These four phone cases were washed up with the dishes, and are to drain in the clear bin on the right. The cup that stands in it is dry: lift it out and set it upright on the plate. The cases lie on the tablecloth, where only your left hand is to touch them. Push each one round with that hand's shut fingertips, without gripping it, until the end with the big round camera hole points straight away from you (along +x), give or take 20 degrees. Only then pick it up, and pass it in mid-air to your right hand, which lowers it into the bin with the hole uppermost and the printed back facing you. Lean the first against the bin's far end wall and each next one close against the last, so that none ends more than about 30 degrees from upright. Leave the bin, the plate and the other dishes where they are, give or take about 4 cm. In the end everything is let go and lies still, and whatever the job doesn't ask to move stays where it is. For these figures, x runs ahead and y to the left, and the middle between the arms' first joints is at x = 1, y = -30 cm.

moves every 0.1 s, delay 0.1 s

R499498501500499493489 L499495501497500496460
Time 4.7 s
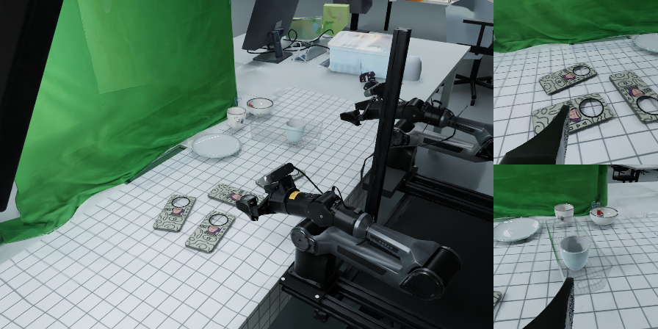C532 R585663605426529561563497578099 L502669484429531564568506573099

R498495502500498487489 L497490502494499492460
R496492502501495480494 L494486505491499487460
R495491503501493477500 L492484507490498485460
R492492503500492476500 L490485509490498484460
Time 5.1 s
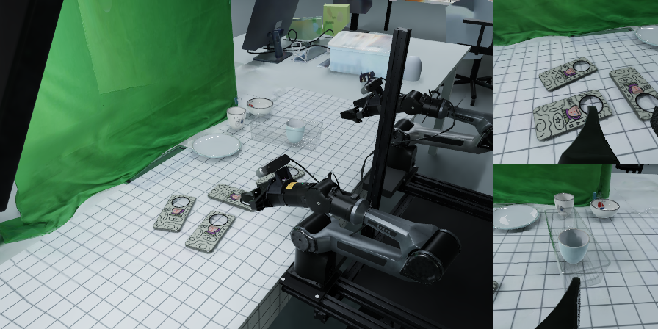C532 R584662606429541557558488580088 L501665485433544560568505573037

R491493504500491476500 L488487511490498484464
R489495506500489476500 L486490513489498483480
R488496507500487476500 L485492515489498483500
R485497506498485478500 L484495517489498483500
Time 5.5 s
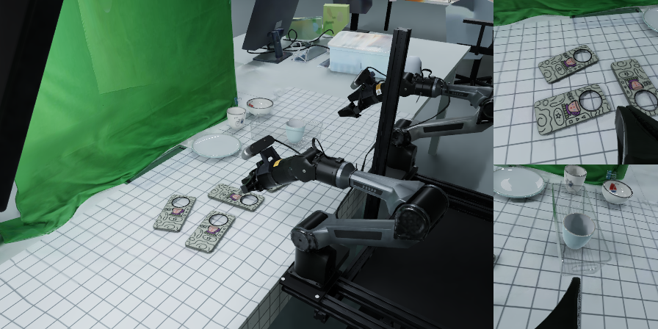C532 R581660607436557551546475585088 L497661488440560553568503574000

R482497505497483479500 L483497518489498483500
R479499505496482481500 L481501520489498483500
R479500506496482481500 L480503521488498484500
R477502507495481483500 L481507522488497484500
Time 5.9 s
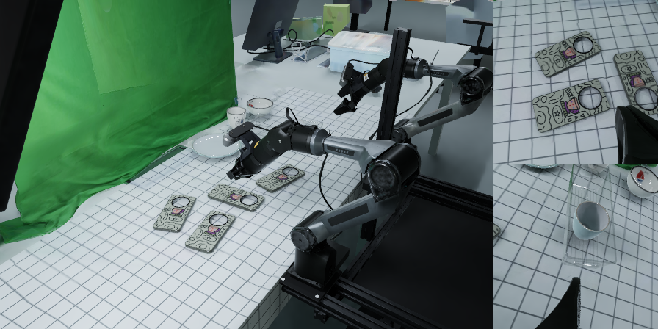C532 R574659609443573538524470592088 L490660494451576543567501575000

R476503508494480484500 L480510522489497484500
R475505508494479486500 L481513522488498485500
R475506508493479487500 L481516521488498485500
R474509508493478489500 L482519520488498486500
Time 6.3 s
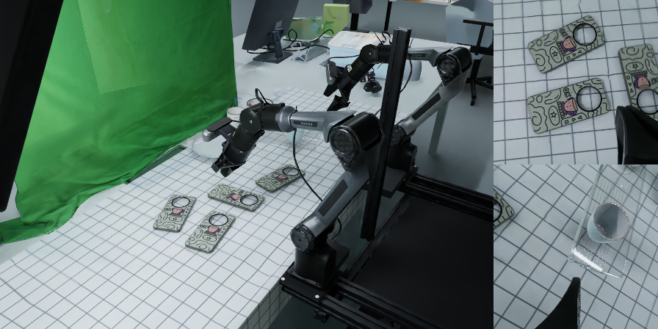C532 R564661612452585519494475597088 L482664502467590529564499577000

R474511509492478490500 L484519520489498487500
R474512509492477493500 L485522519490498487500
R474513509491476494500 L486524518490498487500
R474516509490476496500 L487525517490499488500
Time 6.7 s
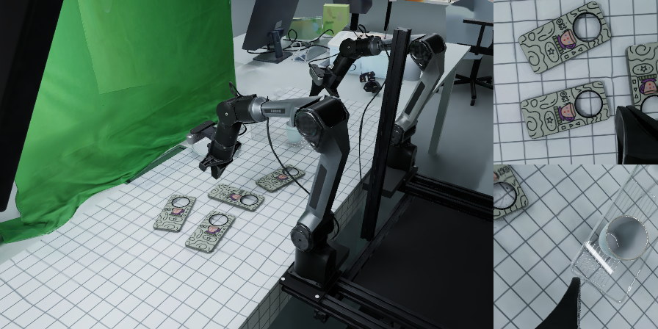C532 R556665615458591503472484594088 L477670507477595519562499578000

R474517509490476497500 L489526516490498488500
R483512505493483499500 L494518511493499491500
R486511504494485500500 L496516509494499493500
R488510503494486501500 L497515508495499493500
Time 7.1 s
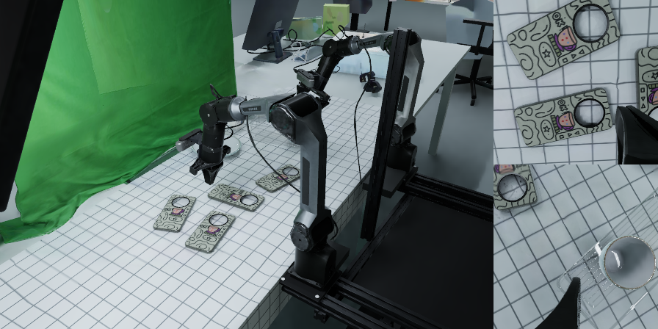C532 R548670618461591486451492587088 L472677512488599510561500579000

R487510504494486501500 L497515508495499493500
R490508503494489501500 L499513506496499494500
R492507502495491501500 L501510505497499496500
R494506501495492502500 L502507504497499496500
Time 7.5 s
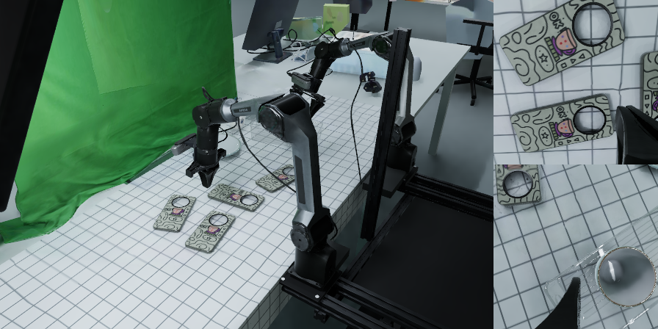C532 R544674619463590476440496580088 L470681514492600505561500579000

R495505501496493502500 L502506504498499497500
R496505501496493501500 L502505504498500497500
R496504501496494501500 L502505503498500497500
R497504500496495501500 L502506504498500497500
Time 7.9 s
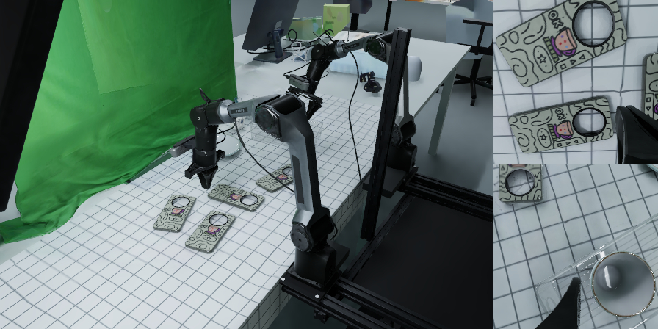C532 R541676620464589471434498575088 L469683514494600504560500580000

R497503500497495501500 L502506504498500497500
R499501499498496501500 L503505503
R500499499498497501500 L504503502
R501499498 L504502502
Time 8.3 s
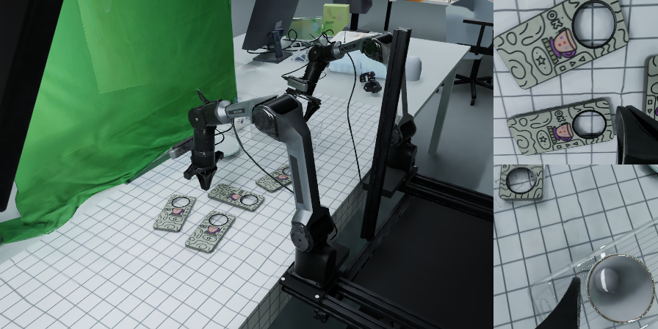C532 R540678621464588468431498573088 L469684515496600502560501580000

R501499498 L504502502
R501499498 L504502502
R501499498 L503502502
R501499498 L502501501
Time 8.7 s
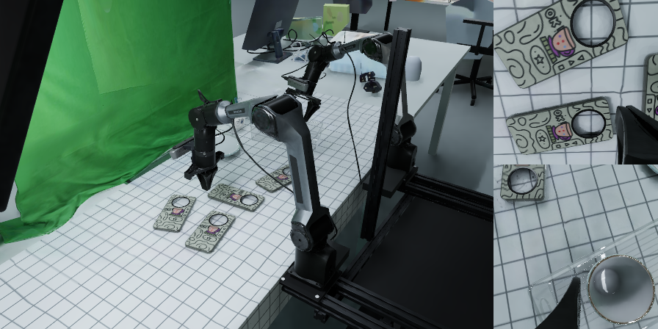C532 R540678620464587467431499572088 L470684515497600502560501580000

hold
hold
hold
hold
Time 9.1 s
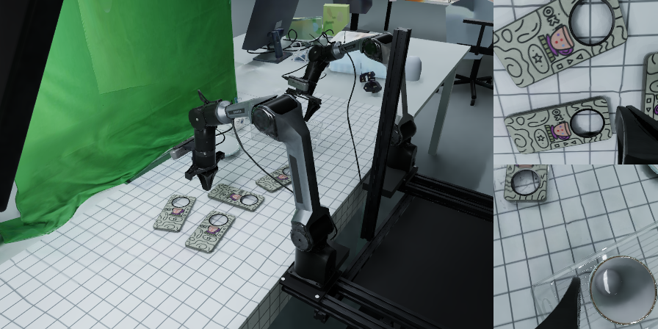C532 R540677620464587466430499572088 L470685515497600502560500580000

R499508501500496500500 L494509507
R497516501500491500500 L487518513499500499500
R498522501501489500500 L486527514498500498500
R499521499501489500500 L487529512
R499517499501491500500 L490526509
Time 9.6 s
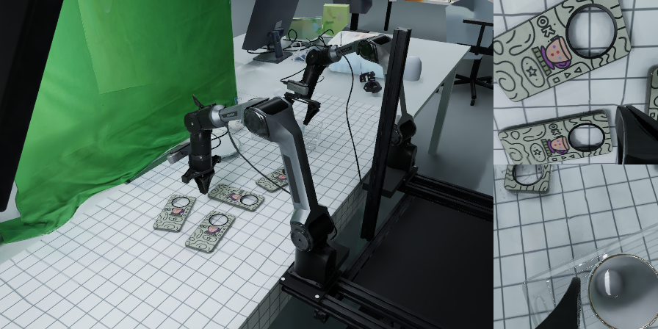C532 R540683620467587462424500565088 L467692518501600499560501580000

R499513500501495500500 L492521507
R498510500 L494517505
R498508500 L496515504
R498507500 L498514502
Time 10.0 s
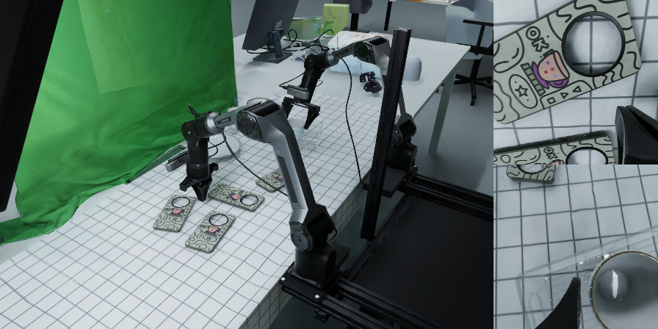C532 R540686620469587461421500562088 L465698520500600499560501580000

R499507499 L499513501
R499507499 L499511500
R500507498 L500510500
R500507498 L500510500
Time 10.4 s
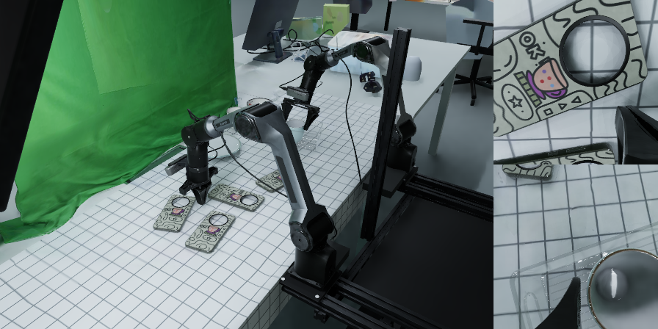C532 R540688621469587461421499562088 L465701520500600499560501580000

R500507498 L500511499
R499505498 L500508499
R499504498 L500505499
R499503498 L500503499
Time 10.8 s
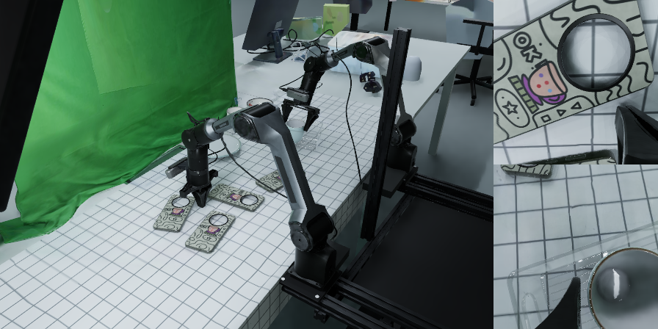C532 R540688621469587461421499562088 L465703520500600499560501580000

R499503498 L500503499
R499503498 L500503499
R500503499 L500502499
R500502499
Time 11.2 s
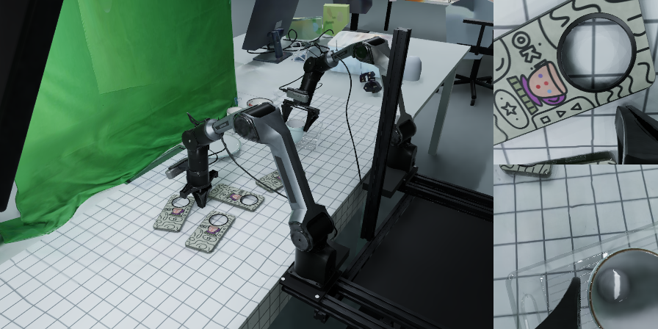C532 R540689621469587462421499562088 L465704520500600499560501580000

hold
hold
hold
hold
R500500500500500500475 L498500500
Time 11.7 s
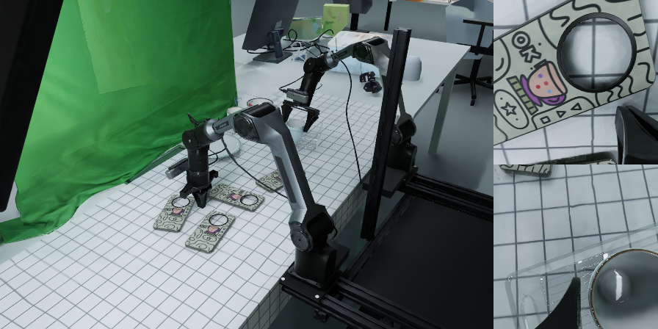C532 R540689620469587462421499562088 L465704520499600500560501580000

R500500500500500500475 L497499500
R500500500500500500487 L491499502
R500500500500500500490 L485499505
R500488500500502500490 L476498510
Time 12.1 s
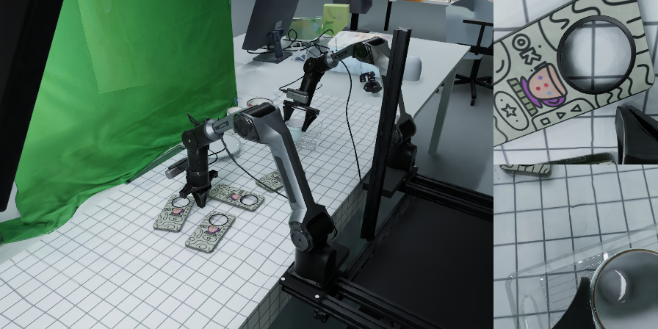C532 R540689620469587462421499562073 L463704521499600500560501580000

R500475500500504500490 L469498512
R500462500500511500490 L465498511
R500452500500516500490 L463498509
R500449500500519501490 L462498505500500500500
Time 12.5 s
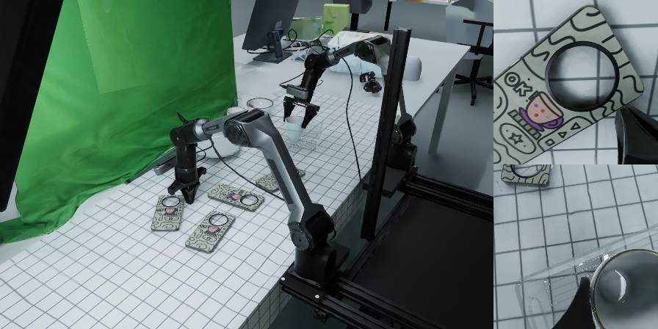C532 R540684620467587463426500567073 L454704526498600501560500580000

R501449500500520501490 L460497502502500502500
R497451500500521501490 L460498498503500504500
R493452500500521500490 L459498495503500505500
R480461498501521500490 L459497492503500506500
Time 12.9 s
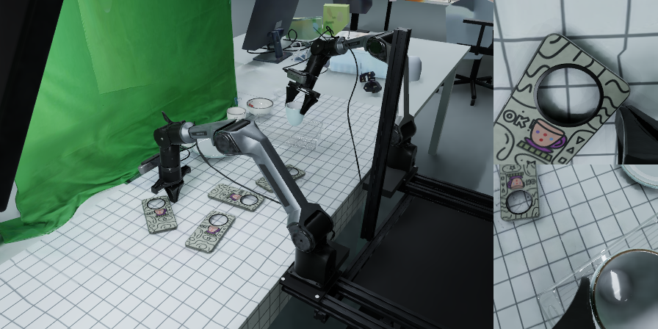C532 R539668621458587473445500584073 L440703527495600504560500580000

R470469496501521501490 L459497489503500506500
R462478495501522501490 L460498485502500506500
R458482497502523502490 L460498483502500506500
R457487499502523502490 L465497482501501506500
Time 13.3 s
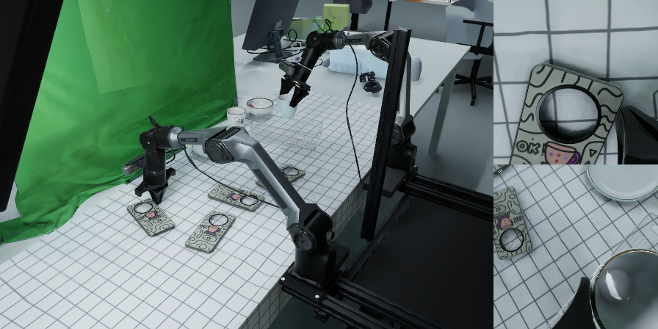C532 R530662618455587480462502593073 L429703524490599507560500580000

R456491499502523502490 L469498481501501505500
R456495500502523503490 L481488486501500505500
R456495500502524503490 L490479491501500505500
R455496501502523503490 L498469492502500505500
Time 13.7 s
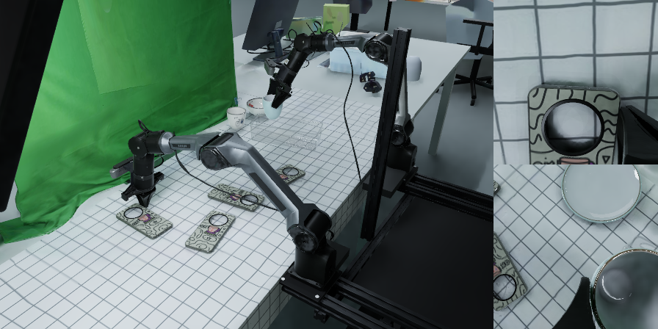C532 R515662615453588493488501599073 L421703519486599509560502580000

R455496501502521503490 L500458491502500506500
R455497501502514504490 L501454489502500507500
R456497500502508504490 L500455485502500506500
R456498499503504504490 L500464485501500505500
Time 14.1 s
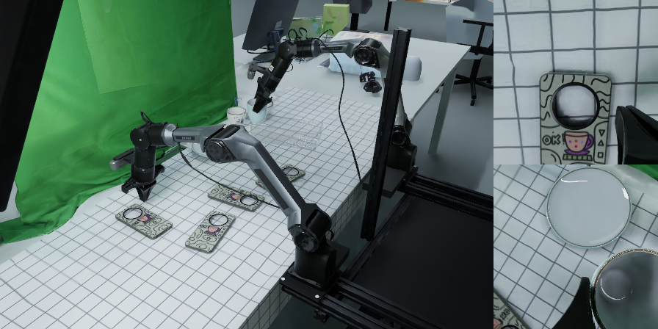C532 R501665613453588501505502600073 L423692517481598511560502580000

R457499499503502504490 L499472486501500504500
R459502498502502503490 L499482491
R460503497502501502490 L498487495
R461505497 L497489497
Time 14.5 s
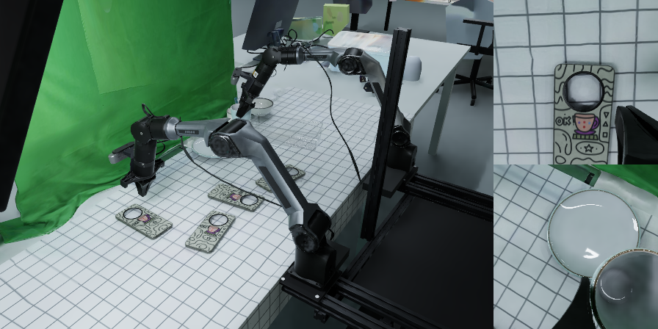C532 R489669612452588502506501600073 L423688514480597511559503580000

R462506498502501502490 L497489498
R464509498502501503490 L497489498
R467510498502501503490 L497489498
R477504500502501503490 L497490498
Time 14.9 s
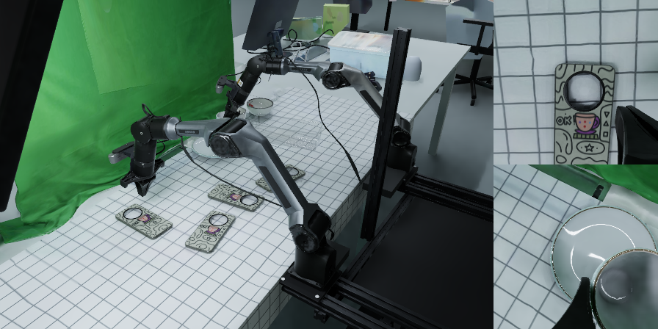C532 R475677609452588502506501600073 L423687514479597512560503580000

R483504501502501502490 L498493499
R486503502502502503490 L498496499
R487503503502502503490 L499497500
R489501503502501503490
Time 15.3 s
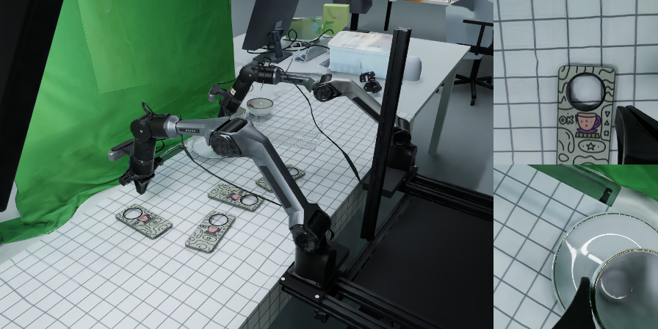C532 R471683608453588502506501600073 L423686514478597512559504580000

R491498504502501503490
R494496503502501503490
R495495503502501503490
R495495504502501504490
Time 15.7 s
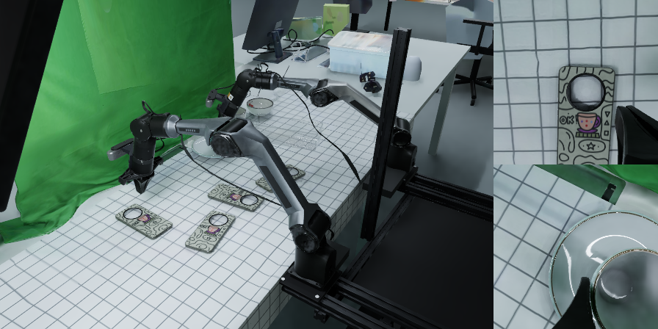C532 R469687608453588502506501600073 L423685514478597512560504580000

R495492504502501504490
R495492505502501504490
R496495504502501503490
R496496504502501503490
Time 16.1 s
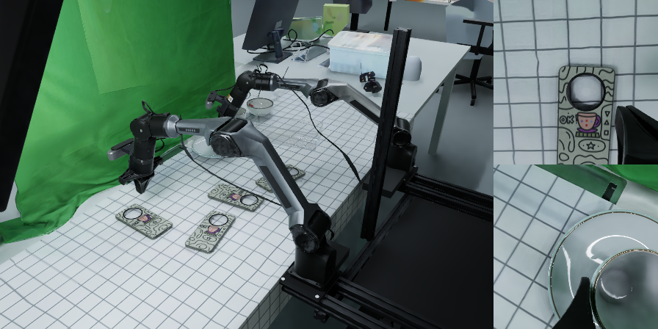C532 R469688608452588502506501600073 L423685514478597512560504580000

R497496504502501503490
R498496503
R498496503
R498496503
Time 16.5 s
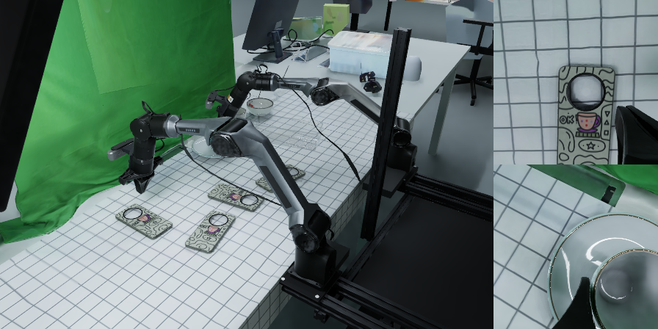C532 R468688608451587503507501600073 L423685514478597512560504580000

R498496503
R498496503
R499496503
R499496503
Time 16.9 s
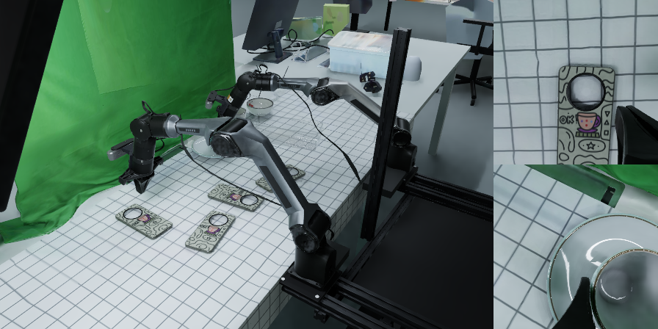C532 R468688609450587503507500600073 L423685514478597512560504580000

R499496502
R500496502
R499496501
R499497501
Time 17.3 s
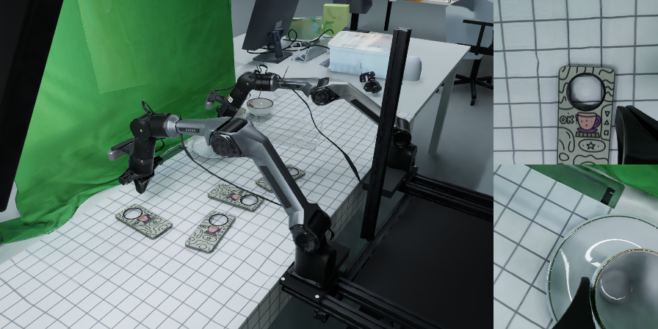C532 R468688609450587504507499600073 L423685514478597512560504580000

R499497500
R499497500
R499497500
R500498500
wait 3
R501500499499500500526 L504503491500501500540
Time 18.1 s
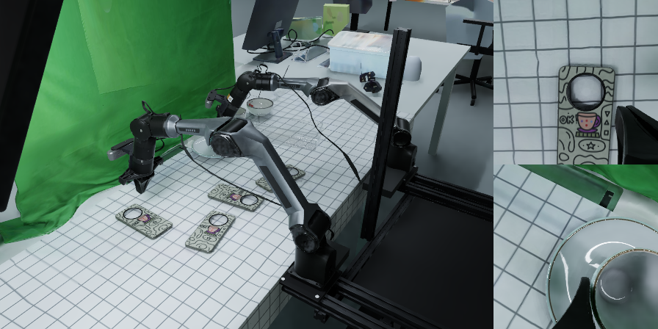C532 R468687609450586504507499600073 L423685514478597512560504580000

R501500499499500500526 L508505483500501500540
R500500499500500500517 L511508476501501500540
L510509474502501500540
R505493499 L510512476503501500540
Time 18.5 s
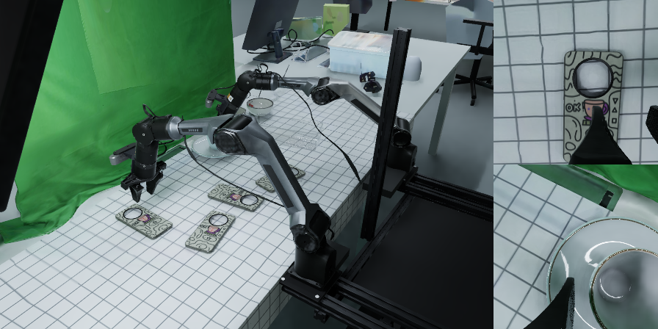C532 R468687609450586504507499600098 L426687508479597511561504579052

R510483498 L510514477503501500539
R515475497 L509519481503500500523
R517469496 L508523483503500500508
R518471495 L505524490
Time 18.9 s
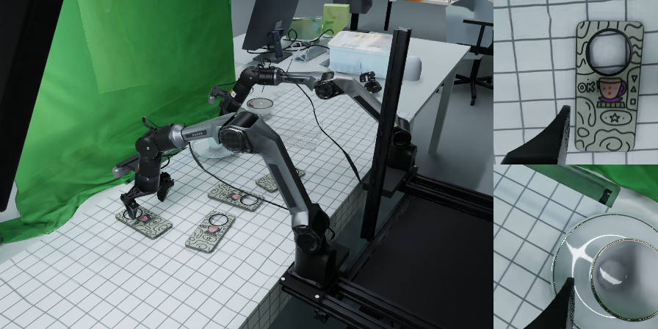C532 R472680608450587504507499600098 L430693499480597513562502579098

R517476495 L502522495
R513482495 L500517498
R511487495 L500515500
R509490496 L501514500
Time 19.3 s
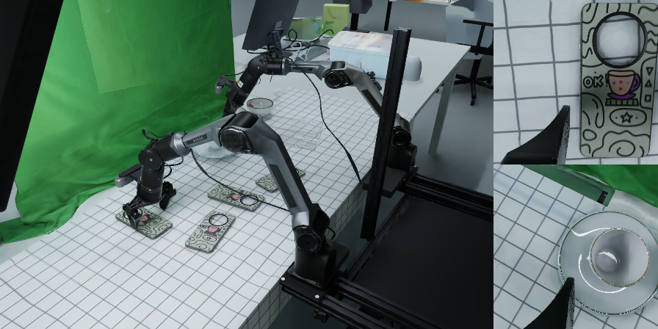C532 R477672606450586504507499600098 L430697498479597515562502578098

R508492497 L501514500
R507493497 L502514500
R506493498 L502514500
R504495498 L502513499
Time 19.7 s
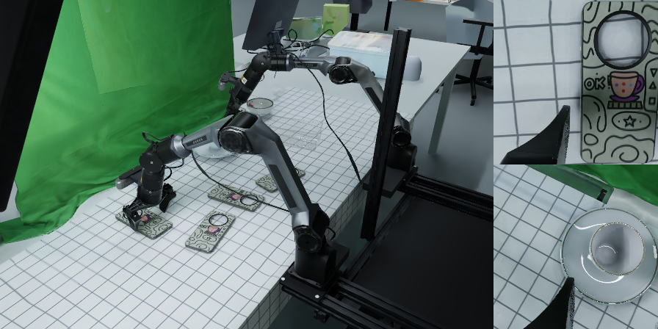C532 R480669606450586504507499600098 L430698498478596515562502578098

R504495498 L502514500
R505496498 L502515500
R504497498 L502514500
R502498498 L502512499
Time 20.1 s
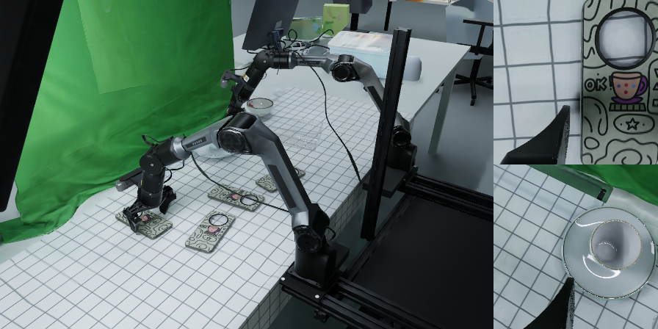C532 R482668605450586504507499600098 L430700498478596515562502578098

L502510500
L502509500
L502509499
L502509499
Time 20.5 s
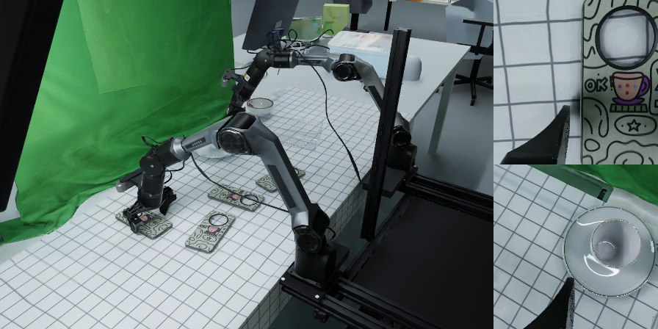C532 R482667605450586504507499600098 L430701498478596515562502578098

L502507499
L501504500
hold
hold
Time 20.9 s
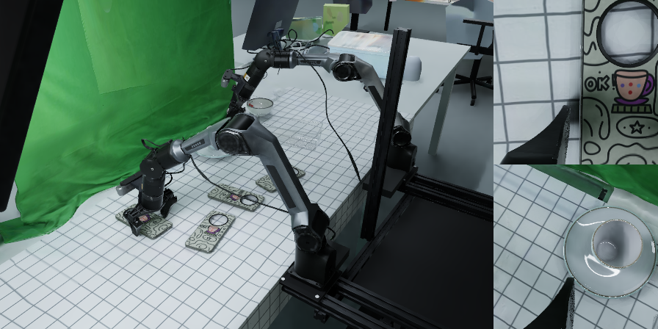C532 R482667605450586504507499600098 L431703498480597515561501579099

hold
hold
R503499499498502499500 L500500500500500500472
R505497497496503499500 L500500500500500500472
R508495493493505499500 L500500500500500500484
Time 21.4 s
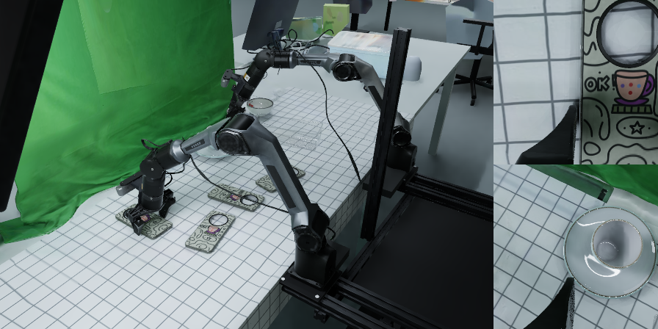C532 R482667605449586504508500600098 L431703498480597515561501579083

R511493490491507498500 L500500500500500500491
R513492488489508498500 L503489503500501503491
R514492487488508498500 L506478505500501506491
R514493486488508498500 L513470511499502508490
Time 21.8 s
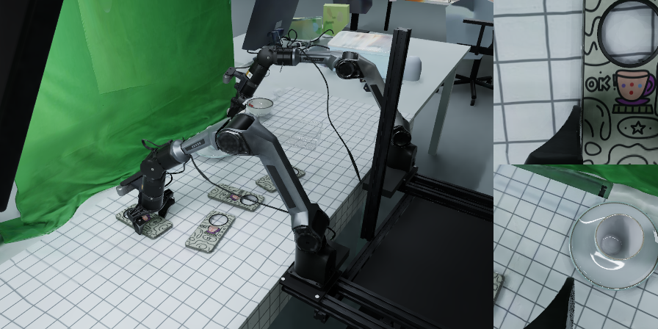C532 R485664602450587501517509598098 L432702497479597515561501579080

R514493486488508497500 L518464517498504510490
R514494486488508497500 L523466521497505511490
R515493486488508497500 L526469522496506511490
R515494486488508497500 L528474522496506510490
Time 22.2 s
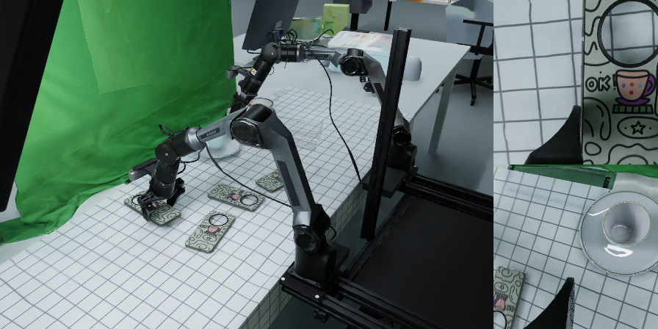C532 R489662599451587496525518595098 L438694502472595514564508577080

R515493486487508497500 L529475522496506510490
R515493485487508497500 L531477522496507511490
R515494484488508497500 L531478523497507511490
R515494484488508496500 L532479523498508511490
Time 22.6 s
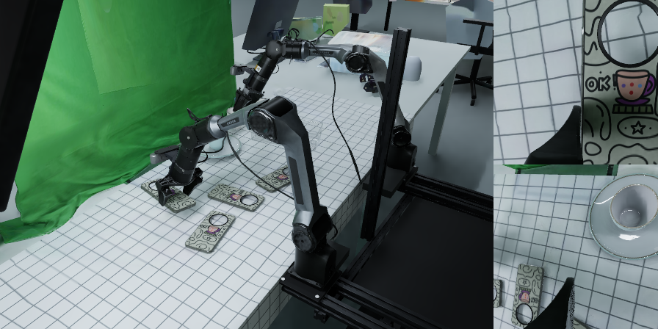C532 R493659594453587489536530588098 L450688510464593511569519570080

R514494485488508496500 L532480522499508511490
R515494484488508496500 L533481522499509511490
R515494484488508496500 L533482522500509511490
R515494483488507496500 L533483522501510511490
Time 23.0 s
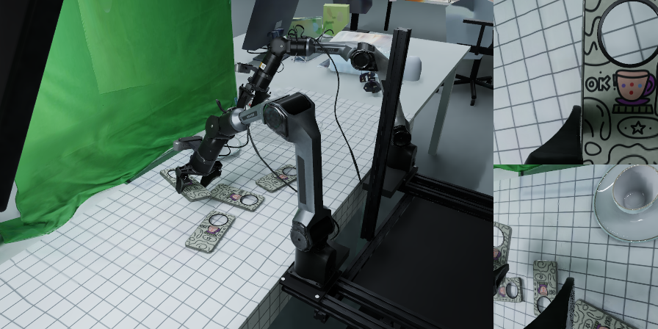C532 R497657591454587485544537581098 L460684516457590512572526564080

R515495483488507496500 L534483521501510511490
R516495482488507496500 L534483521502510511490
R516495482488507495500 L535483521502510510490
R515495482488507495500 L535484520503511510490
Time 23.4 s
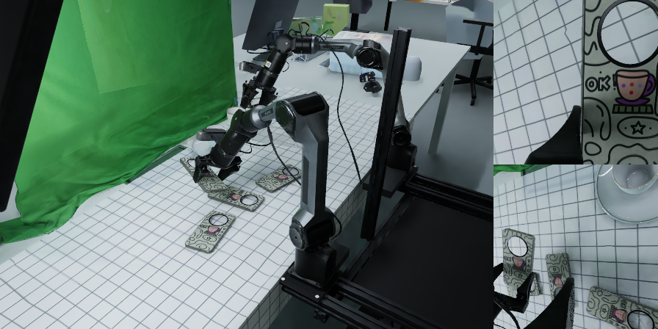C532 R502655586455587479554545571098 L473681524450584518577534555080

R515496481488507495500 L536485518503511510490
R515497481487507495500 L536486517503510510490
R516497481487507495500 L536485517503510510490
R516497480488506494500 L535485516504510510490
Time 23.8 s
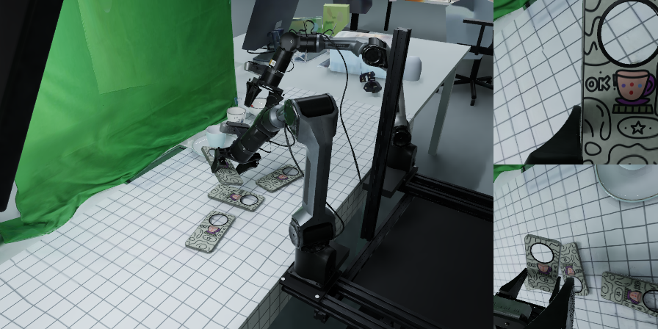C532 R506653582456586473561550561098 L484678530446580526580539546080

R515497480488506494500 L535485515504510510490
R515498479488506494500 L535485515505510510490
R515499479488506494500 L536484515505510510490
R515500479488506494500 L536483515506510510490
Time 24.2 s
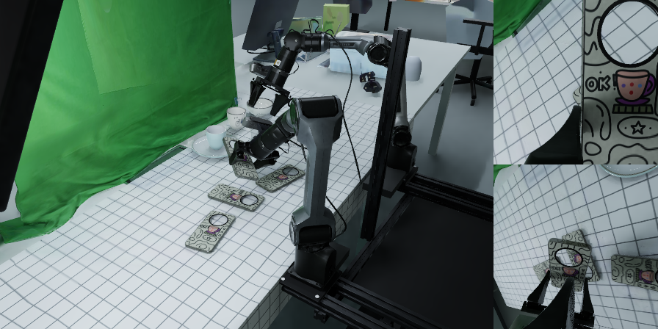C532 R511652576458584467569554549098 L499676536443574537582545536080

R515501478488506493500 L535483515506509510490
R514503477488506493500 L532483514506508509490
R513505477488506493500 L529484512506507509490
R511508478490504494500 L519488508505505507490
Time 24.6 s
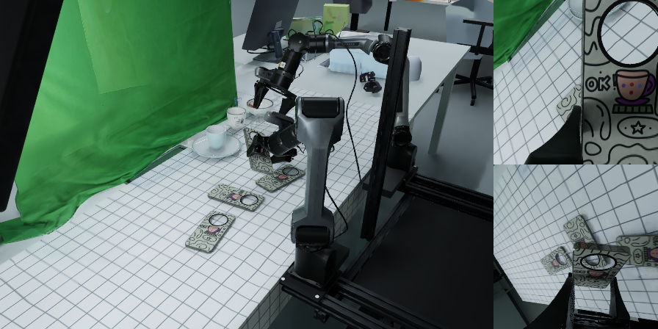C532 R515653570460583461575554538098 L510673541443568546582549530080

R508509480492504495500 L511490505504502506490
R500513483495502497500 L505493503502501505490
R495515485497501499500 L504494502501500504490
R494514489 L502495502501500504490
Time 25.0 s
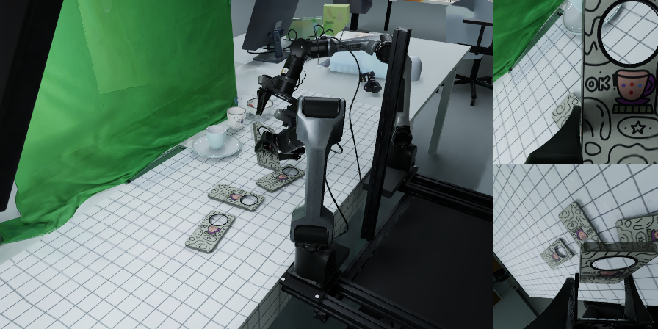C532 R517656564463582457579552532098 L514671543442564550581551529080

R493515491 L501494502501500503490
R494515492 L499494502502500503490
R494514493 L499494502502500503490
R495513493 L499494502501500503490
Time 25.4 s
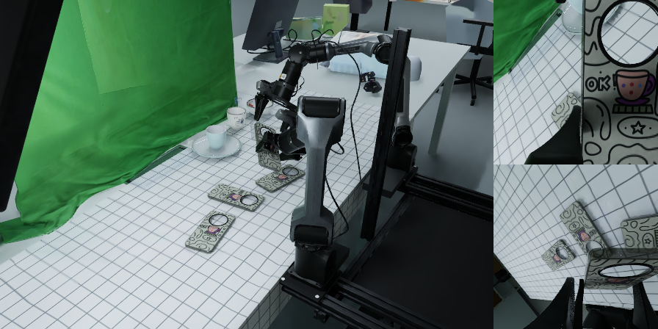C532 R515660562462582457579553531098 L515671543442564551581551529080

R496512494 L499495501501500503490
R496511493 L499495501
R496511493 L499496501
R497510494 L499498501
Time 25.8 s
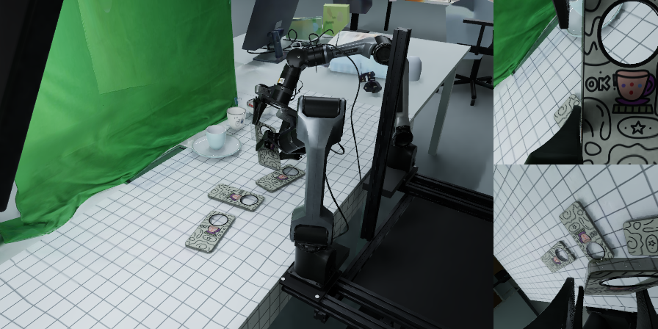C532 R514662560462582457579553531098 L515671543441562551580553529080

R498508496
R499506497
R500505498
R500505498
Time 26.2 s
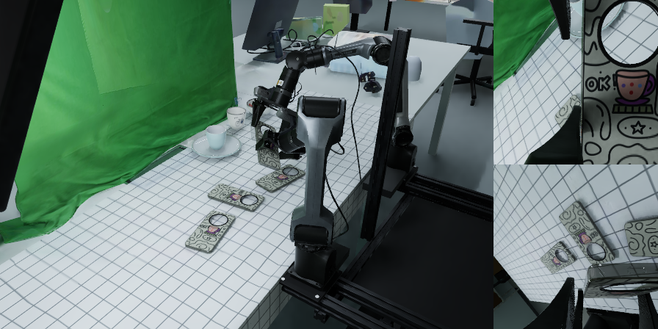C532 R513663560462582457579553531098 L515670543440562551580553529080

R500505498
R500504498
R500502499
hold
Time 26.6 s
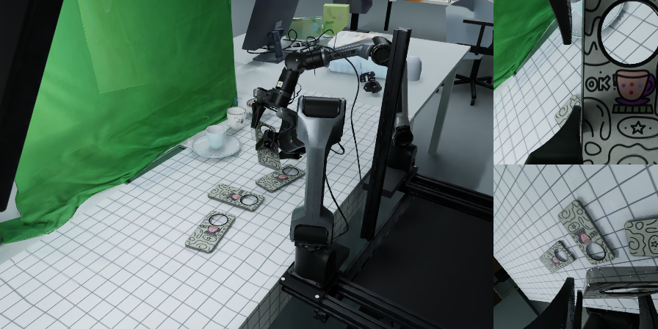C532 R513664559463582456579553531098 L515670543440562551580553529080

hold
hold
hold
R501500500499500500472
R501500500499500500472
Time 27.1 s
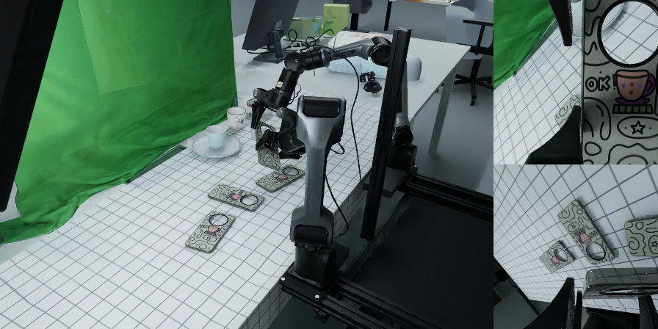C532 R513665559463582456579553531092 L515670543440562551580553529080

R501500499500500500484
R501500499500500499491
R501500499500500499491
R501500500500500500491
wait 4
L500499500500500500520
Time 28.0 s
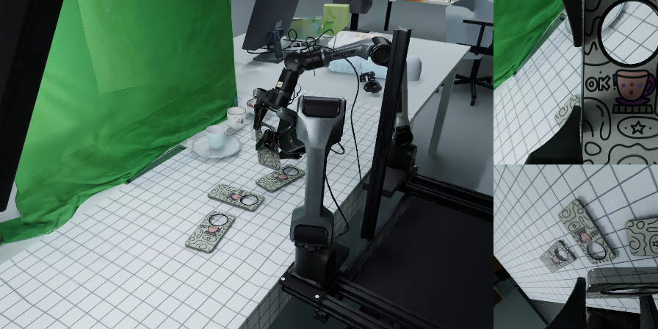C532 R513664559462582456579553531080 L515670543440562551580553529080

L500500500500500500520
L500500500500500500514
R499498501
R499498501
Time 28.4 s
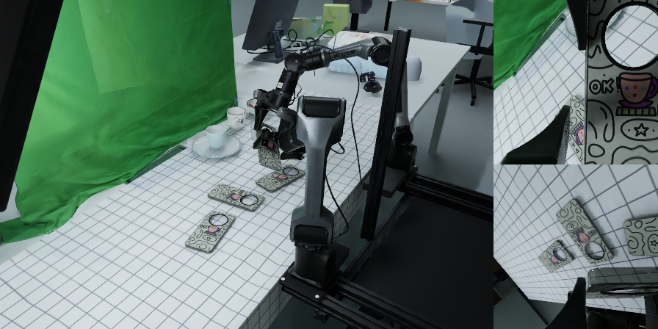C532 R514665559463582456580552531080 L515670543440562551580553529099

R499498500
R499498500
R499498500 L506494494
R499498500 L512488489
R497490507 L508487480497496498500
R495481513501500503490 L501489472494492496500
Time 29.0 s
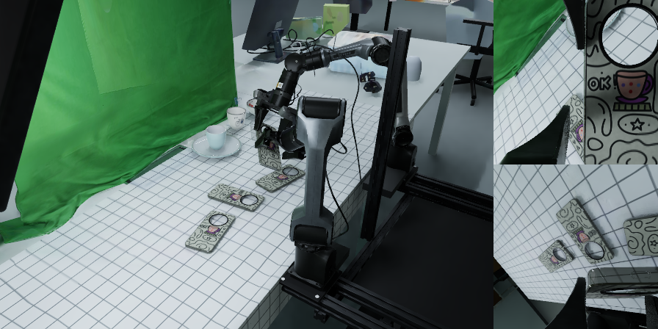C532 R513665559463582456579553531080 L517668542440562551579554529099

R494475522504500505490 L490498469491488494500
R494475530506499506490 L485505468490486493500
R494477536509498507490 L482510469489486491500
R494479539511497508490 L480512469489485490500
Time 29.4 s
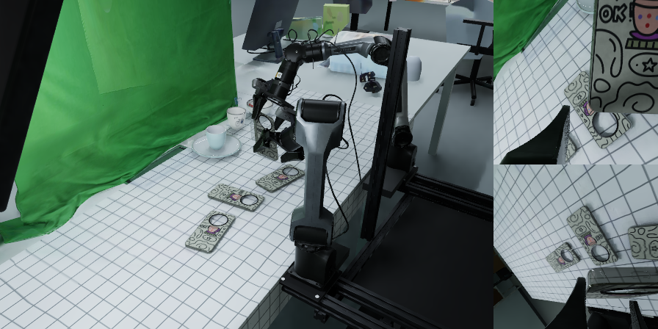C532 R511656566458581458575556534079 L513668531437570534578553535099

R495483540514496508490 L481513470490486488500
R496484541515496509490 L483514471490486487500
R497486542517495508490 L485514472491486486500
R497487544518495508490 L488514472492486485500
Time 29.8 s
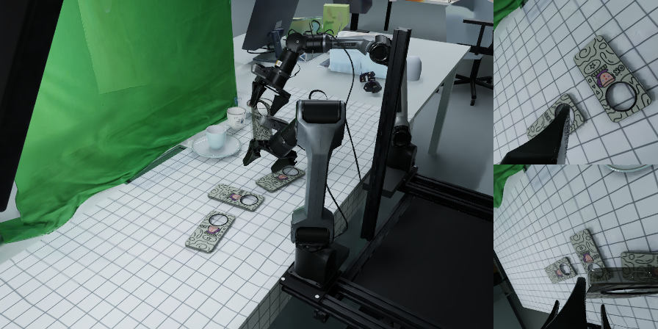C532 R509652577453582467569558544079 L507673523441579517577548541099

R497489544519494507490 L490514474493486485500
R498490545519494507490 L492514475494487484500
R498492545520494507490 L494513477495487484500
R498493546521494506490 L495514478496487483500
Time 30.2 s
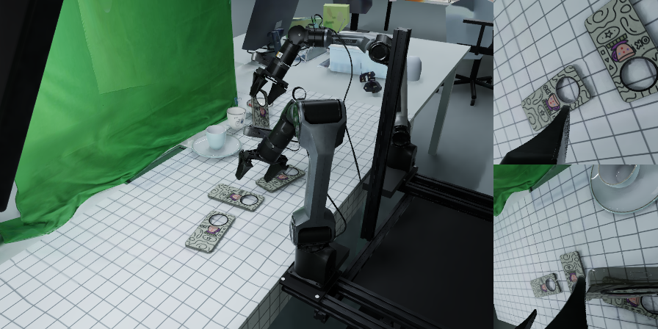C532 R508648591448583478561553559079 L502677514453588502577540550099

R498493547522494506490 L497513481498487482500
R498492548522493506490 L498513483499487482500
R498494549522493505490 L498512485500488482500
R499495549523493504490 L498511487502488482500
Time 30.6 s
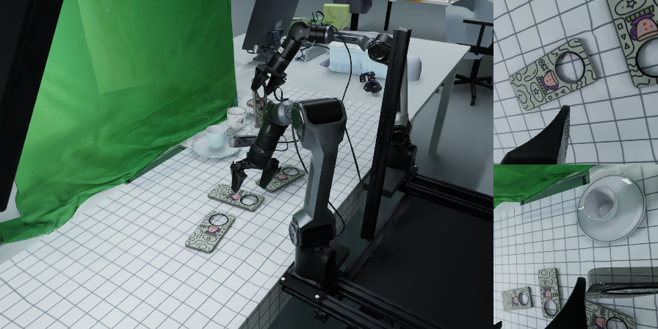C532 R508645606444583493550540576079 L499681506472596493573526563099

R499498548523493502490 L498509490504488482500
R500499548523493501490 L498508493505487483500
R500501547522493501490 L499506496506489486500
R500502544521494501490 L499505498505492489500
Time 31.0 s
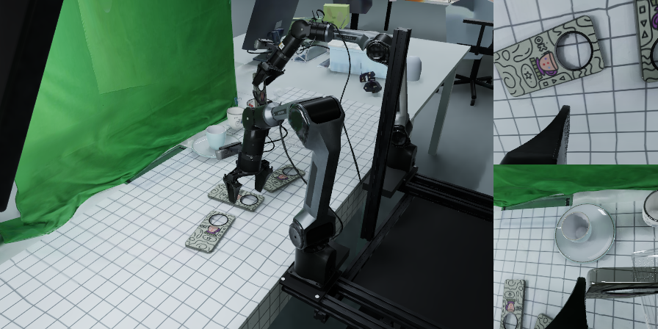C532 R509644619442581507542522588079 L497683502490599494566511574099

R499502536517495500490 L500503500504495492500
R499505530513496500490 L501502502503497494500
R499507525510497499490 L501502502503498496500
R499506522509498500490 L501502502502499497500
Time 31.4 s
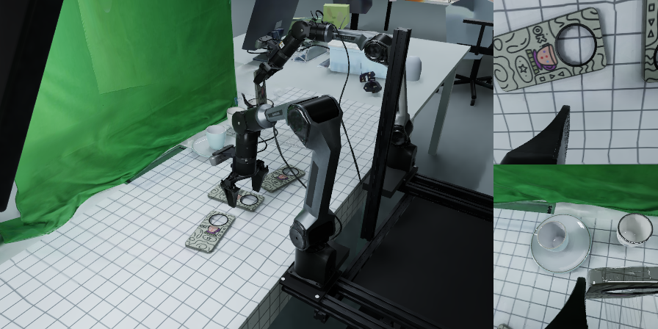C532 R509645628442580515537510592079 L497684502496600496562506578099

R499506519508499500490 L501502503502499498500
R499506517507499500490 L502502503
R499507516506500500490 L502501503
R499508515504500500490 L501501503502499497500
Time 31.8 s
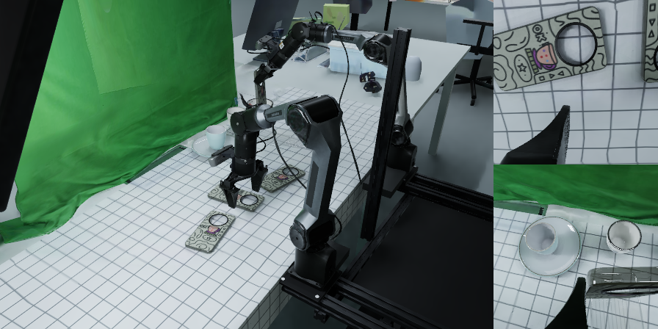C532 R509645632441578519534503594079 L497684502497600497562505578099

R499510514504501499490 L501502502502499497500
R498509512503501499490 L500501502502499497500
R498507510
R499505508
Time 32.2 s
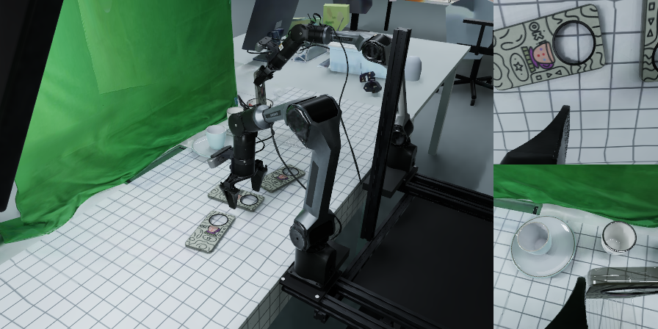C532 R509647634442579520534501594079 L497684502500600498561502579099

R499503507
R499503507
R499502507
R499503506
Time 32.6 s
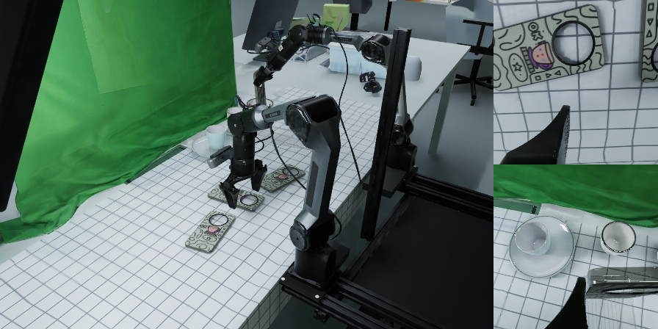C532 R508648635442578521534500594079 L497684502500600499561501579099

R500503503
R500502502
hold
hold
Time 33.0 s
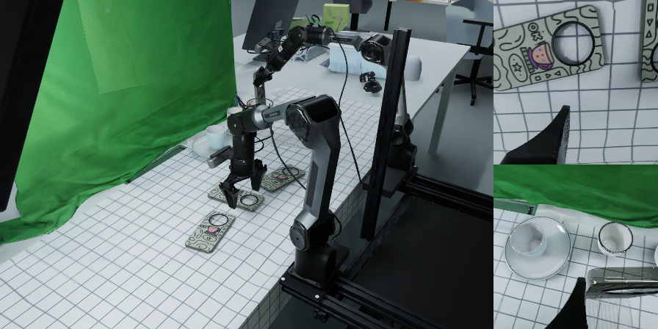C532 R508648636442578522534500594079 L497684502500600499561501579099

hold
R497511501 L497508494500500500460
R495523502499500498490 L494515489500500500460
R493532503499499497490 L493523485500500500460
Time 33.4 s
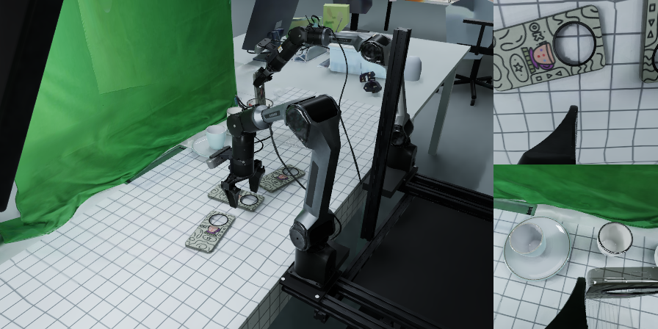C532 R508650636442578522535499594079 L496685501500600499561501580075

R492535502498499496490 L494527484500500500460
R492531501498499497490 L495529487500500500460
R492526500498500497490 L496530490500500500464
R493520499 L498531494500500500480
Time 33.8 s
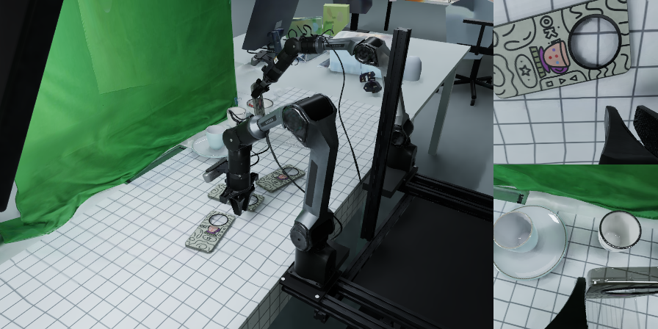C532 R506662638446582521535499594079 L494694496501600498560501580003

R494517498499500498490 L499531496
R494513498 L500526498
R495511497 L501521498
R496509497499500499490 L500512499
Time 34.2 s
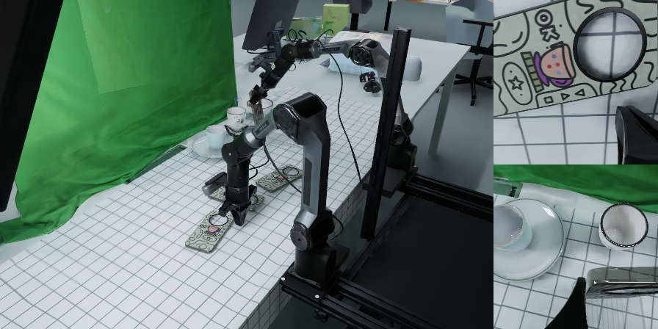C532 R505667639448583520535499594079 L493702496501600498560501580000

R496508497 L499506499
R496508497 L493502503
R496507497499500499490 L488501506
R496506497 L480500514
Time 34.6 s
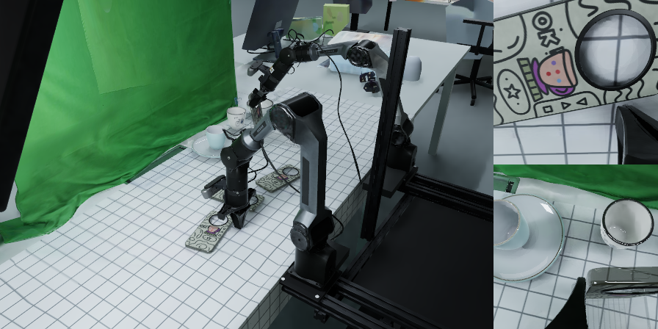C532 R505670639449583520535499594079 L492704496501600499560501580000

R497506497 L475500518
R497503497 L470500519500500501500
R497501497 L468500517
R497500496 L466499513
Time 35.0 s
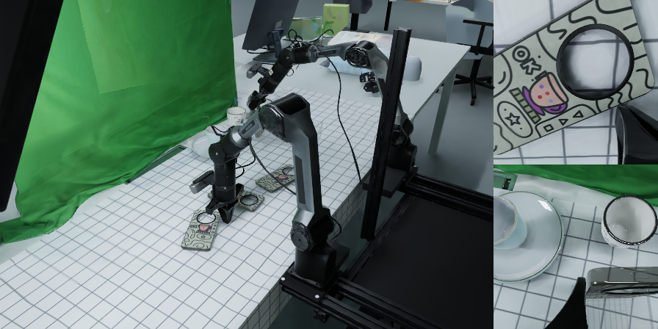C532 R504672639449584520535499594079 L481704503499600500560501580000

R498500496 L464500510
R498500496 L463499506
R498500497 L463499503
R499500498 L463500499
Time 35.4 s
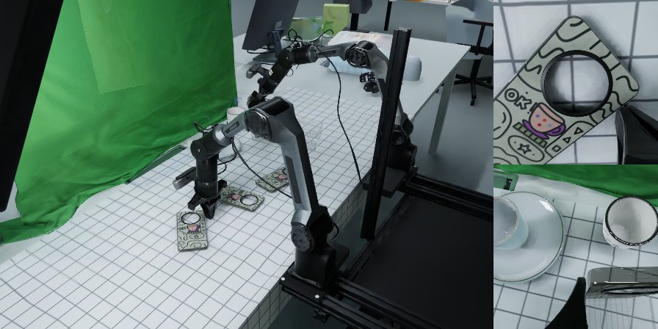C532 R504672639449584520535499594079 L468704507499600500560501580000

L463499496
L463499493
L464499490
L465499486
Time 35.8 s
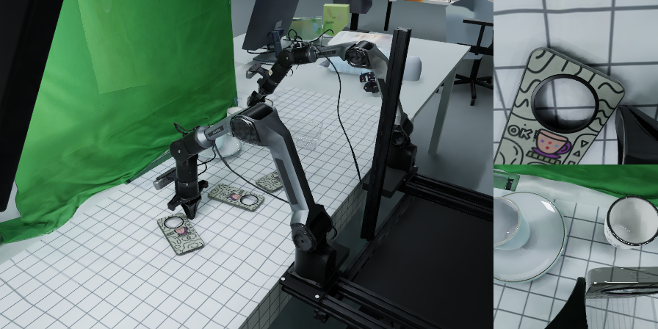C532 R504672638449584520535499594079 L455704506499600500560501580000

L466499483
L471499482
L476499483
L488491488500501500500
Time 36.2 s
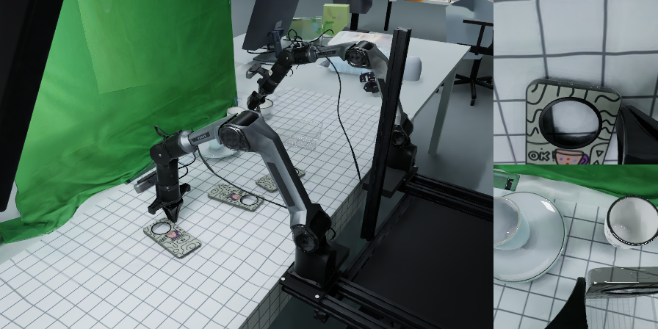C532 R504672638449584520535499594079 L444704500499600500560501580000

L498480493
L504472494
L505466494501500502500
L504468495
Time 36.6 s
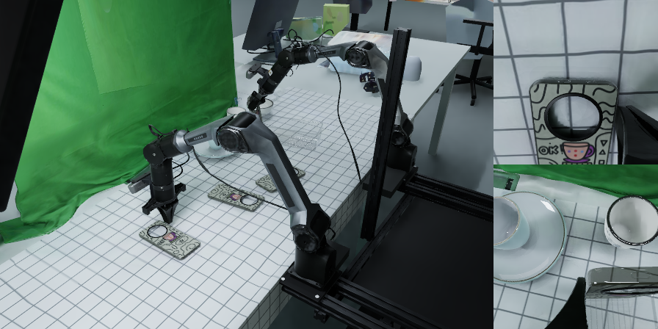C532 R504672638449584520535499594079 L443700498500600499561501580000

L504473494501500503500
L505478493
L505482492501500502500
L506484492
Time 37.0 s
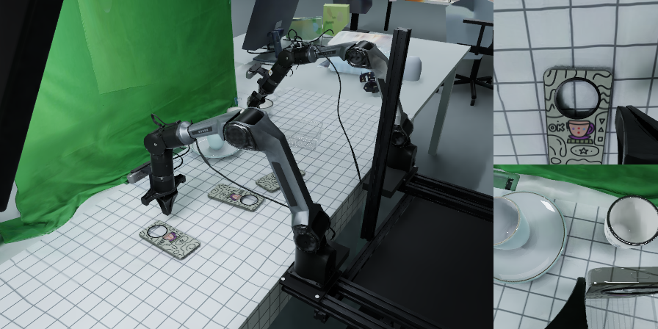C532 R504672638449584520535499594079 L443691497497600501560501580000

L506486492
L505489495
L505490495500500501500
L505490494
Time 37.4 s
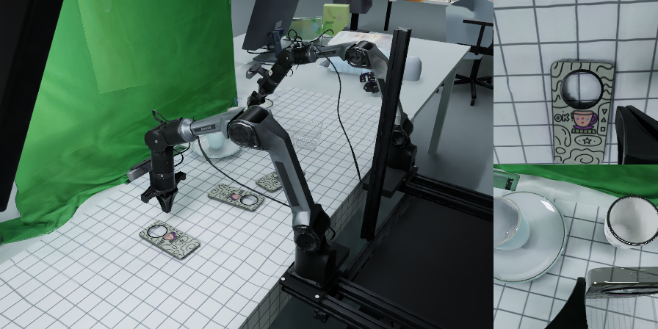C532 R504672638449584520535499594079 L444689495496600501560502580000

L505488494501500501500
L504490495
L504493496
L504495498
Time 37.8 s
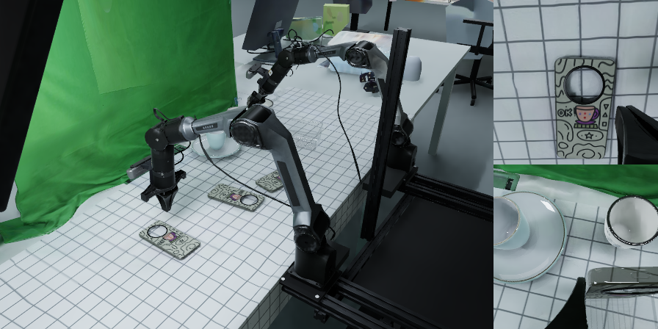C532 R504672638449584520535499594079 L444687494494600502560502580000

L505496498
L504496499
L504496499
L503496499
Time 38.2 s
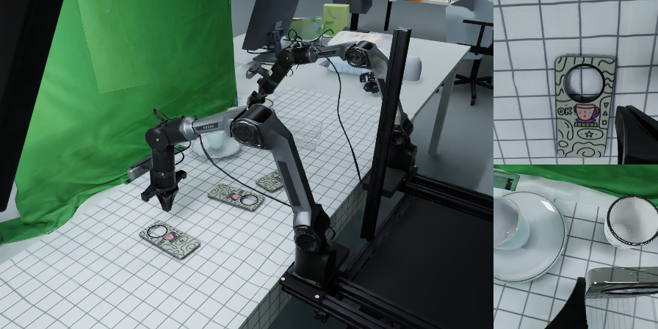C532 R504672638449584520535499594079 L445686494495600502560502580000

L502497499
hold
hold
hold
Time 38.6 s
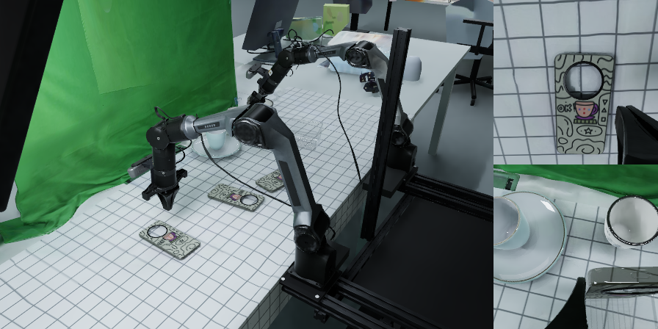C532 R504672638449584520535499594079 L445686493495600502560502580000

hold
R500500500500500500520 L504503490502501503540
R500500500500500499520 L508505480504501506540
R504493499500500499513 L508509473506501508540
R509487497 L506511472508501510540
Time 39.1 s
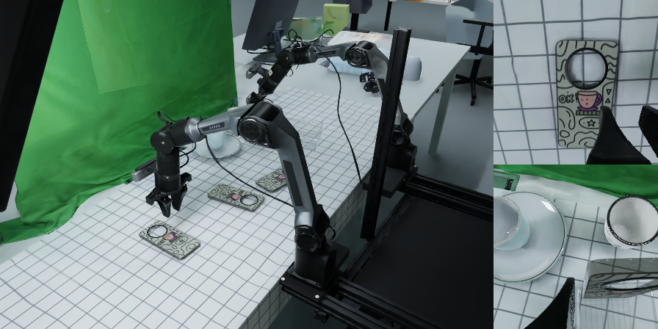C532 R504672638449584520535499594098 L449687487493600505561501579044

R514480495499499498500 L504515474508501510540
R517476493 L504518476507501510539
R513484494 L500513486505500508523
R514486496499500497500 L498515491503500507509
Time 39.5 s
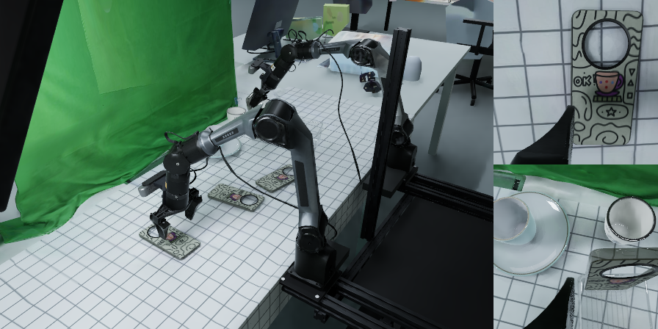C532 R506666636449584519534499594098 L452692480486598512561499579094

R515488496498501496500 L496516495503500505500
R516488497498501496500 L497517495502500504500
R512489499 L496512496501500503500
R511488500500501498500 L496512498
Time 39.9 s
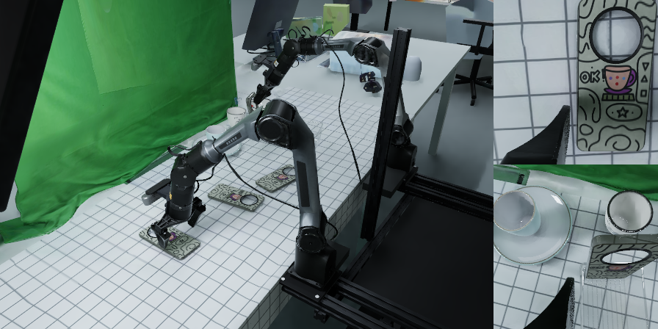C532 R510663634452586517533500594098 L453696477481597515561500579099

R511489500500501497500 L497513500
R511489500499501497500 L497515500
R510489500 L498514500
R509491500499500498500 L498512500
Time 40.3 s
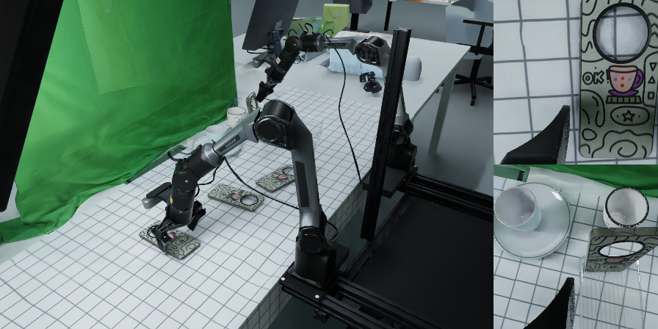C532 R512661633454587517533500594098 L453699477480597515561500579099

R509491501 L498512500
R509491500500500498500 L498513500
R508492501 L498513500
R506494501 L498510500
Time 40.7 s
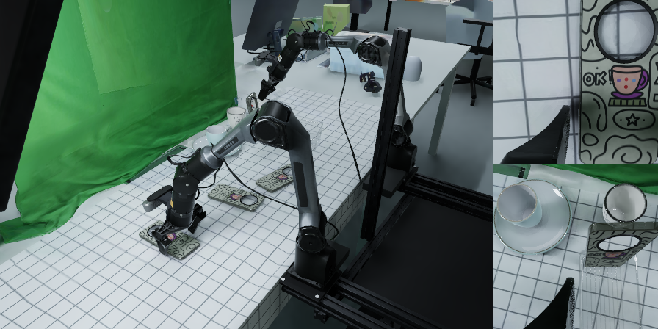C532 R514659633455588516533500594098 L453701477480597515561500579099

R504495502 L498507500
R504496502 L498506500
R504496502 L498505500
R504496502 L498504500
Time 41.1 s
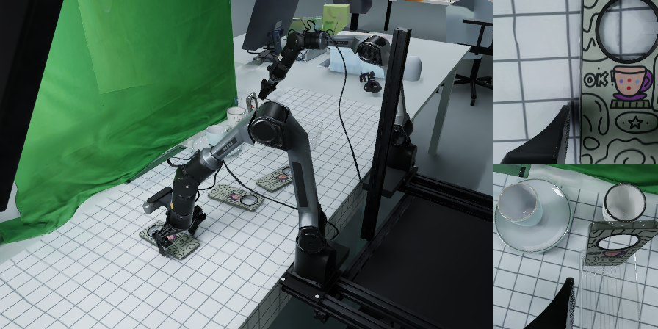C532 R514659633455588516533500594098 L452703477480597515561500579099

R503496502 L499502500
R502497502
hold
hold
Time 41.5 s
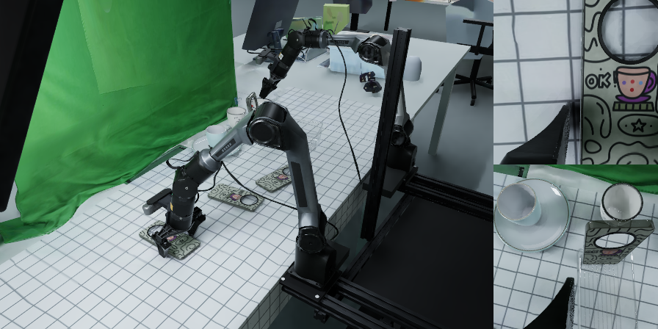C532 R515658633456588516534499594098 L452703477480597515561501579099

hold
hold
R499499494497502500500 L499500500500500500472
R498498488494504501500 L499500500500500500472
R497497481491506502500 L500500500500500500484
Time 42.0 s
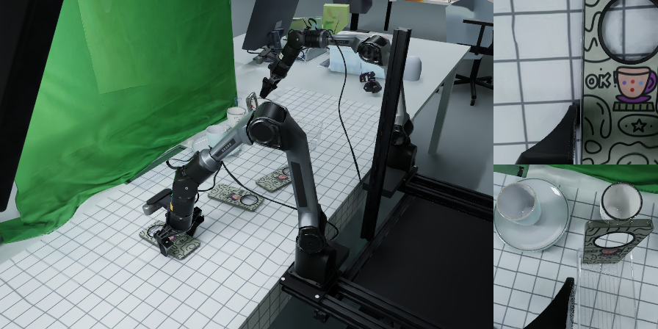C532 R515658633456588516535500594098 L452703477480597515561501579083

R495496476489506503500 L500500501500500500491
R494496471488506503500 L502489504500501503491
R494497469487506502500 L504478508500502505491
R495498468487507502500 L511471516499504507490
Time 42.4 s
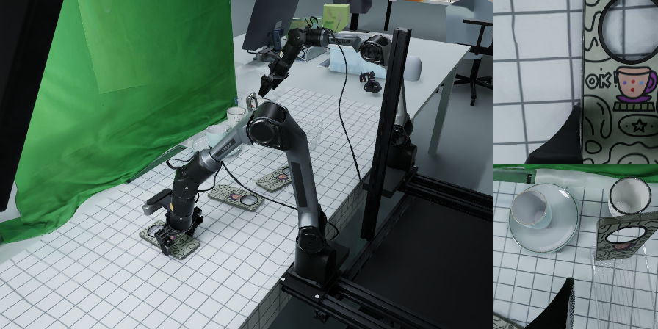C532 R515656627455589510543511590098 L452702478479597515561501579080

R496498469486507502500 L517468522497507507490
R497498469487507502500 L525473526495508506490
R498499468486506501500 L528477527494508506490
R498500468486506500500 L530481527493509507490
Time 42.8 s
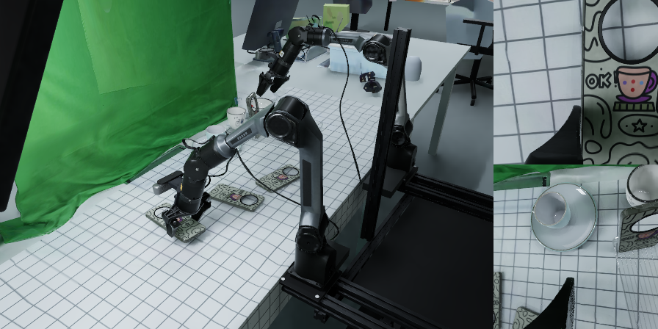C532 R514654620454588504549522584098 L457694485473595514566508575080

R498500468486506500500 L529482527493509507490
R498500468486506499500 L529483527494509509490
R499500468487505499500 L529483526494509510490
R499499468487505499500 L528484526496509511490
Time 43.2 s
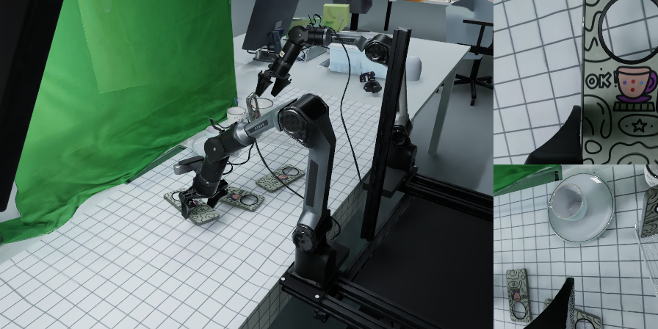C532 R513653611453588496555533577098 L466689495467594511573518566080

R500499468487505499500 L527484527497509511490
R500500468486505498500 L527483527498510512490
R501500467486505498500 L527483528499510512490
R501501467487505498500 L526483527500510512490
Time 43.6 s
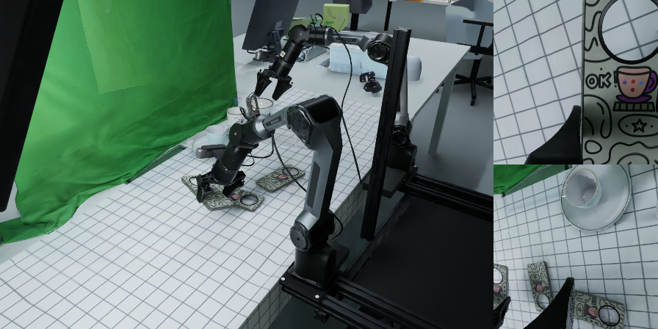C532 R513651603453588488560542568098 L475685505458590512577528557080

R502500467487505497500 L525483528501510513490
R502500468487505497500 L525483528503510513490
R502501468487504497500 L526483528504510512490
R503502468487504497500 L526482527505509512490
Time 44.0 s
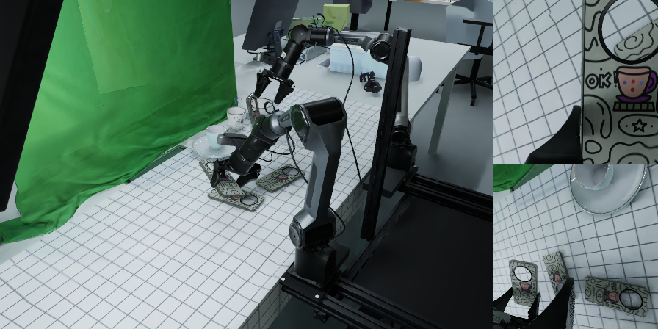C532 R514650593454586479566549557098 L486680517448583521580538546080

R503502468487504496500 L526482527505509511490
R503502468487504496500 L527482526506509511490
R503502468487504495500 L527483526506509511490
R504504467488503495500 L528483527507509510490
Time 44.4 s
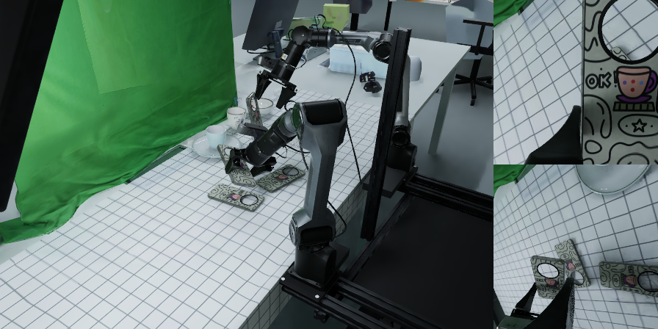C532 R515650585455585472570553549098 L494677526444577531581543540080

R504505467488503495500 L528485527506509510490
R504506468488503495500 L529486527506509509490
R504506469489503495500 L530486527506509509490
R503508469490503495500 L528486525506508509490
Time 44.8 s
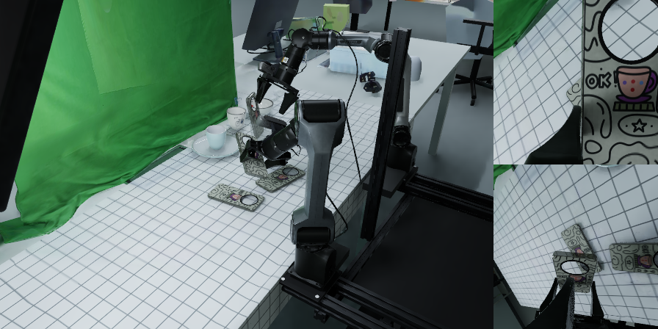C532 R516651575458583464575554538098 L506673536442569543582548532080

R503510470490503495500 L526487523506507508490
R502512472491502495500 L517489516505504506490
R501512475492502496500 L510491511503502505490
R496516479495501498500 L505492507503501504490
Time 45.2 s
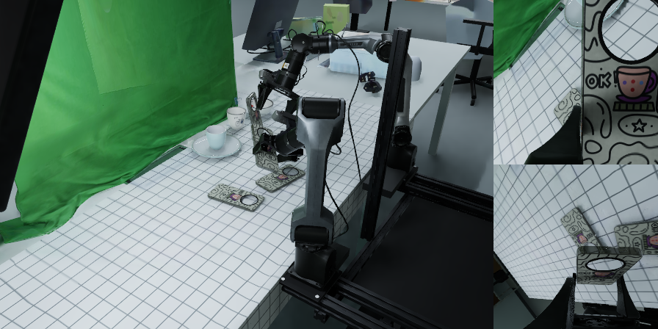C532 R518654567462582458579553532098 L514672541442565549581551529080

R492520482497501499500 L504492506502501504490
R492518487 L502492505502501504490
R492519489 L500493504502500503490
R493518490 L499493503502500503490
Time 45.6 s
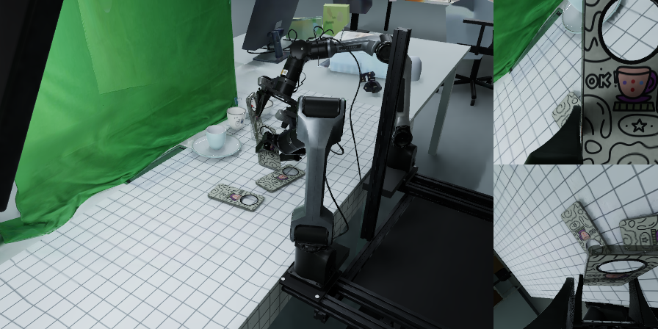C532 R516657564462582457579553531098 L515672542442564550581552528080

R494517490 L499493502502500503490
R494515491 L499493502502500503490
R495514491 L498493502502499503490
R495514492 L498495502
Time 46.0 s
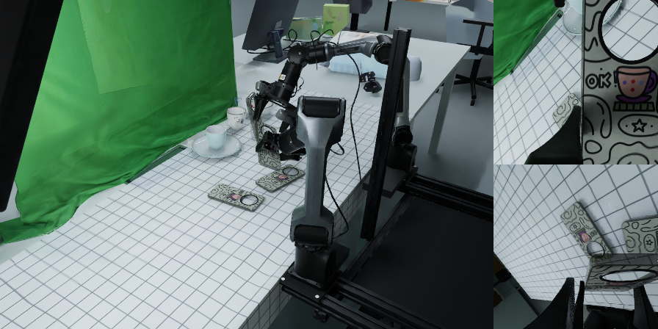C532 R514660562461582457579553531098 L515671543441563551580553528080

R496515492 L499496501
R496514492
R498511493
R498509494
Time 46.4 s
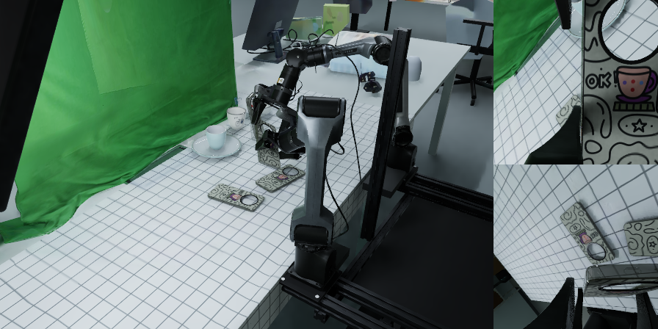C532 R513662561461582457579553530098 L515670543440562551579553529080

R499508495
R499508495
R499507495
R500507495
R500506496
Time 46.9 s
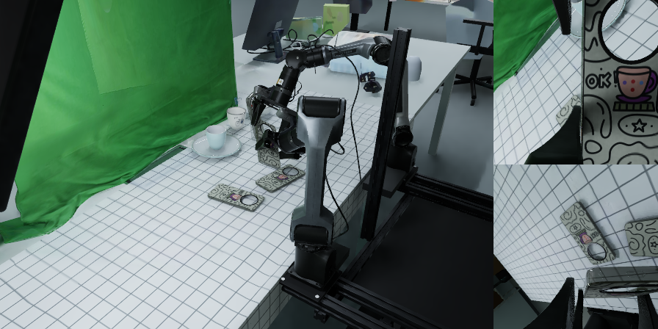C532 R513663560462582457579553530098 L515670543440561551579553529080

R500504498
hold
hold
hold
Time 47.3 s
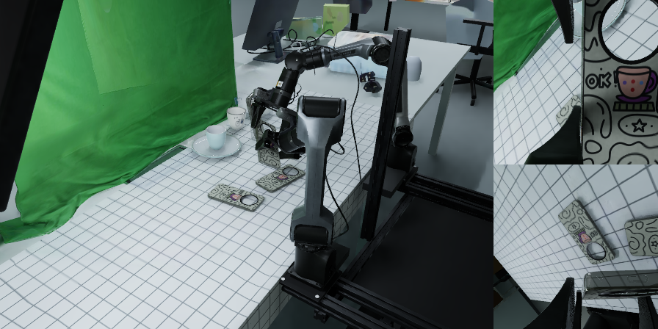C532 R513664559462582456579553530098 L515670543440561551579553529080

hold
R500500500500500500472
R500500500500500500472
R500500500500500500484
R501501500500500500491
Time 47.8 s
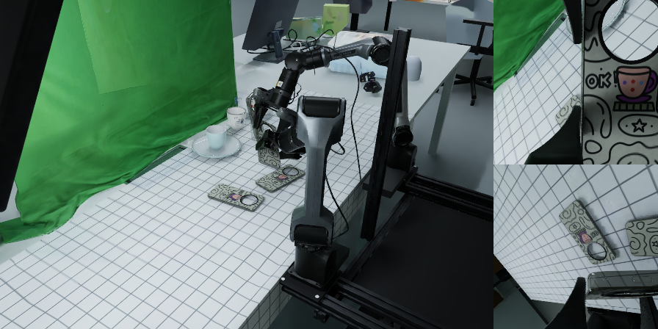C532 R513664559462581456579553530080 L515670543440562551579554529080

R501500500500500500491
R501500500500500500491
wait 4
L499500500500500499520
L500500500500500499520
L500500500500500500514
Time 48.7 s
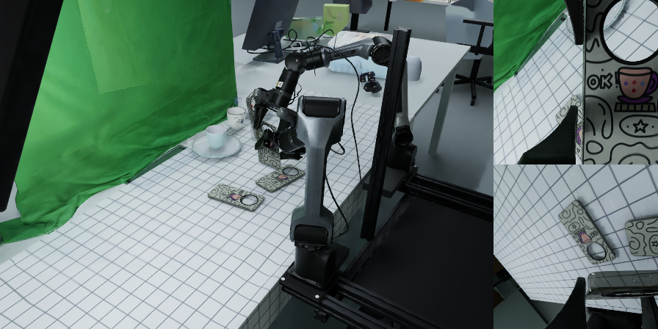C532 R513665559462582456580553530080 L515670543440561551579554529091

R499497500
R498497500
R498497500
R499497500
R499498500 L506494494
L512488489
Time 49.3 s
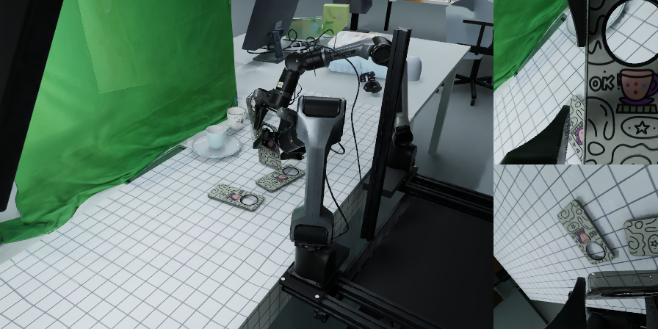C532 R513665559462582456580553530080 L515670543440561551579554529099

R497489508501500501490 L513487483498496497500
R495481515501500503490 L512490480496491494500
R495475524504499505490 L506498482493487490500
R496475533507499506490 L502505484492486488500
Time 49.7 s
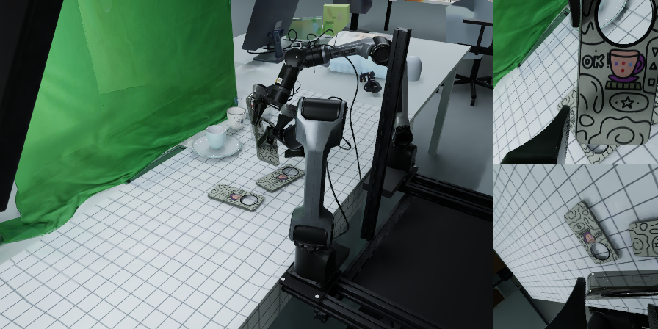C532 R512661561460581456578555531080 L518666539439564546579551533099

R497477538510497507490 L499511487491486487500
R497479541512496508490 L498516489491486487500
R498482543515495508490 L498519491490486486500
R499485544516495508490 L499521493491486485500
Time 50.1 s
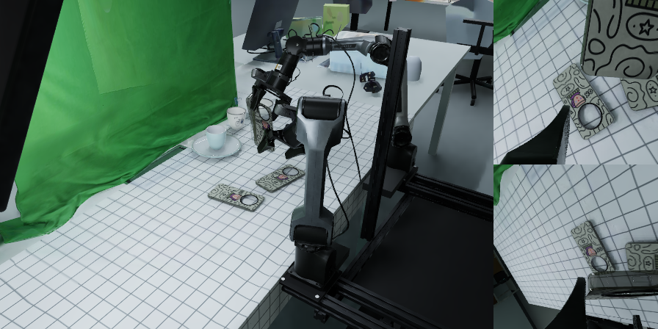C532 R509653573455581463572558539080 L518668535443575532580543543099

R500487545518494508490 L500520495491486484500
R501488546519494507490 L501520496492487484500
R501490546520493507490 L502519498493487484500
R502490547521493507490 L503519500494487483500
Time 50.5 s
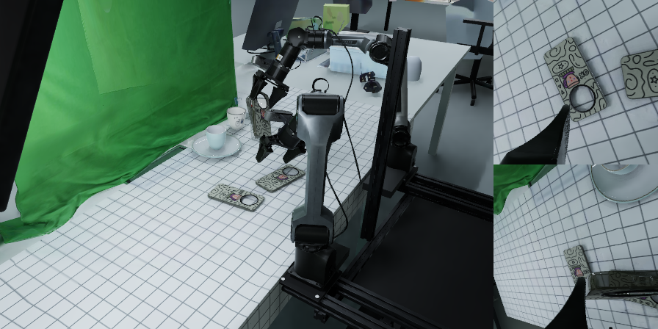C532 R508649589449583477562554557080 L517674534454587515578532554099

R502492548522493506490 L503518503495487483500
R501491549523493506490 L503517504495488482500
R502491550523493505490 L503516506496488482500
R502493550523492505490 L503515508497488482500
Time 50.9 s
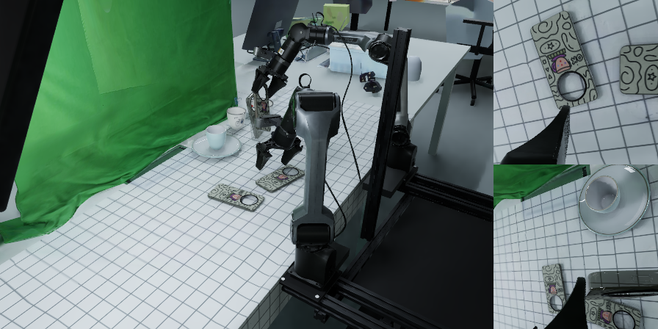C532 R509647601446584489554544571080 L517678535467594507574521564099

R503495550524492503490 L502514510499489482500
R504496550524492502490 L501514512500489482500
R504499548524492501490 L501512512500490484500
R504501545522493500490 L501509511501492486500
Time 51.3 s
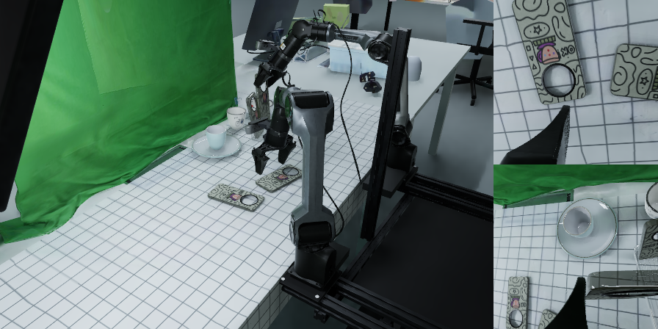C532 R510644618443582506544524587080 L516682539487599503566507575099

R502503536517494500490 L501507508501495490500
R502506530513496499490 L502505505500497493500
R501508525511497499490 L502504504500499495500
R501509523509497499490 L502504503500499497500
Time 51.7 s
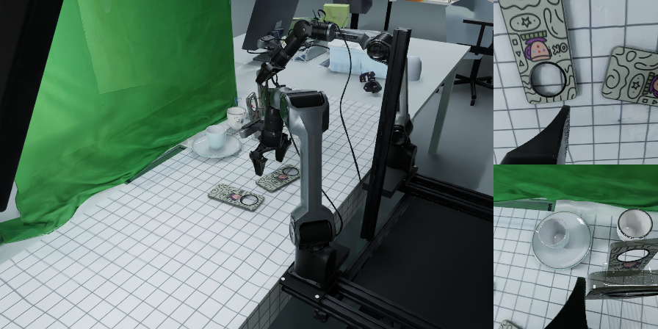C532 R511644627442580515537509592080 L516683540494600503562501579099

R502509520508498499490 L502504502
R502509518506499499490 L502504502
R501508515505499499490 L502504502
R500509513504500499490 L501504503500500497500
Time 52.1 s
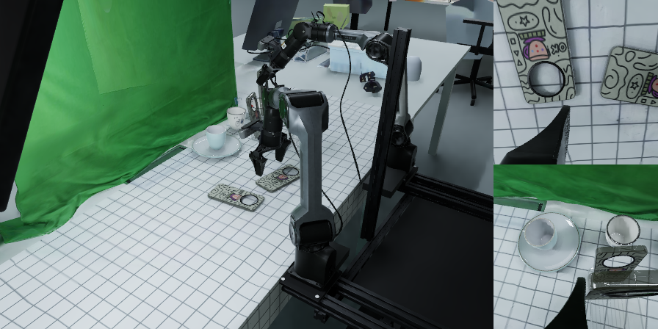C532 R511646631442580519535503594080 L516683541495600503562500579099

R500510512503500499490 L501503503500499497500
R500510512 L500502503500499497500
R501509511 L500501502
R501507508
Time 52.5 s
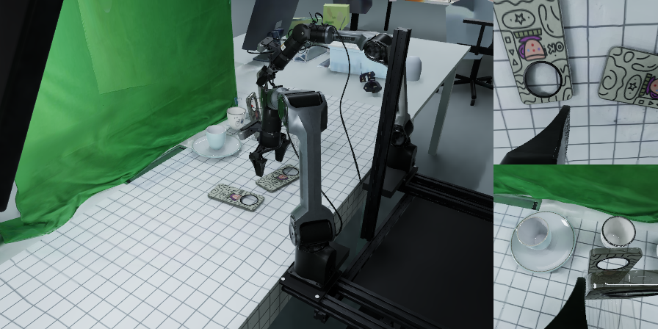C532 R511647634443580520534500594080 L516684542498600504560498580099

R500505506
R500504505
R500504505
R500504505
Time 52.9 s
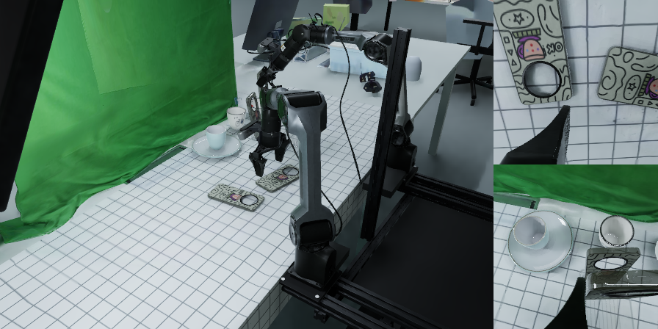C532 R511648634443580520534500594080 L516684542498600503561498580099

R500504504
R500503502
hold
hold
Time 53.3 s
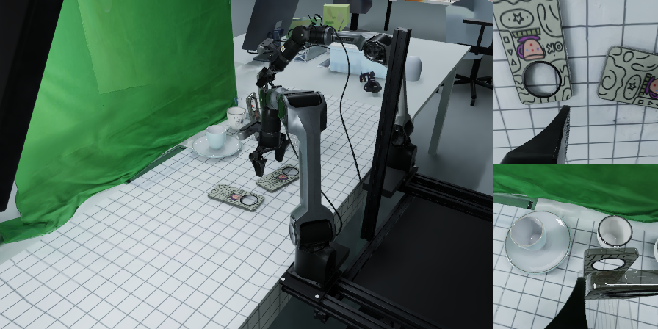C532 R511649635443580521534500594080 L516684541498600503561498580099

hold
hold
R498512501 L495507497500500500460
R495524502500500498490 L490515494499500500460
R493532503499500497490 L487523491498500499460
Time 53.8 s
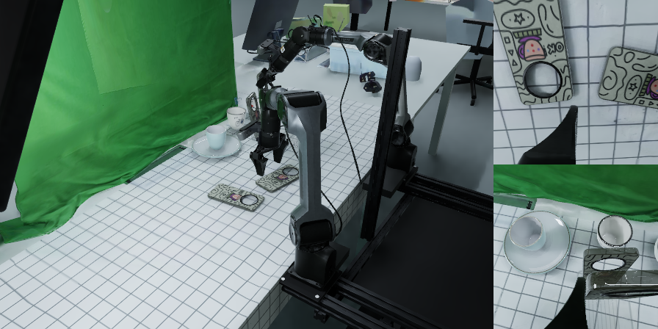C532 R511652636443580521535500594080 L514685540499600502561499580066

R492535502499499496490 L486528491497500499460
R492530501499499496490 L489530493498500500460
R492525500499499497490 L491531495499500500464
R493520500 L495531497500500500480
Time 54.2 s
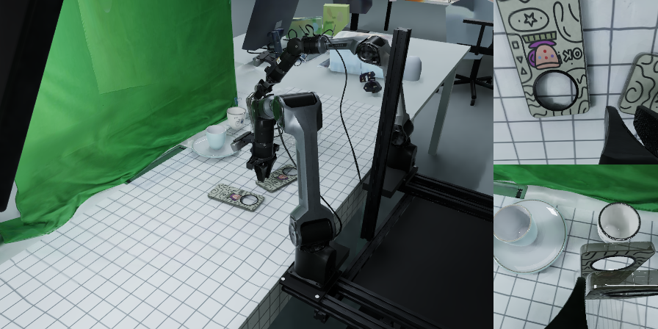C532 R509662637447582520536500593080 L511693538500600499560501580012

R493516499500499498490 L496531499
R494513498 L498526500
R495511498500499498490 L499521500
R495508499 L499512498
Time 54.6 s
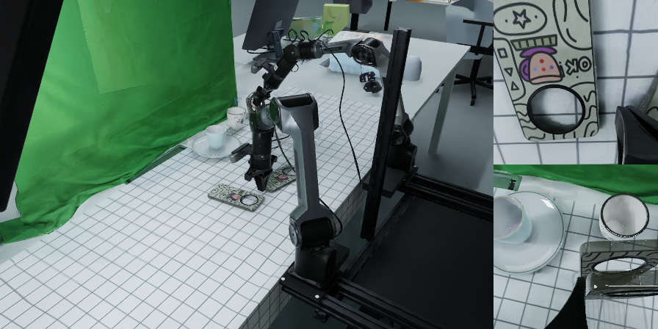C532 R508668638449584519535500594080 L510702537500600499560501580000

R496507499 L499506497
R496506498500499499490 L496503490
R496505498 L494502485
R496506498 L490501473
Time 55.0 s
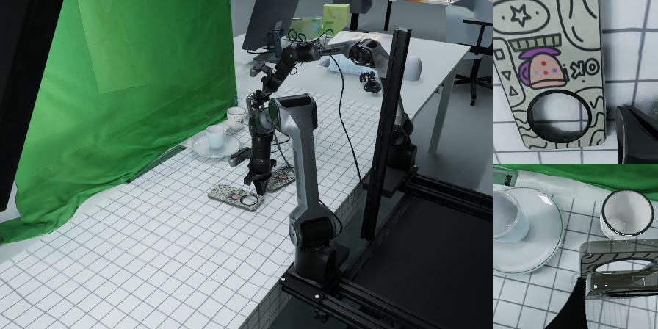C532 R508671638450585519535499594080 L509704536500600498560501580000

R496505498 L488501464
R496503498 L490501469
R497501497 L486501469
R498500497 L482500467
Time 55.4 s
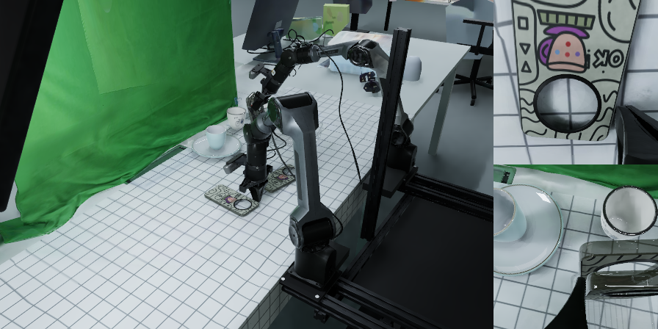C532 R507673638451585519535499594080 L505704525500600499560501580000

R498500497 L480501464
R498500497 L475500466
R498500496 L472501468500501501500
R498500497 L471501471
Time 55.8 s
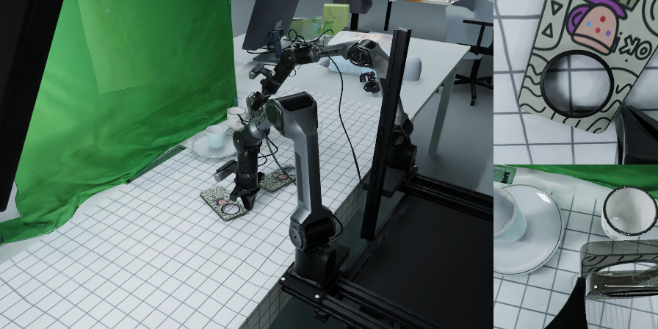C532 R507673638450585519535499594080 L497704514501600499560500580000

R499499498 L468501474
L464500476
L463500479
L461500485
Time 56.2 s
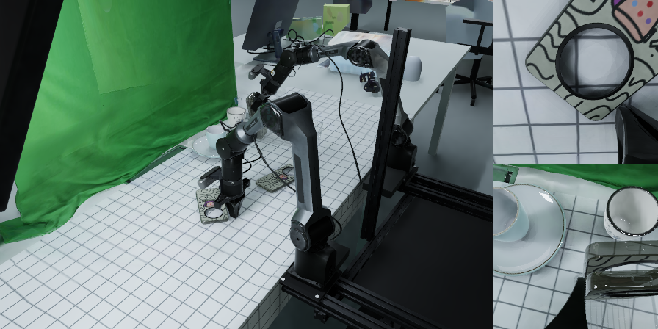C532 R506673638450585519535499594080 L486704506501600499559500580000

L459500490
L460500492
L460499496
L459499500
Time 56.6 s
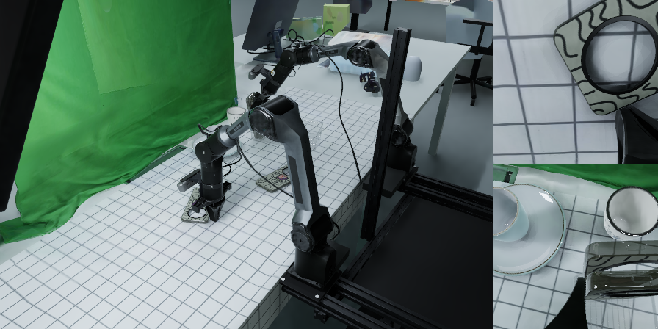C532 R506673638450585519534499594080 L474704504500600500560500580000

L461499503
L462499508
L462499511500501501500
L464499513
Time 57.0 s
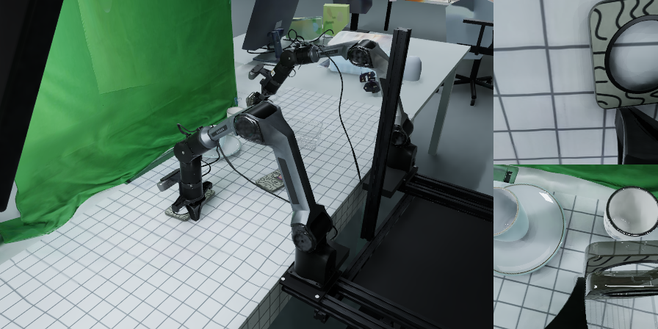C532 R506673638450585519534499594080 L458704506500600500560500580000

L465498518
L466498521
L468499523
L472499526500500501500
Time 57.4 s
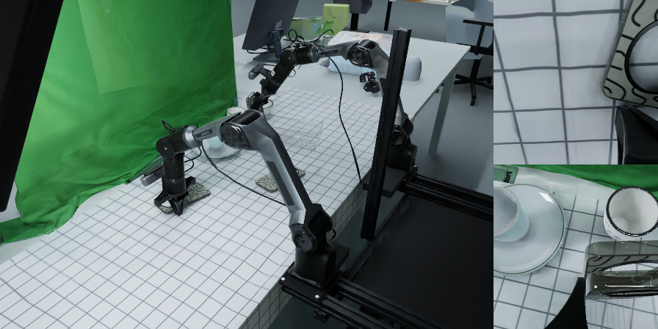C532 R506673638450585519534499594080 L446703513499600501561500580000

L474498530502500503500
L476498531503500504500
L481498537504500506500
L485497541505500507500
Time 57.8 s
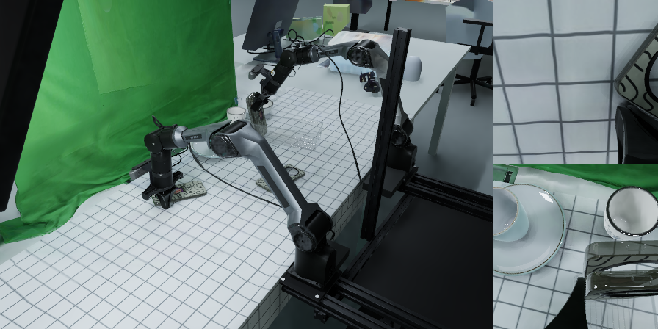C532 R506673638450585519534499594080 L437703520496600503560500580000

L489497542506500507500
L492497544506500507500
L495497545507500507500
L498497544507500507500
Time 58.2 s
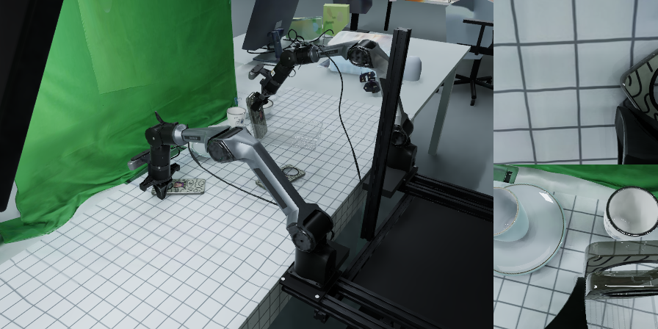C532 R506673638450585519534499594080 L433703533489599509561500580000

L502497546507500506500
L505496548508500506500
L506496544507500505500
L508496539506500505500
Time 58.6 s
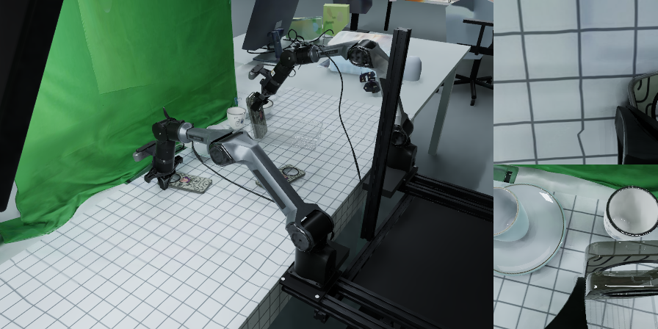C532 R507673638450585519534499594080 L433703548483597516561498579000

L509496535506500504500
L508488522505500504500
L505479512505500504500
L505470505504500504500
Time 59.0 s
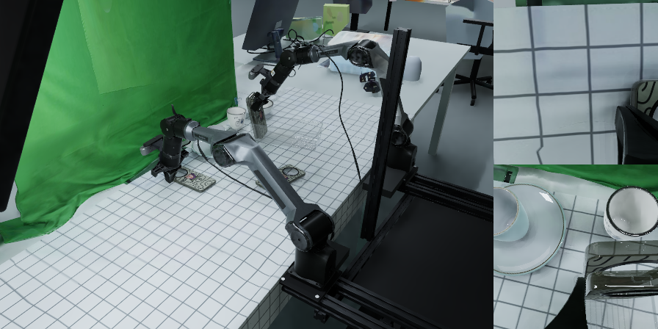C532 R507673638450585519534499594080 L436703555481596519561496579000

L506463503504500504500
L507463504505500504500
L506472504504500504500
L507478504503500503500
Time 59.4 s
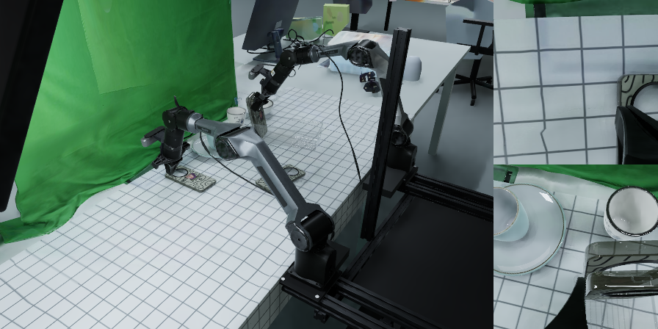C532 R507673638450585519534499594080 L437694554479595522561496579000

L508481505503500502500
L508481505503500502500
L507481505503500502500
L507482505503500502500
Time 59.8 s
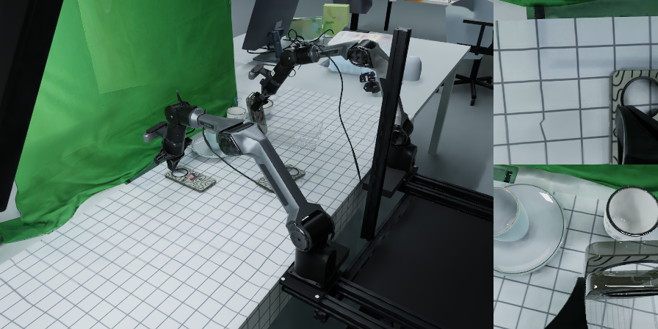C532 R507673638450585519534499594080 L439691554478595523561495579000

L506484505502500502500
L507485505
L508485504
L507485503
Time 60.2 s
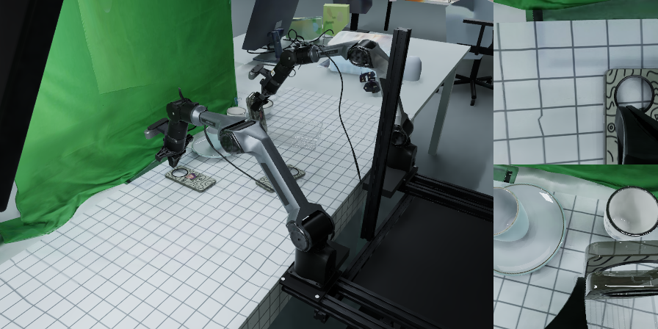C532 R507673638450585519534499594080 L440688555478595524561494579000

L506488502
L504491502
L504492502
L503492502
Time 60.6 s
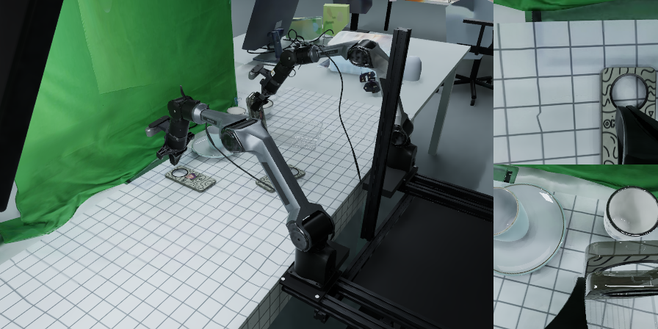C532 R507673638450585519534499594080 L441687555478594524561494579000

L503492502
L502494502
L501496501
hold
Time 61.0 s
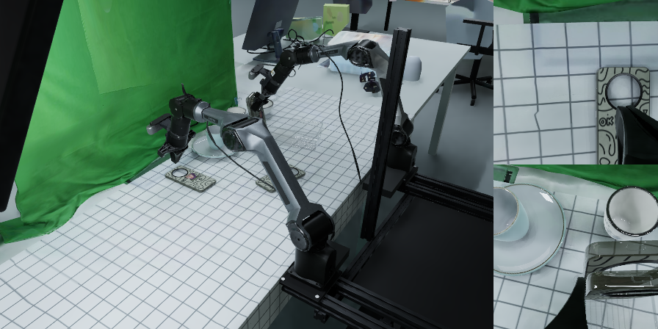C532 R506673638450585519534499594080 L442685556477594525561494579000

hold
hold
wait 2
R500500500499500499519 L510503499499499500540
R500500500499501499519 L520506497497499499540
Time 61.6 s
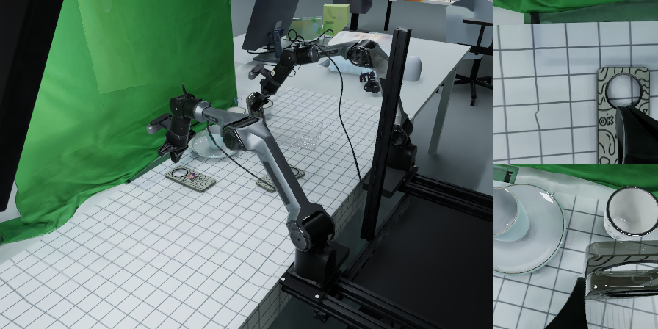C532 R506673638450585519534499594085 L442685555477594524561495579011

R504495498499501499513 L527511497496499499540
R509491497 L529513497496499499540
R514484495 L527517497496499499540
R517480493499500498500 L524520497496499499539
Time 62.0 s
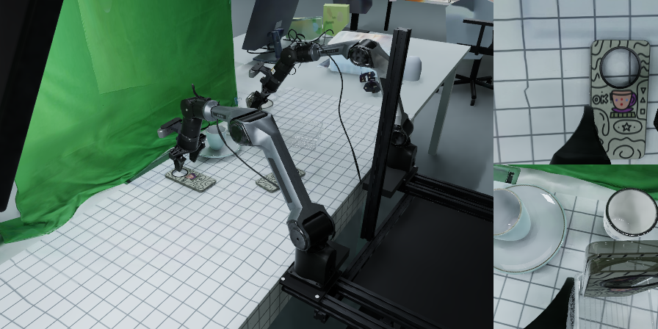C532 R507670637451585519534499594098 L451689553479596519560498580068

R513487494 L515514499498499500523
R514490495499500497500 L509515500499499501509
R514491496498501497500 L505516501
R514490496498501497500 L504517501500500501500
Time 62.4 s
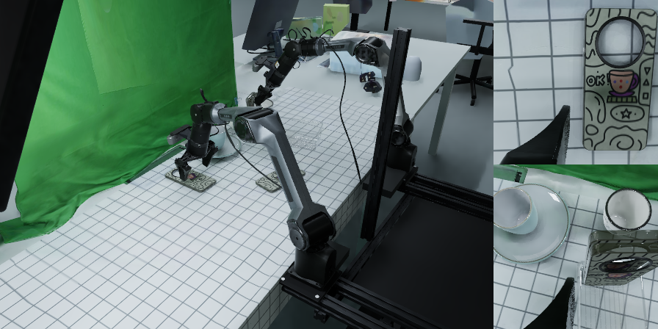C532 R511664634452586518533499595098 L457695552479597515559500581099

R511493498 L502512502
R510493500 L500510502
R509493501 L499511502
R509492500499502498500 L499512501
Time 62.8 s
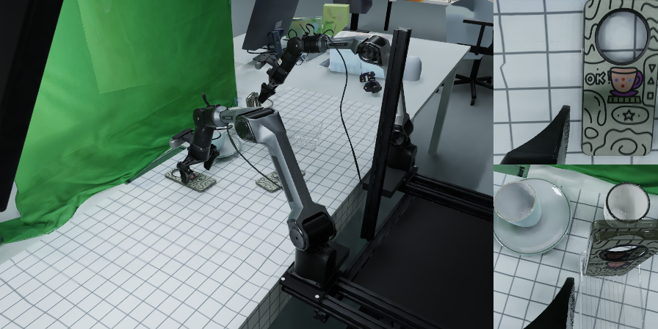C532 R514661633453587517533499595098 L458697552479596515559500580099

R510493500 L499513501
R509495500 L500513501
R508495500 L500515500
R507495501499501498500 L500517500
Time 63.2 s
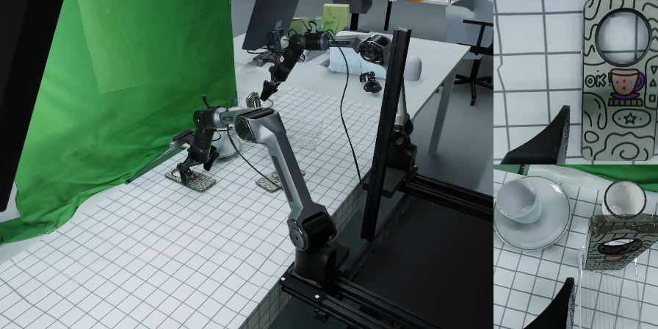C532 R515660633455588516533499594098 L458698553478596516559500580099

R507496501 L500516500
R506498501 L500513500
R504499502 L500510500
R503499503 L500509501
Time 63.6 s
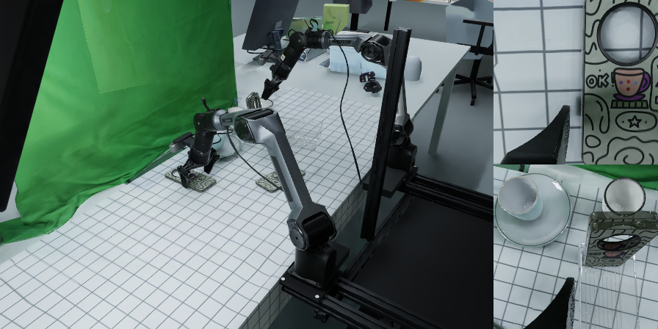C532 R517659632456588516533499595098 L458700553478596516559500580099

R503499503 L500509501
R503499503 L500507500
R503499503 L500503501
R502500502
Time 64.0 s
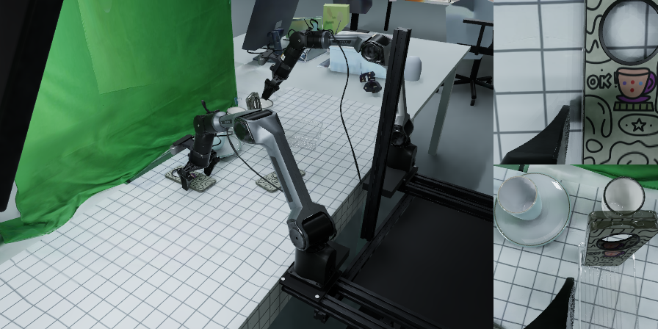C532 R517659632456589516533499594098 L458703553479597515559501580099

hold
hold
hold
hold
R499498491496503501500 L499499500500500500472
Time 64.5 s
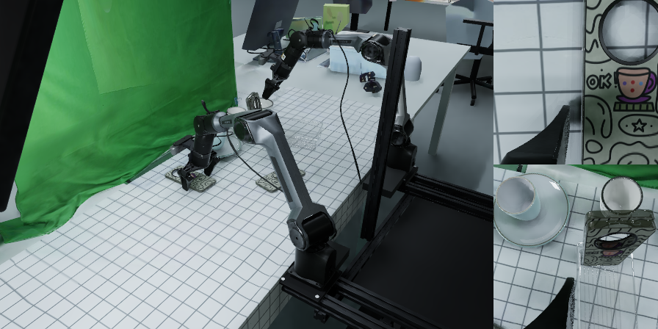C532 R517658633456589516534500594098 L458703553479597515559501580099

R497496483492505502500 L499499500500500500472
R495495472487508503500 L500499500500500500484
R493494465484509504500 L500499500500500500492
R492494460483509504500 L503488498501500502492
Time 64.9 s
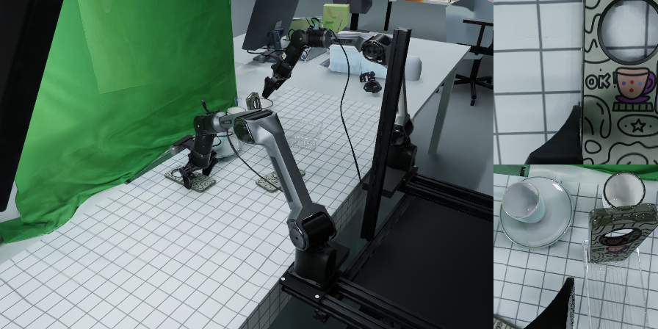C532 R517657628456589511542509590098 L458703553479597515559501580080

R492494459482509503500 L506477497503501504491
R494496459482509502500 L514467495503502508490
R495496458482509501500 L519460495503504511490
R496496458482509501500 L526461495502506513490
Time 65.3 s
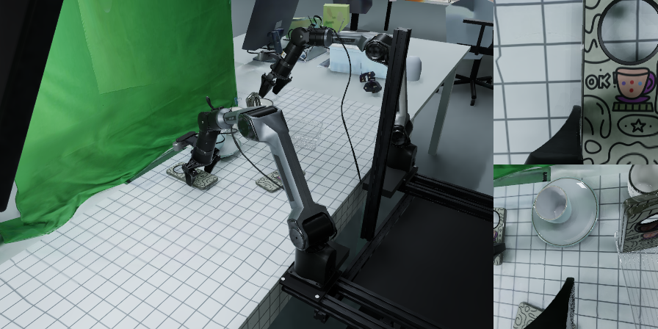C532 R515654616454589501551526582098 L461696551473595516561504579080

R497496458482509500500 L530465494501507513490
R498497458482508499500 L532470493501509513490
R498497458482507498500 L533472492500510513490
R499498458482507498500 L535475492500511514490
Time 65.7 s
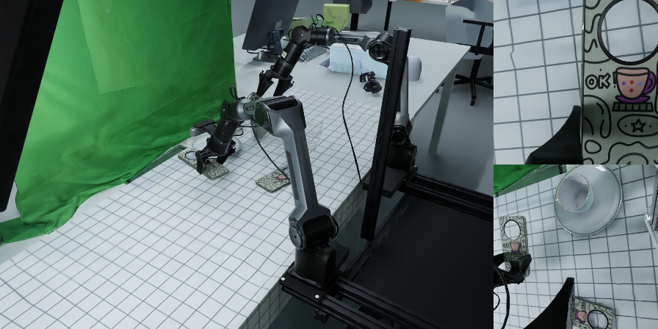C532 R515652604453588490560540570098 L472686549462591519567513573080

R500498458482507497500 L536476492500511514490
R501498458482507497500 L537479493501512514490
R501499458483506496500 L537480493501513514490
R502500457483506495500 L538482492501514514490
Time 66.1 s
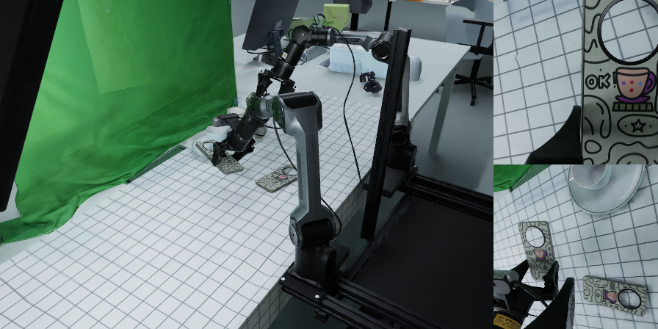C532 R515651592454586478566549556098 L484680547451584524574525562080

R503500457483505495500 L539483492501515514490
R503502457483505494500 L539484492502516514490
R503503458484505494500 L539485492502517514490
R504506458485504493500 L539485493503517515490
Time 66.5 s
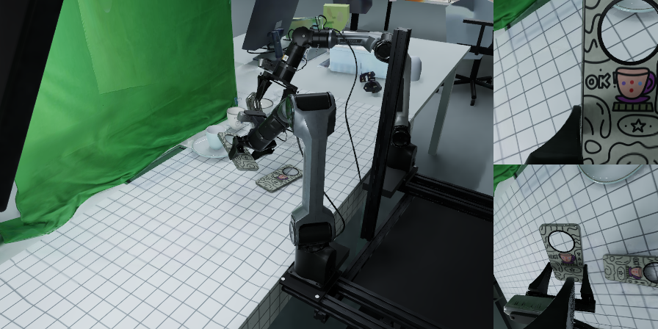C532 R516650581456584469572553544098 L496676545445577532579536550080

R504508459486504493500 L540486493503517515490
R503512462487503493500 L536487493503515515490
R503515464489502494500 L531488493502513514490
R501512476493502497500 L517491494502507510490
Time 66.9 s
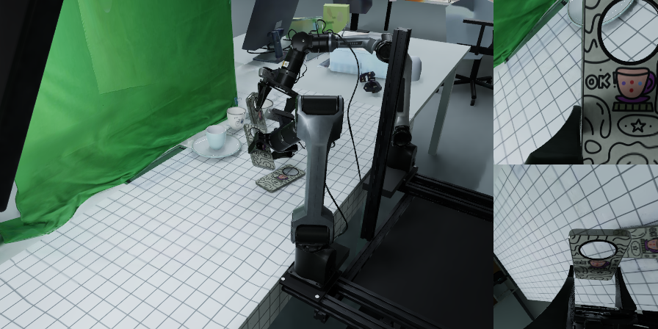C532 R517653569461583459578553534098 L511673545443567547582547533080

R495514482496501499500 L508492494501504506490
R491516486 L502494494501501504490
R491515489 L500495494501500503490
R492517489 L498496495501499503490
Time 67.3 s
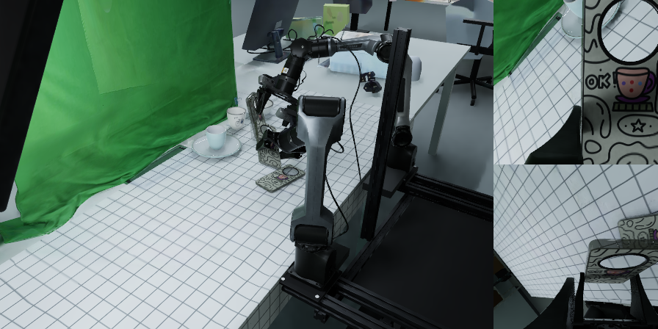C532 R517656564462582457579553531098 L516671544442563551581551528080

R493517490 L496497495
R494516490 L496497495
R494515491 L496497495
R495514491 L496497495
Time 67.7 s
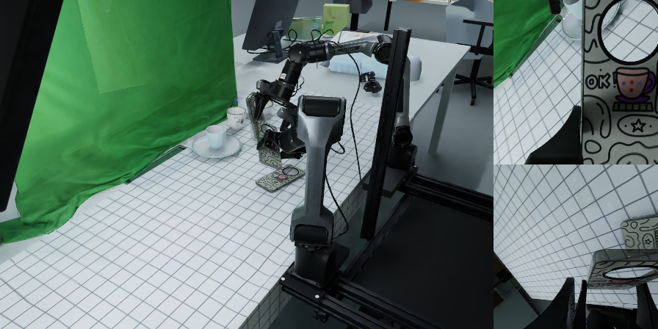C532 R515659562462582457579553530098 L516671544441562552581552528080

R495514491 L496498496
R495514491 L498498497
R495513492
R497510494
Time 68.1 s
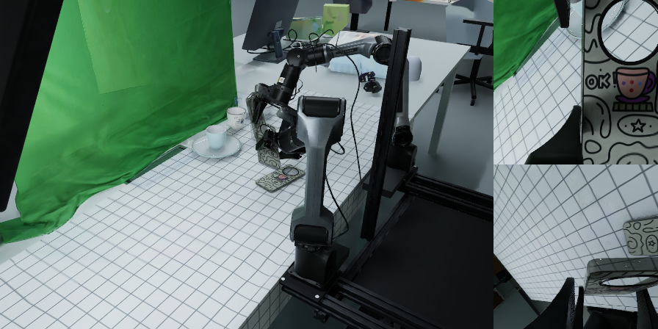C532 R514662561461582457579553530098 L515670543440561551579553529080

R498508495
R499507495
R499507495
R499507495
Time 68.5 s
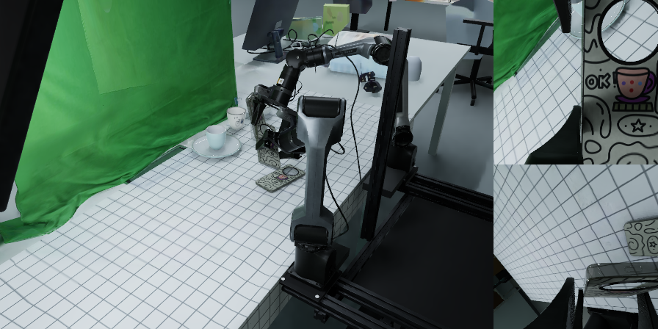C532 R513663561461582457579553530098 L515670543440561551579553529079

R499506496
R499503498
hold
hold
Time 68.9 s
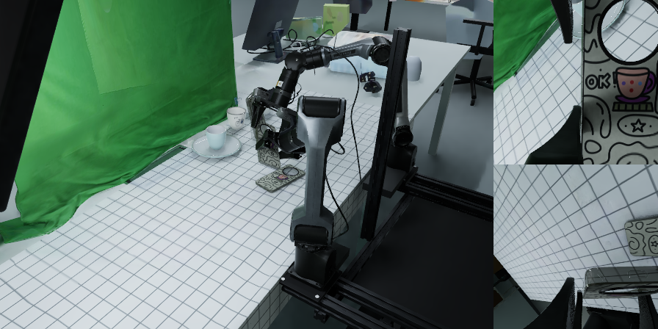C532 R513664560462582456579553530098 L515670543440561551579553529079

hold
hold
R500500500500500500472
R500500500500500500472
R500500500500500500484
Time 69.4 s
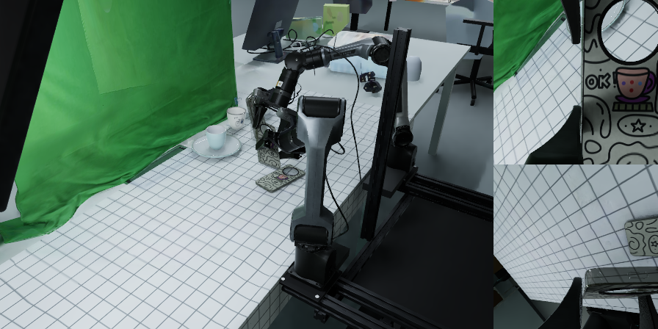C532 R513664560462581456579553530083 L515670543440561551579553529079

R501500500500500500491
R501500500500500500491
R500500500500500500491
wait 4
L499500500500500500520
L499500500500500500520
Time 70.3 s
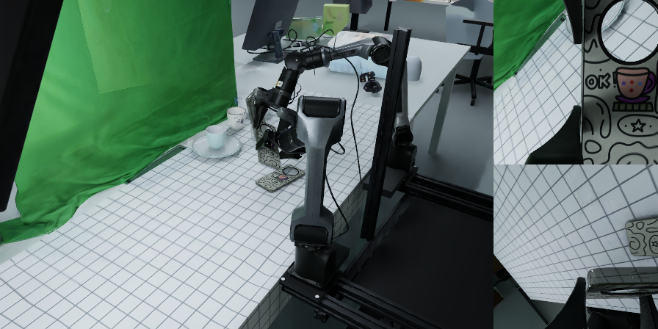C532 R513664560462581456579553530079 L515670543440561551579553529085

L500500500500500500514
hold
hold
hold
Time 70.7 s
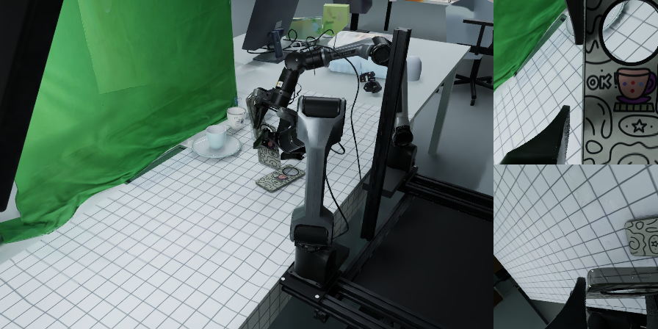C532 R513664560462581456579553530079 L515670543440561551579553529099

hold
L506494495
L512488490
R498490508501500501490 L517487486498496496500
R496481515501500503490 L519490484497492493500
R496474523504499505490 L517498488495489489500
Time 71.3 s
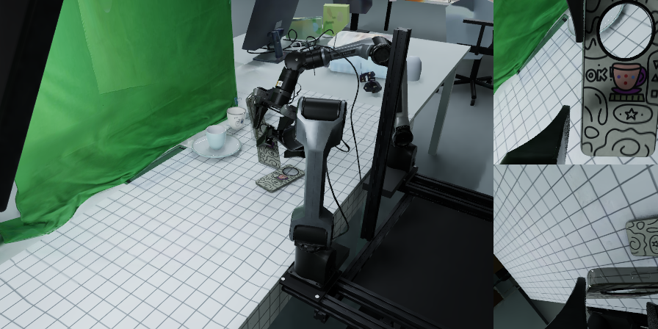C532 R512662560461581456578554530079 L519666540439563549579552532099

R496473532507499506490 L515504492495487486500
R498474538511497507490 L514510496494487485500
R499475541513496508490 L514516498493487484500
R501477543515495509490 L514520500492487484500
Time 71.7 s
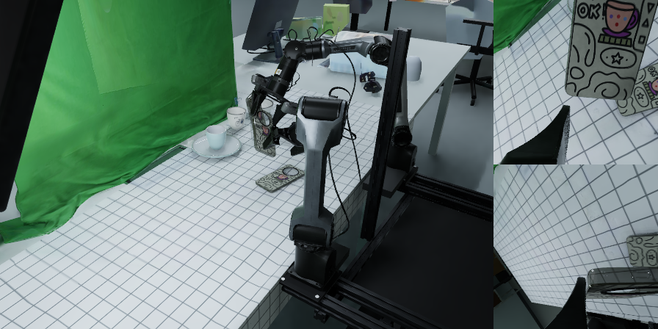C532 R510656569457581461575556535079 L522666538443572539581542541099

R501479543516494509490 L514520501493487483500
R502482544518493509490 L514520503493487483500
R503483545520493508490 L514519504494487483500
R504485546521493507490 L515519507494488483500
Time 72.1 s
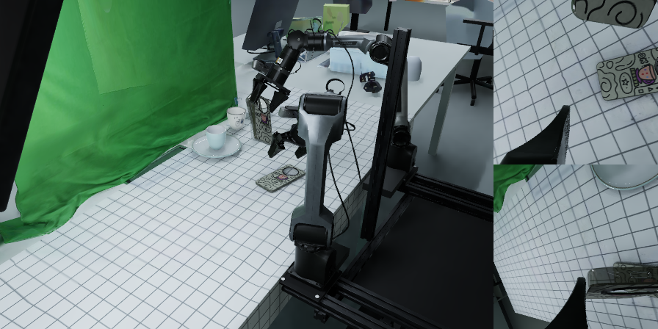C532 R509651585451583473565556552079 L527672538453585525580529552099

R504485547522493507490 L516519508494488483500
R505486548522492507490 L517518510495488482500
R505487548523492506490 L518518511495488482500
R505487549524492506490 L518517513496488481500
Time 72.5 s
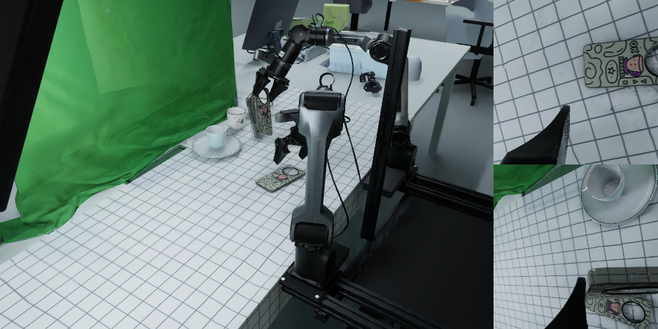C532 R510649597448584485557548567079 L531676541465592516576518562099

R505487549525492505490 L518516515496489481500
R506488549525492504490 L517515517497489481500
R507489549525491503490 L517514518498489481500
R508491547524491502490 L515512517498491484500
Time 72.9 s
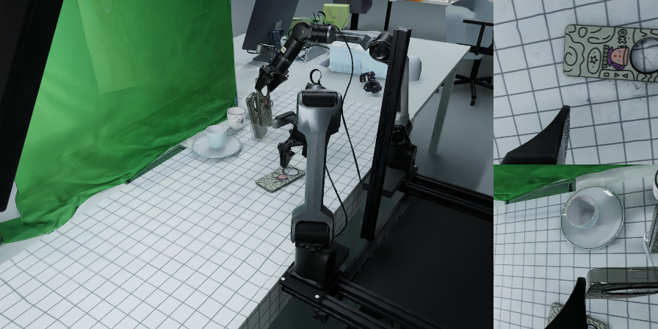C532 R511647612446584499548532582079 L535680545482598509569506572099

R507492544523492502490 L512509515499493486500
R506493535518494501490 L509507512499495490500
R505497529515496500490 L507506509500497493500
R504500524512496500490 L505505506500498496500
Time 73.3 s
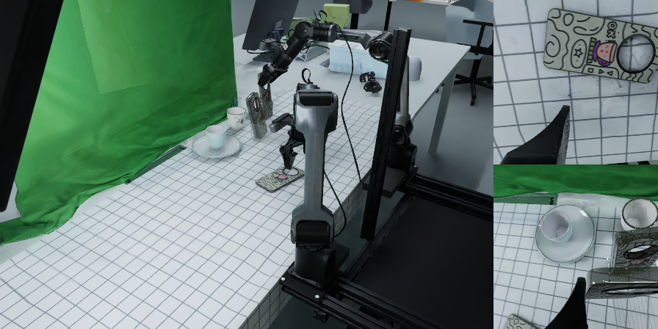C532 R513646624444582512539514591079 L538682549494600508563498578099

R504502522510497500490 L504504505500499497500
R503503519508498499490 L503504505
R503503516507499499490 L503504505
R503503514506499499490 L503504504500500497500
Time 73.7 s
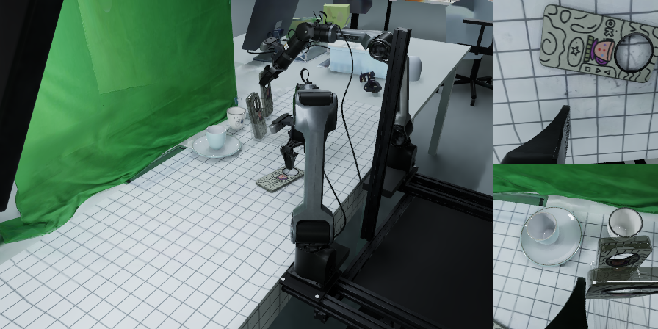C532 R514646629444581517536505593079 L539682550496600507562497578099

R502503513505499500490 L503504505500499497500
R501504513504500500490 L503503506500499497500
R501505512503500500490 L503504506500499497500
R501504510 L503504505500500497500
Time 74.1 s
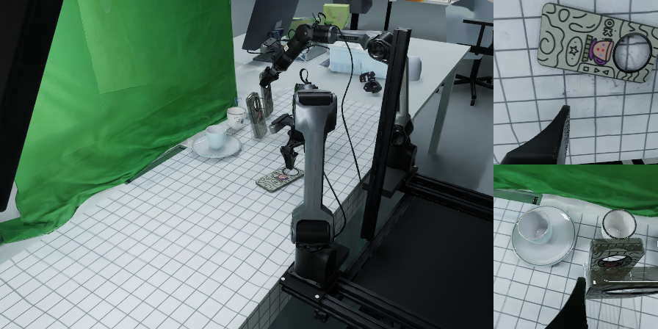C532 R514648632444580519534501594079 L539683550497600508561496579099

R501502507 L503504504
R501500505 L503503504
R501499505 L503503504
R501499505 L502503503
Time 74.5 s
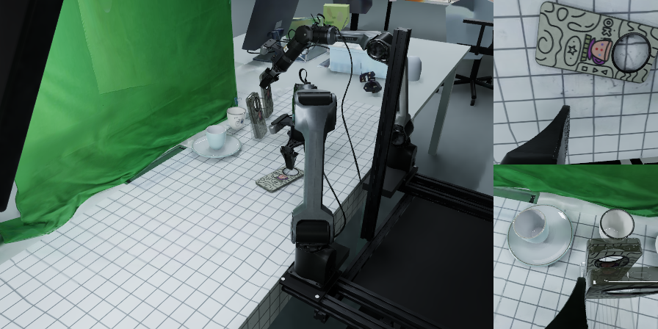C532 R514649633444581520533500594079 L539683551498600507561495579099

R501499505 L502503502
R501499504 L501502502
R500499502
hold
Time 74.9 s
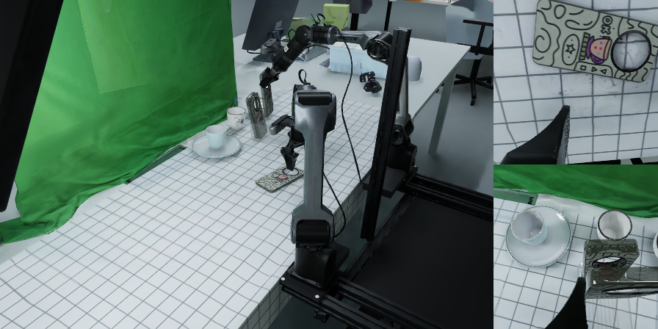C532 R514649634444580520534500594079 L540684551500600507561495579099

hold
hold
R498512501500500499490 L506507503499500500460
R495523502500500498490 L512514505497500500460
R493533503499500497490 L515521506496499500460
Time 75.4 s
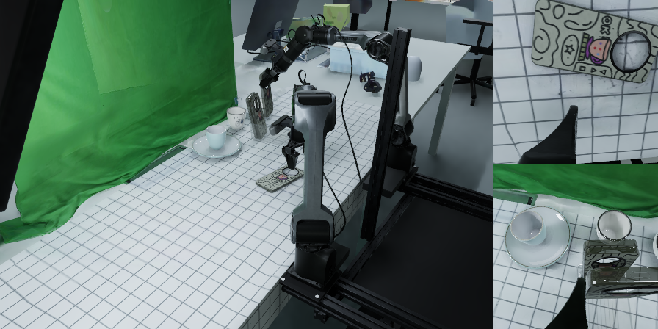C532 R514651635444580521535500594079 L540685552500600506561496579066

R492536502499500496490 L518524506496500500460
R492531501499499496490 L516527505497500500460
R492526501499499497490 L514528506498500500464
R493521499499499497490 L510528505499499500480
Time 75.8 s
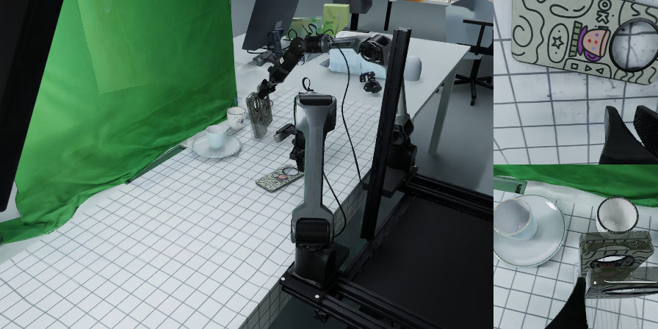C532 R512661636448583520535500594079 L544693553500600501561500579012

R494518499 L508528503499499500500
R495514498 L506523502
R496512498500499498490 L505520500
R496510498 L503512499
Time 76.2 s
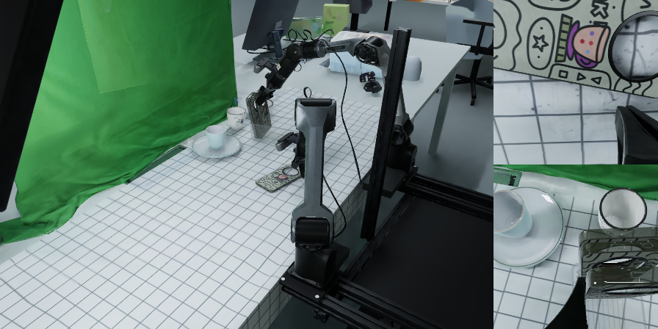C532 R511667637450584519535500594079 L545701555499600500560500580000

R497509498 L502506500
R496507498499500499490 L497502505
R496506498 L493501511
R497507497 L488500521
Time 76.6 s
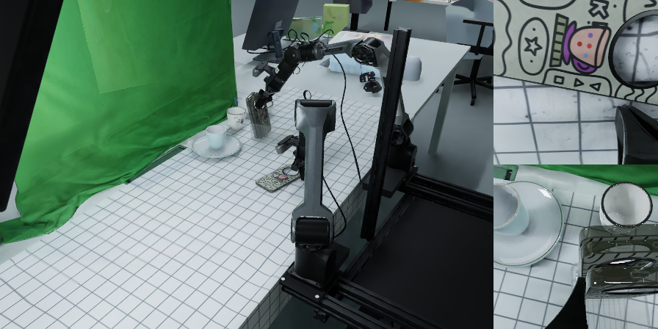C532 R510671637451585519535499594079 L545703556500600500560500580000

R496505498 L483499528
R497503497 L478499530
R498502497 L475499529500500500500
R498501497 L471499526502500501500
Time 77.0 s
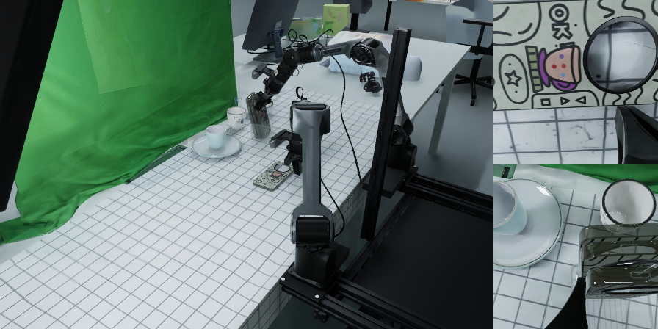C532 R510672637451585519535499594079 L539703566500600502560499580000

R499500497 L469499524504500501500
R499500496 L466498521505501501500
R498500496 L464498519505501501500
R499500497 L461498515505501502500
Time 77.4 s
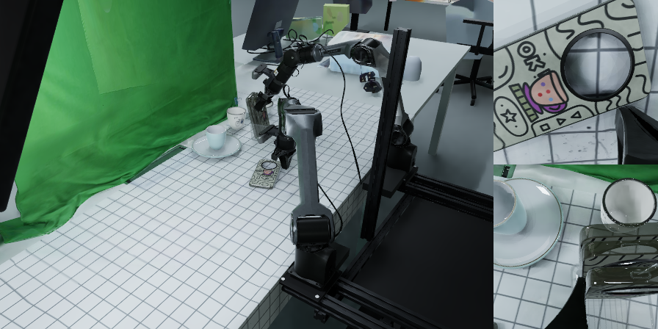C532 R510673637451585519535499594079 L528703576499600507560495580000

L460499513504500502500
L460499509504500502500
L459499507503500502500
L458499503503500502500
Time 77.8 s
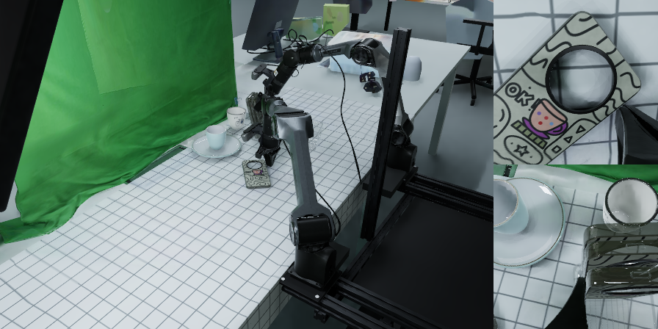C532 R509673637451585519535499594079 L516703579498599511560492580000

L457499501502500502500
L458500496501501502500
L459499493501501502500
L461500487500501502500
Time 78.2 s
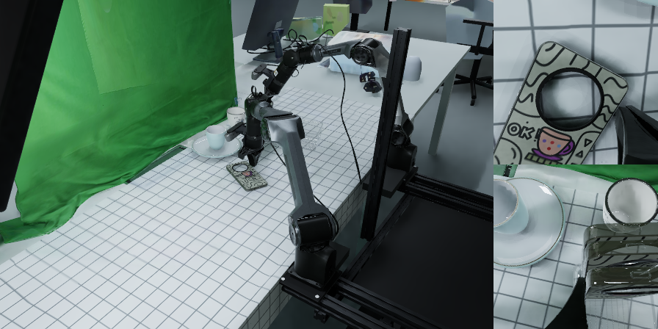C532 R509673637451585519535499594079 L500703578496599513560492579000

L461500485499500502500
L467500484
L471499484498500501500
L484488488501501501500
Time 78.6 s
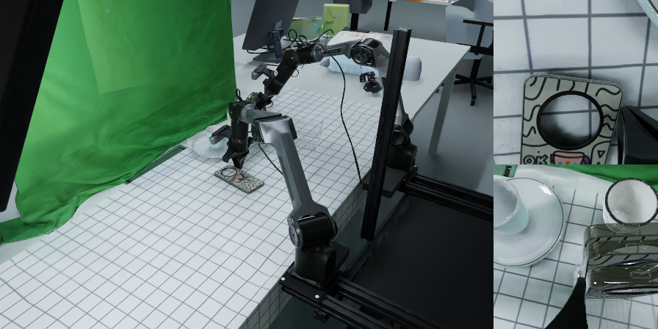C532 R509673637451585519535499594079 L489704573495599512560493580000

L494478492503501502500
L502469492504500502500
L504464495505500503500
L504469496505500502500
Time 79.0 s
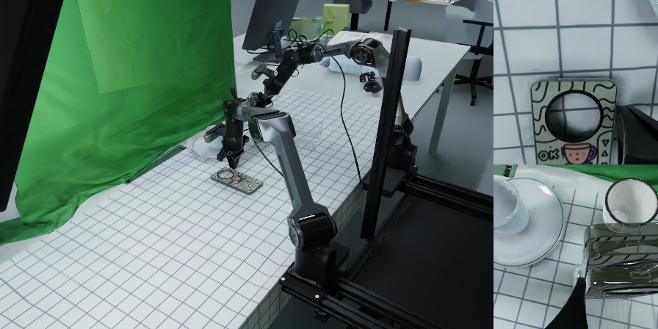C532 R509673637451585519535499594079 L487697570494599514560493579000

L504475495504500502500
L504480494503501502500
L504482494
L504483496
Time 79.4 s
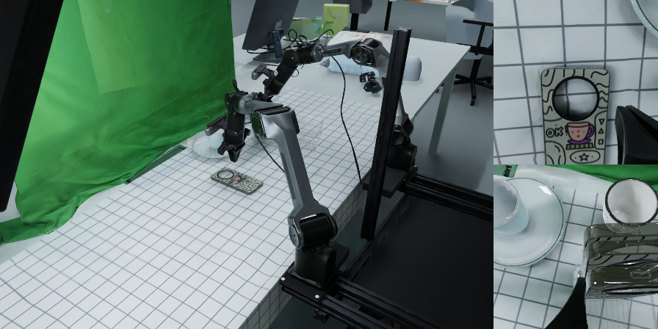C532 R509673637451585519535499594079 L488691568493598516560491579000

L503484496
L503487497
L503488495
L504489494
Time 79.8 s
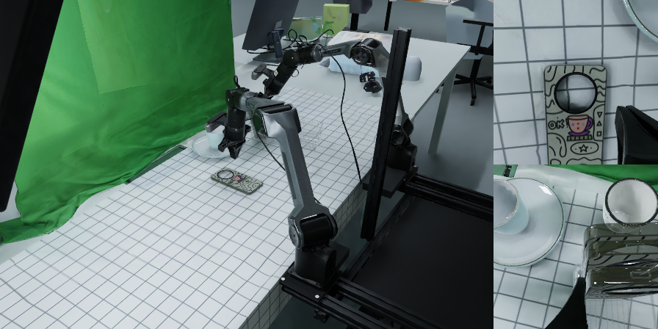C532 R509673637451585519535499594079 L488688567493598517560491579000

L504488493501500501500
L503490494
L502492496
L502494499
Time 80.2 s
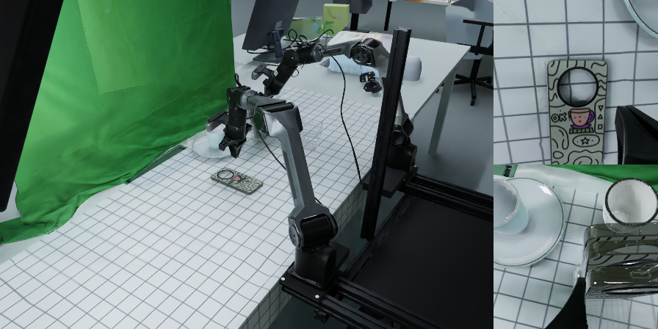C532 R509673637451585519535499594079 L489687566493598517560491579000

L501494500
L501494500
L501494500
L501495500
L501497500
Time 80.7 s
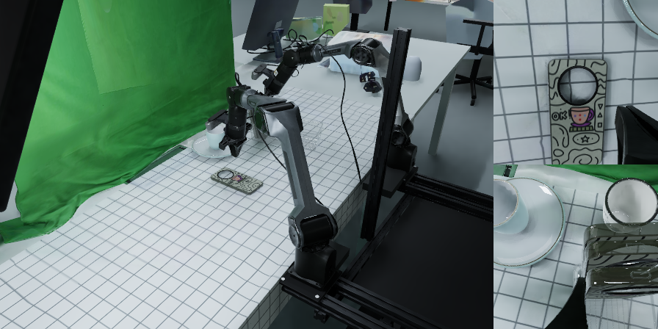C532 R509673637451585519535499594079 L489686566492598518560490579000

hold
hold
hold
hold
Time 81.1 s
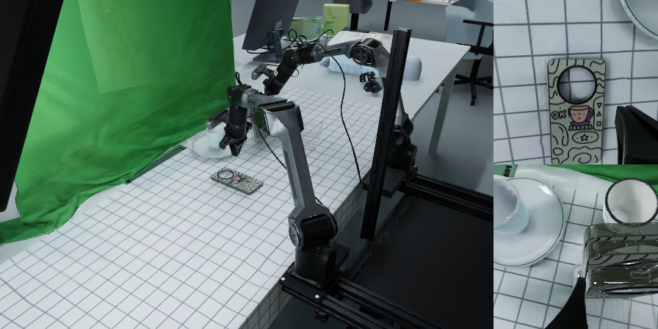C532 R509673637451585519535499594079 L489685566492598518561490579000

hold
hold
R500500500500500499520 L503503490499500502540
R500500500500500499520 L507506480499499504540
R504493498500500499513 L510510473498499506540
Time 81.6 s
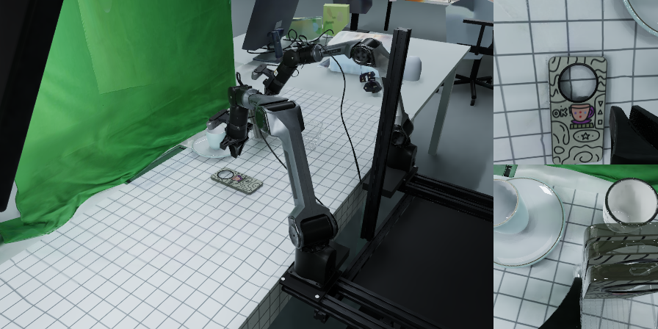C532 R510673636452586518535500594097 L490686563491598517561492579031

R508486497 L510512472499499507540
R512480496 L509517473499499507540
R514477495500500499500 L508520475499499507539
R511486496 L505515485500499505523
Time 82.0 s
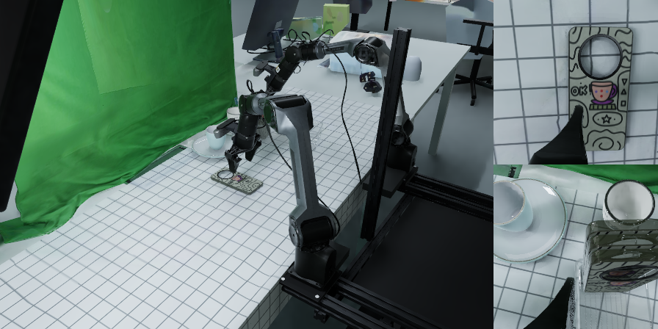C532 R512667635451585518534499594098 L494691553483597515560498580091

R512488496 L503516491500499503508
R512489497499500497500 L501516495500499502500
R512488497 L501518495
R509492500 L500514497
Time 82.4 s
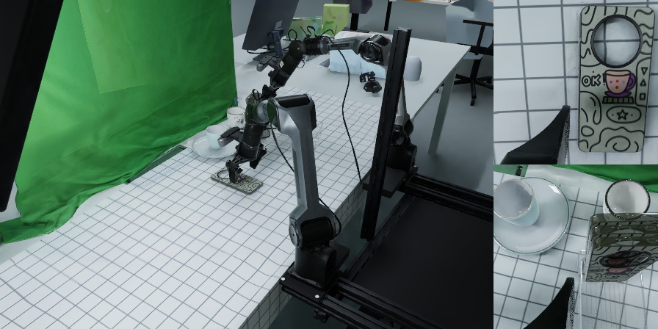C532 R515664633453587517533500594098 L495695550480597515560500580098

R508491501 L500513498
R508490502500501499500 L500512499
R509490501 L500514499
R509491501500501498500 L500515499
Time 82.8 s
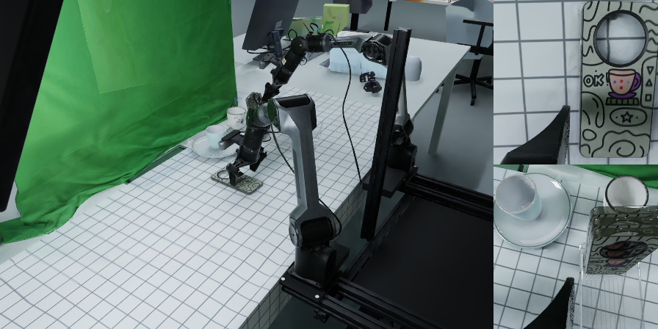C532 R517661632454588516533500594098 L495698550479596516560499580098

R507493502 L500514498
R506493502 L500515498
R506493502500501499500 L500515498
R505493503 L500515498
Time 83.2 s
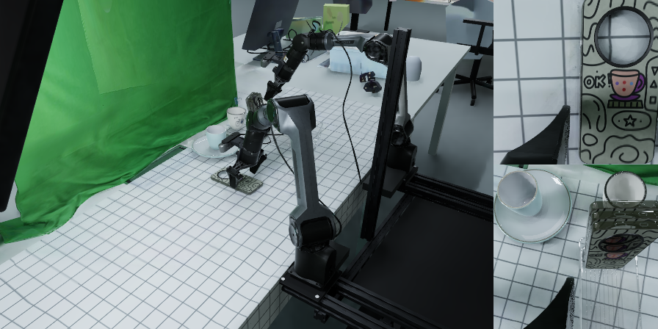C532 R519660631456588516533500594098 L495700550479596516560499580098

R504495504 L500512498
R503496504 L500509498
R502497504 L500508498
R501497504 L500508498
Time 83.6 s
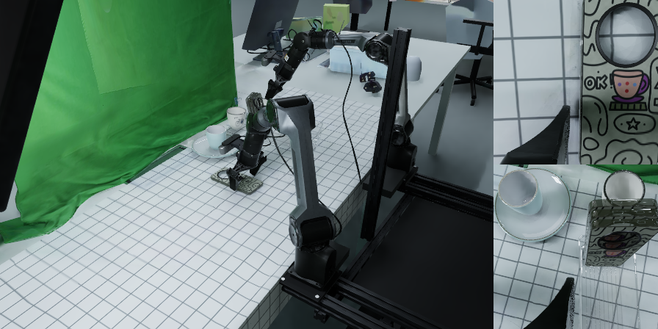C532 R520659631456588516533500594098 L495701550479596516560499580098

R501497504 L500508498
R501498503 L500506498
R501499502 L500503499
hold
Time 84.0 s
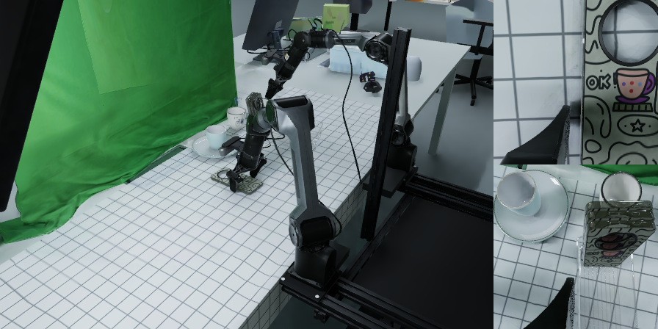C532 R520658632456588516534499594098 L495703550480597515560500580098

hold
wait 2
R497498489495503501500 L500500500500500501472
R495496479490507502500 L500500500500500501472
R492494467484510504500 L500500500500500501484
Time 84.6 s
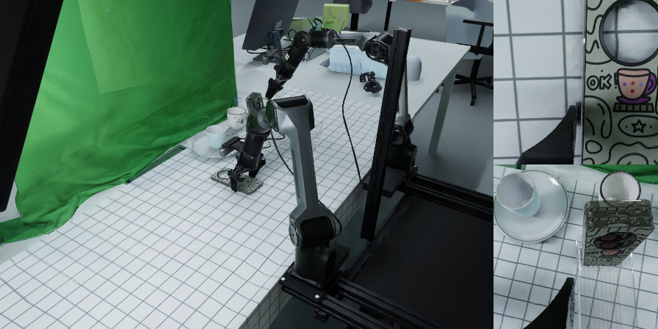C532 R520658631457589515538502593098 L495703550479597515560501580079

R490492458481511505500 L500500500500500500492
R490491453479511504500 L501488500502501502492
R490491452479511503500 L502475500505503504492
R492492453479511502500 L506463497506506508490
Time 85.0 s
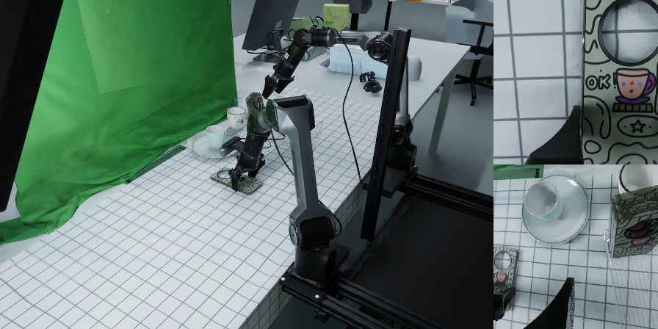C532 R518656620455589505548519586098 L496702549478597515560501580079

R493492453479511501500 L508454497506509512490
R494492452479510500500 L512454496505512516490
R495492452479509500500 L513458493503514518490
R496493452479509499500 L514463490502515519490
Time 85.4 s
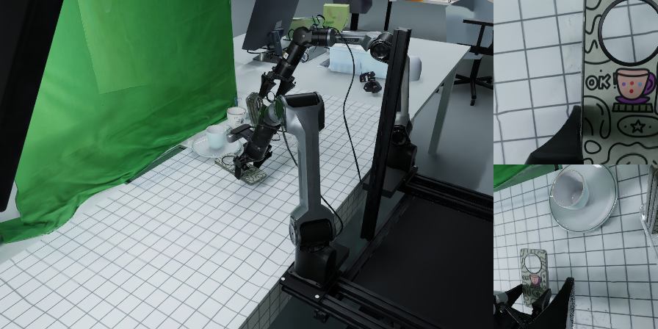C532 R517653606454589492559537572098 L499690548468592523568506573079

R497493452479509498500 L513467489501516520490
R499495451480508496500 L513470490501516520490
R500497451480507495500 L513472491501515520490
R501499451480507495500 L513474493501515520490
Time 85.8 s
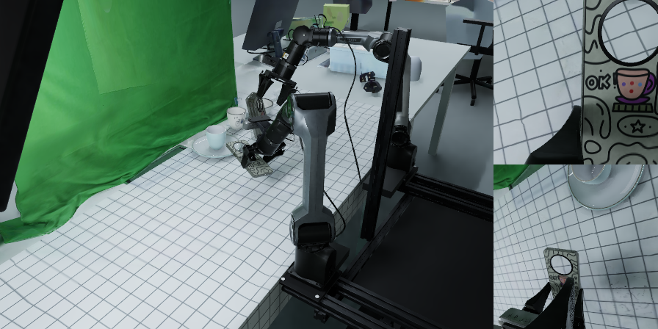C532 R516651590455586477568550554098 L506680545454583532580523556079

R502500451481507494500 L512475493501515520490
R503504451482506493500 L512476495501515520490
R503507451482505492500 L513477495502516520490
R503512454484504492500 L512480496502515518490
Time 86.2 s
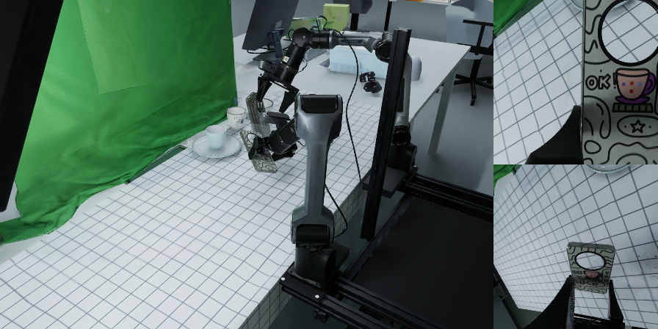C532 R516651577457584466574554540098 L511676544446573541583538542079

R503516458487503493500 L511482497502513517490
R502513471491502495500 L506485498502507512490
R496516480495501498500 L502488498502504508490
R492517485 L499490498502501505490
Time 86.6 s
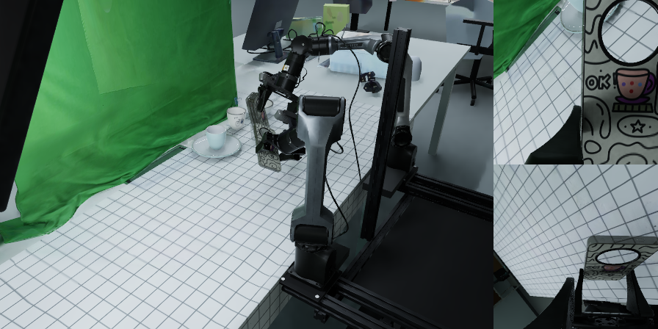C532 R518654565462582457579553532098 L515672544442564550581551528079

R492517489 L498491498502500504490
R492518489 L497491498502499502490
R493517489 L496492498
R494516490 L496492498
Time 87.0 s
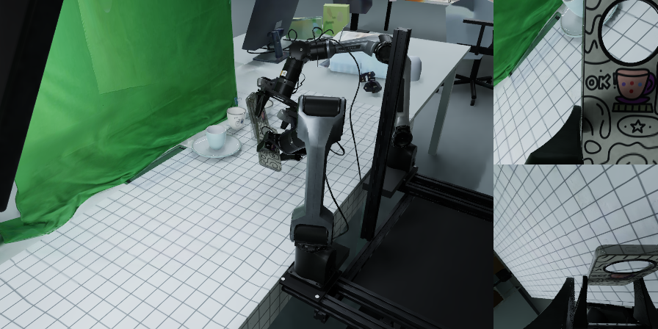C532 R516658563462582457579553531098 L516672544442563551581553527079

R495515491 L496493498
R495514491 L496494498
R495514491 L497496499
R495514491 L498498499
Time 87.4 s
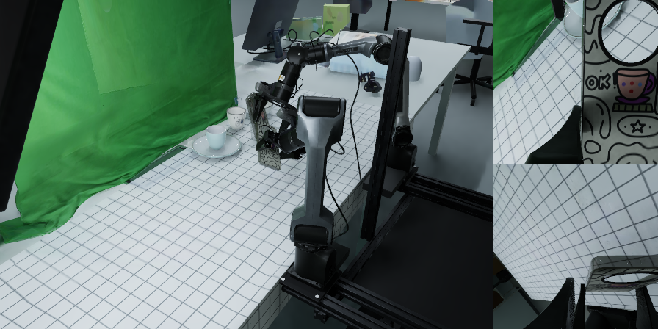C532 R514661562461582457579553530098 L515671543441562551580553529079

R496512492
R498510494
R499508495
R500507495
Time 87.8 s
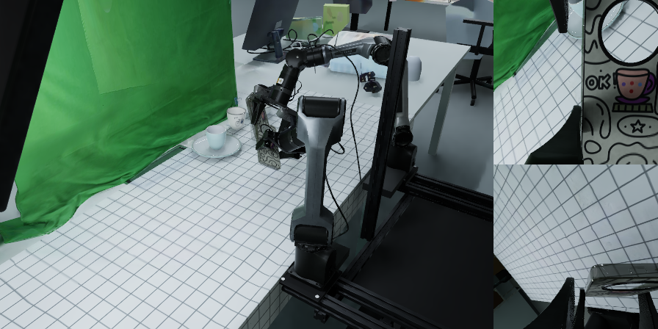C532 R513662561461582457579553530098 L515670543440562551580553529079

R500507495
R500507495
R500505496
R499503498
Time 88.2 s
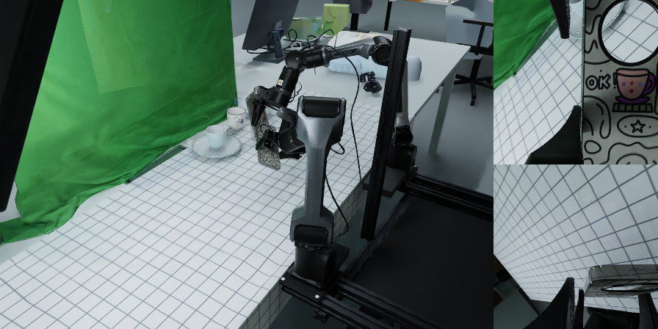C532 R513664560462582456579553530098 L515670543440562551580553529079

hold
hold
hold
hold
R500500500500500500472
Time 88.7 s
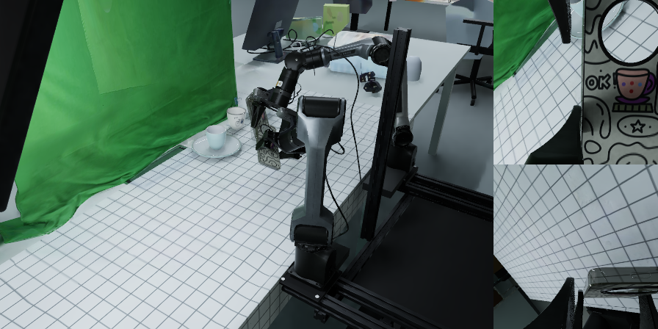C532 R513664560462582456579553530098 L515670543440562551580553529079

R500500500500500500472
R500500500500500500484
R500499500500500500491
R500500500500500500491
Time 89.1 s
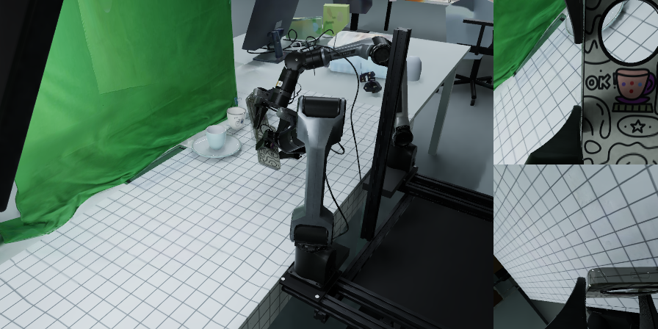C532 R513664560462582456579553530079 L515670543440562551580553529079

R500500500500500500491
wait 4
L501500500500500500521
L500500500500500500521
L500500500500500500514
hold
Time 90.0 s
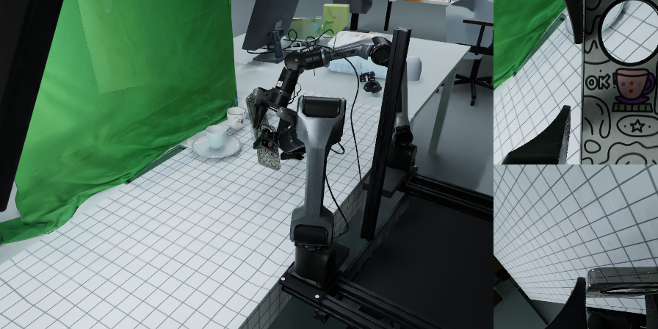C532 R513664560462582456579553530079 L515670543440562551580553529099

hold
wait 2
L507492494
L514485488
R499490507501500501490 L517480482
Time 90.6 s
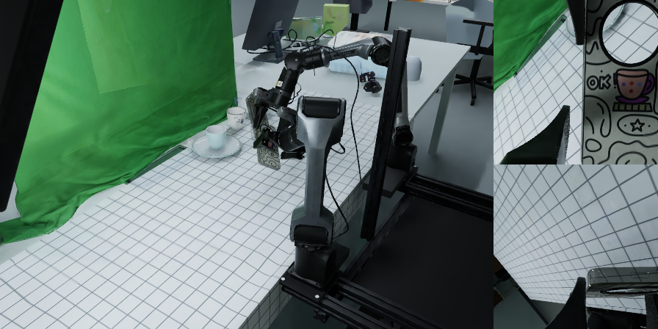C532 R513664560462582456579553530079 L516668542440561552579553529099

R497481514501500503490 L516480479
R496474524504499505490 L511483479
R496471533507499506490 L506486480
R498473538510498508490 L503490482
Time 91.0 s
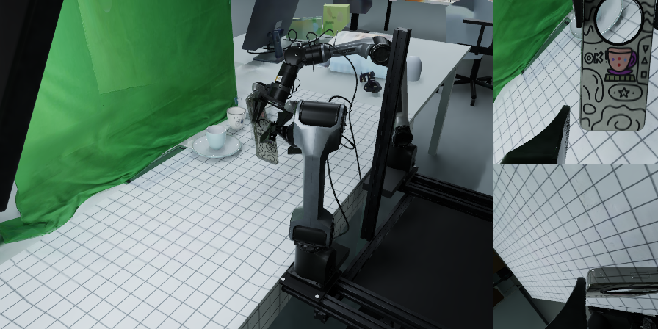C532 R511660563460581457577555532079 L520661537440560552579553530099

R499474541513497509490 L501493483
R501477543515495509490 L501496486
R502479544517494509490 L500498488
R503482545518494508490 L500499490
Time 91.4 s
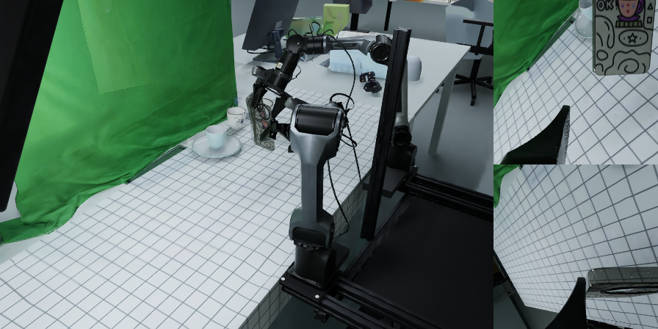C532 R510652577454582467570557543079 L519657532440560552579553530099

R504483546519493508490 L500500491
R505485547521493507490 L501500491
R506486547522493507490 L501500491
R507487547523492506490 L500500492
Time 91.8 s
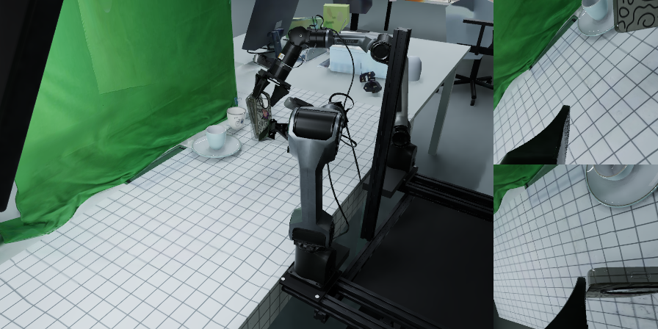C532 R511649591450584479561551560079 L518656529440560552579553530099

R506487548523492506490 L500501492
R506487549524492506490 L501502494
R507487549524492506490 L501503496
R508488549525492504490 L502503498
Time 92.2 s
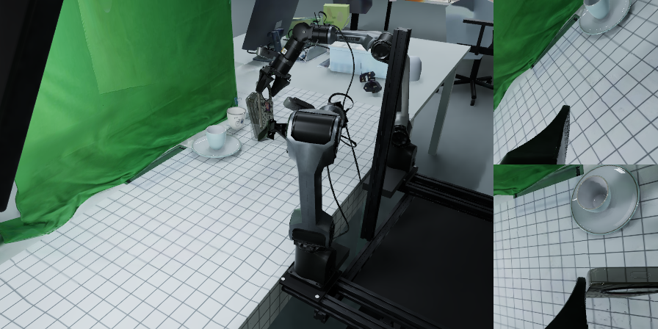C532 R512647604448585491553540575079 L518655527440560552579553530099

R509490549525491503490 L502503498
R510493547524491501490 L502503499
R509494544522492501490 L502503499
R508495535518494501490 L502503499
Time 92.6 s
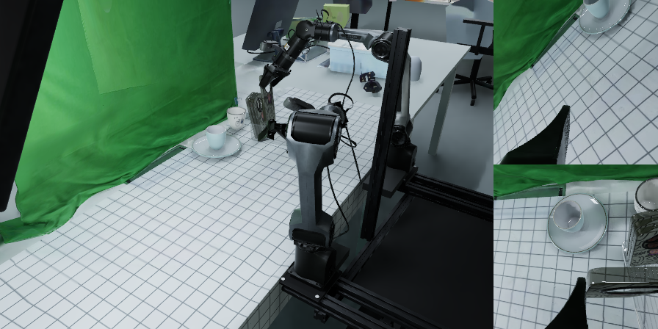C532 R515646618446584506543522588079 L518655527440561552579553530099

R506498529515496500490 L502502499
R505500524512497500490 L501501500
R505500522511497500490
R504500520509498500490
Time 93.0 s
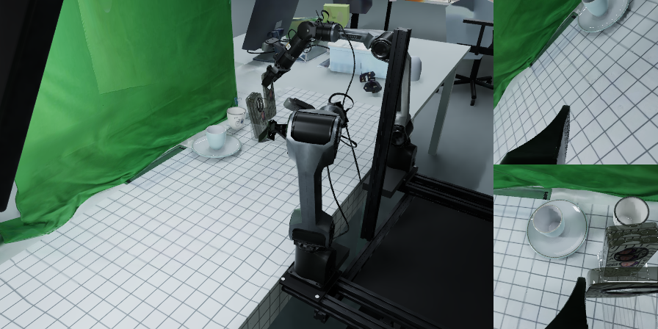C532 R516646626446583514537509592079 L518656527440561552580553529099

R503500517508498500490
R503500515506499500490
R502502514505500500490
R501504513504500500490
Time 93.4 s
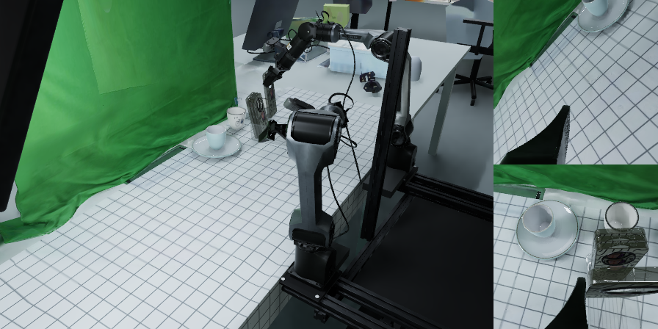C532 R517647630445582518534502594079 L518656527440561552580553529099

R501506513504500500490
R501504511503501500490
R501502509
R501500507
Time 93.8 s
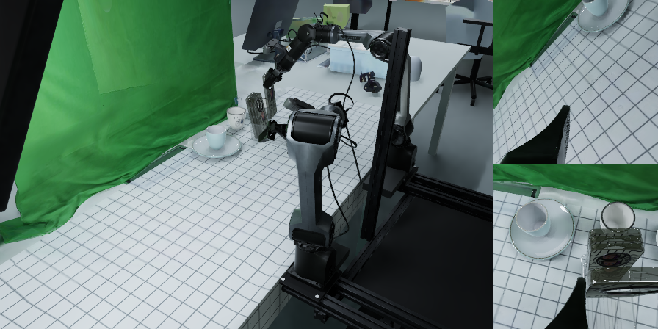C532 R517648631446582519533501594079 L518656527440561552580553529099

R501499507
R501499506
R501499506
R501499505
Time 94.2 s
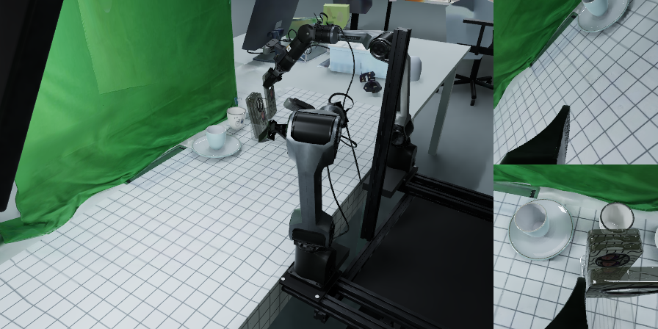C532 R517648632446582519534500594079 L518656527440561552580553529099

R501499503
hold
hold
hold
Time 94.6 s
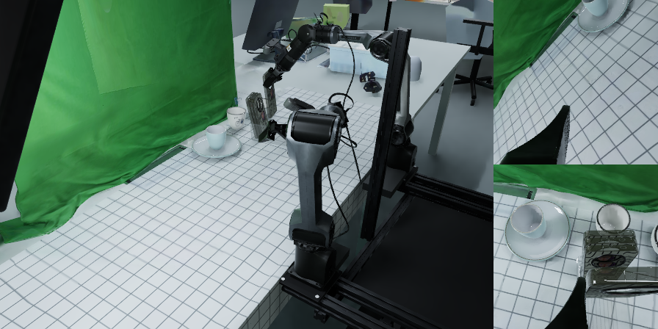C532 R517648633446581521534499594079 L518656527440561552580553529099

hold
R498511501
R495522502499500498490
R493532503499500497490
R491536503498499496490
R493526501499499497490
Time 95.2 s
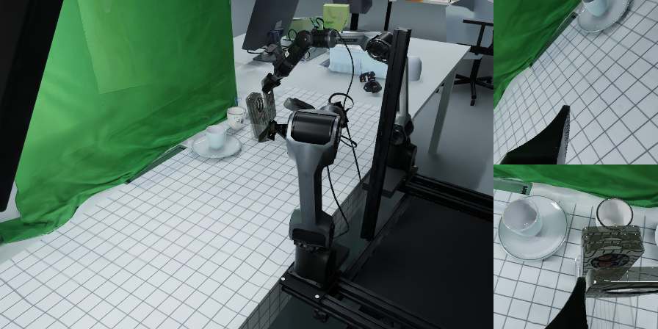C532 R516655634447583520535499594079 L518656527440561552580553529099

R493523500499499497490
R493520499
R493520499499499498490
R494515498
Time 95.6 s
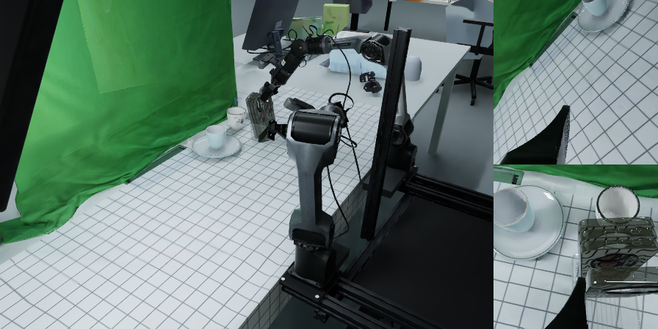C532 R514665636450585520536499593079 L518656527440561552580553529099

R495513498499499498490
R495511498
R495510498
R495508497500499499490
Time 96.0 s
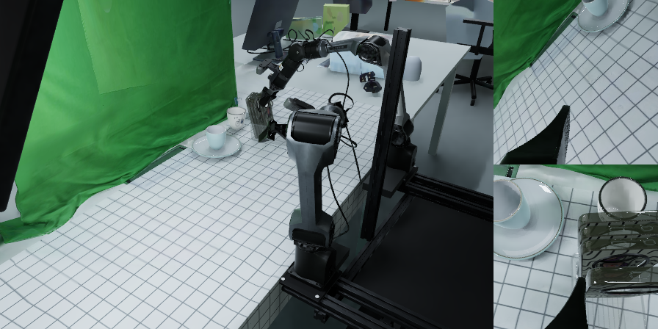C532 R514669636452586519536500593079 L518656527440561552580553529099

R496508497
R496509497499498498490
R496509498
R497507497
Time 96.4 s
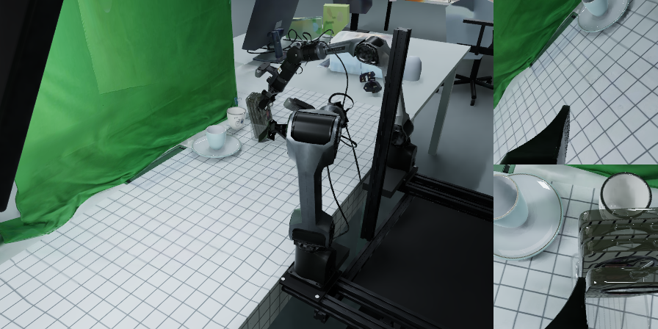C532 R513671636453586518536499593079 L518656527440561552580553529099

R497503497
R497500497
R497500497
R497500496
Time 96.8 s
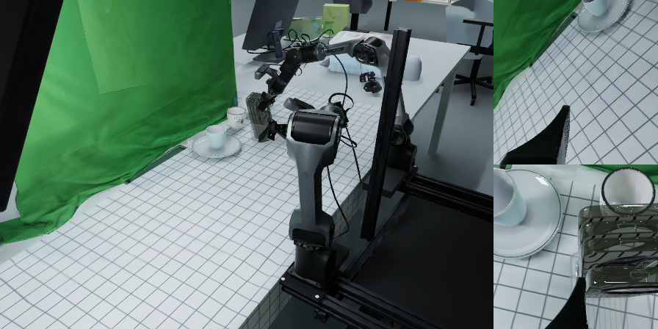C532 R513672636454587518535499594079 L518656527440561552580553529099

R497500496
R498500497
R498499498
R499499499
hold
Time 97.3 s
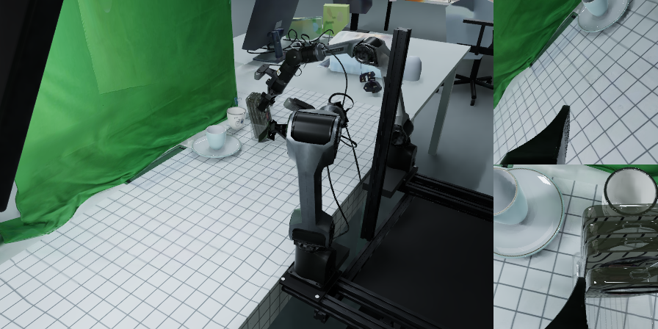C532 R513673636454587518534499594079 L518656527440561552580553529099

hold
hold
hold
R499500500500500500520
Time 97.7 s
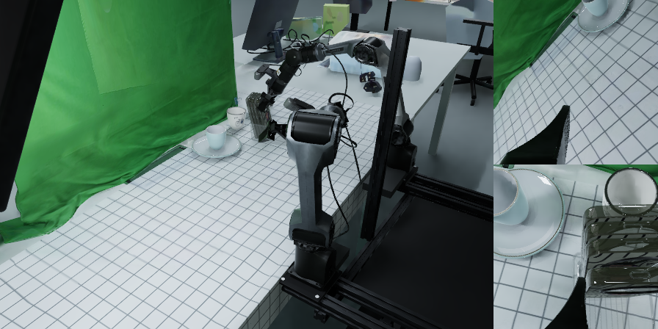C532 R513673636453587518534499594079 L518656527440561552580553529099

R500500500500500500520
R500500500500500499513
hold
hold
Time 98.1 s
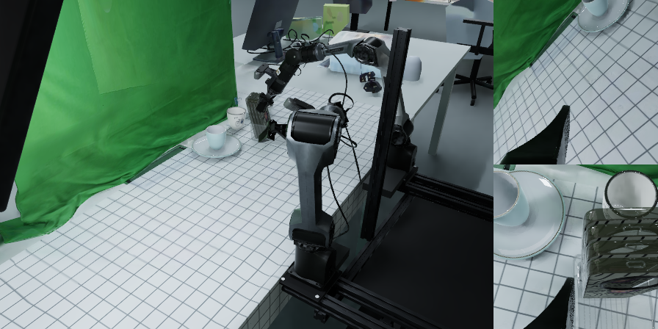C532 R512672636453586518534499594098 L518656527440561552580553529099

R502502499
R507493497
R512484496
R518476494
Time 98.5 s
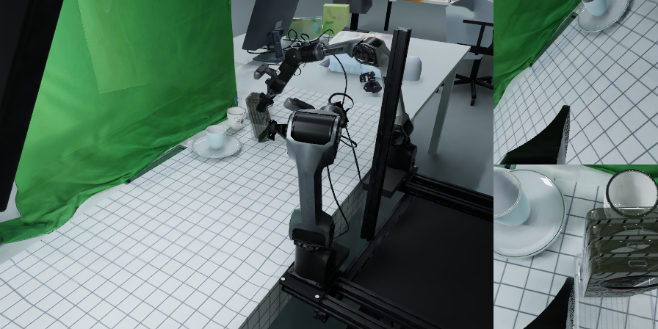C532 R513672635453587517534500594098 L518656527440561552580553529099

R521471492500501499500
R523472492
R525474493499501497500
R521480495499501497500
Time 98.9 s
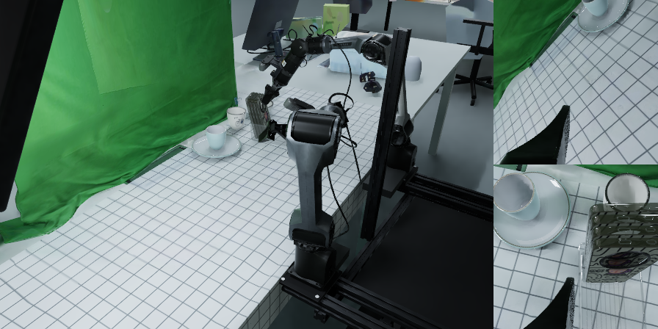C532 R517662632454587517533500594098 L518656527440561552580553529099

R518485497499501497500
R511490500
R507493502
R504494503
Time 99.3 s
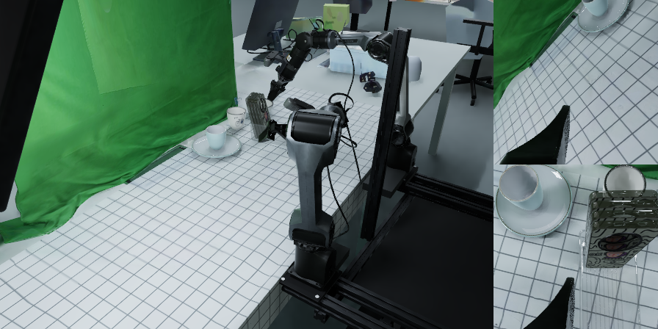C532 R522659630457589515533500594098 L518656527440561552580553529099

R503495503
R503495504
R503495503
R502496503
R501497502
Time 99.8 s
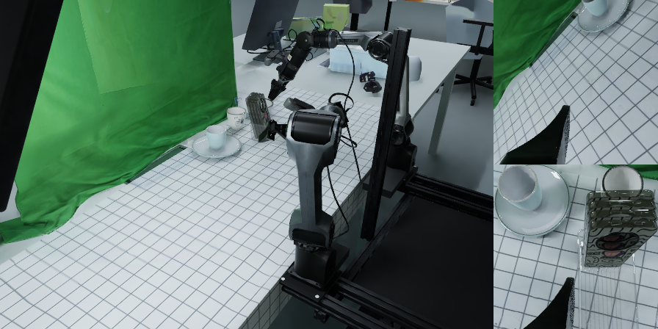C532 R522658631456589516534500594098 L518656527440561552580553529099

hold
hold
hold
hold
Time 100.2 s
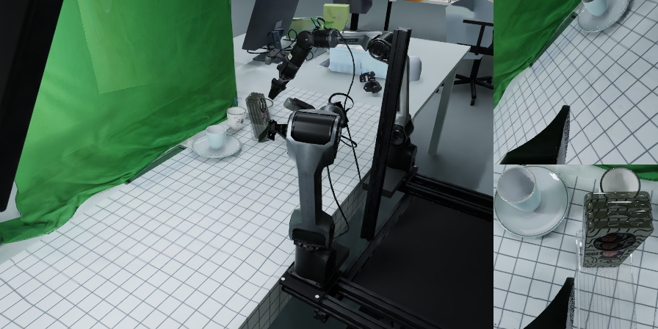C532 R523658631456589516534500594098 L518656527440561552580553529099

hold
hold
hold
hold
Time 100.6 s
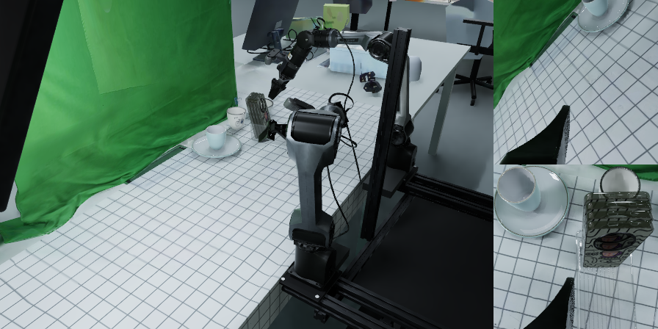C532 R523658631456589516534500594098 L518656527440561552580553529099

hold
hold
hold
hold
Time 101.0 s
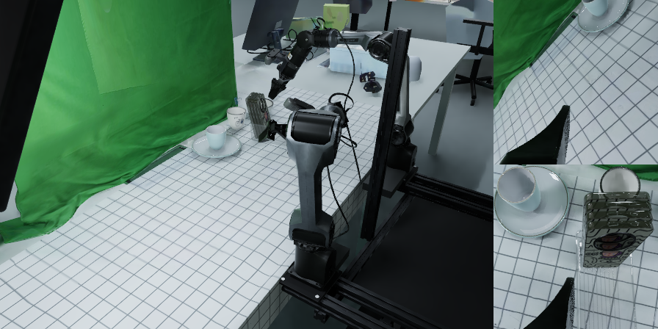C532 R523658631456589516534500594098 L518656527440561552580553529099

hold
hold
hold
hold
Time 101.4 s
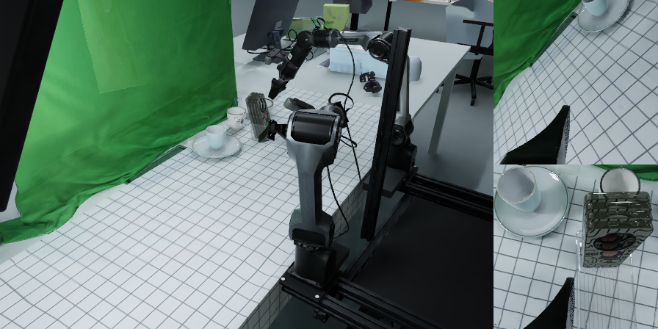C532 R523658631456589516534500594098 L518656527440561552580553529099

done
